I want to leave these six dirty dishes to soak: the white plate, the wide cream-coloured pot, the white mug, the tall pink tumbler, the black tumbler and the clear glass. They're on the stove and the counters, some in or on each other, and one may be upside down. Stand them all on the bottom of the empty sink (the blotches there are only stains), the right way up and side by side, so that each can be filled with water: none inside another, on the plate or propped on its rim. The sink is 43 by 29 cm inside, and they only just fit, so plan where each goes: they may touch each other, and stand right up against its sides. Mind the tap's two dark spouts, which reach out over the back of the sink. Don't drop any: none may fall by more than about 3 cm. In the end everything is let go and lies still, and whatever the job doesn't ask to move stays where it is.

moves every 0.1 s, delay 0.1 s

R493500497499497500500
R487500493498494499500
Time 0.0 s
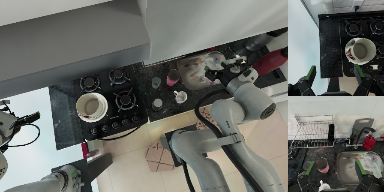C574 R592674342476552582596501528085e592648175 L362675274487587547596500526086e386632124

R475501488496490498500
R466500483496486498500
R459498479495482497500
R455498477496480496500
R462496480497483497500
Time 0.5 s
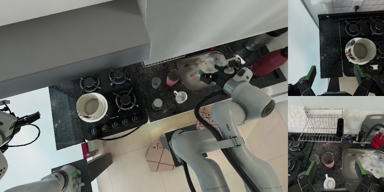C574 R582677338467558574592502540085e594652173 L362675274487587547596500526086e386632124

R461495480497482496500
R459496478497481496500
R461496479497482496500
R459496479497481496494
R458497478497481495494
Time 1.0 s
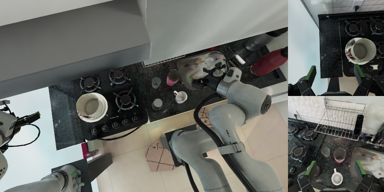C574 R568679330455564562582501558085e600658173 L362675274487587547596500526086e386632124

R459498479497481495495
R458499479498481494500
R457499479498481494500
R457500479498481494500
R456501480498481494494
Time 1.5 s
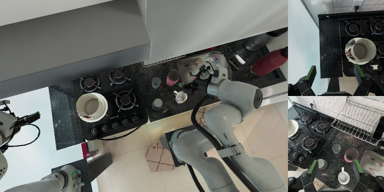C574 R552681323448570548567499574079e608660176 L362675274487587547596500526086e386632124

R455503480499482493494e518487519
R455504481499482493500e517483522
R468504486499486494500
R468507488498487494500
R465509488498486493500
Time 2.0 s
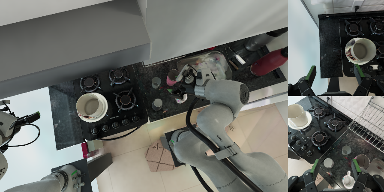C574 R536682316444574537551496586072e616658183 L362675274487587547596500526086e386632124

R459510487499484492500
R466508490499487493500
R464508492500487493494
R461507494500487494494
R456508493500486493500
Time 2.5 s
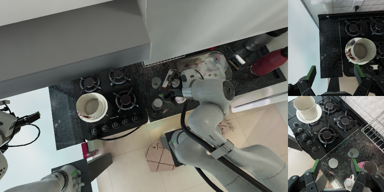C574 R523686311445579527536494593069e621651192 L362675274487587547596500526086e386632124

R464505496500489494500
R462506497501489494500
R460507498501488493500
R455508496501487493500
R463506498501489494500
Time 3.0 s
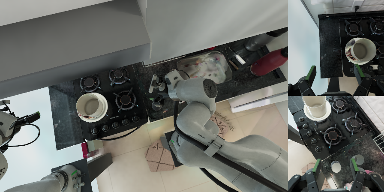C574 R510690306447583519522492597066e623641204 L362675274487587547596500526086e386632124

R461507498501489493495
R459508499501488493495
R453510497502487492500
R460508499502489494500
R458509499502489493500
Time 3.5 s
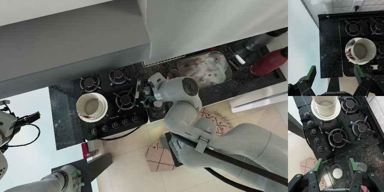C574 R498694303451586513509490599061e620630216 L362675274487587547596500526086e386632124

R457510499502488493500
R452511497502486493500
R459509499502488494500
R457510499502488493493
R455511499503487493494
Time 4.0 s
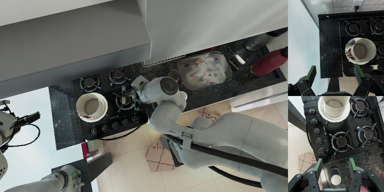C574 R483699299457590508492488599060e608617230 L362675274487587547596500526086e386632124

R450512497504486493500
R457510499503488494500
R456512498503488493500
R454513498503487493500
R449513497504485493500
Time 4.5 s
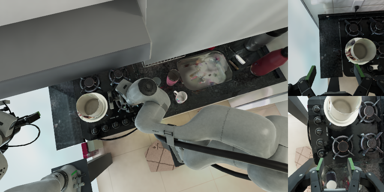C574 R470704296464593505477486596055e593610239 L362675274487587547596500526086e386632124

R459510499503488495500
R457512499504488494493
R455513498504486493493
R453514496504485493500
R450517495505483492500
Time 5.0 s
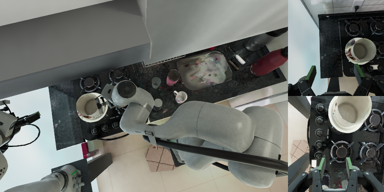C574 R459708294471596504462485591048e579606244 L362675274487587547596500526086e386632124

R449519495505482491500
R453518496505483491500
R453518497505483490500
R452519497506483490500
R455518498506483491500
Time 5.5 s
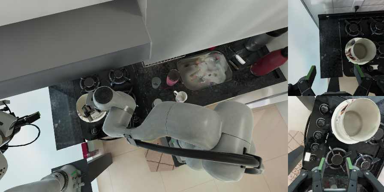C574 R442715290480598505442484580048e558606247 L362675274487587547596500526086e386632124

R454520498507483491500
R457521499506484492500
R462519500506486493500
R468518501505488494500
R474516503504490495500
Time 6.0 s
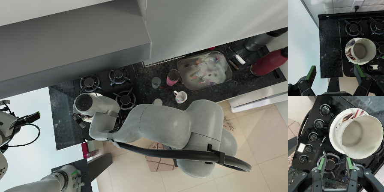C574 R428723287487599508427485567048e541610249 L362675274487587547596500526086e386632124

R479514503503492496500
R485508503502494497500
R489507503502496498500
R492506503502497498500
R493506503
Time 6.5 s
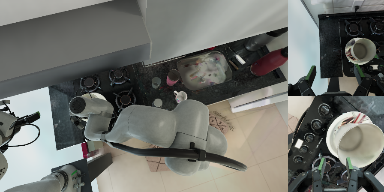C574 R423729287489599510422486562048e533614249 L362675274487587547596500526086e386632124

R493507503
R493507503
R493508503
R492505503
R492503503
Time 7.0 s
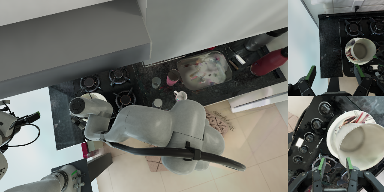C574 R423732288491599510422487561048e531615250 L362675274487587547596500526086e386632124

R492500503
R492498503
R492498503
R492498503
R493499503
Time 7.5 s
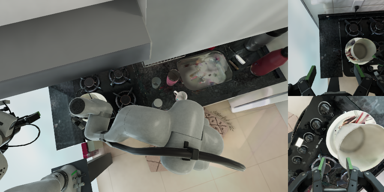C574 R423733288491599510422487561048e530615250 L362675274487587547596500526086e386632124

R496500502
R498500502
hold
hold
hold
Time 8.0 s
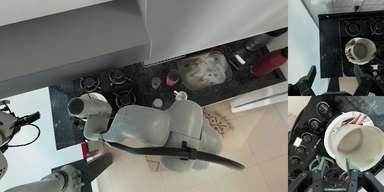C574 R421733288490599511421486560048e529616250 L362675274487587547596500526086e386632124

hold
R500505501
R499510501
R498515502
R498519502
R498520502
R498520501
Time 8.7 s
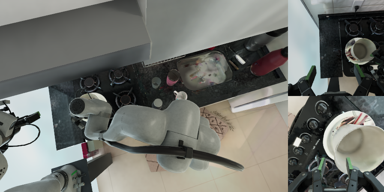C574 R421737289490599511421486560048e527617251 L362675274487587547596500526086e386632124

R498519501
R497518500
R497517500
R497515500
R498512500
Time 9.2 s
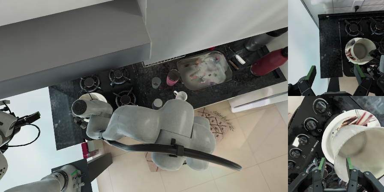C574 R420743290491599512421486559048e524619251 L362675274487587547596500526086e386632124

R498509500
R498505500
R498503500
hold
hold
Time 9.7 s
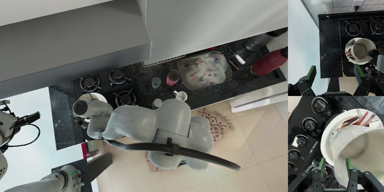C574 R420747290491599512421486559048e521621252 L362675274487587547596500526086e386632124

R499500499499501501460
R499500498499501501460
R500500498499501501460
R500500498499501500465
R501500498499501500473
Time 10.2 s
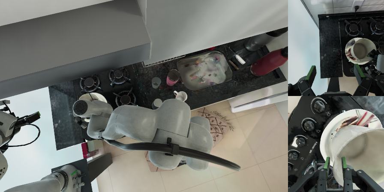C574 R419747290490599512421485559023e521621252 L362675274487587547596500526086e386632124

R501500499499500500482
R501500499499500500491
R501500500500500500494
R502500501500500500494
R502500501500500500494
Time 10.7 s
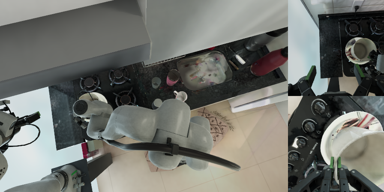C574 R419747290490599511421485560006e522620252 L362675274487587547596500526086e386632124

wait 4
R502493501
R502487501
R502476500
R502466500
R501458500
R500452499
R498458499
R498468498
R498477499
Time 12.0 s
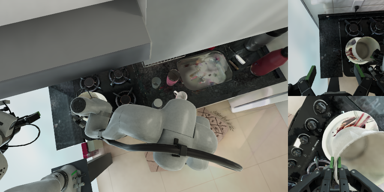C574 R420739290490599510422486560006e525618251 L362675274487587547596500526086e386632124

R498483499
R498484499
R498484499
R497485499
R498487499
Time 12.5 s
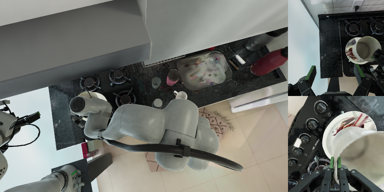C574 R420737290490599510422486560006e527617251 L362675274487587547596500526086e386632124

R498492499
R499497500
hold
R500503500
R500503500
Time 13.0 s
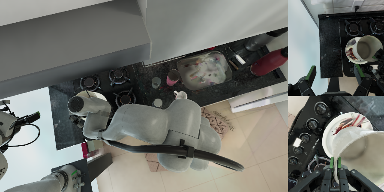C574 R420733290490599510421485560006e528616251 L362675274487587547596500526086e386632124

R499503500
R499503500
R507498502500504500494
R514494504501507500494
R528490507502512500494
R540487509502515500494
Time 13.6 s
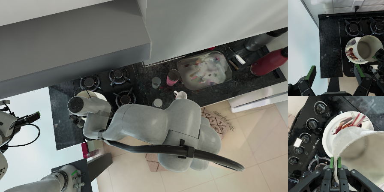C574 R421733290490599511423485562006e529616251 L362675274487587547596500526086e386632124

R551486510502519500494
R557486509502520500494
R549489505501517501494
R549491503501519501494
R550493503501521502494
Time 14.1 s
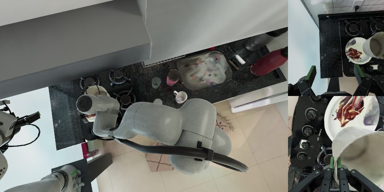C574 R435730295495599516438484577006e538612250 L362675274487587547596500526086e386632124

R540495502501517501494
R541499502500517502494
R541503503499519502494
R544512505499521502494
R543517506498520503494
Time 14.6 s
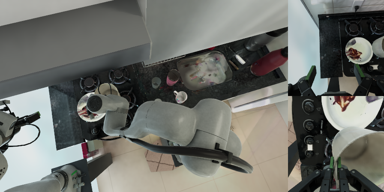C574 R449731297499598518457483589006e546609250 L362675274487587547596500526086e386632124

R534515506499515503494
R527516505499513503494
R521514504499511504494
R518513504499510504494
R516512505499508503494
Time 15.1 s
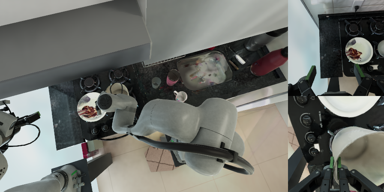C574 R460738299502599516475485596006e549608250 L362675274487587547596500526086e386632124

R513508504500506503494
R510507504500505503494
R507507503500504503494
R507507504500504503494
R507508504500504502494
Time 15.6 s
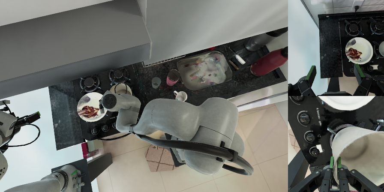C574 R463742300502599515481486597006e549608251 L362675274487587547596500526086e386632124

R507509505500504502494
R505509505500503502494
R503507504500503502494
R502505504
R501503504
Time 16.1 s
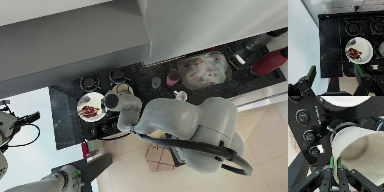C574 R465744300502599515483486598006e549608251 L362675274487587547596500526086e386632124

R501503504
R501502504
R501502503
R501502502
hold
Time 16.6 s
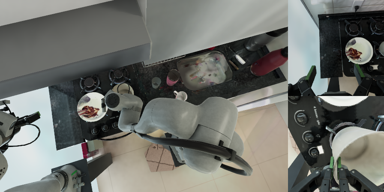C574 R465744301501599515485485598006e549608251 L362675274487587547596500526086e386632124

hold
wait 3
R500503499
R500506499
R500507499
R500509499
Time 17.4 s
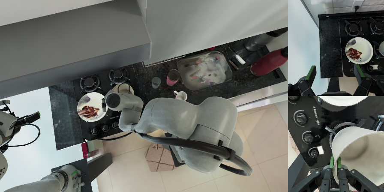C574 R466745301500599515485485598006e548608251 L362675274487587547596500526086e386632124

R500509500
R500508500
R500509500
R500509500
R500509500
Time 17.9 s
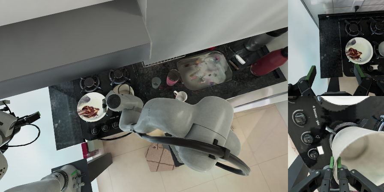C574 R466748301500599515485485598006e546609252 L362675274487587547596500526086e386632124

R501509500
R501509500
R501508500
R500508501
R500508501
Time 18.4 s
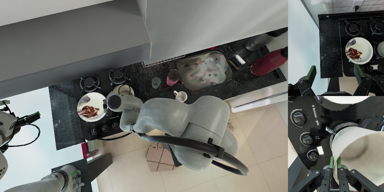C574 R466752301501599515485485598006e544610253 L362675274487587547596500526086e386632124

R500509500
R500510500
R501512500
R501515500
R500500500
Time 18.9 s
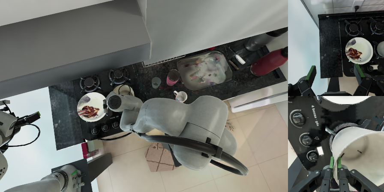C574 R465752301500599515485485598006e543610253 L362675274487587547596500526086e386632124

hold
hold
hold
R500500500500500500534
R500500500500500500534
R501500500500500500532
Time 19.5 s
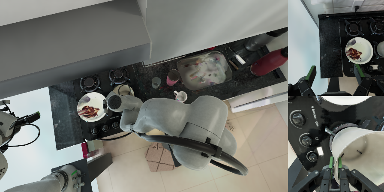C574 R465752301500599515485485598013e543610253 L362675274487587547596500526086e386632124

R503502498500500499523
R503503497500500499515
R503503497500500499506
R503503497
R503502498
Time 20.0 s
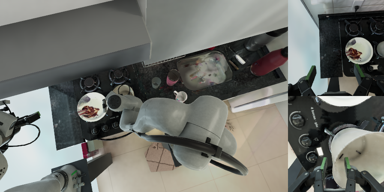C574 R464752301499599515486485598040e543610253 L362675274487587547596500526086e386632124

R503502499
R502501500
hold
hold
hold
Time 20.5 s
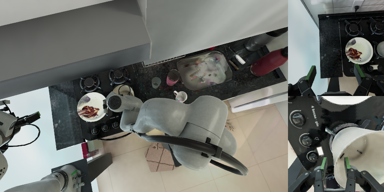C574 R465752301500599515485485598040e543610253 L362675274487587547596500526086e386632124

R501494499
R501489499
R501480497
R500471496
R499466494
R498464492501499501500
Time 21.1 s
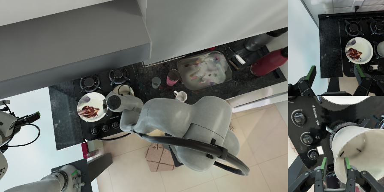C574 R466749300501599515485485598040e546609252 L362675274487587547596500526086e386632124

R491463484504497503500
R485463475508495505500
R480466466511494506500
R479470461512494507500
R485478467509495506500
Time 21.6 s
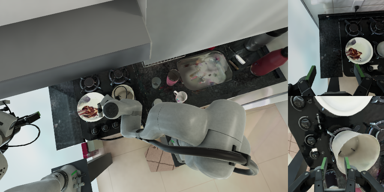C574 R460736294495597525482475595040e555607248 L362675274487587547596500526086e386632124

R484485471510496505495
R481491474512495505495
R475501475514495505493
R470509475515494505500
R465521479516495503494
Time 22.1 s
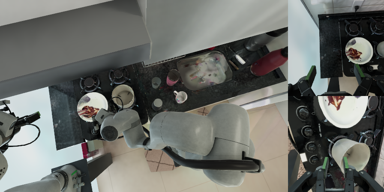C574 R453731284486590540478457588033e557606245 L362675274487587547596500526086e386632124

R461530483517495502500
R460533486515496501500
R458536485516496499500
R457537484517495498500
R462533485516496498500
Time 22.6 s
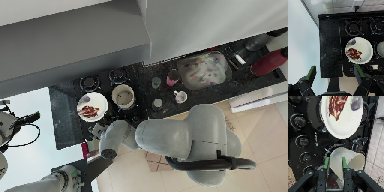C574 R443739279480579558474438574028e543610244 L362675274487587547596500526086e386632124

R463534483516495497500
R466533483516496497500
R471528485513496497500
R474527488511497497500
R477524492509497497500
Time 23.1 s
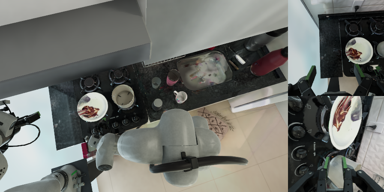C574 R434748274478567571468426559028e526617242 L362675274487587547596500526086e386632124

R479521495508498497500
R483518496506498498500
R486516498505498498500
R488514499503499499500
R490513501
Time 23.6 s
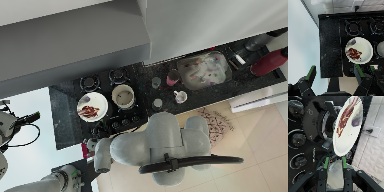C574 R428754273478561576465422552028e517623240 L362675274487587547596500526086e386632124

R490512502502499499500
R491512503
R492512503
R494511502
R495509501
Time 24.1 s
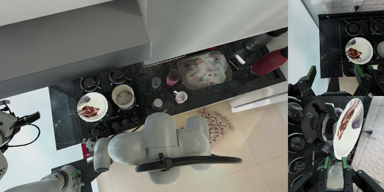C574 R426756274477560577465421551028e515625241 L362675274487587547596500526086e386632124

R496507500
R497506500
R497505499
R498504498
R499502498
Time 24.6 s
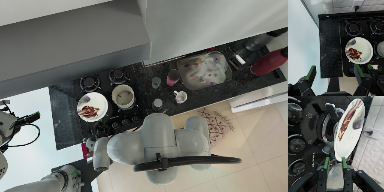C574 R426757275477560577465421551028e513626240 L362675274487587547596500526086e386632124

hold
hold
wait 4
R499502502
R497505504
R495507506
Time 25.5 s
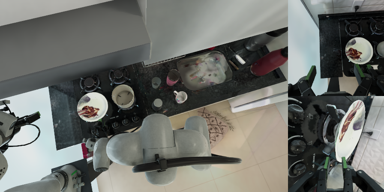C574 R425758274477559577464421550028e512627240 L362675274487587547596500526086e386632124

R493510507
R492512507
R491513508
R490513508
R490513508
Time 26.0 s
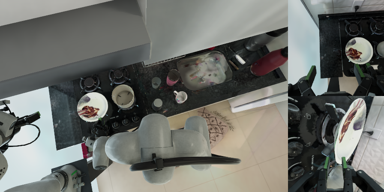C574 R424760277478559578465421550028e510629240 L362675274487587547596500526086e386632124

R490513508
R490514508
R489514509
R489514509
R489514509
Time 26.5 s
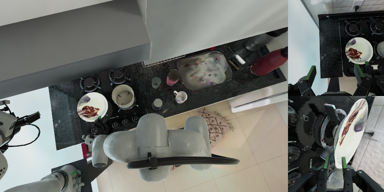C574 R422763280479558578465421549028e508631241 L362675274487587547596500526086e386632124

R490514509
R491513507
R492512506
R493510504
R494508502
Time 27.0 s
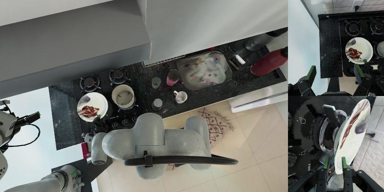C574 R420765282479558578464421549028e506634242 L362675274487587547596500526086e386632124

R495506501
R496506501
R496505501498499500472
R497505501499499500472
R498504501499500500476
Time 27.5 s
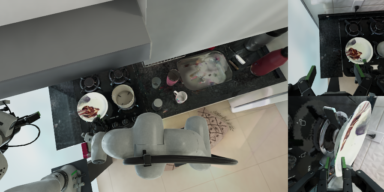C574 R419766283478559578464421550020e505635242 L362675274487587547596500526086e386632124

R499502499499500500485
R500502498499500500492
R501503497499500500492
R501503497499500500492
R501502497
R501502497
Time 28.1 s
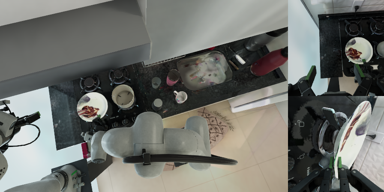C574 R418766284478559578464421550008e505635243 L362675274487587547596500526086e386632124

R501502497
R501502498
R502495498
R502489498
R502478498
R502468499
R503460501
R505454502
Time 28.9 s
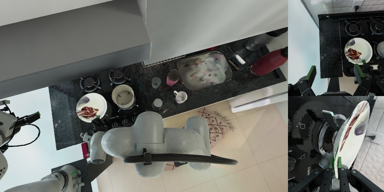C574 R417764282477560577465421551008e506634243 L362675274487587547596500526086e386632124

R508462503
R509468505
R508472507503502500494
R507475508503502500494
R506475508503502500494
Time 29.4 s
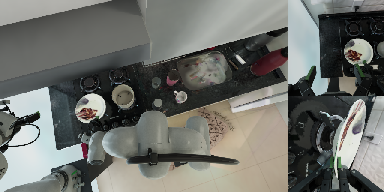C574 R417760281477562575463423552007e509630243 L362675274487587547596500526086e386632124

R505475508503502500494
R504479507503501501494
R503486505503501501494
R502494503
hold
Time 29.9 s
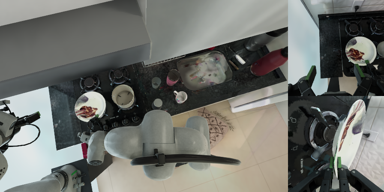C574 R418753283478560577464422551007e512627243 L362675274487587547596500526086e386632124

R498504499
R497504499
R496503499
R496503499
R496503500
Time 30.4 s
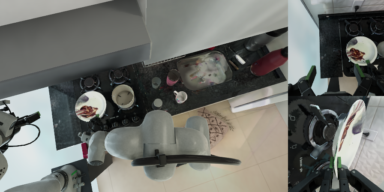C574 R419753283478560577464422550007e513627243 L362675274487587547596500526086e386632124

R496503500
R496503501
R496502501
R497501500
R498500500
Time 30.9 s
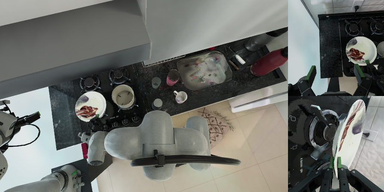C574 R419754283478560577464421550007e512627243 L362675274487587547596500526086e386632124

hold
R499486500
R500473500
R501455500
R503441499
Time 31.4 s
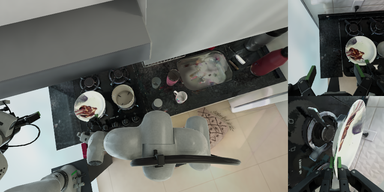C574 R417752283478559578465421550007e513627243 L362675274487587547596500526086e386632124

R507430498
R510427497
R519436496498501497493
R527447496497502496493
R542458495494506495493
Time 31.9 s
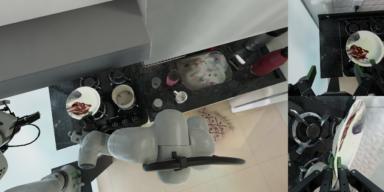C574 R415729284478558578467420550007e523619242 L362675274487587547596500526086e386632124

R554464495492509493493
R560471495491510493493
R562474496491511493493
R561478496491511493493
R548484497493507494493
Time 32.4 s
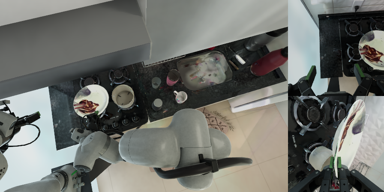C574 R431718283493566575471427561007e536612242 L362675274487587547596500526086e386632124

R547486499493507495493
R549488501493507495494
R554487503493509494493
R545488503494506495493
R545487505495505496493
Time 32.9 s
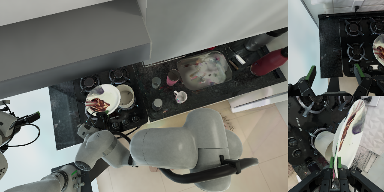C574 R447714283507571570475433570007e546608241 L362675274487587547596500526086e386632124

R546488508495505496493
R552487510495506496493
R543489509495504497493
R544489510495504498493
R546488512496504498493
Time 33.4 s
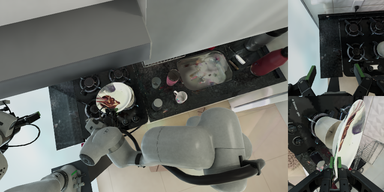C574 R461711286516573567479437574007e556606242 L362675274487587547596500526086e386632124

R551488514496505497493
R542490511496503498493
R543490511496503498493
R545489512497503498493
R549489515497503498493
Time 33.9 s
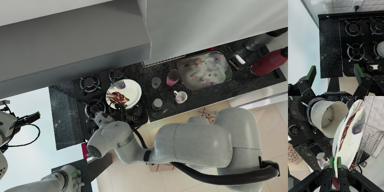C574 R475708291524574563483439577007e566606242 L362675274487587547596500526086e386632124

R540490512497502499493
R542490512497502499494
R544490513497502499493
R548490515497503499494
R539492512497502499493
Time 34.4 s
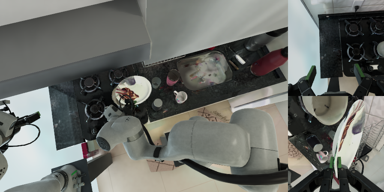C574 R489705297530573561486440579007e577606241 L362675274487587547596500526086e386632124

R540491513498502499493
R542490514498502499494
R546489517498502499493
R538491515
R539490516499500500494
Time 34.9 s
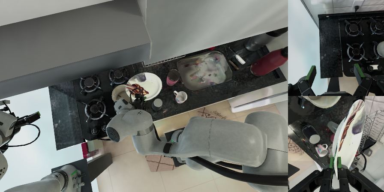C574 R503703302535574557490442581007e588608239 L362675274487587547596500526086e386632124

R541489518500500500494
R545488521501501499494
R537490518
R537490518501500500493
R539490519501500500493
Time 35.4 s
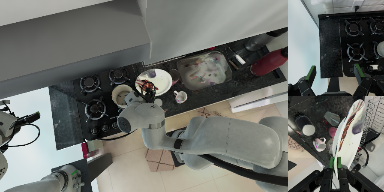C574 R515700307539574555493443582007e598611236 L362675274487587547596500526086e386632124

R544489522501500499494
R536490518
R537490518501499500493
R538490518502500500493
R543489521
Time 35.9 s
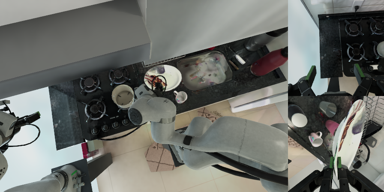C574 R529698314542574553496443582007e607616232 L362675274487587547596500526086e386632124

R535491518502500499493
R536491518
R538491519502500499494
R542491522502500499493
R534492517
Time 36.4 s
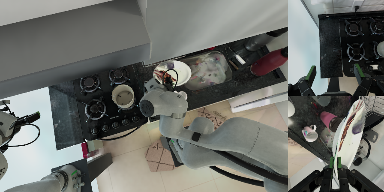C574 R543696321545573552499442582007e614622226 L362675274487587547596500526086e386632124

R535493517502500499493
R536493519502500499493
R541493522503500499494e512518477
R533494518e510516481
R533495518502499500494
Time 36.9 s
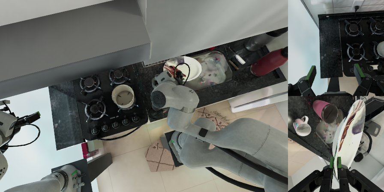C574 R557694328548572550502442581007e617626221 L362675274487587547596500526086e386632124

R534495519503500500494
R538495523503500499493
R530496519503499499493
R529497520503499500493
R530498522503499500494
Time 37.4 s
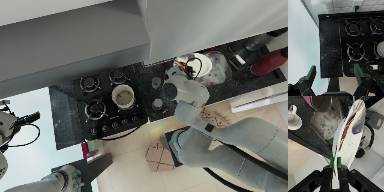C574 R571694334552570548506441580007e620629217 L362675274487587547596500526086e386632124

R535499525504499500493
R527498521503499500494
R528499522503499500494
R529499525504499500493
R534501529504500499494
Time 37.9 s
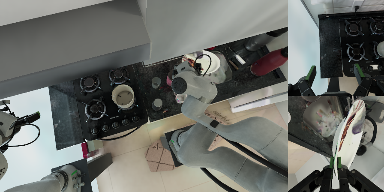C574 R584696340555569547510439578007e619630214 L362675274487587547596500526086e386632124

R527500525503500499494
R528502525503500499493
R528504527504501499493
R532507531505501499494
R525506526505501499493
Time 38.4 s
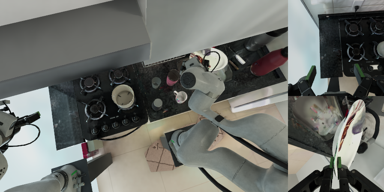C574 R597699346557568546514437576007e618629214 L362675274487587547596500526086e386632124

R525509526505502499493e478478513
R525512527505502499494e476475518
R529516530506503500494
R523512525505502499494
R522516525505502500493
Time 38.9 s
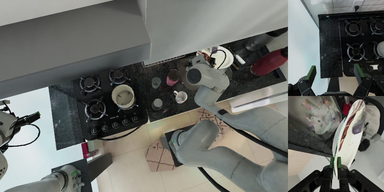C574 R609705353560566545518434573007e615624220 L362675274487587547596500526086e386632124

R520519526506502500494
R521525529507503500494
R514519526505502500493
R512522527505502500493
R512524528506502500493
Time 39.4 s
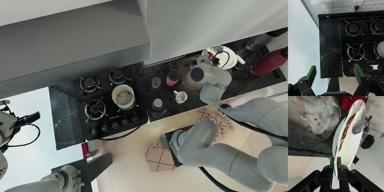C574 R619714358563564543524431568007e611619229 L362675274487587547596500526086e386632124

R514530529507502501494
R511523524506501500494
R512524524506502500493e465483549
R513525526506502500494e465486553
R515530527506503501494
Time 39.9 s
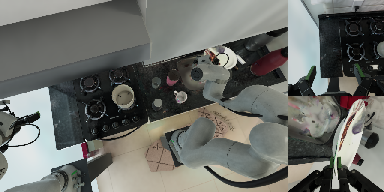C574 R625726364565563543529427562007e607616244 L362675274487587547596500526086e386632124

R512520524505502500494
R512520524506502500494
R512523524507502501494
R516532524507503502494
R510529519505503504494
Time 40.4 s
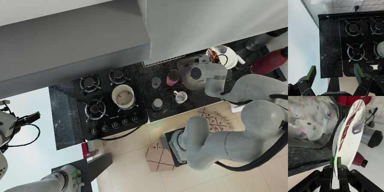C574 R633736371569559543531423555007e606617259 L362675274487587547596500526086e386632124

R508535520504503505493
R509538521504503505494
R509537522504502505494
R505542520503501504494
R502546519503500504493
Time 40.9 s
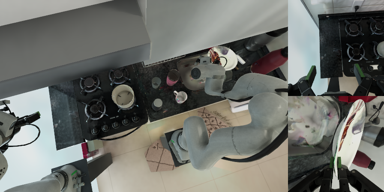C574 R639749375570558541536421550007e618628267 L362675274487587547596500526086e386632124

R499541516502500503494e530541517
R496539515502499503494
R496534514502499503494
R496529513502498502494
R496523512
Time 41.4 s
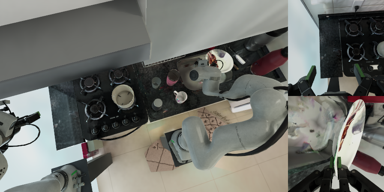C574 R641764378569559541538422549007e628641273 L362675274487587547596500526086e386632124

R495514511
R495510510
R495507509
R495506508
R495506508
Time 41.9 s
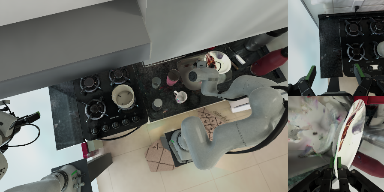C574 R641771379569560541538422549007e630648276 L362675274487587547596500526086e386632124

R495506508
R495506508
R495505508
R494502507
R494499507
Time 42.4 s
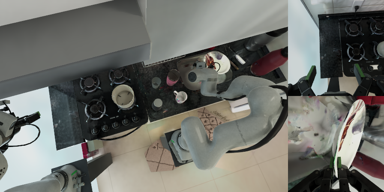C574 R642775380569560541538422549007e631651277 L362675274487587547596500526086e386632124

R494497506
R494496506
R494495506
R494495506
R494496505
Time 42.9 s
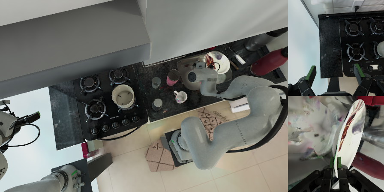C574 R641775380569559541538422549007e632651278 L362675274487587547596500526086e386632124

R495496503
R497497502
R498497501
R499498500
hold
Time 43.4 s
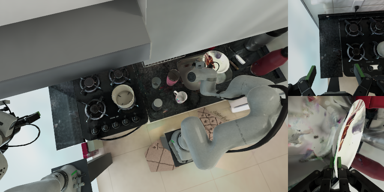C574 R640774382569559543538421548007e631651278 L362675274487587547596500526086e386632124

hold
R501499498
R502499498
R502498498
R502498498
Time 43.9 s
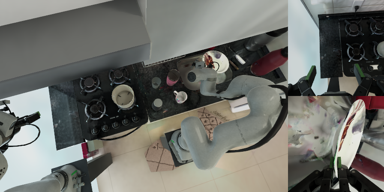C574 R640775382568559543538421548007e631651278 L362675274487587547596500526086e386632124

R501498499
hold
hold
hold
hold
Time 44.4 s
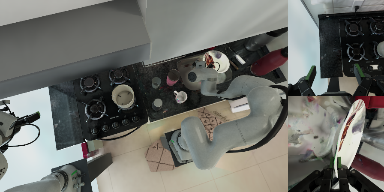C574 R640774382568559543538421548007e631651278 L362675274487587547596500526086e386632124

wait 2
R500503500
R500506500
R501508501
R501511501
R501514501
R501515502
R500517503
R500519504
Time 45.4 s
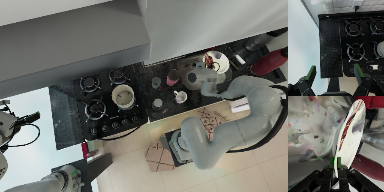C574 R640775381568559543538421549007e632651277 L362675274487587547596500526086e386632124

R500519505
R500520506
R501520508
R501519508
R501519508
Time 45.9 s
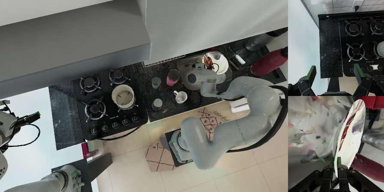C574 R640778381567560544537421549007e632653278 L362675274487587547596500526086e386632124

R501520508
R501520508
R501520507
R501521507
R501520507
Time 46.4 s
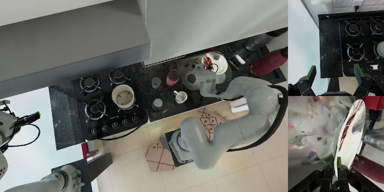C574 R640781381567560544538422549007e633656279 L362675274487587547596500526086e386632124

R501520507
R501521507
R501520507
R501521506
R501521506
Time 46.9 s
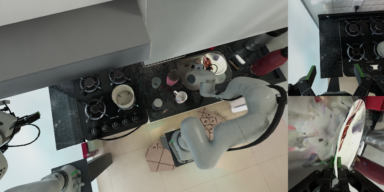C574 R641784382567560544538422549007e633658281 L362675274487587547596500526086e386632124

R502520506
R502521506
R501521506
R501520505
R501521505
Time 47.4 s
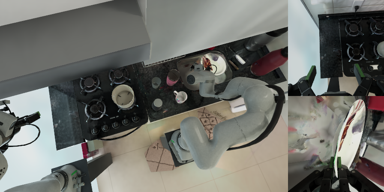C574 R641787383567560544538422549007e634661282 L362675274487587547596500526086e386632124

R501521505
R501521505
R501521505
R500522505
R500521505
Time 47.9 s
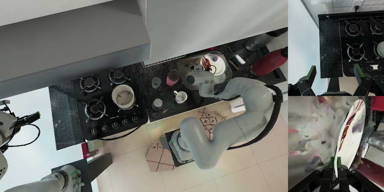C574 R641790383567560544538422549007e634664283 L362675274487587547596500526086e386632124

R500521505
R501522505e495516516
R501521504e494515516
R501521505
R500521505
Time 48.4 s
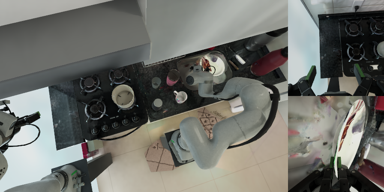C574 R642794384567560544538422549007e634666284 L362675274487587547596500526086e386632124

R500521505
R500522504
R500524504
R500523504e494516515
R499524504e493515516
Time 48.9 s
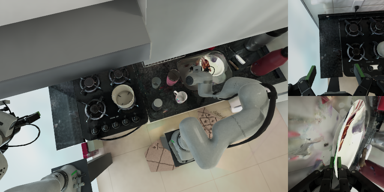C574 R642796384567560544538421549007e633668286 L362675274487587547596500526086e386632124

R499523505
R498522505
R498523505
R499524504
R499524503
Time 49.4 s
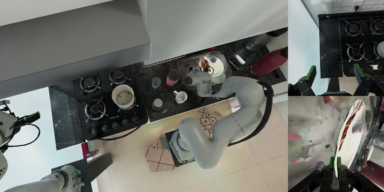C574 R642799385568559543538421548007e632669289 L362675274487587547596500526086e386632124

R499525503
R499525503e492515515
R499524504e491514516
R498524504
R498523505
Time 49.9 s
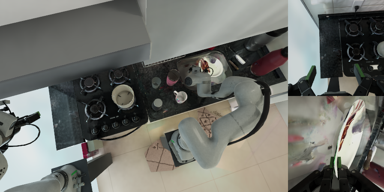C574 R643803385568559543538421548007e631672290 L362675274487587547596500526086e386632124

R498523504
R499524503
R499525502
R499525502
R499525502
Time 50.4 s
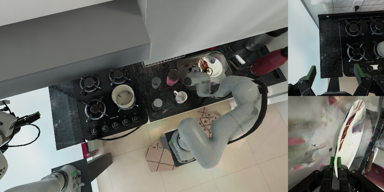C574 R643806386568559543538421548007e630673292 L362675274487587547596500526086e386632124

R499525503e492517513
R498525503e492517513
R498525503
R498525503
R498524502
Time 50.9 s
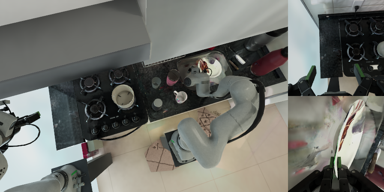C574 R643809386568559543538421548007e630676293 L362675274487587547596500526086e386632124

R499525502
R499525502
R499525502
R498525501
R498525501
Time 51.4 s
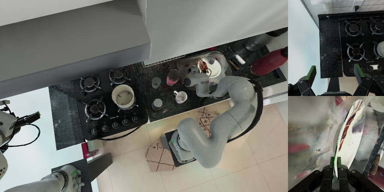C574 R643812387568559543538421548007e629678294 L362675274487587547596500526086e386632124

R498525501
R498525501
R497527500
R496528498
R496528497
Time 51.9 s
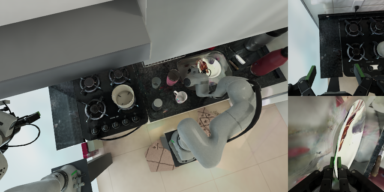C574 R644813388568559544538421547007e629680295 L362675274487587547596500526086e386632124

R495527496
R495526495
R495526495
R495526495
R494525495497501501494
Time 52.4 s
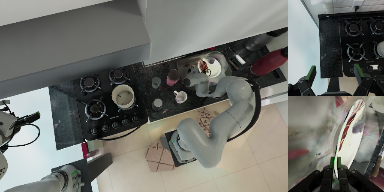C574 R644814389568558545538420546007e629681296 L362675274487587547596500526086e386632124

R494523494497501501493
R495517494497501501492
R500500500500500500492
hold
hold
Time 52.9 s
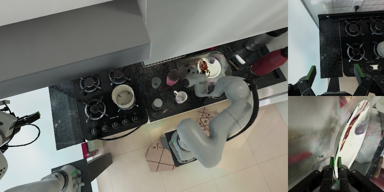C574 R644816389569557544537419546008e627683297 L362675274487587547596500526086e386632124

hold
R500500500500500500516
R500500500500500500516
R500500500500500500515
R501498500500500500507
R502495500
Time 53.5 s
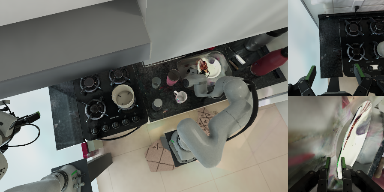C574 R643818389569557544537420547024e627684297 L362675274487587547596500526086e386632124

R502493501
R501494500
R501494500
R500494500
R500495499
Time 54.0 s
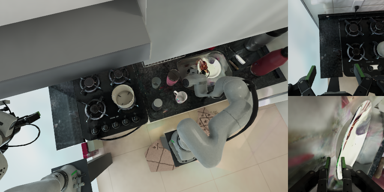C574 R644818389569557544537419546024e627684297 L362675274487587547596500526086e386632124

R500496499
R496494495
R493492491
R489487485
R487482480
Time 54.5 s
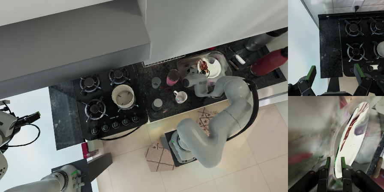C574 R643816389569557545536419547024e627682297 L362675274487587547596500526086e386632124

R486479478500501501500
R485477477500501502500
R484477482497500506500
R483476485495499510500
R480475490492498515500
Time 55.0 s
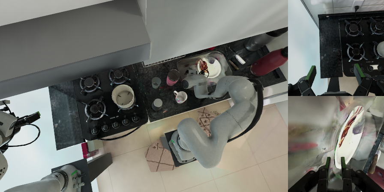C574 R637810384566560546537421549024e629675294 L362675274487587547596500526086e386632124

R478474493490496517500
R476472495489495520500
R474472496488494521500
R472472497488494522500
R472472498488494523500
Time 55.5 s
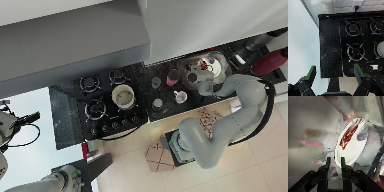C574 R628801384547578541549438561024e631664288 L362675274487587547596500526086e386632124

R470472498488494524500
R470472498488494524500
R468470496489494524504
R466468493489494524500
R463464487490493524505
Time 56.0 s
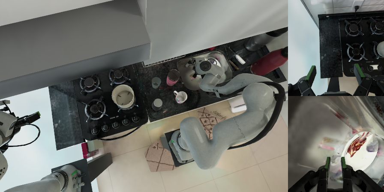C574 R616790384517594530558466574026e632656281 L362675274487587547596500526086e386632124

R460460483490493525500
R457455476491493525500
R455452469491493525500
R453449462492493523500
R452448458493493522500
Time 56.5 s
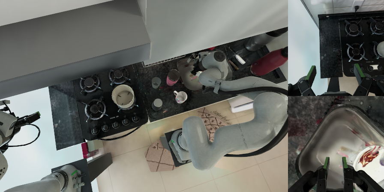C574 R601773379486597519557493582030e635651270 L362675274487587547596500526086e386632124

R452449455494493521500
R452449454496494520500
R452449454497494519506
R451449454498494518506
R449450454499494517506
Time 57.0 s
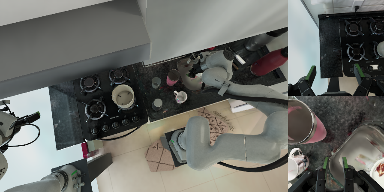C574 R585754363465593510550509586034e638648252 L362675274487587547596500526086e386632124

R447451455501493516500e507510450
R449458461502493514500e506512458
R453465466502493512500
R457471471502494511500
R456477476503493510500
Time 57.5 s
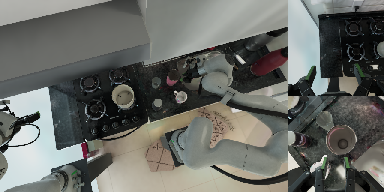C574 R567740349453588507540514590037e639648238 L362675274487587547596500526086e386632124

R455481479505492509500
R461484484505493507500
R460490490506493505505
R459496494508493503505
R461500498509494502500
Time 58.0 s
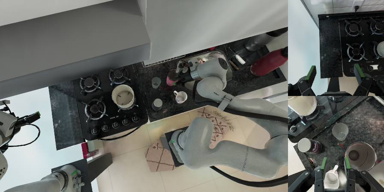C574 R552736341447585506530512595041e640650236 L362675274487587547596500526086e386632124

R459507502509493500500
R459515505508493498500
R458521507508493496500
R468518508506495496500
R470521509506496494500
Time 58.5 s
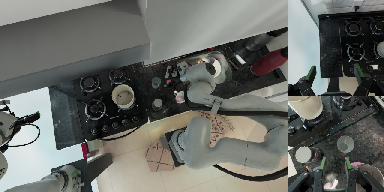C574 R536740339447584509518500598043e639649245 L362675274487587547596500526086e386632124

R473522510506496494500
R474524511506496493500
R483518510504498495500
R488517513503500495500
R493516514503501496500
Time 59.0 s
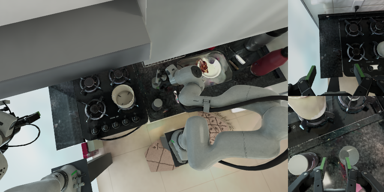C574 R525747339451587510509493599043e633642261 L362675274487587547596500526086e386632124

R494517514502501497500
R496512513
R498511513
R500509513501503500500
R501510512501503500500
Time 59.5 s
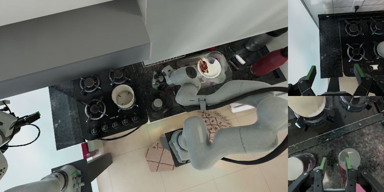C574 R523752340454588511507491599043e628640268 L362675274487587547596500526086e386632124

R501510511501503500500
R500510511
R500510511
R500507511
R500504511
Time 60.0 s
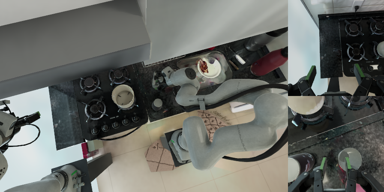C574 R523756340454588511507491599043e627640272 L362675274487587547596500526086e386632124

R500502510500503500500
R500501510500503500500
R500501508
R500500505
R500500502
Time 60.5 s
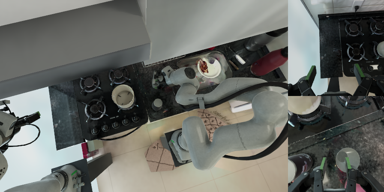C574 R523757342454588512509491599043e626640273 L362675274487587547596500526086e386632124

hold
hold
hold
R500506499
R499511499
R499516500
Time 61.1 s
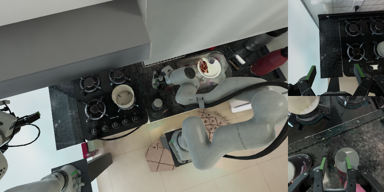C574 R523757343455588513510491599043e625640274 L362675274487587547596500526086e386632124

R498517501
R498518502
R498518503
R499518503
R499518504
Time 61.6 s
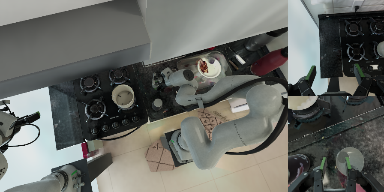C574 R523764343455588512509491599043e624642280 L362675274487587547596500526086e386632124

R499516504
R498515503
R497512503
R496510502
R495506502
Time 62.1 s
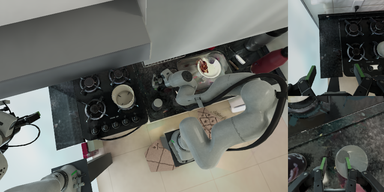C574 R524770343456589513509490599043e621643284 L362675274487587547596500526086e386632124

R495504501
R495502500
R495502500
R495502500500500503460
R495502500500500503460
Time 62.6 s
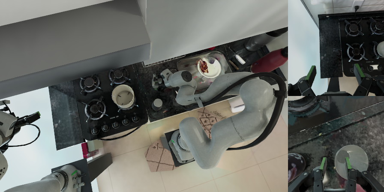C574 R524771344456589513509490599041e621643285 L362675274487587547596500526086e386632124

R495502500499500502461
R496501500499500502470
R497501500500500501479
R499501500500500500488
R501501499500500499493
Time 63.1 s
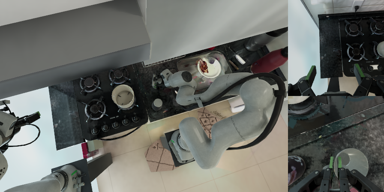C574 R522771344454588513510490599008e622646286 L362675274487587547596500526086e386632124

R502501499500500499493
R502501499500500499493
hold
hold
hold
hold
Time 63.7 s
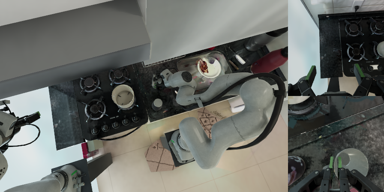C574 R522771344454588513510490599008e622646286 L362675274487587547596500526086e386632124

R502493499
R502486499
R502474499
R502463499
R503457497
R505458495
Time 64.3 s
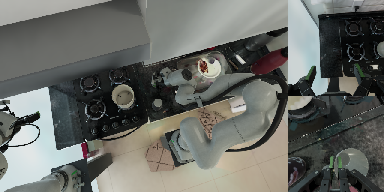C574 R521766345454588513511491599008e623644283 L362675274487587547596500526086e386632124

R506470493
R505482492
R503490492
R502493493
R501493495
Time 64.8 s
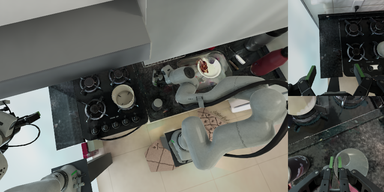C574 R522758345454588514511491599008e626641276 L362675274487587547596500526086e386632124

R502493496
R503494497
R503497498
R502499499
hold
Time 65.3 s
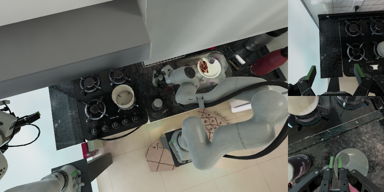C574 R523756344454588513510490599008e626640274 L362675274487587547596500526086e386632124

hold
hold
hold
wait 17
R500487499
R500474499
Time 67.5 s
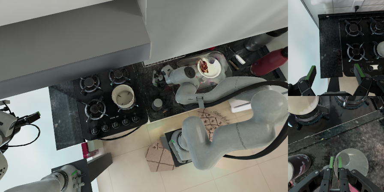C574 R523756344455588513509490599008e625639274 L362675274487587547596500526086e386632124

R501458499
R504448496
R511446489499501499492
R517447483499504499492
R528446474498510499492
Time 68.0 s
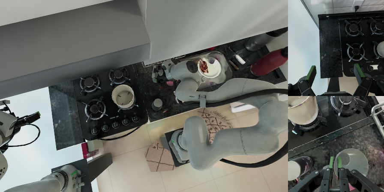C574 R521742346454588514512490599008e628638266 L362675274487587547596500526086e386632124

R536445467498516500492
R543447462497520500492
R546451460497522500492
R547462465497521500492
R546471470497520500492
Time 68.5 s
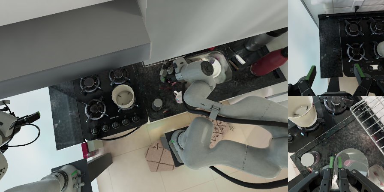C574 R534719339458588522533492594008e633640235 L362675274487587547596500526086e386632124

R535482477497515499492
R536490483497513499492
R539495487497513499492
R543498490497513498492
R547502494497513498492
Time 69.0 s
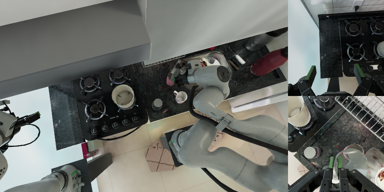C574 R549712335461588529551494586008e633648213 L362675274487587547596500526086e386632124

R549505496497512497492e490512468
R551508499497512497492e491509474
R541508499497509497492
R542511502498508497492
R544513504498507496492
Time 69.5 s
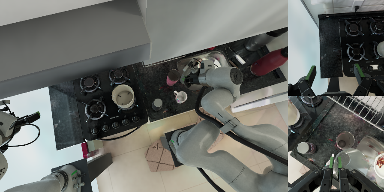C574 R565712336465588533563496578008e630651204 L362675274487587547596500526086e386632124

R550515506498508496492
R542514504498506496492
R544516505498506495493
R546518507498506495492
R551520509498506495492
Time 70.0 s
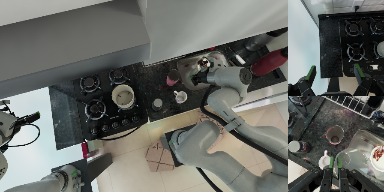C574 R578714340467588536570497572008e630653201 L362675274487587547596500526086e386632124

R543518507498505495493
R543518509498505495492
R544519510498505494492
R548521513499506494492
R540518511499504494492
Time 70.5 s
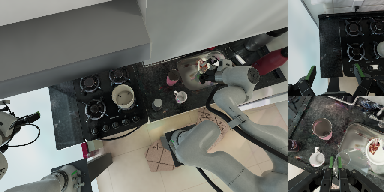C574 R592719344470588537575498566008e630652202 L362675274487587547596500526086e386632124

R540519512498504495493
R541519513498504495493
R545521516498505495492
R538518513499504494492
R539519513499504494492
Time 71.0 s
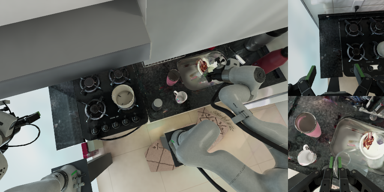C574 R606724348473588539580498560008e631651206 L362675274487587547596500526086e386632124

R540520514499505494493
R545523515498506494492
R538519512498505495492
R538519513498505495493
R540520514499506495492
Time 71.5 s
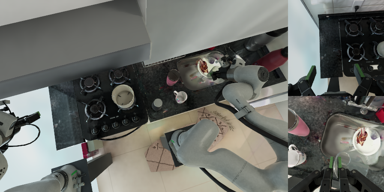C574 R618730354477588541584497554008e634651211 L362675274487587547596500526086e386632124

R544523516499507494492
R537519512498506494492e503489522
R536520513498506495492
R538521514498507495493
R543525516498509494492
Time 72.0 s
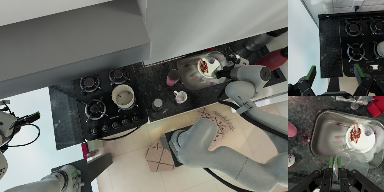C574 R630737359480588542588497548008e637652217 L362675274487587547596500526086e386632124

R536520512498507494492
R535521513498508494492
R536522514499509495493
R540526516499510495493
R534521512499508495492
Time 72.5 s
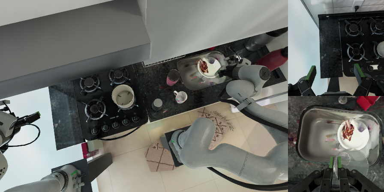C574 R642747364485589544592496539008e640654225 L362675274487587547596500526086e386632124

R532523513499508495492
R532525515500509495492
R534529517500510496492
R528523514500508496492
R528525516501508497492
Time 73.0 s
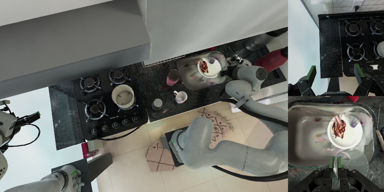C574 R652757369491589544595495529008e643657233 L362675274487587547596500526086e386632124

R528527517502509497492
R531532519502510497492
R526526516501508497492
R527526517502509497492
R528525518502509497493
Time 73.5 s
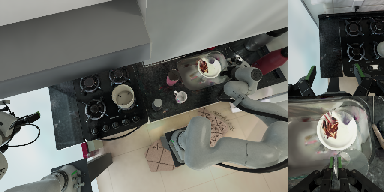C574 R659769374497589545598494519008e646663242 L362675274487587547596500526086e386632124

R529526517502509497492
R524519514502507497492
R522516513502506497493
R521512512502505497492
R521511510502505497492
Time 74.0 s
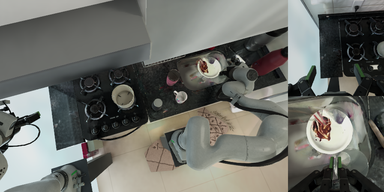C574 R665778378501589546599493511008e647669248 L362675274487587547596500526086e386632124

R518507508502504497493
R515506506501503497492
R513505504501502497493
R512504503501502497492
R511504502501501497492
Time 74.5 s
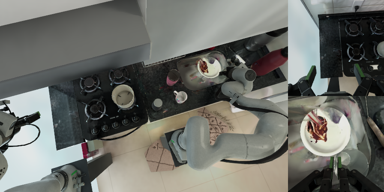C574 R668784380503589546599493508008e648674251 L362675274487587547596500526086e386632124

R511504501501501497492
R511504501501501497493
R511501502501501497492
R510499502501501497492
R510496502502501497493
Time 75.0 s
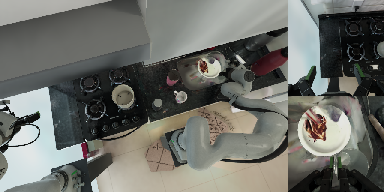C574 R668787379503589546600493507008e648676252 L362675274487587547596500526086e386632124

R509495502502501497493
R509494502501501497492
R509494501501501497493
R508495501
R506496500
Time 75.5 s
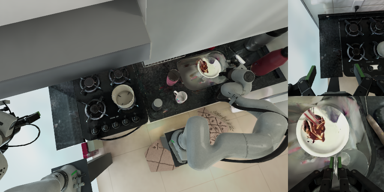C574 R670787380504588547599492506008e648676252 L362675274487587547596500526086e386632124

R503497500
R501498499
hold
hold
hold
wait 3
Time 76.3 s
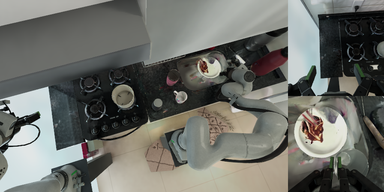C574 R671786380505588547599491506008e648676252 L362675274487587547596500526086e386632124

hold
R499500498
R498501498
R498501498
R499501499
hold
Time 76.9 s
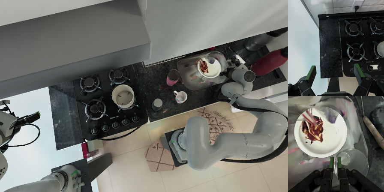C574 R671786380506588547599490506008e648676252 L362675274487587547596500526086e386632124

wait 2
R500503499
R500506499
R501507499
R501508500
R501509501
R501508503
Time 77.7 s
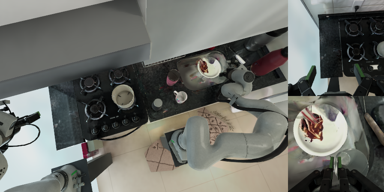C574 R671788379506589546599491506008e648676252 L362675274487587547596500526086e386632124

R502509504
R503510505
R503510505
R504511506
R503512506
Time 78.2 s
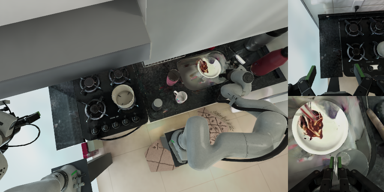C574 R671790377506589545599490506008e648676253 L362675274487587547596500526086e386632124

R503512507
R503513508
R503514508
R503514509503500501493
R502515508503500501492
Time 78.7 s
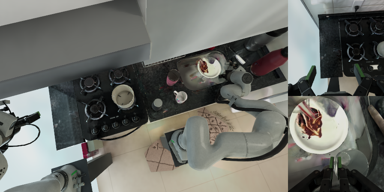C574 R671792377506589545599490506008e648677253 L362675274487587547596500526086e386632124

R502515508503500501492
R502514508503500501492
R503514508503500501492
R503515508503500501493
R503514508503499501493
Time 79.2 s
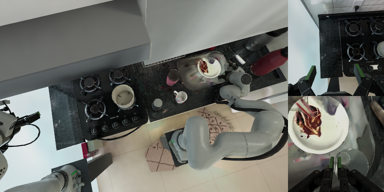C574 R672795376506589545599490506008e648680254 L362675274487587547596500526086e386632124

R502515508503499501493
R502515508503499500493
R502514508503499500492
R502515508503499500492
R503516508503499501493
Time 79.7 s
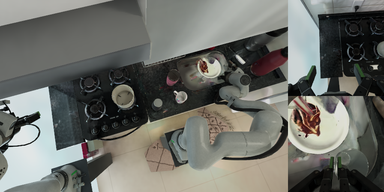C574 R672798376506589545599490506008e648682254 L362675274487587547596500526086e386632124

R502515508503499501492
R502515508503499501492
R502516508503499500492
R502515508503499500492
R502515508503499500493
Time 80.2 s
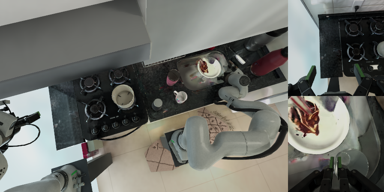C574 R673801376506589545599490506008e648684255 L362675274487587547596500526086e386632124

R501515508e499516508
R501515508e499515508
R501516508
R501515508
R500516507
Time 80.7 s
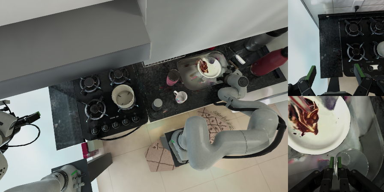C574 R673804376507589546599489506008e648685257 L362675274487587547596500526086e386632124

R499516506
R499516505
R500500500500500500492
hold
hold
hold
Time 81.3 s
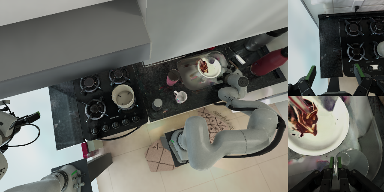C574 R674804377507588546599489506008e648685257 L362675274487587547596500526086e386632124

hold
R498501500
R499501500500500500530
R499501500500500500530
R499501500500500500529
R499501500500500501520
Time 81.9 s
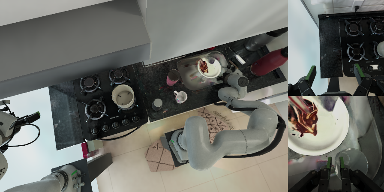C574 R674804377507588546599488507022e648685257 L362675274487587547596500526086e386632124

R499501500500500501512
R499502500
R500502499
R500502499
R499502499
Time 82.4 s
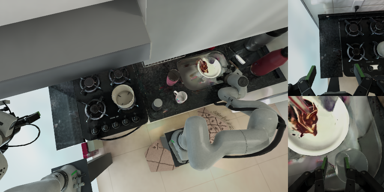C574 R674803377508588546599488507038e648685257 L362675274487587547596500526086e386632124

hold
R499502501
R499502501
R499501501
R499496501
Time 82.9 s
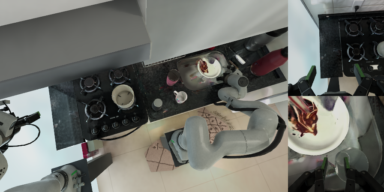C574 R674804377507589546599489506038e648685257 L362675274487587547596500526086e386632124

R499490501
R499481500
R498474499
R496471496
R495470493498499499500
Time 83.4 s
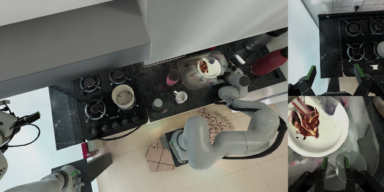C574 R673800378506588548599490506038e648684255 L362675274487587547596500526086e386632124

R485471487496495499500
R476473482494492499500
R466475477493489500500
R461475473493487500500
R464479474493488500500
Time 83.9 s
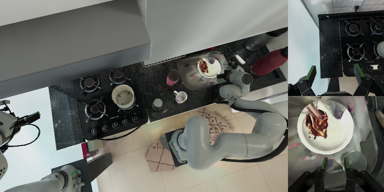C574 R666790377501589546599492514038e648677251 L362675274487587547596500526086e386632124

R463480472493488500500
R462480472493487500500
R460479471493486500500
R471484476494490499500
R471485475494490499500
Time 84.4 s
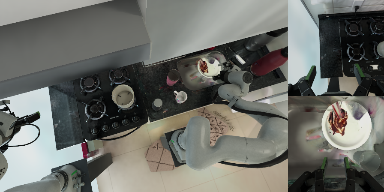C574 R651783371491591541595495530038e647670245 L362675274487587547596500526086e386632124

R469485475494489499500
R464483473494488500500
R472486477494490500500
R471486475494490500500
R470485475494489499500
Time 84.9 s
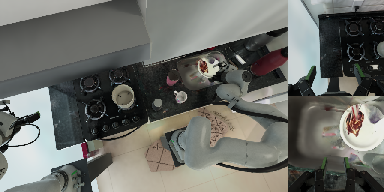C574 R639778365484592535590499544038e646664240 L362675274487587547596500526086e386632124

R464483473494487499500
R473487477495490499500
R472487476495490499500
R471487475495489499500
R466485473495487500500
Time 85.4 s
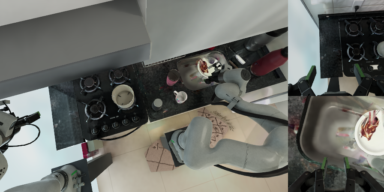C574 R626772359477593529582502557038e644660236 L362675274487587547596500526086e386632124

R474488477496490499500
R473488476496490499500
R471487475496489499500
R466485474496487499500
R475489478496490499500
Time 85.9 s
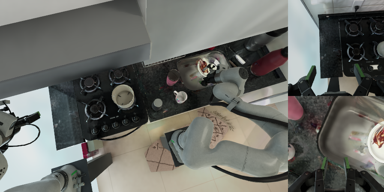C574 R613765353471593523572506569038e643656232 L362675274487587547596500526086e386632124

R474489478497490498500
R473488477497489499500
R467485475497487499500
R475489479497490499500
R474489479497490498505
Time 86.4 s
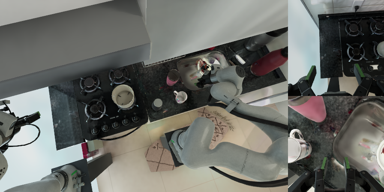C574 R601759347467593517560507580038e641654228 L362675274487587547596500526086e386632124

R473488478497489498505
R468486476498487499500
R475490480498490499500
R474489480498490499500
R472488480499488499500
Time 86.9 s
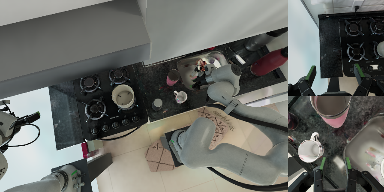C574 R589752342465593510546508588043e639652226 L362675274487587547596500526086e386632124

R467484479499486499500
R474488483499490499500
R473487483500489500500
R471485482500488500500
R465482480501486501500
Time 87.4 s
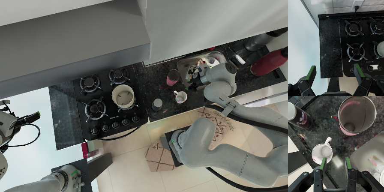C574 R578746336465594505531507595043e638650225 L362675274487587547596500526086e386632124

R472486484501490501500
R471486484501489501500e500501497
R469486484501488501500e500501499
R464484482501486500500
R472489486501490500500
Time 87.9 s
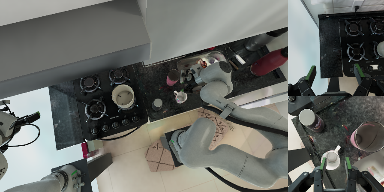C574 R566739330465593501514504599043e638650224 L362675274487587547596500526086e386632124

R469490486501490500500
R465490486502488500500
R458488485502486499500
R466491488501489499500
R464493488501489499500
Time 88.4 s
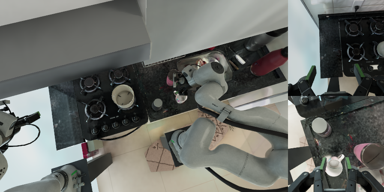C574 R554733325466594499497500600043e638650225 L362675274487587547596500526086e386632124

R462494488502488499500
R456493486502486499500
R465495489501489499500
R463496489502489498505
R461497490502489498505
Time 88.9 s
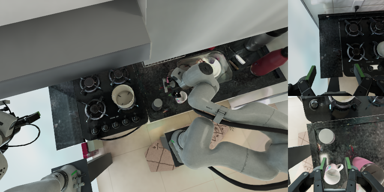C574 R541730320468595498480496598044e639649232 L362675274487587547596500526086e386632124

R455497488503488497500e498493542
R463499491502491498500e498494537
R461501492503491497500
R460503494504491496500
R455504495506490496500
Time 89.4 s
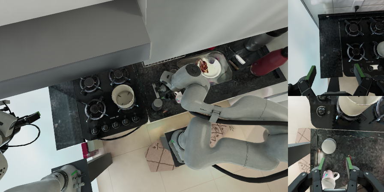C574 R527728315471595496463493593048e639648244 L362675274487587547596500526086e386632124

R463505498505493496500
R462507499506493495500
R460508500506492494500
R455509501507491494500
R463508503506494494500
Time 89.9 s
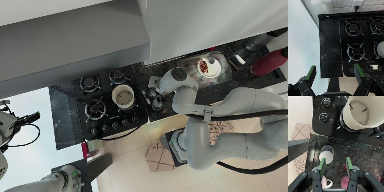C574 R513728310474596496449489585048e634643257 L362675274487587547596500526086e386632124

R461509504507494494500
R459510504507493494500
R454510503508491494500
R463510504507494494500
R461512505507493494500
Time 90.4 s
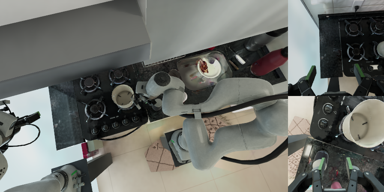C574 R499729306479598499437487576048e623635271 L362675274487587547596500526086e386632124

R461513506507494495500
R461513506507494496500
R469511508506496496500
R473511509505497497500
R476511509505498498500
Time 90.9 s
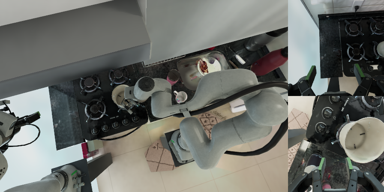C574 R487731304484599502427487567048e608628280 L362675274487587547596500526086e386632124

R477511509504499498500
R479510508504499498500
R482509509504500499500
R485509509504500499500
R487511509503501500500
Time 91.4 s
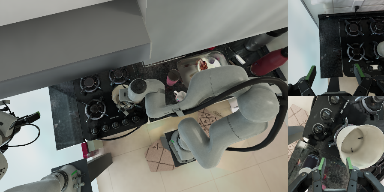C574 R482733304486599503424487563048e600625283 L362675274487587547596500526086e386632124

R488512509503501500500
R488512509503501500500
R488511509503501500500
R490509510503501500500
R491507510503502500500
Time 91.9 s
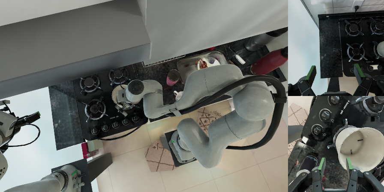C574 R480736303487599503423488562048e596623284 L362675274487587547596500526086e386632124

R493505510503502501500
R493504510503502501500
R493504509503502501500
R494504509503502501500
R495504507502502501500
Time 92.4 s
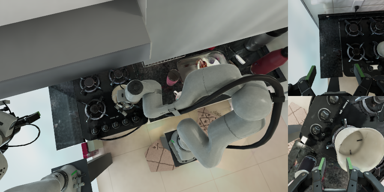C574 R479737304487599504423487562048e594623284 L362675274487587547596500526086e386632124

R496503504
R497501502
hold
hold
hold
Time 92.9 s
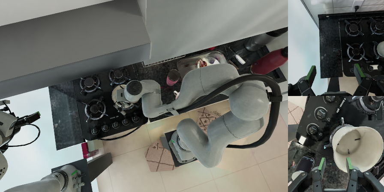C574 R477737306486599506424485563048e592622284 L362675274487587547596500526086e386632124

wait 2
R501506499
R501511499
R501517498
R501520497
R500521497
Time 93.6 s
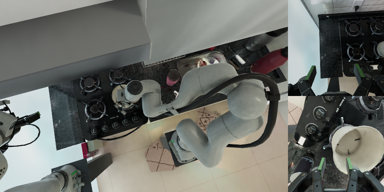C574 R477740307486599506424485563048e590622285 L362675274487587547596500526086e386632124

R500521498
R499521499
R499520499
R499518500
R499516501
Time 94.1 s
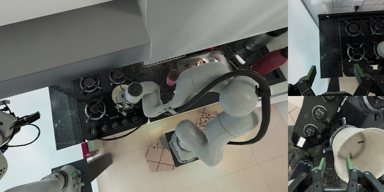C574 R477748306486599505424485563048e585622287 L362675274487587547596500526086e386632124

R499513502
R499510503
R499506502
R499503502e491496497
Re493496497
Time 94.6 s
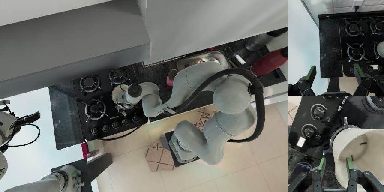C574 R477752306486599505424486563048e581622288 L362675274487587547596500526086e386632124

hold
R500501500501500499460
R500501499501500499460
R500501499500501499460
R500500499500501499465
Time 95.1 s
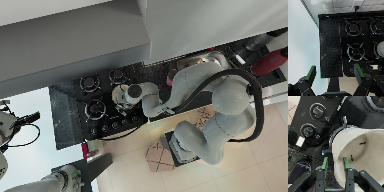C574 R476752307486599507423485563031e580621288 L362675274487587547596500526086e386632124

R500500499500501500474
R500500499499500500483
R501500499499500500491
R501500499499500500492
R501500499499500500492
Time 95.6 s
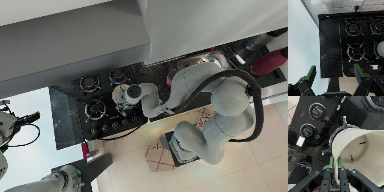C574 R476752307486599507424485563008e579620287 L362675274487587547596500526086e386632124

R501500499500499500492
hold
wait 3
R501494499
R501488499
R501477499
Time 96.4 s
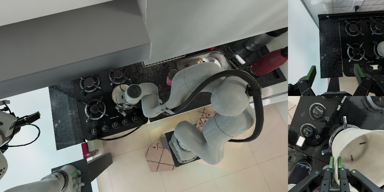C574 R477752307487599507424486563008e579620287 L362675274487587547596500526086e386632124

R499467501
R497462503
R496462504
R496471503
R496479503499501503492
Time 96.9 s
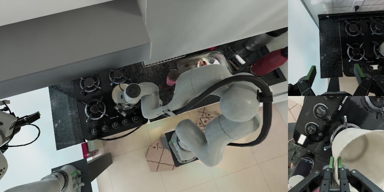C574 R478744306489599508423486563008e584619283 L362675274487587547596500526086e386632124

R495485503
R495488502
R495488502
R495489502
R496490503
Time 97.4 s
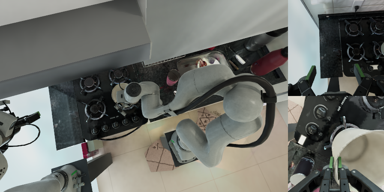C574 R478742306488599507424486563008e587620283 L362675274487587547596500526086e386632124

R497492503
R498495503
R498498502
hold
hold
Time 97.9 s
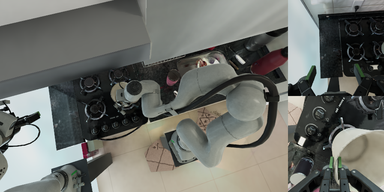C574 R477739307486599506424485564008e590621284 L362675274487587547596500526086e386632124

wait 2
R509496501500501499492
R518491501499503499492
R531486501499505499492
R541485500497507500492
R538488496497506501492
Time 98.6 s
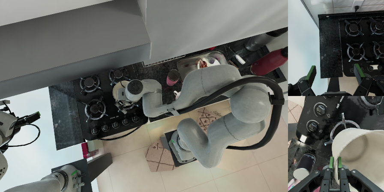C574 R482737308489599508426486565008e594621282 L362675274487587547596500526086e386632124

R541489494496507501492
R542489492496507501492
R545489492496508501492
R532492491496506502492
R533492491496506502492
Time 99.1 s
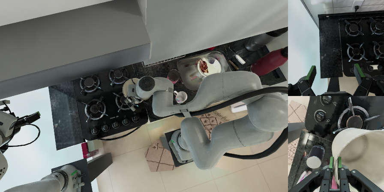C574 R497733310492599507432489573008e610625274 L362675274487587547596500526086e386632124

R536491491496506502492
R542489491497507501492
R533491492497505501492
R535491491498506502492
R536491491497506502492
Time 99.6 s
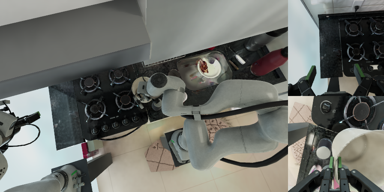C574 R511729311494600505439492579008e623632264 L362675274487587547596500526086e386632124

R541490491498507501492
R532492491498505502492
R533491491498506502492
R534491490498506502492
R539489491499507501492
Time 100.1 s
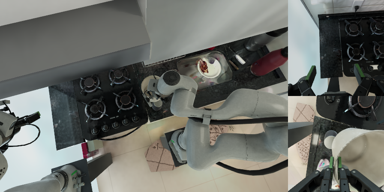C574 R526726311495600504445494584008e633639251 L362675274487587547596500526086e386632124

R530492492499505502492
R531491492499505502492
R533491491499506502492
R538489491500507502492
R529492492500505502492
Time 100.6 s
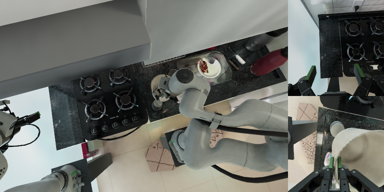C574 R540722311497600503453496588008e639648237 L362675274487587547596500526086e386632124

R530491492500505502492
R532491492500505502492
R537489492500506502492
R527492494501505502492
R529491495501505502492
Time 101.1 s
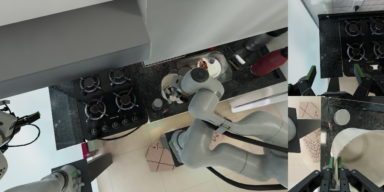C574 R555719310498600502460497592008e640656223 L362675274487587547596500526086e386632124

R531491496501505502492
R537490497501506501492
R541493502501507501492
R544495508502508501492e485507463
R537498510502507501492e486500471
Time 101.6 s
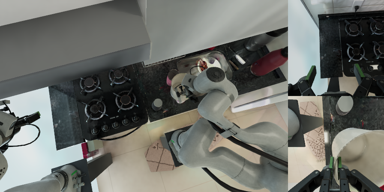C574 R569716309498600503468497595008e639662210 L362675274487587547596500526086e386632124

R536506516502507501492
R534513522502507501492
R529515524502506501492
R525520530502506501492
R523523534502506500492e499478513
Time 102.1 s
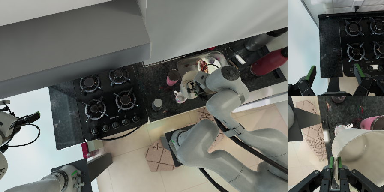C574 R584717314498600505478495597008e635664203 L362675274487587547596500526086e386632124

R523527538502506500492e500474518
R521530540502506499492
R519532542502506499492
R515533543502506499492
R508525535501505499492
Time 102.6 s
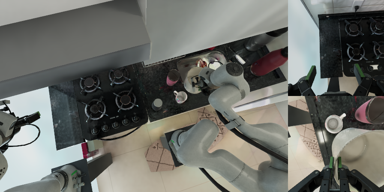C574 R593726325497600507486492599008e636660207 L362675274487587547596500526086e386632124

R505526535501505499492
R504527537502505499492
R505532541502505499492
R503526533502504499492
R502527535502504499492
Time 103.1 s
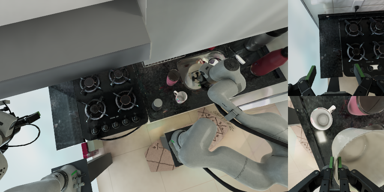C574 R597736336497600508491492599008e640658218 L362675274487587547596500526086e386632124

R502528537503505499492
R503532540503505499492
R502526532502504499492
R501527534502504499492
R502528536503505499492
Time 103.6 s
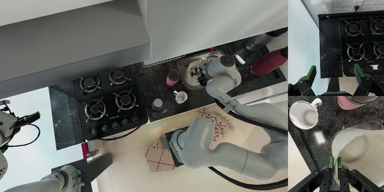C574 R600746347497600509495491599008e643659230 L362675274487587547596500526086e386632124

R503532540504505499492
R501525532503504499492
R501526533503504499492e500498536
R500527535504504500492e500501537
R502531539504505500492
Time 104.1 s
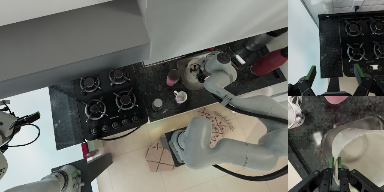C574 R602756357497599510499490600008e645662242 L362675274487587547596500526086e386632124

R501525532503504499492
R501525533503504499492
R499527536504504500492
R499531539505505500492
R498532537505504501492
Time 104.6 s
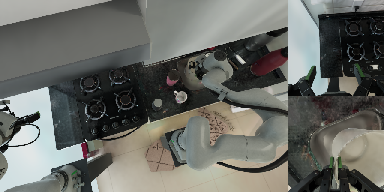C574 R605766367498599511504490599008e645665253 L362675274487587547596500526086e386632124

R496531533504504501492
R492530526504503502492
R490528519504502501492
R489525514504501501492
R489520511504501501492
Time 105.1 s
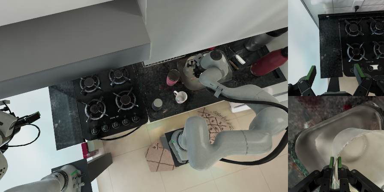C574 R605778375498599511507489599008e645672262 L362675274487587547596500526086e386632124

R490516510504501500492
R491512510504501500492
R492510509504500500492
R492509509504500500492
R492508508504500500492
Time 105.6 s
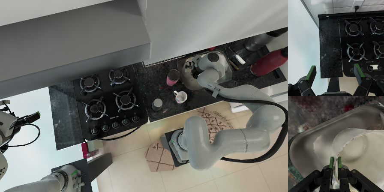C574 R604784376497599511508489599008e645676264 L362675274487587547596500526086e386632124

R491509508504500500492
R491507508504500500492
R491505507504500499492
R492502507504501499492
R493500507504501499492
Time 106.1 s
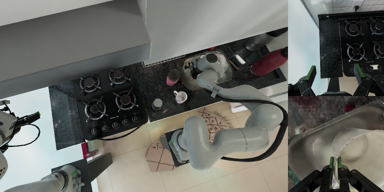C574 R603787376497599511507489599008e645678265 L362675274487587547596500526086e386632124

R494499506504500500492
R494498506504500500492
R495499504
R496499502
R498499500
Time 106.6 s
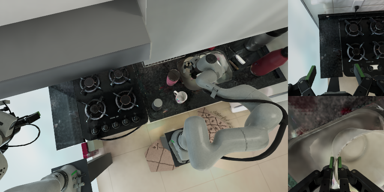C574 R602787378497599515508486599008e645679266 L362675274487587547596500526086e386632124

R500498498
R502498497
R502498497
R502498497
R502498498
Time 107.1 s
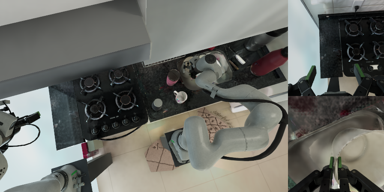C574 R601787378497599515508485599008e645678267 L362675274487587547596500526086e386632124

R502499498
hold
hold
hold
hold
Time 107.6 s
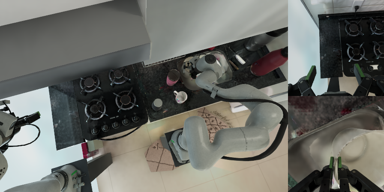C574 R602787378498599515508485599008e645677266 L362675274487587547596500526086e386632124

hold
R499502500
R498505501
R498507501
R497509502
R496510503
R496510504
R495511505
R494512507
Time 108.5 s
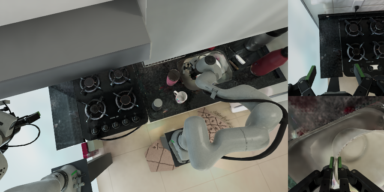C574 R602789377498599515508486599008e645678267 L362675274487587547596500526086e386632124

R494512507
R494513508
R494514509
R494514510
R494515511
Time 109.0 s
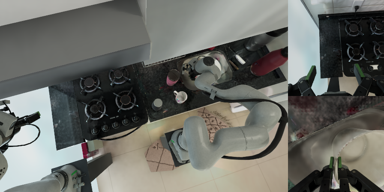C574 R601792376498599514508486599008e644678268 L362675274487587547596500526086e386632124

R494515511e496512513
R494515510e496511513
R495515510
R496514510
R496513510
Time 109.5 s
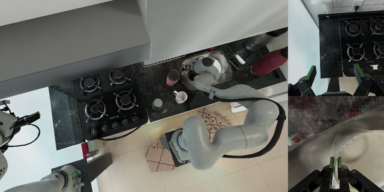C574 R600795377498599515508486599008e644679269 L362675274487587547596500526086e386632124

R496514510
R495515509
R494515509
R494515509e496511512
R495515509e496510512
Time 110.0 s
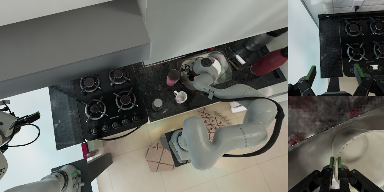C574 R600798377498599515508486599008e643680271 L362675274487587547596500526086e386632124

R496515509
R497515508
R497514508
R500500500
R500500500
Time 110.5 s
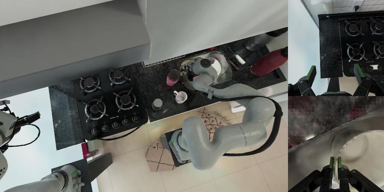C574 R600800378497599515508485599008e643681273 L362675274487587547596500526086e386632124

hold
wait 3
R499500500500500500532
R499500500500500500532
R499500500500500500531
R500504497499500500522
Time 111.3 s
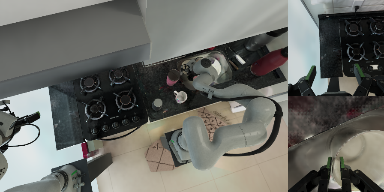C574 R600799379497599516508484598022e643681272 L362675274487587547596500526086e386632124

R500506495498500500514
R500506495498500500505
R500506496
R500506497
R500504498
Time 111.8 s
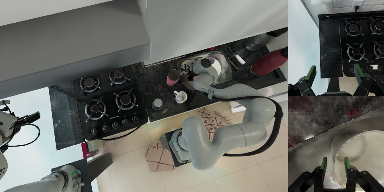C574 R600799378497599516508484598040e643681272 L362675274487587547596500526086e386632124

R499503499
R499502501
R498501501
R498501502
R499495501
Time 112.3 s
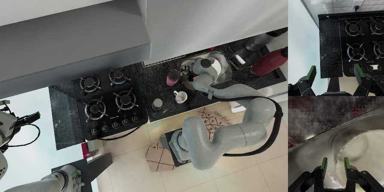C574 R600800377498599515508485599040e643681272 L362675274487587547596500526086e386632124

R499490500
R500480499
R500472497
R500466492
R501463487499498500500
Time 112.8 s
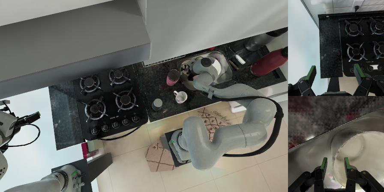C574 R599797379497599515509485598040e643680271 L362675274487587547596500526086e386632124

R499461475498492500500
R497460464497487501500
R495459453495483502500
R493459445494480503500
R491459439494477503500
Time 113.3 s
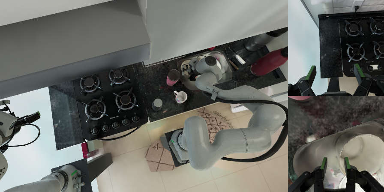C574 R597786373492599514500486599040e645674264 L362675274487587547596500526086e386632124

R489460436493475504500
R488466438494475504500
R487470442494476504500
R489478453495480502500
R489480455495480502500
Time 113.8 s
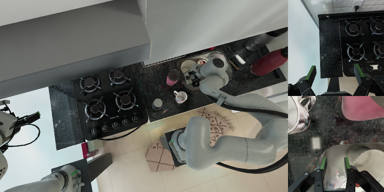C574 R592772352483598502470492595040e646665247 L362675274487587547596500526086e386632124

R488481454495479503500
R489483459496482502500
R490481458497483502500
R490479455497482502500
R490479455497482502500
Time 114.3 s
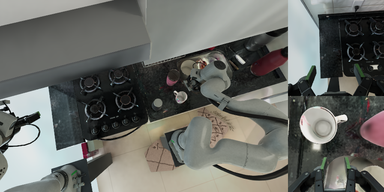C574 R587766339479598494450495586040e645663238 L362675274487587547596500526086e386632124

R490478455497483502500
R491480457497484502500
R491481461497486502500
R493485468498489501500
R494489473498491501500
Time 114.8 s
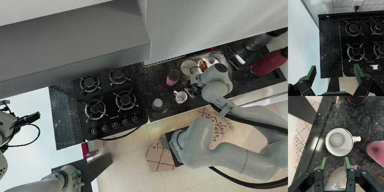C574 R584759325478597488434495575040e643660228 L362675274487587547596500526086e386632124

R495492476498492501500
R495494478498493501500
R496495480498494501500
R497496484498495501500
R498499487499496501500
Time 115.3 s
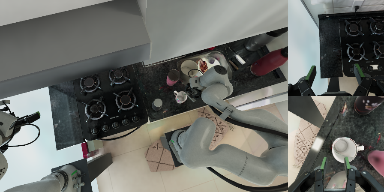C574 R582757319479597485428495569040e642659223 L362675274487587547596500526086e386632124

R498503489499497501500
R498505489499497500500
R498508490499497500500
R499507491
R501507493
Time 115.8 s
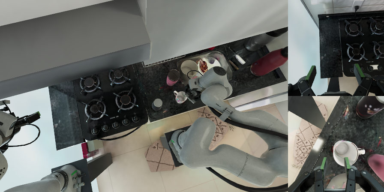C574 R581757317479596484426495567040e642659223 L362675274487587547596500526086e386632124

R502505494
R502504495
R502504495
R502504495
R502504496
R502503497
R501501499
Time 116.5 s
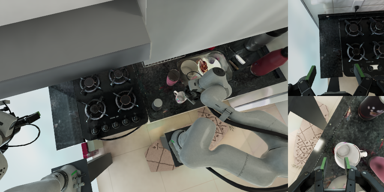C574 R581758316480596483425496566040e642659222 L362675274487587547596500526086e386632124

hold
hold
hold
hold
hold
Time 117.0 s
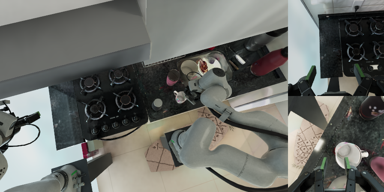C574 R581759315480596483425496566040e641658222 L362675274487587547596500526086e386632124

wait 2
R499505499
R498511498
R498517498
R497519499
R497520500
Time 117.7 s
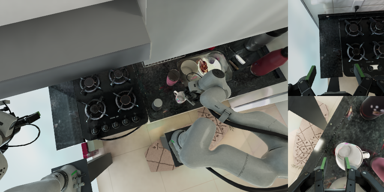C574 R581761315479596483425495566040e642659222 L362675274487587547596500526086e386632124

R497520502
R496520503
R497520504
R498519505
R499518506
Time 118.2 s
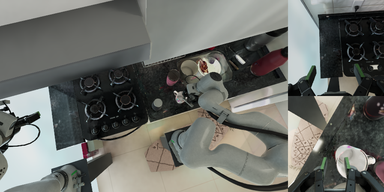C574 R580768314479596484424494565040e643661224 L362675274487587547596500526086e386632124

R499516506
R499513506
R499509506
R499506506
R499504505
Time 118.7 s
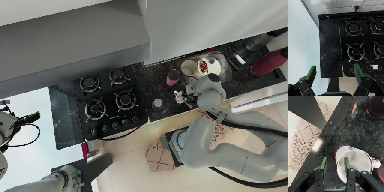C574 R580773314479596483424495565040e644662226 L362675274487587547596500526086e386632124

R499503505
R499502505499502499460
R499501504499501500460
R499501502499501500464
R500500500500500501472
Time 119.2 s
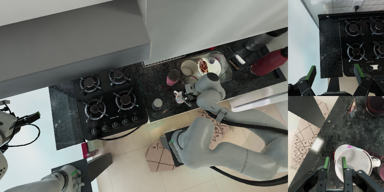C574 R580773315480596483425496566023e644662229 L362675274487587547596500526086e386632124

R500500499500500501481
R499499498500500501490
R499499498500500501493
R499499498500500501493
R499499498500500501493
R499499498
R499499498
R499499498
R499499498
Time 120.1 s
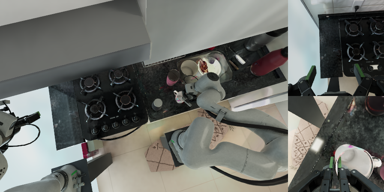C574 R580774316480596483425496567007e644662229 L362675274487587547596500526086e386632124

R499493498
R499486498
R499476499
R499466501
R500463501
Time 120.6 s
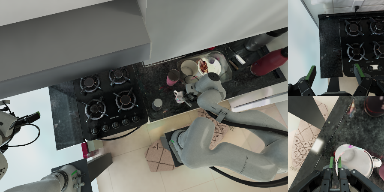C574 R580771315479596483426496567007e644662227 L362675274487587547596500526086e386632124

R501464501
R500474500
R500484500
R499491500
R498493500
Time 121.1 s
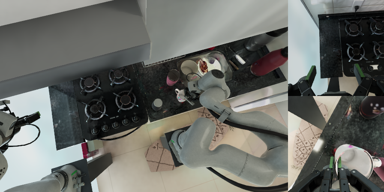C574 R581762315479596484426495567007e642660223 L362675274487587547596500526086e386632124

R498494500
R498494500
R498494501
R499496501
hold
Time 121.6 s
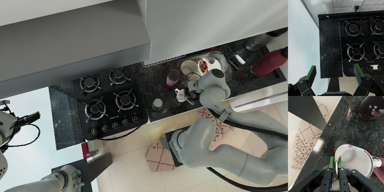C574 R580761315479596483425495566007e642660223 L362675274487587547596500526086e386632124

hold
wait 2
R506499505500503499493
R511496510500506499493
R520497520500512499493
R528498527500517499493
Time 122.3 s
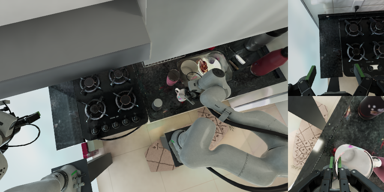C574 R581760316478596484427495568007e642659223 L362675274487587547596500526086e386632124

R533502534500520499493
R534505538501522499493
R526507533501519500493
R525510535501520500493
R525511538501522500493
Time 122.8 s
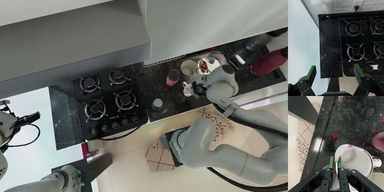C574 R593760326477597489443496582007e642660224 L362675274487587547596500526086e386632124

R521511534501519500493
R525512535501520500493
R527513537501523500493
R531515538501526500493
R533517539501527500493
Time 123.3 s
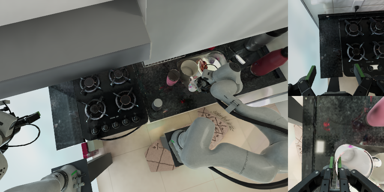C574 R602762335475597495464495593007e644661227 L362675274487587547596500526086e386632124

R532522538501528500493e506508522
R531527539501528500493e507511524
R528534538501527500493
R527539537501525499493
R521534532501520499493
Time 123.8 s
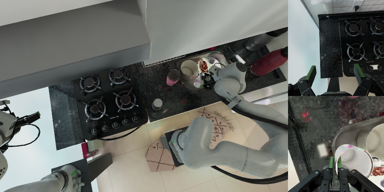C574 R614769346473596503496496600007e645664232 L362675274487587547596500526086e386632124

R519537531501519499493
R517537530501518499493
R516536528501517499493
R514534526501515499493
R512530524501512499493
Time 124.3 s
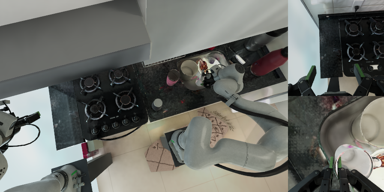C574 R620780353473596507518497598007e647669239 L362675274487587547596500526086e386632124

R511526522502510498493
R509522520502509498493
R506519517502506498493
R504517514502504498493
R503517513502503497493
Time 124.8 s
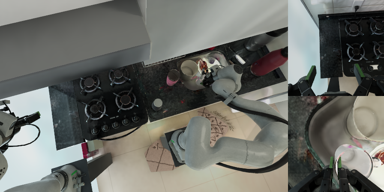C574 R622787357473596509527498596007e648674243 L362675274487587547596500526086e386632124

R503517512502503497493
R503517512502502497493
R503516511502502497493
R503513511502502497493
R503510510502502497493
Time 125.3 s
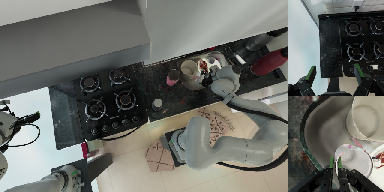C574 R622790358473596510528498596007e648677245 L362675274487587547596500526086e386632124

R503508509502502497493
R503507508502502497493
R504507508502502497493
R503506506
R501504505
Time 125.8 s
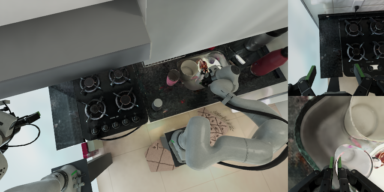C574 R623792360475596511529497596007e649677246 L362675274487587547596500526086e386632124

R501502503
hold
hold
hold
hold
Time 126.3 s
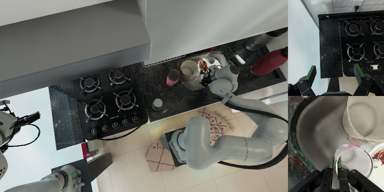C574 R623793361476596512530496595007e648678247 L362675274487587547596500526086e386632124

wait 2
R499502499
R499505500
R498506501
R498508502
R498509503
R498508504
R498508505
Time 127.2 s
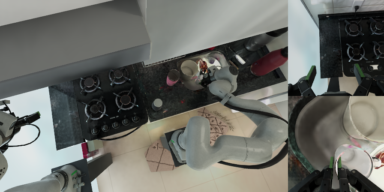C574 R623795360476596512530496595007e649679248 L362675274487587547596500526086e386632124

R499509505
R499508505
R499509505
R499509505
R499508504
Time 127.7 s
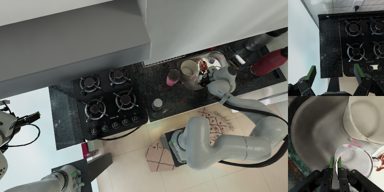C574 R622798361476596512530496595007e649681249 L362675274487587547596500526086e386632124

R499508504
R499509504
R499508504
R499508505
R499509505
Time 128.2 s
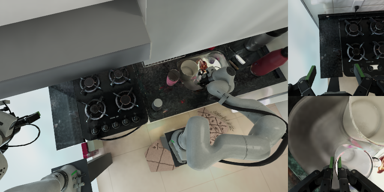C574 R622801362476596512530496595007e649683250 L362675274487587547596500526086e386632124

R499508505
R499508504e499500510
R499509504e498500511
R499508504
R499507503
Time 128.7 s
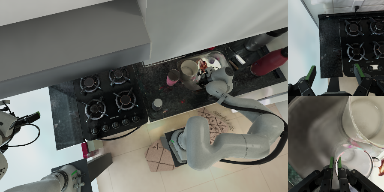C574 R621804363476596512530495595007e648684252 L362675274487587547596500526086e386632124

R499507504
R500506504
R500507503
R500508502
R500509502e498499509
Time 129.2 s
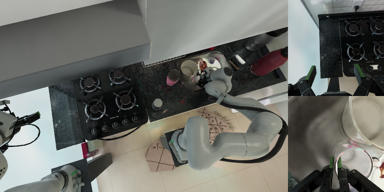C574 R621806364476596512530496595007e648685254 L362675274487587547596500526086e386632124

R500510501e498499510
R500512500
R500500500500500500493
R500500500
R500499499
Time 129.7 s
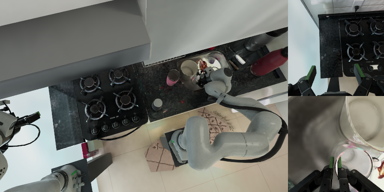C574 R621806365476596514530494595007e648685255 L362675274487587547596500526086e386632124

hold
R500499498
R500499498 L508504502500497500500
R500499498 L516507503501495500500
R501499498 L529513506501491499500
R501499498 L539518508502488498500
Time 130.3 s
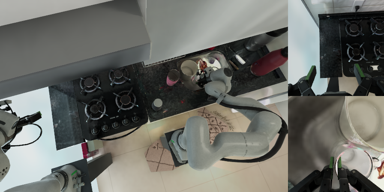C574 R621806365476596514530493595007e648685255 L364676274485587547596501529086e387632125

R501499498 L532515508502490498500
R501499498 L533516509502490497500
R502499498 L535517510503488496500
L539519510503487495500
L542521511503486495500
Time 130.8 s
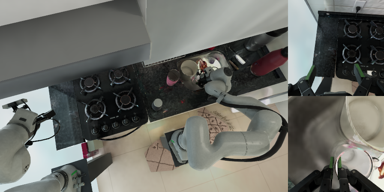C574 R621806365476596513530495595007e648684256 L377681276480587546591499541086e391632126

L543521512503486495500
L544520513503486495500
L534514511503489496500
L534513512503488495500
L536514513503487494500
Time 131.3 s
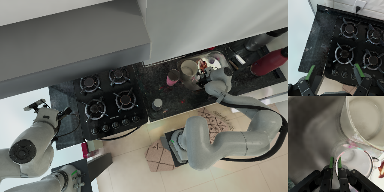C574 R621806365476596513530495595007e648683256 L392689278477586546584494554086e395630129

L542517514503486493500
L534513513502489494500
L536514513502489494500
L538515514502488493500
L544517515502487492500
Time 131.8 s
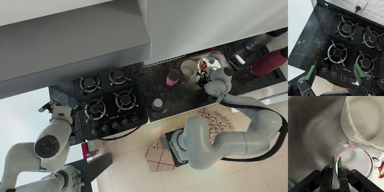C574 R621806365476596513530494595007e648683256 L404695280475586545575488565086e400628134

L536514513502490493500
L537514513501489493500
L539516513501488492500
L544518514502487491500
L536515512501489493500
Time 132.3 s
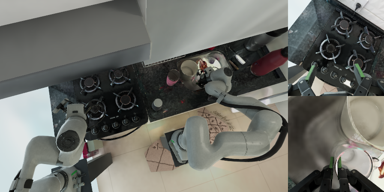C574 R621806365476596513530494595007e648683256 L417701283475587543565482574086e405626140

L537515513501489492500
L540516513501488491500
L545518514501487490500
L537514512501490492500
L538515512500490491500
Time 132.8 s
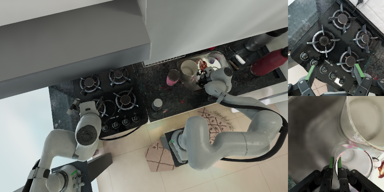C574 R621806365476596513530494595007e648683256 L431707286475588541553477582086e412626148

L540516512500489490500
L545519513500487489500
L537515511500490491500
L538515512500489491500
L541516512500488490500
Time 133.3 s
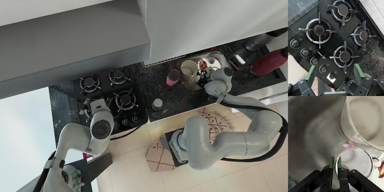C574 R621806365476596513530494595007e648683256 L444713289478590538540472587086e417626155

L546518513500487489500
L537515511499490491500
L538515511499489491500
L540516511499488490500
L545518511498487489500
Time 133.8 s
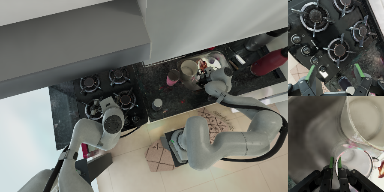C574 R621806365476596513530494595007e648683256 L457719292483592536525469592086e423628162

L536515509498490492500
L536515509498489492500
L538516510498487491500
L542519510497485491500
L532516509498488494500
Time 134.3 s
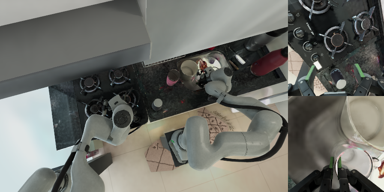C574 R621806365476596513530494595007e648683256 L472724294490594533509468594086e429631169

L533518510498488494500
L536519510497486493500
L540522511496485492500
L543523513496484492500
L544524514495483491500
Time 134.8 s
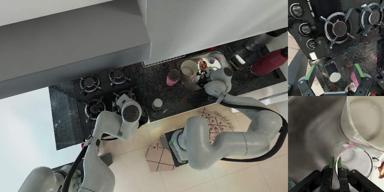C574 R621806365476596513530494595007e648683256 L485730297496596529491471595086e434636176

L541523513495484492500
L541524513495483492500
L543524513494482492500
L537521512494484493500
L539522513493483493500
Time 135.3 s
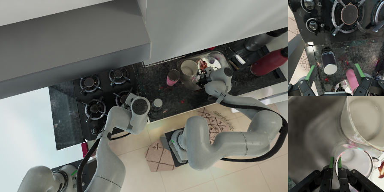C574 R621806365476596513530494595007e648683256 L500737300503597523469479593086e441644184

L541523513492482493500
L534520511493485494500
L535523512493484495500
L534523511493484495500
L531521510494486496500
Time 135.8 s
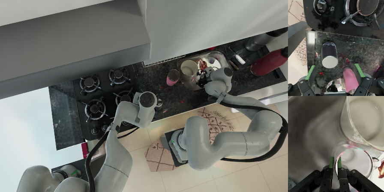C574 R621806365476596513530494595007e648684256 L513743303509598516449490586086e445653193

L528521509495488497500
L524520508495490497500
L521519507496491498500
L517517506496492498500e505528517
L513516505496494499500
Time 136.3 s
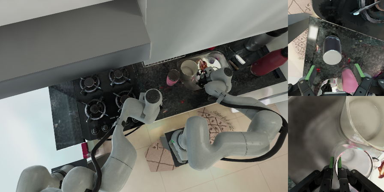C574 R621806365476596513530494595007e648684256 L522748306512598513438497578086e447661200

L509515504497496500500
L507515504498497501500
L505514504498497501500
L505513503498497501500
L504512503498497500500e503518506
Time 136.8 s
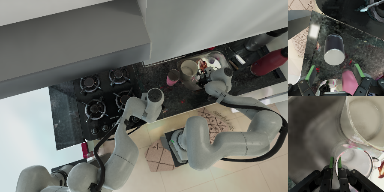C574 R621806365476596513530494595007e648684256 L525752306513598512435499576086e448666203

L502509502e503515504
L500508502
L499506502
L499505500
L499504500
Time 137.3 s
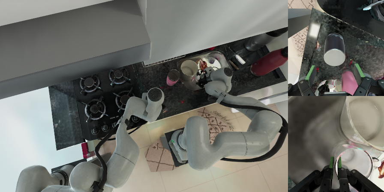C574 R621806365476596513530494595007e648684256 L526754307513598511433500575086e448669203

L499504500
L499503500
L500503501
hold
hold
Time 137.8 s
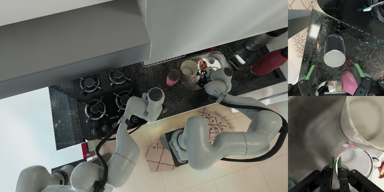C574 R621806365476596513530494595007e648684256 L526755307512599511433500574086e448670204

hold
hold
hold
hold
hold
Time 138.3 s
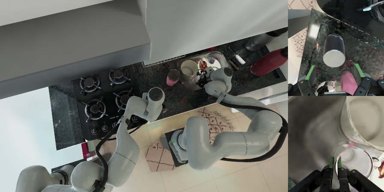C574 R621806365476596513530494595007e648684256 L526755307512599511433500574086e448671204

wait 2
L501505499
L503511499
L503516500
L504520501
L504522502
L505522504
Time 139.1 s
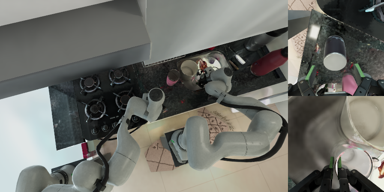C574 R621806365476596513530494595007e648684256 L526758307512599510433501574086e448673205

L505521505e502519503
L506520506e502520503
L505519507
L503518506503501500500
L503514507503501500500
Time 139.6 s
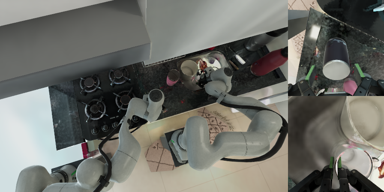C574 R621806365476596513530494595007e648684256 L527766306512599508432502574086e449678206

L503510507503501500500
L503505508503501500500
L503501508503500499500
L502500507503500499500
L502499506503500499500
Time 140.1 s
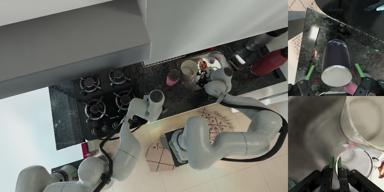C574 R621806365476596513530494595007e648684256 L527770306511599508433501574086e449681207

L502499506503500499460
L502500505503500499460
L501500504502500500460
L500501502501500500460
L500501500501500500460
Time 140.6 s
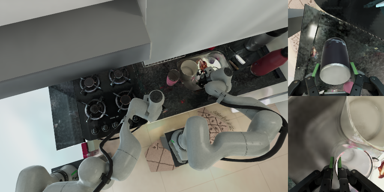C574 R621806365476596513530494595007e648684256 L528769308512599510433501574068e449681207

L500501500501500500460
L500501500501500500460
hold
hold
hold
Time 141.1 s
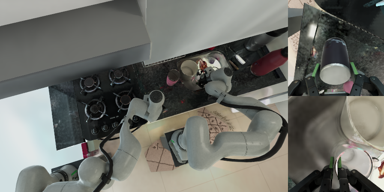C574 R621806365476596513530494595007e648684256 L528769308512599511433500574068e449681207

hold
L498494499
L498487499
L498476499
L498465499
L496460498497499499490
L493460495494497497490
L492469492493498498490e498480496
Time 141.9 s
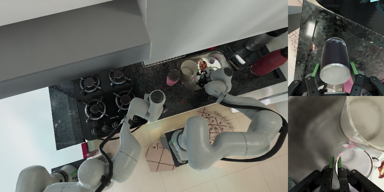C574 R621806365476596513530494595007e648684256 L529764310512598514433498575068e449680206

L492478491493498498490e499484496
L494485490494499499490
L496490490495500499490
L496491490495501500490
L496491491496501500490
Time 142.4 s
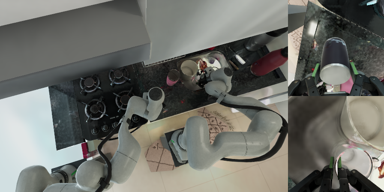C574 R621806365476596513530494595007e648684256 L527759310514598512431501573068e449677205

L497491493496501500490
L498492495
L499495497
L499498499
hold
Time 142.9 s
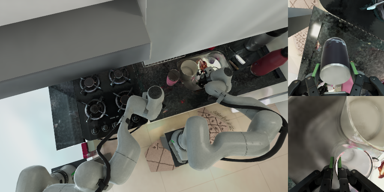C574 R621806365476596513530494595007e648684256 L527756308514599508432504573068e449675205

L500502501
L500502501
L500502501
L500502501
hold
L500501502
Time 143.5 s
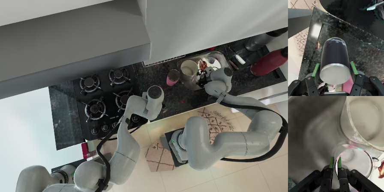C574 R621806365476596513530494595007e648684256 L527756307514599508432504573068e449675205

L500500502
L500500502
L500500502
L500500502
L500500502
L501500502
L501500502
L502500501
L502500501
L502500501
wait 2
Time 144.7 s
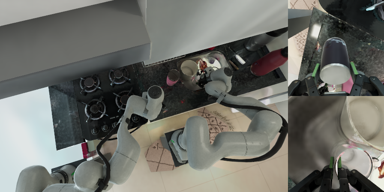C574 R621806365476596513530494595007e648684256 L526756308514599508432504573068e449675205

hold
hold
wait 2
R500500500500500500523 L496494500498498497490
R500500500500500500523 L493487499495496494490
R499496501501500500521 L488479498491494491490
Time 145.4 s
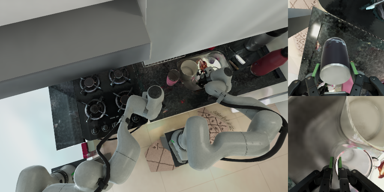C574 R621806365476596513530494595013e648684256 L526756308514599508432504573068e448674206

R499492500501501500513 L486472495487492487490
R499484499 L482467490484491483490
R499477496 L479465486481491481490
R498473492 L476465482480492479490
R496471486 L474466479480492478490
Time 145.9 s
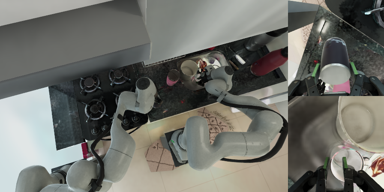C574 R621802368476596516530492595030e648682256 L520747311527596500426521564068e446666207

R486470478494502501500 L471468477481492476490e484454491
R476470472490504501500 L469469476481491476490
R467470467487505502500 L468473475483492476490
R463471465485506501500 L468475475485492478490
R467475465486505501500 L473478475487494480490
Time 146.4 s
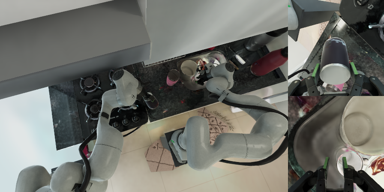C574 R614792365474596511533498594030e648676253 L509738310549586487427548548068e441652207

R468477464486506500500 L475480475489494480490
R467478464486506500500 L476481476490494480490
R465477463485506501500 L475481477490494480490
R474482469488505500500 L482484480492495484490
R474482469488505500500 L482483481493495483490
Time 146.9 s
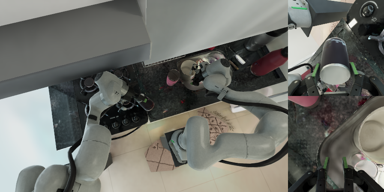C574 R600783357472596499538512592030e646668254 L498734306563575482433565536068e436643207

R472482468487506501500 L482482483493495482490
R466480466486507501500 L478482483492494481490
R473483471489506500500 L482483486494495483490
R472483470488506501500 L482482488494495482490
R471482468487507501500 L482481489494494481490
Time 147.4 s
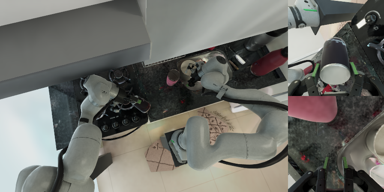C574 R589776351470595490543523587030e644663255 L490732303574565481440575527068e431637207

R467480466486508502500 L480481489494493480490
R474484471489506501500 L484483491495494483490
R473484470488506502505 L484483492495494482490
R471483468487507503505 L485482493495493481490
R467480465486509505500 L484482493495493479490
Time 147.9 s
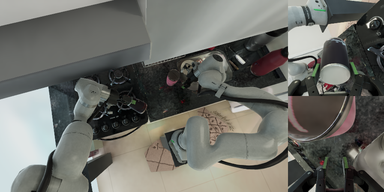C574 R578770344465592481548535580034e643659256 L483730301583553482450585518068e426633209

R474484470488507503500 L486483495497494482490
R474483469488508504500 L487483496497493483490
R473482467487509505500 L488482497498493482490
R468479464486510507500 L488482496497492481490
R477484469489507506500 L490484497498494484490
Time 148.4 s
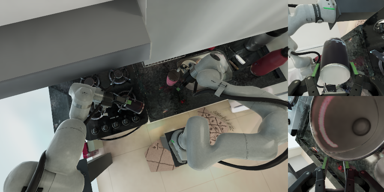C574 R566763337456586473552549570035e643658255 L478728299591540485462592510068e423631212

R475484468489508507500 L489485498498493484490
R472482466488509509500 L489484499499493484490
R470481466487510510500 L489484499499493484490
R466480465486511513506 L487484500499493484490
R463478464486512515506 L487483500499492484490
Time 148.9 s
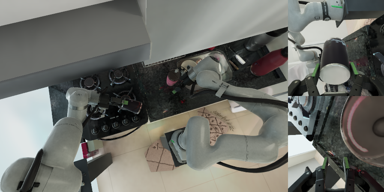C574 R556757328447578467553561559036e643658252 L474727298595528488473596505068e420631215

R467481469488511514500 L489484501500493485490
R464480469488511516500 L489483500500494487490
R461479469488512518500 L489482500501494488490
R465482473489511516500 L490482501501495490490
R462484472490512518500e507523474 L492483501502495491490
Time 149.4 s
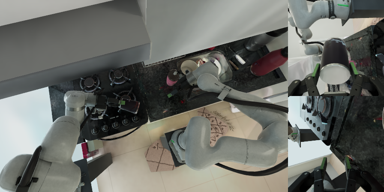C574 R545750318432564464548576544041e645663246 L471726298598519491481598501068e419631218

R459483472489512520500 L494485501502496492490
R464486475490511518500 L496486501502496493490
R462485474490511519500 L496487502502496493490
R459484474490511521500 L496487502502496493490
R464485478492510518500 L496488502502496493490
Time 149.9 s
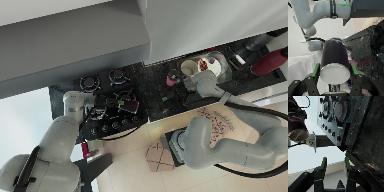C574 R534747310418546465536588531041e647670239 L470725298598517492483599501068e418630218

R461484477492510521505 L496490501501497495490
R459482476492511523505 L497493501501498497490
R466484480493509520500 L498495501
R463483479493509521500 L499497501
R461482479492510523500
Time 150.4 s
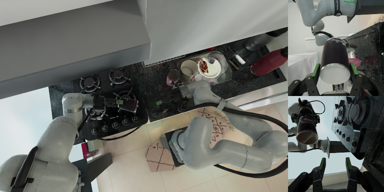C574 R522744302408526469520596521046e648680234 L469722298599512495488599502068e417629218

R466484483493509520500
R463483482493509521500e499531489
R463481484494509521500e498531493 L501502499
R468484486494508518500 L501502499
R470486487495506515500 L501502499
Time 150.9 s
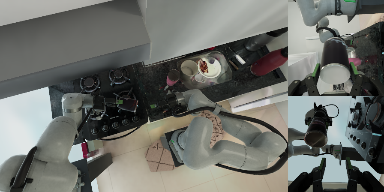C574 R510740295403503476500599513046e648691231 L469721298599511496489599503068e417629218

R472488490495505513500 L501502499
R473488492495505512500 L501502499
R477490493496504510500e500514512 L501502500
R479490496496504508500e501508516 L500502500
R482492497497503505500 L500502500
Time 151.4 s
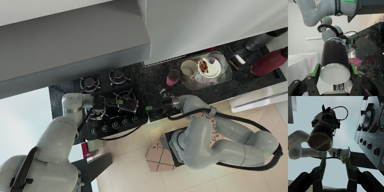C574 R502738292403489480487599510046e648699232 L469721298599511495489599503068e417629217

R484495496498502503500 L499502500
R485495496498502503500 L500502500
R486494498497502503500 L500502500
R486493498497502504500e500502516 L500502500
R488494498497502503500e501498516
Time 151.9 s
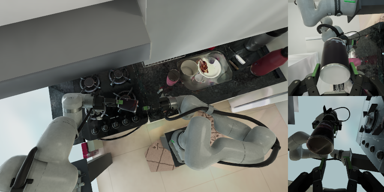C574 R498737292403487481485598509046e648700237 L469722298599512495488599503068e417629217

R491496497498502502500
R494497496
R496497497
R497496497
R497496497
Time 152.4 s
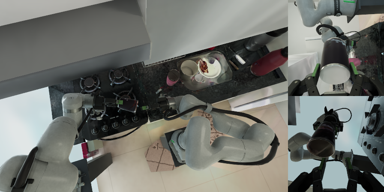C574 R496736293403485482483598509046e648700240 L469722298599512495488599503068e417629217

R498497496
R499499496
R500501497
R501502497
R501503498
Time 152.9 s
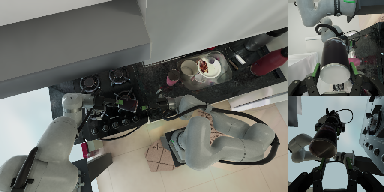C574 R495735292403484483483598508046e648700240 L469722298599512495488599503068e417629217

R501502498
hold
hold
hold
hold
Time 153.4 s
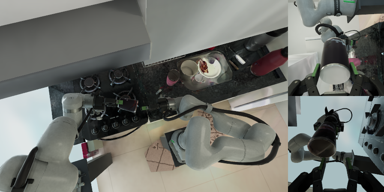C574 R496735292403485483483598508046e648699240 L469722298599512495488599503068e417629217

hold
R494499503500499501500
R488499505
R483498506500498501500
R479496509501498502500e496515535
R478494511501498503500e494515538
R478495512501498502500
R479495512
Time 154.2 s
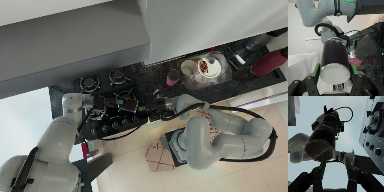C574 R490735291403485481483598507046e648701248 L469722298599512495488599503068e417629217

R481494513
R484493513
R487493514500500503500e493509524
R488494514500500503500e493506524
R488495513
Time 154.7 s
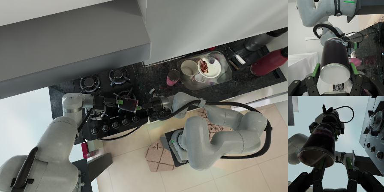C574 R485734292403484479483598507046e646703257 L469722298599512495488599502068e417629217

R490497511
R491496510
R491495511e495503517
R493494512e495503514
R494495511
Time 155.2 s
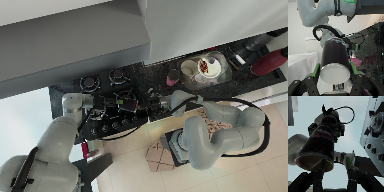C574 R482734293404484479482598508046e645703263 L469722298599512495488599502068e417629217

R496497509
R498497509
R499497509500500501460
R499497509500500501460
R499497507500500501460
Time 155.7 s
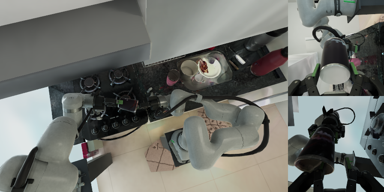C574 R481734293404484479482598508043e644702265 L469722298599512495488599502068e417629217

R498497505500500501466
R498497502499500502475
R499498501499500501484
R499500501499500501491 L502497499
R500500501499500501491 L502497499
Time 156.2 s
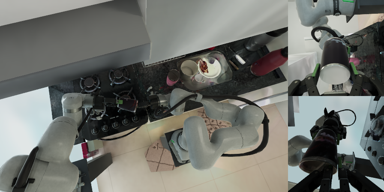C574 R481733295404484479481598509009e644703266 L469723298599513496487599502068e418630218

R500500500499500501491 L502497499
L502497498
L502497498
L502497498
L502497498
L502497498
L503497498
L503497498
L503497498
L503497498
L503497498
L503497498
L503497498
L503497498500500498518
L503497498500500498518
L503497498500500498518
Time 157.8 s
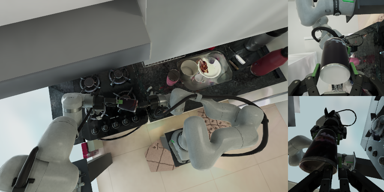C574 R481733295404483479481598508008e644704266 L469722298599513496487599502070e418630218

R500499500500500500492 L501499500500500499513
R500499499501500500492 L497502501
R500498499501499499492 L495504502
R501498498 L495505502
R501498498 L495505502
R501498498 L495505502
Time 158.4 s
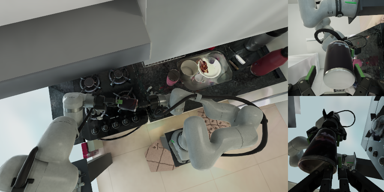C574 R480733296404482479480598507008e644704266 L470721298599511494489599502086e417629217

R501498498 L496504502
R501499498 L498503501
R501499497 L500503500
R501500497 L492501502
R501501497 L483499504
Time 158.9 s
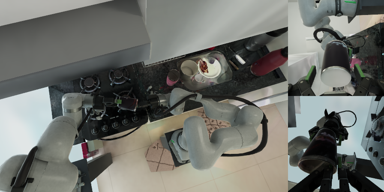C574 R480733296404482479480598508008e644704266 L469722298599511495489599501086e417629218

R509503496 L471497505501500501500
R516504495 L462495504501501502500
R527504494e510467482 L455493497501503508500
R537504493e513459472 L452491492501504513500
R533502495 L464490489501504512500
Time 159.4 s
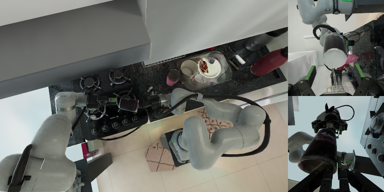C574 R484734294404484476482598507008e645700264 L458722301599516497484599502086e415628219

R539503493500503501492 L468489486501503514500
R543502491500503502492 L469491485500503517500
R542502491500503502492e507460462 L470492485500503518500
R546503491500504502492e505458459 L469491486499502518500
R548503491500504502492 L468491486499502518500
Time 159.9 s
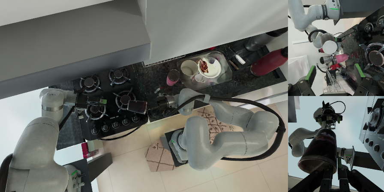C574 R497736291404485475482598507008e648686254 L444719298594534493467594506086e411623213

R550504490500504502492 L467492486499502518500
R538502493501504502492 L476494489499501514500e500491476
R539504497501504499492 L473494488500501516500e506495473
R541506499500504497492 L467495487500502520500
R538506500501504497492 L468496488500502520500
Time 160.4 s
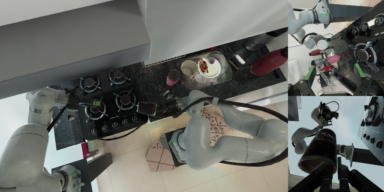C574 R512737289404486477484599506008e648673243 L433716294586550492451587508086e410618204

R542509507500504492492 L466495488501502521500
R545510512499505488492 L464496488501502523500
R544510514499504486492 L464497487501501523500
R545511516497504483492 L460495487502501525500
R545511517496505482492 L457493485503502526500
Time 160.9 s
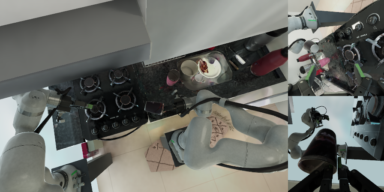C574 R526741291402498481497600505008e644660236 L420713289574566490434575511086e414619196

R538509515496505484492 L461492486502502523500
R539509517496505484492 L460489486502502523500
R540508520496506484492 L458487486502502523500
R539507522496506485492 L458486485502502522500
R542507526496506485492 L458484486502502522500
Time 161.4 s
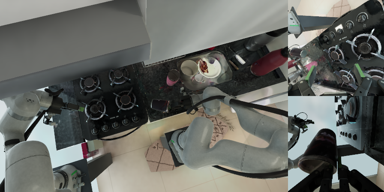C574 R537746296403518482518598500008e638646233 L407712286558581491420558514086e421623190

R544507529496507485492 L458483486503502521500
R546507532496507485492e483477503 L457482487503503521500e518516483
R536504526498506490492e488484502 L468485489502503516500e514512485
R536503527498506490492 L471485491502503515500
R538503528498506490492 L470485492503503514500
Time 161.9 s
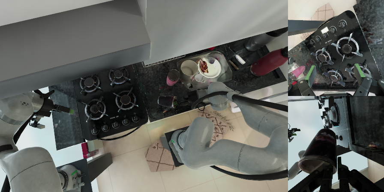C574 R552750304409538484539592493008e631636235 L392707282538592493409539517086e427628186

R544504532498506489492 L466484493503503516500
R537502528499505491492 L471485495503503514500
R538503529498504491492 L472486496503502513500
R539503530498503491492 L472486496503502513500
R544504533497503490492 L470486496504502513500
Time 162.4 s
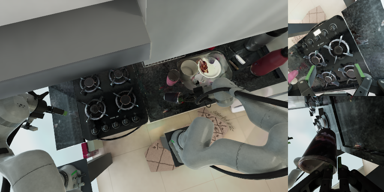C574 R564751311414549488550586487008e628632237 L383704280527596493406528519086e429630185

R537503528498502492492 L474487497503502511500
R539503527498502492492 L476489496503502509500
R542504528497502492492 L477490496502502507500
R547504530497503491492e503504517 L476490496502501507500
R540503526498502493492e504505513 L479490497501501506500
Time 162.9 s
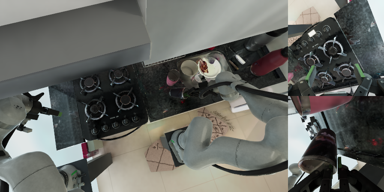C574 R576753320420559487560578483008e626630243 L376702279521598495405522520086e431631185

R540502527498502494492 L484491498501501505500
R541503528497503494492 L489492499501501505500
R545504532497503493492 L492493499501501505500
R538503528498503494492 L492493499501501505500
R539503528498503494492 L492493499501501505500
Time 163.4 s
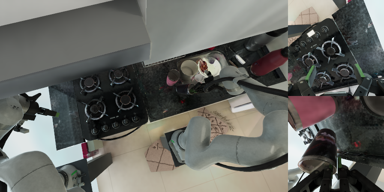C574 R589755329427567486568570479008e626631248 L374701279520598495404521520086e431631185

R541504528497503493492 L494493500501501504500
R547506530497503492492 L497495501501501503500
R539505526497502494492 L500496501
R540505527497503494492 L502498501
R541506528497503493492
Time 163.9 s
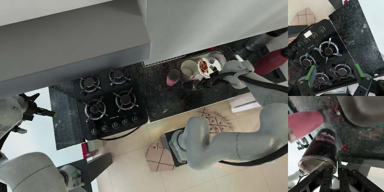C574 R600756336434574485575562475008e626631254 L371699278516599496404517521086e431632185

R546508531497504492492
R538507526497503494492e512519516
R539509526497503494492e513521517
R541511527496504494492
R546513529496504492492
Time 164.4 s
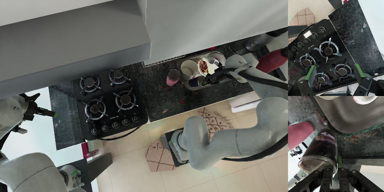C574 R614758344445582482582549471008e626634261 L372699278515599496404516522086e432632184

R538511525497504495492
R539512525496504494492
R542514525495504492492
R548516526495504490492
R540514523496504493492
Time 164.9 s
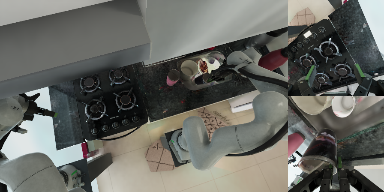C574 R627761351455587479587536466008e627638268 L372699278515599496404516522086e431632184

R541515522495504492492
R544517522495504491492
R547519522494504490492
R536516519496504493492
R532515517496503494492
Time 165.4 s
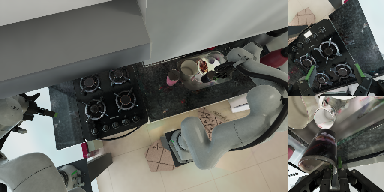C574 R640765358467591475590522461008e627643276 L372699278516599496404516522086e431632184

R530514515496503494492
R530513513496503494492e506526517
R528513513497503495492e505525516
R525512511497502497492
R519511508
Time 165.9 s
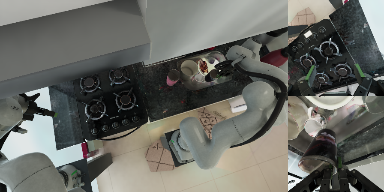C574 R648767362475593472590512458008e628649281 L372699278516599496404517521086e431632184

R517511507498502499492
R516511507
R516511506499502498492
R517511506
R517512506498501498492
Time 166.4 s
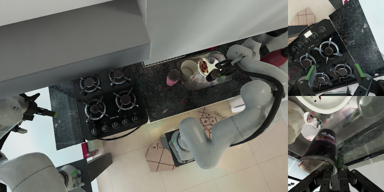C574 R651769363477593470590509457008e628652284 L372699278516599496404517521086e431632184

R514510505
R512509504
R510508503
R510507502
R510506501
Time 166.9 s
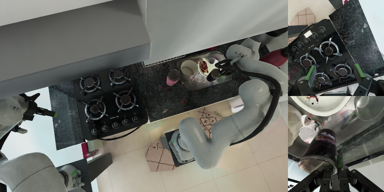C574 R653771364479593469590507457008e628654285 L372699278516599496404517521086e431632184

R509506501
R507505501
R504504502
R502502502
hold
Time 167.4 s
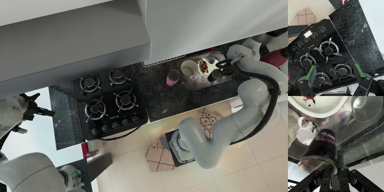C574 R655772364478593469589506455008e628656286 L372699279516599496404517521086e431632184

hold
hold
R499498499
R499499499
R499499499
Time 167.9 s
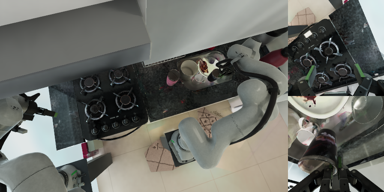C574 R655772365478593469590506456008e628656287 L372699279516599496404517521086e431632184

R499499499
R499499499
R499499499
R499499499
R499499499
R499499499
R499499499
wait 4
R500502498
R500505498
R500506498
R500509499
R500511500
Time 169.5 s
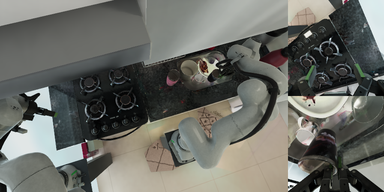C574 R655773364478592468590507456008e628657287 L372699279516599496404517521086e431632184

R500511502
R500513503
R500515505
R500516506
R500517506
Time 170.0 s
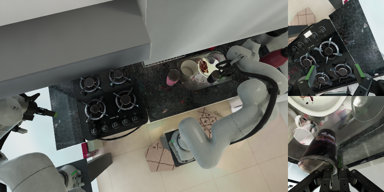C574 R655775363477592467590506456008e629657287 L372699279516599496404517521086e431632184

R501518507
R501517507
R502518507e506513500
R502518507e506514500
R503517507
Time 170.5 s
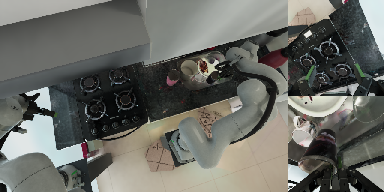C574 R654778362477592467590507456008e629658287 L372699279516599496404517521086e431632184

R503517508503500499492
R503517509503501499492
R504517509503501499492
R504517508503501498492
R505518508503501498492
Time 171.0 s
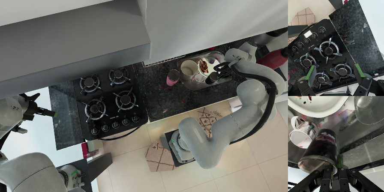C574 R654781362477592467590507457008e630660287 L372699279516599496404517521086e431632184

R505517508502501498492
R505518507
R505518508502501498492
R506518508502501498492
R506518508502501498492
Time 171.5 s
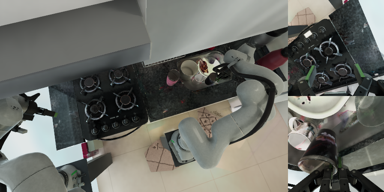C574 R654784362477592467590507457008e630662288 L372699279516599496404517521086e431632184

R506519508502501498492
R506518509502501498492
R506519509502501498492
R506519509502501498492e506519500
R506518509502501497492e506518500
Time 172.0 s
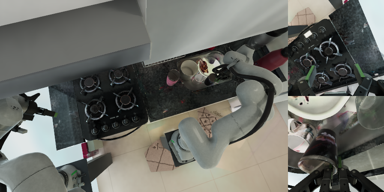C574 R654787361476591467590508457008e631664288 L372699279516599496404517521086e431632184

R505518510502501498492
R503518511503502498492
R503517511503502499492
R503517511503502499492
R503517510503502499492
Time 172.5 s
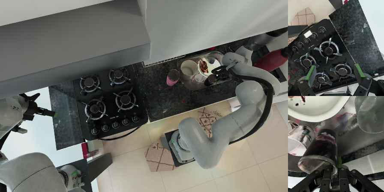C574 R655790361477591467590507458008e631666288 L372699279516599496404517521086e431632184

R503517510503502498492
R503518510503502498492
R503518509502502498492
R504517509502502498492
R504518509502502498492
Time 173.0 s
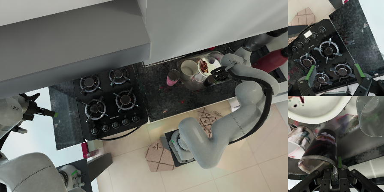C574 R654793361477592467590507458008e632668288 L372699279516599496404517521086e431632184

R504519509502502498492
R504518509502502498492
R504519509502502498492
R505519509502502498492
R505518509502502497492
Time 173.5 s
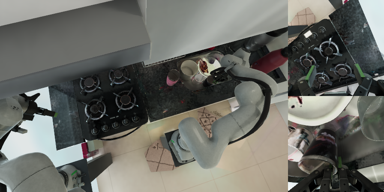C574 R654796361476591467590508457008e632671289 L372699279516599496404517521086e431632184

R505519509502502497492
R505519509502501497492e504519500
R504519509502501497492
R503519510502502498492
R502518511502503498492
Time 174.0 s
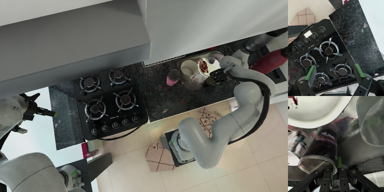C574 R655800360477592467590507458008e633673289 L372699279516599496404517521086e431632184

R502517511503503498492
R500500500500500500492
R500500500
hold
hold
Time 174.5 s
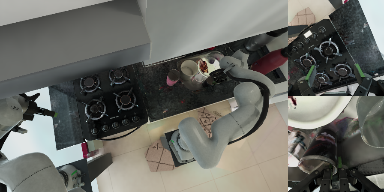C574 R655800360477591466590507458008e633674289 L372699279516599496404516521086e431632184

R501501502
R501501502e500500501
R500502502e499500501
R499503502
R499503502
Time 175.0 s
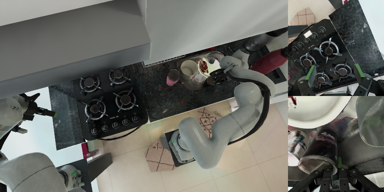C574 R655800360477591466591507458008e633674289 L372699279516599496404516521086e431632184

R500502503
R500501505502501499492
R500501507
R501502510503502499492
R501502510503502499492
R500503511503503499492
R500503509502503499492
R500504508502503499492
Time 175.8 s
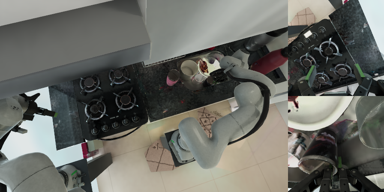C574 R656800361478592468590507458008e633674289 L372699279516599496404516521086e431632184

R499503507
R499503507
R499503506
R499503506
R499503505
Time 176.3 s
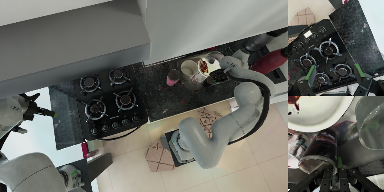C574 R656800362478593469590507457008e633674289 L372699279516599496404516521086e431632184

R499502503
R500501502
hold
hold
hold
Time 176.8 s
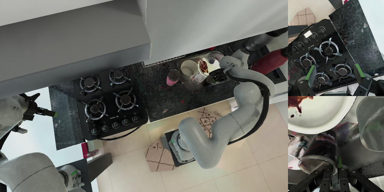C574 R655800363477593470589508456008e633674289 L372699279516599496404516521086e431632184

hold
hold
hold
R501501499499499500520
R501501499499499500520
R501501499499499500520
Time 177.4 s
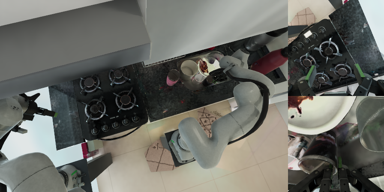C574 R656801364478593470589507455013e633674289 L372699279516599496404516521086e431632184

R499500499500499500511
hold
hold
hold
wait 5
R500493499
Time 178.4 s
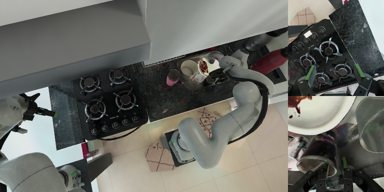C574 R656801364478593470590507456029e632674290 L372699278516599496404516521086e431632184

R500488499
R501479498
R503471496
R501466494
R499464492
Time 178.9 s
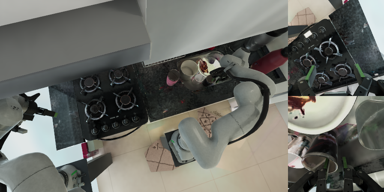C574 R656797365479593471590507456029e632672289 L372699278516599496404516521086e431632184

R487464493503498502500
R476464494507496502500
R462461496512493503500
R455459496516492503500
R447456494518491503500e501444451
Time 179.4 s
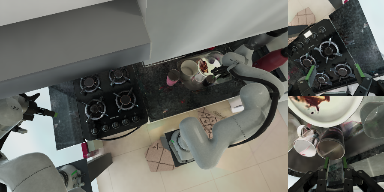C574 R651785368478595478592512462029e633662283 L372699278516599496404516521086e431632184

R443454492520490503500e499445448
R441455491522489503500
R442456490523489502500
R442459489523489501504
R443461488523489500500
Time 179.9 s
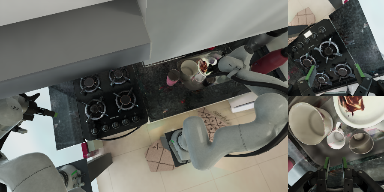C574 R630769372474596503594526479029e634647267 L372699278516599496404516521086e431632184

R444464487523489499505
R445466486523489498500
R449470484521490497500
R454474483520490497500
R465481484516492497500
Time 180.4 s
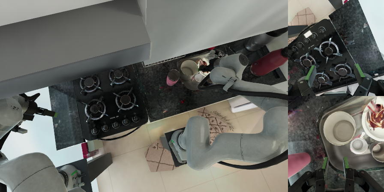C574 R609755371471591528595530502034e632638253 L372699278516599496404516521086e431632184

R467484483516491497505
R466484482517490496505
R472487484514492496500
R469486484513491495500
R467485485512489494500
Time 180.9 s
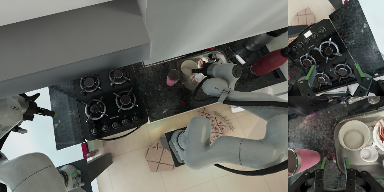C574 R595748367469585543595525520040e629634246 L372699278516599496404516521086e431632184

R470485487511490493500
R468484490508488492507
R466483492506487490507
R469483495504488490500
R471484498502488490500
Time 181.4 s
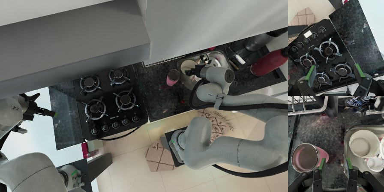C574 R580742365467581548591516537047e625630245 L372699278516599496404516521086e431632184

R476487499500489490500
R481491499499490491500
R489495499498493493500
R492498500498494494500
R494499501498494495500
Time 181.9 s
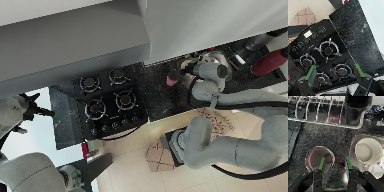C574 R570737365468583544587507549047e621626247 L372699278516599496404516521086e431632184

R493499503498495496500
R494499504498496497500
R495502504498497498500
R497505504498498498500
R498507504
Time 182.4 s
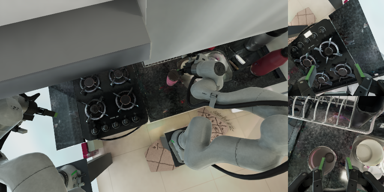C574 R566737365468586541584505555047e620625248 L372699278516599496404516521086e431632184

R499510504498498499500
R501509504
R502507504
R503504503
R504503503
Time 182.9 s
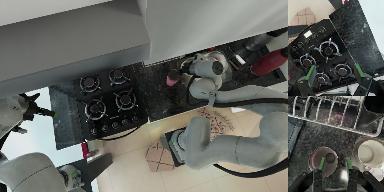C574 R564739365468586539582505557047e620626250 L372699278516599496404516521086e431632184

R504503503
R504503503
R504503503
R502502502
hold
hold
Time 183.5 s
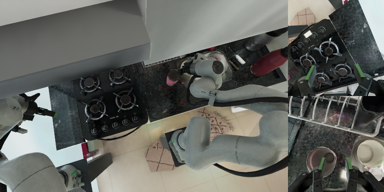C574 R565739366468587539582505556047e621626251 L372699278516599496404516521086e431632184

hold
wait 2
R500506499
R500512499
R500516499
R499516501
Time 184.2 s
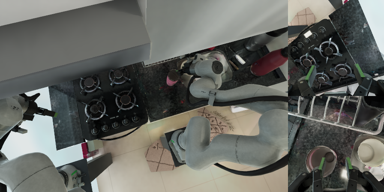C574 R566741366468587538582505556047e621626252 L372699278516599496404516521086e431632184

R499516502
R499516502
R499516502
R499515502
R499513502
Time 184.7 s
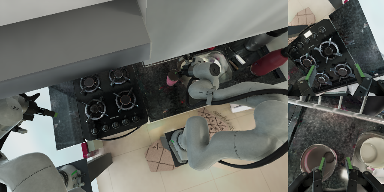C574 R565749365468587537582506557047e619626259 L372699278516599496404516521086e431632184

R499512502
R499509502
R499506502
R499502502
R499498501e490495505
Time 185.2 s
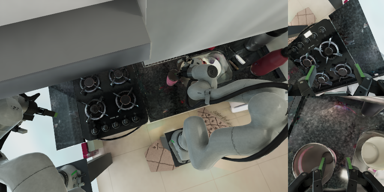C574 R565755365468587537582505558047e617627266 L372699278516599496404516521086e431632184

R499497501e492494503
R498496500
R498497499502502500460
R498498498501502500460
R498499497500501500460e497498499
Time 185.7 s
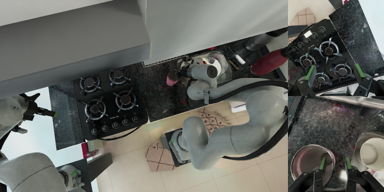C574 R565755366469587539582504557039e615626267 L372699278516599496404516521086e431632184

R499499497500501500466e500499498
R499499498500501501475
R499499499500500501484
R500500499500500501492
R501500500500500501492
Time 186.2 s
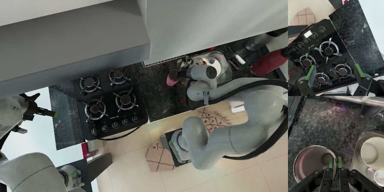C574 R565754366469587539583504556008e614625267 L372699278516599496404516521086e431632184

R501500500500500501492
hold
hold
R497500501
R497500501
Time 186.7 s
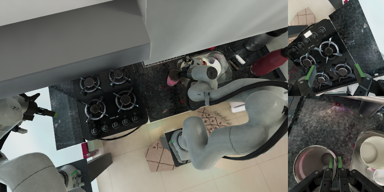C574 R566754365469587539583504556008e614625266 L372699278516599496404516521086e431632184

R497493501
R499487502
R500477502
R501471501
R501469500
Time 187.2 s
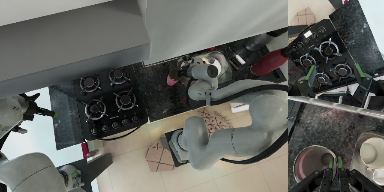C574 R565750366469587539583504556008e617625263 L372699278516599496404516521086e431632184

R500471498
R499482497
R497491496
R495499496
R494502496
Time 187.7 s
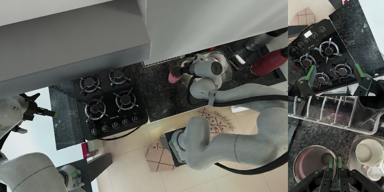C574 R567741367470587540584503555008e619625253 L372699278516599496404516521086e431632184

R494502496
R495502497
R496502497
R498502499
hold
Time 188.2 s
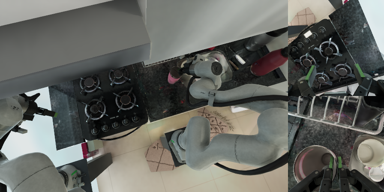C574 R565742366469587539583505556008e620625253 L372699278516599496404516521086e431632184

hold
hold
R507498503500497499492
R513496505499494498492
R526498510498490497492
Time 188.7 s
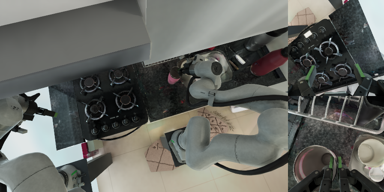C574 R566742365469587538582504557008e621626253 L372699278516599496404516521086e431632184

R537499515498487498492
R545500517498484499492
R547500516499482500492
R540501514499484501492
R540500511500484503492
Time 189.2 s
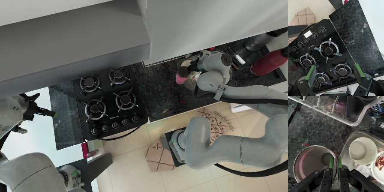C574 R580743369468590528570502571008e630635249 L372699278516599496404516521086e431632184

R541499508499483503492
R535498506500485503492
R536501506500485503492
R537505505501484504492
R538515505502483505492
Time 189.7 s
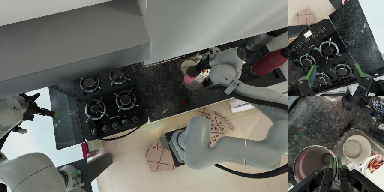C574 R594743370461590520554504584008e638647246 L372699278516599496404516521086e431632184

R539523505503482506492
R532530505502485506492
R524532506502488505492
R512533508501492504492
R505532508500496502492
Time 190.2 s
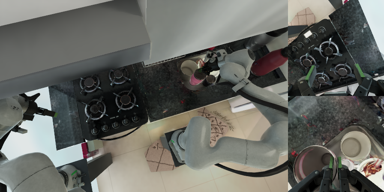C574 R606751369452587514536504593008e644659245 L372699278516599496404516521086e431632184

R503529507
R504525507
R506521507500500497492
R507518507501500496492
R508516507501501496492
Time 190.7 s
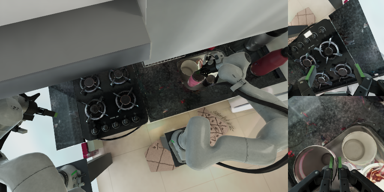C574 R605760369448585512532506594008e646665248 L372699278516599496404516521086e431632184

R508515507501501496492
R508515507501501496492
R508515507501501496492
R507513507501501496492
R507510508501501496492
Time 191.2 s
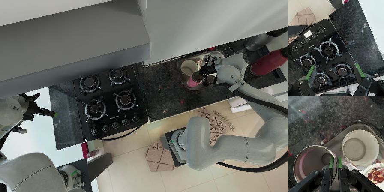C574 R605764369449585511532506595008e646667249 L372699278516599496404516521086e431632184

R507507508501501496492
R508506508501501496492
R508505507501502496492
R508505507501502496492
R507505505501501497492
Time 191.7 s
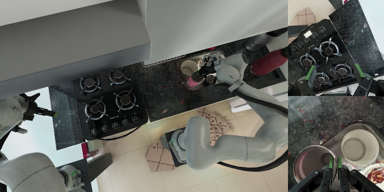C574 R605765370449585512532505595008e646667250 L372699278516599496404516521086e431632184

R505503503
R503501501
hold
hold
hold
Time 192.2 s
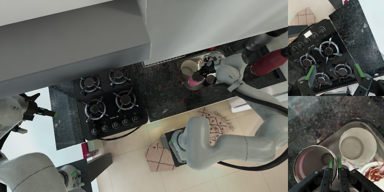C574 R607766371451586513532504595008e646668251 L372699278516599496404516521086e431632184

hold
R500503499
R500506499
R500507499
R500509499
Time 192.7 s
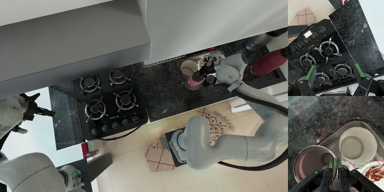C574 R607767371451586513533504594008e646668251 L372699278516599496404516521086e431632184

R499509500
R499509500
R499509500
R499509501
R500509501
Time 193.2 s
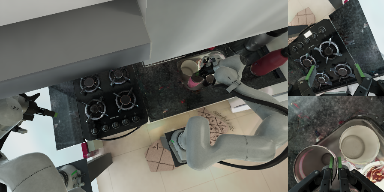C574 R607770370452587513533504594008e646668252 L372699278516599496404516521086e431632184

R499509502
R499510502
R498509502
R498510502
R498510502
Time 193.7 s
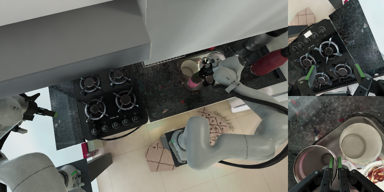C574 R607773370453587512533504594008e646669253 L372699278516599496404517521086e431632184

R498510503
R497510503
R497511503
R497510503
R497510503
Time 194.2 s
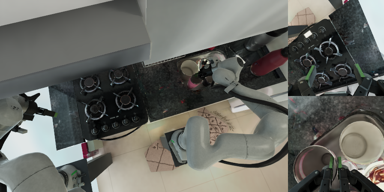C574 R608776370453587512533505594008e646670254 L372699278516599496404517521086e431632184

R497510503
R497510503
R497511502
R497511502
R497510502
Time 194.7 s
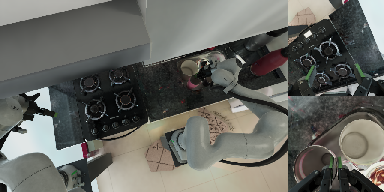C574 R607779370453587512534505594008e647672254 L372699278516599496404517521086e431632184

R497510503
R497511503
R497510503
R497511503
R497511503
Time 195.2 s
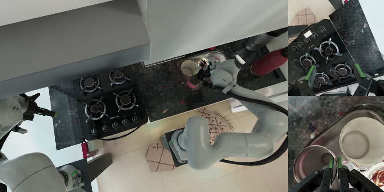C574 R607782370453587512534505594008e647673255 L372699278516599496404517521086e431632184

R497510502
R497511502
R497511502
R497511502
R497511503
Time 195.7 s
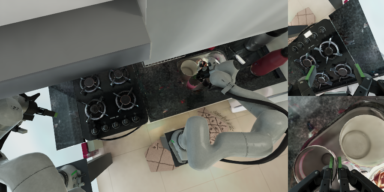C574 R607786370453587512534505594008e647675256 L372699278516599496404517521086e431632184

R497510503
R497510503
R497510502
R497512502
R500500500500500500492
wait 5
R499500500500500500532
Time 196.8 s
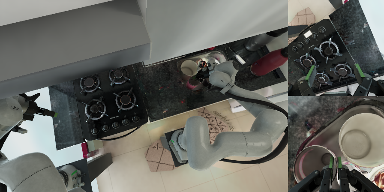C574 R608787370453587513534505594008e647676257 L372699278516599496404517521086e431632184

R499500500500500500532
R499500500500500500531
R499500499500500500522
R499500499500500500514
R499500499500500500505
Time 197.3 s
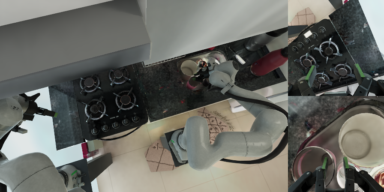C574 R608787370453587513535505594038e647676257 L372699278516599496404517521086e431632184

hold
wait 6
R501494500
R501489500
R501479500
R502472499
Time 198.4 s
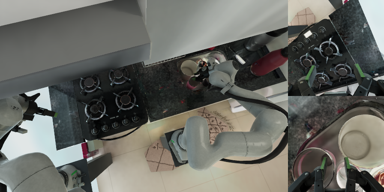C574 R607787371453587513535505594040e647676257 L372699278516599496404517521086e431632184

R505463494499502499500
R508458489497505499500
R513450484496510498511
R516446480495514497511
R520440476494518496523
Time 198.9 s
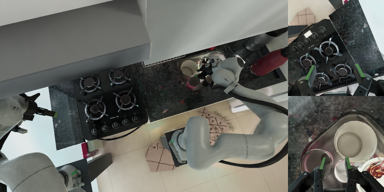C574 R609772373456588518542502591047e646668252 L372699278516599496404517521086e431632184

R522436472493521495515
R524437468493522494530
R525439464493523493522
R523450462493522494517
R520459462493521495509
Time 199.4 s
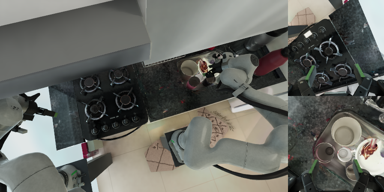C574 R618749367466591525564503576080e640651239 L372699279516599496404517521086e431632184

R516469467494516496500
R513475472495511497500
R508484481497507499500
R504491488497504500500
R501496492
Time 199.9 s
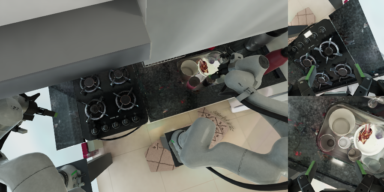C574 R624738358475593526577503564086e632639229 L372699279516599496404517521086e431632184

R500497495
R500497496
R500497496
R501497496
R502498496
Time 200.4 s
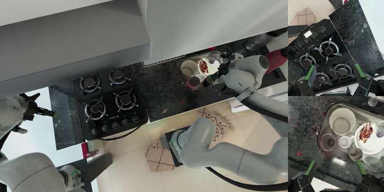C574 R623737357475593525578504563086e631638229 L372699279516599496404517521086e431632184

R502499497
R501500498
hold
hold
hold
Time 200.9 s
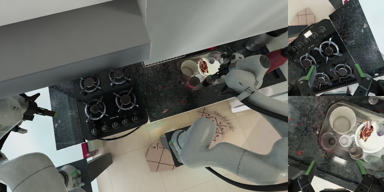C574 R624737356475594524578505563086e630636229 L372699279516599496404517521086e431632184

hold
hold
hold
hold
hold
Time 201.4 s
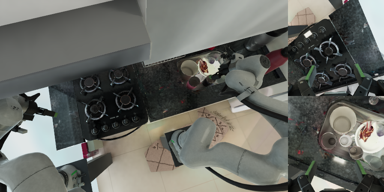C574 R624737356475594524577505563086e630636229 L372699279516599496404517521086e431632184

hold
hold
hold
hold
hold
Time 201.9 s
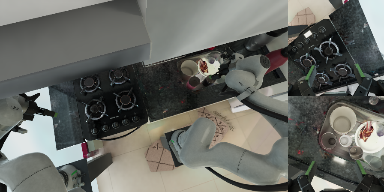C574 R624737356475594524577505563086e630636229 L372699279516599496404517521086e431632184

hold
hold
hold
hold
hold
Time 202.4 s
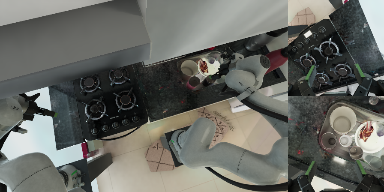C574 R624737356475594524577505563086e630636229 L372699279516599496404517521086e431632184

done
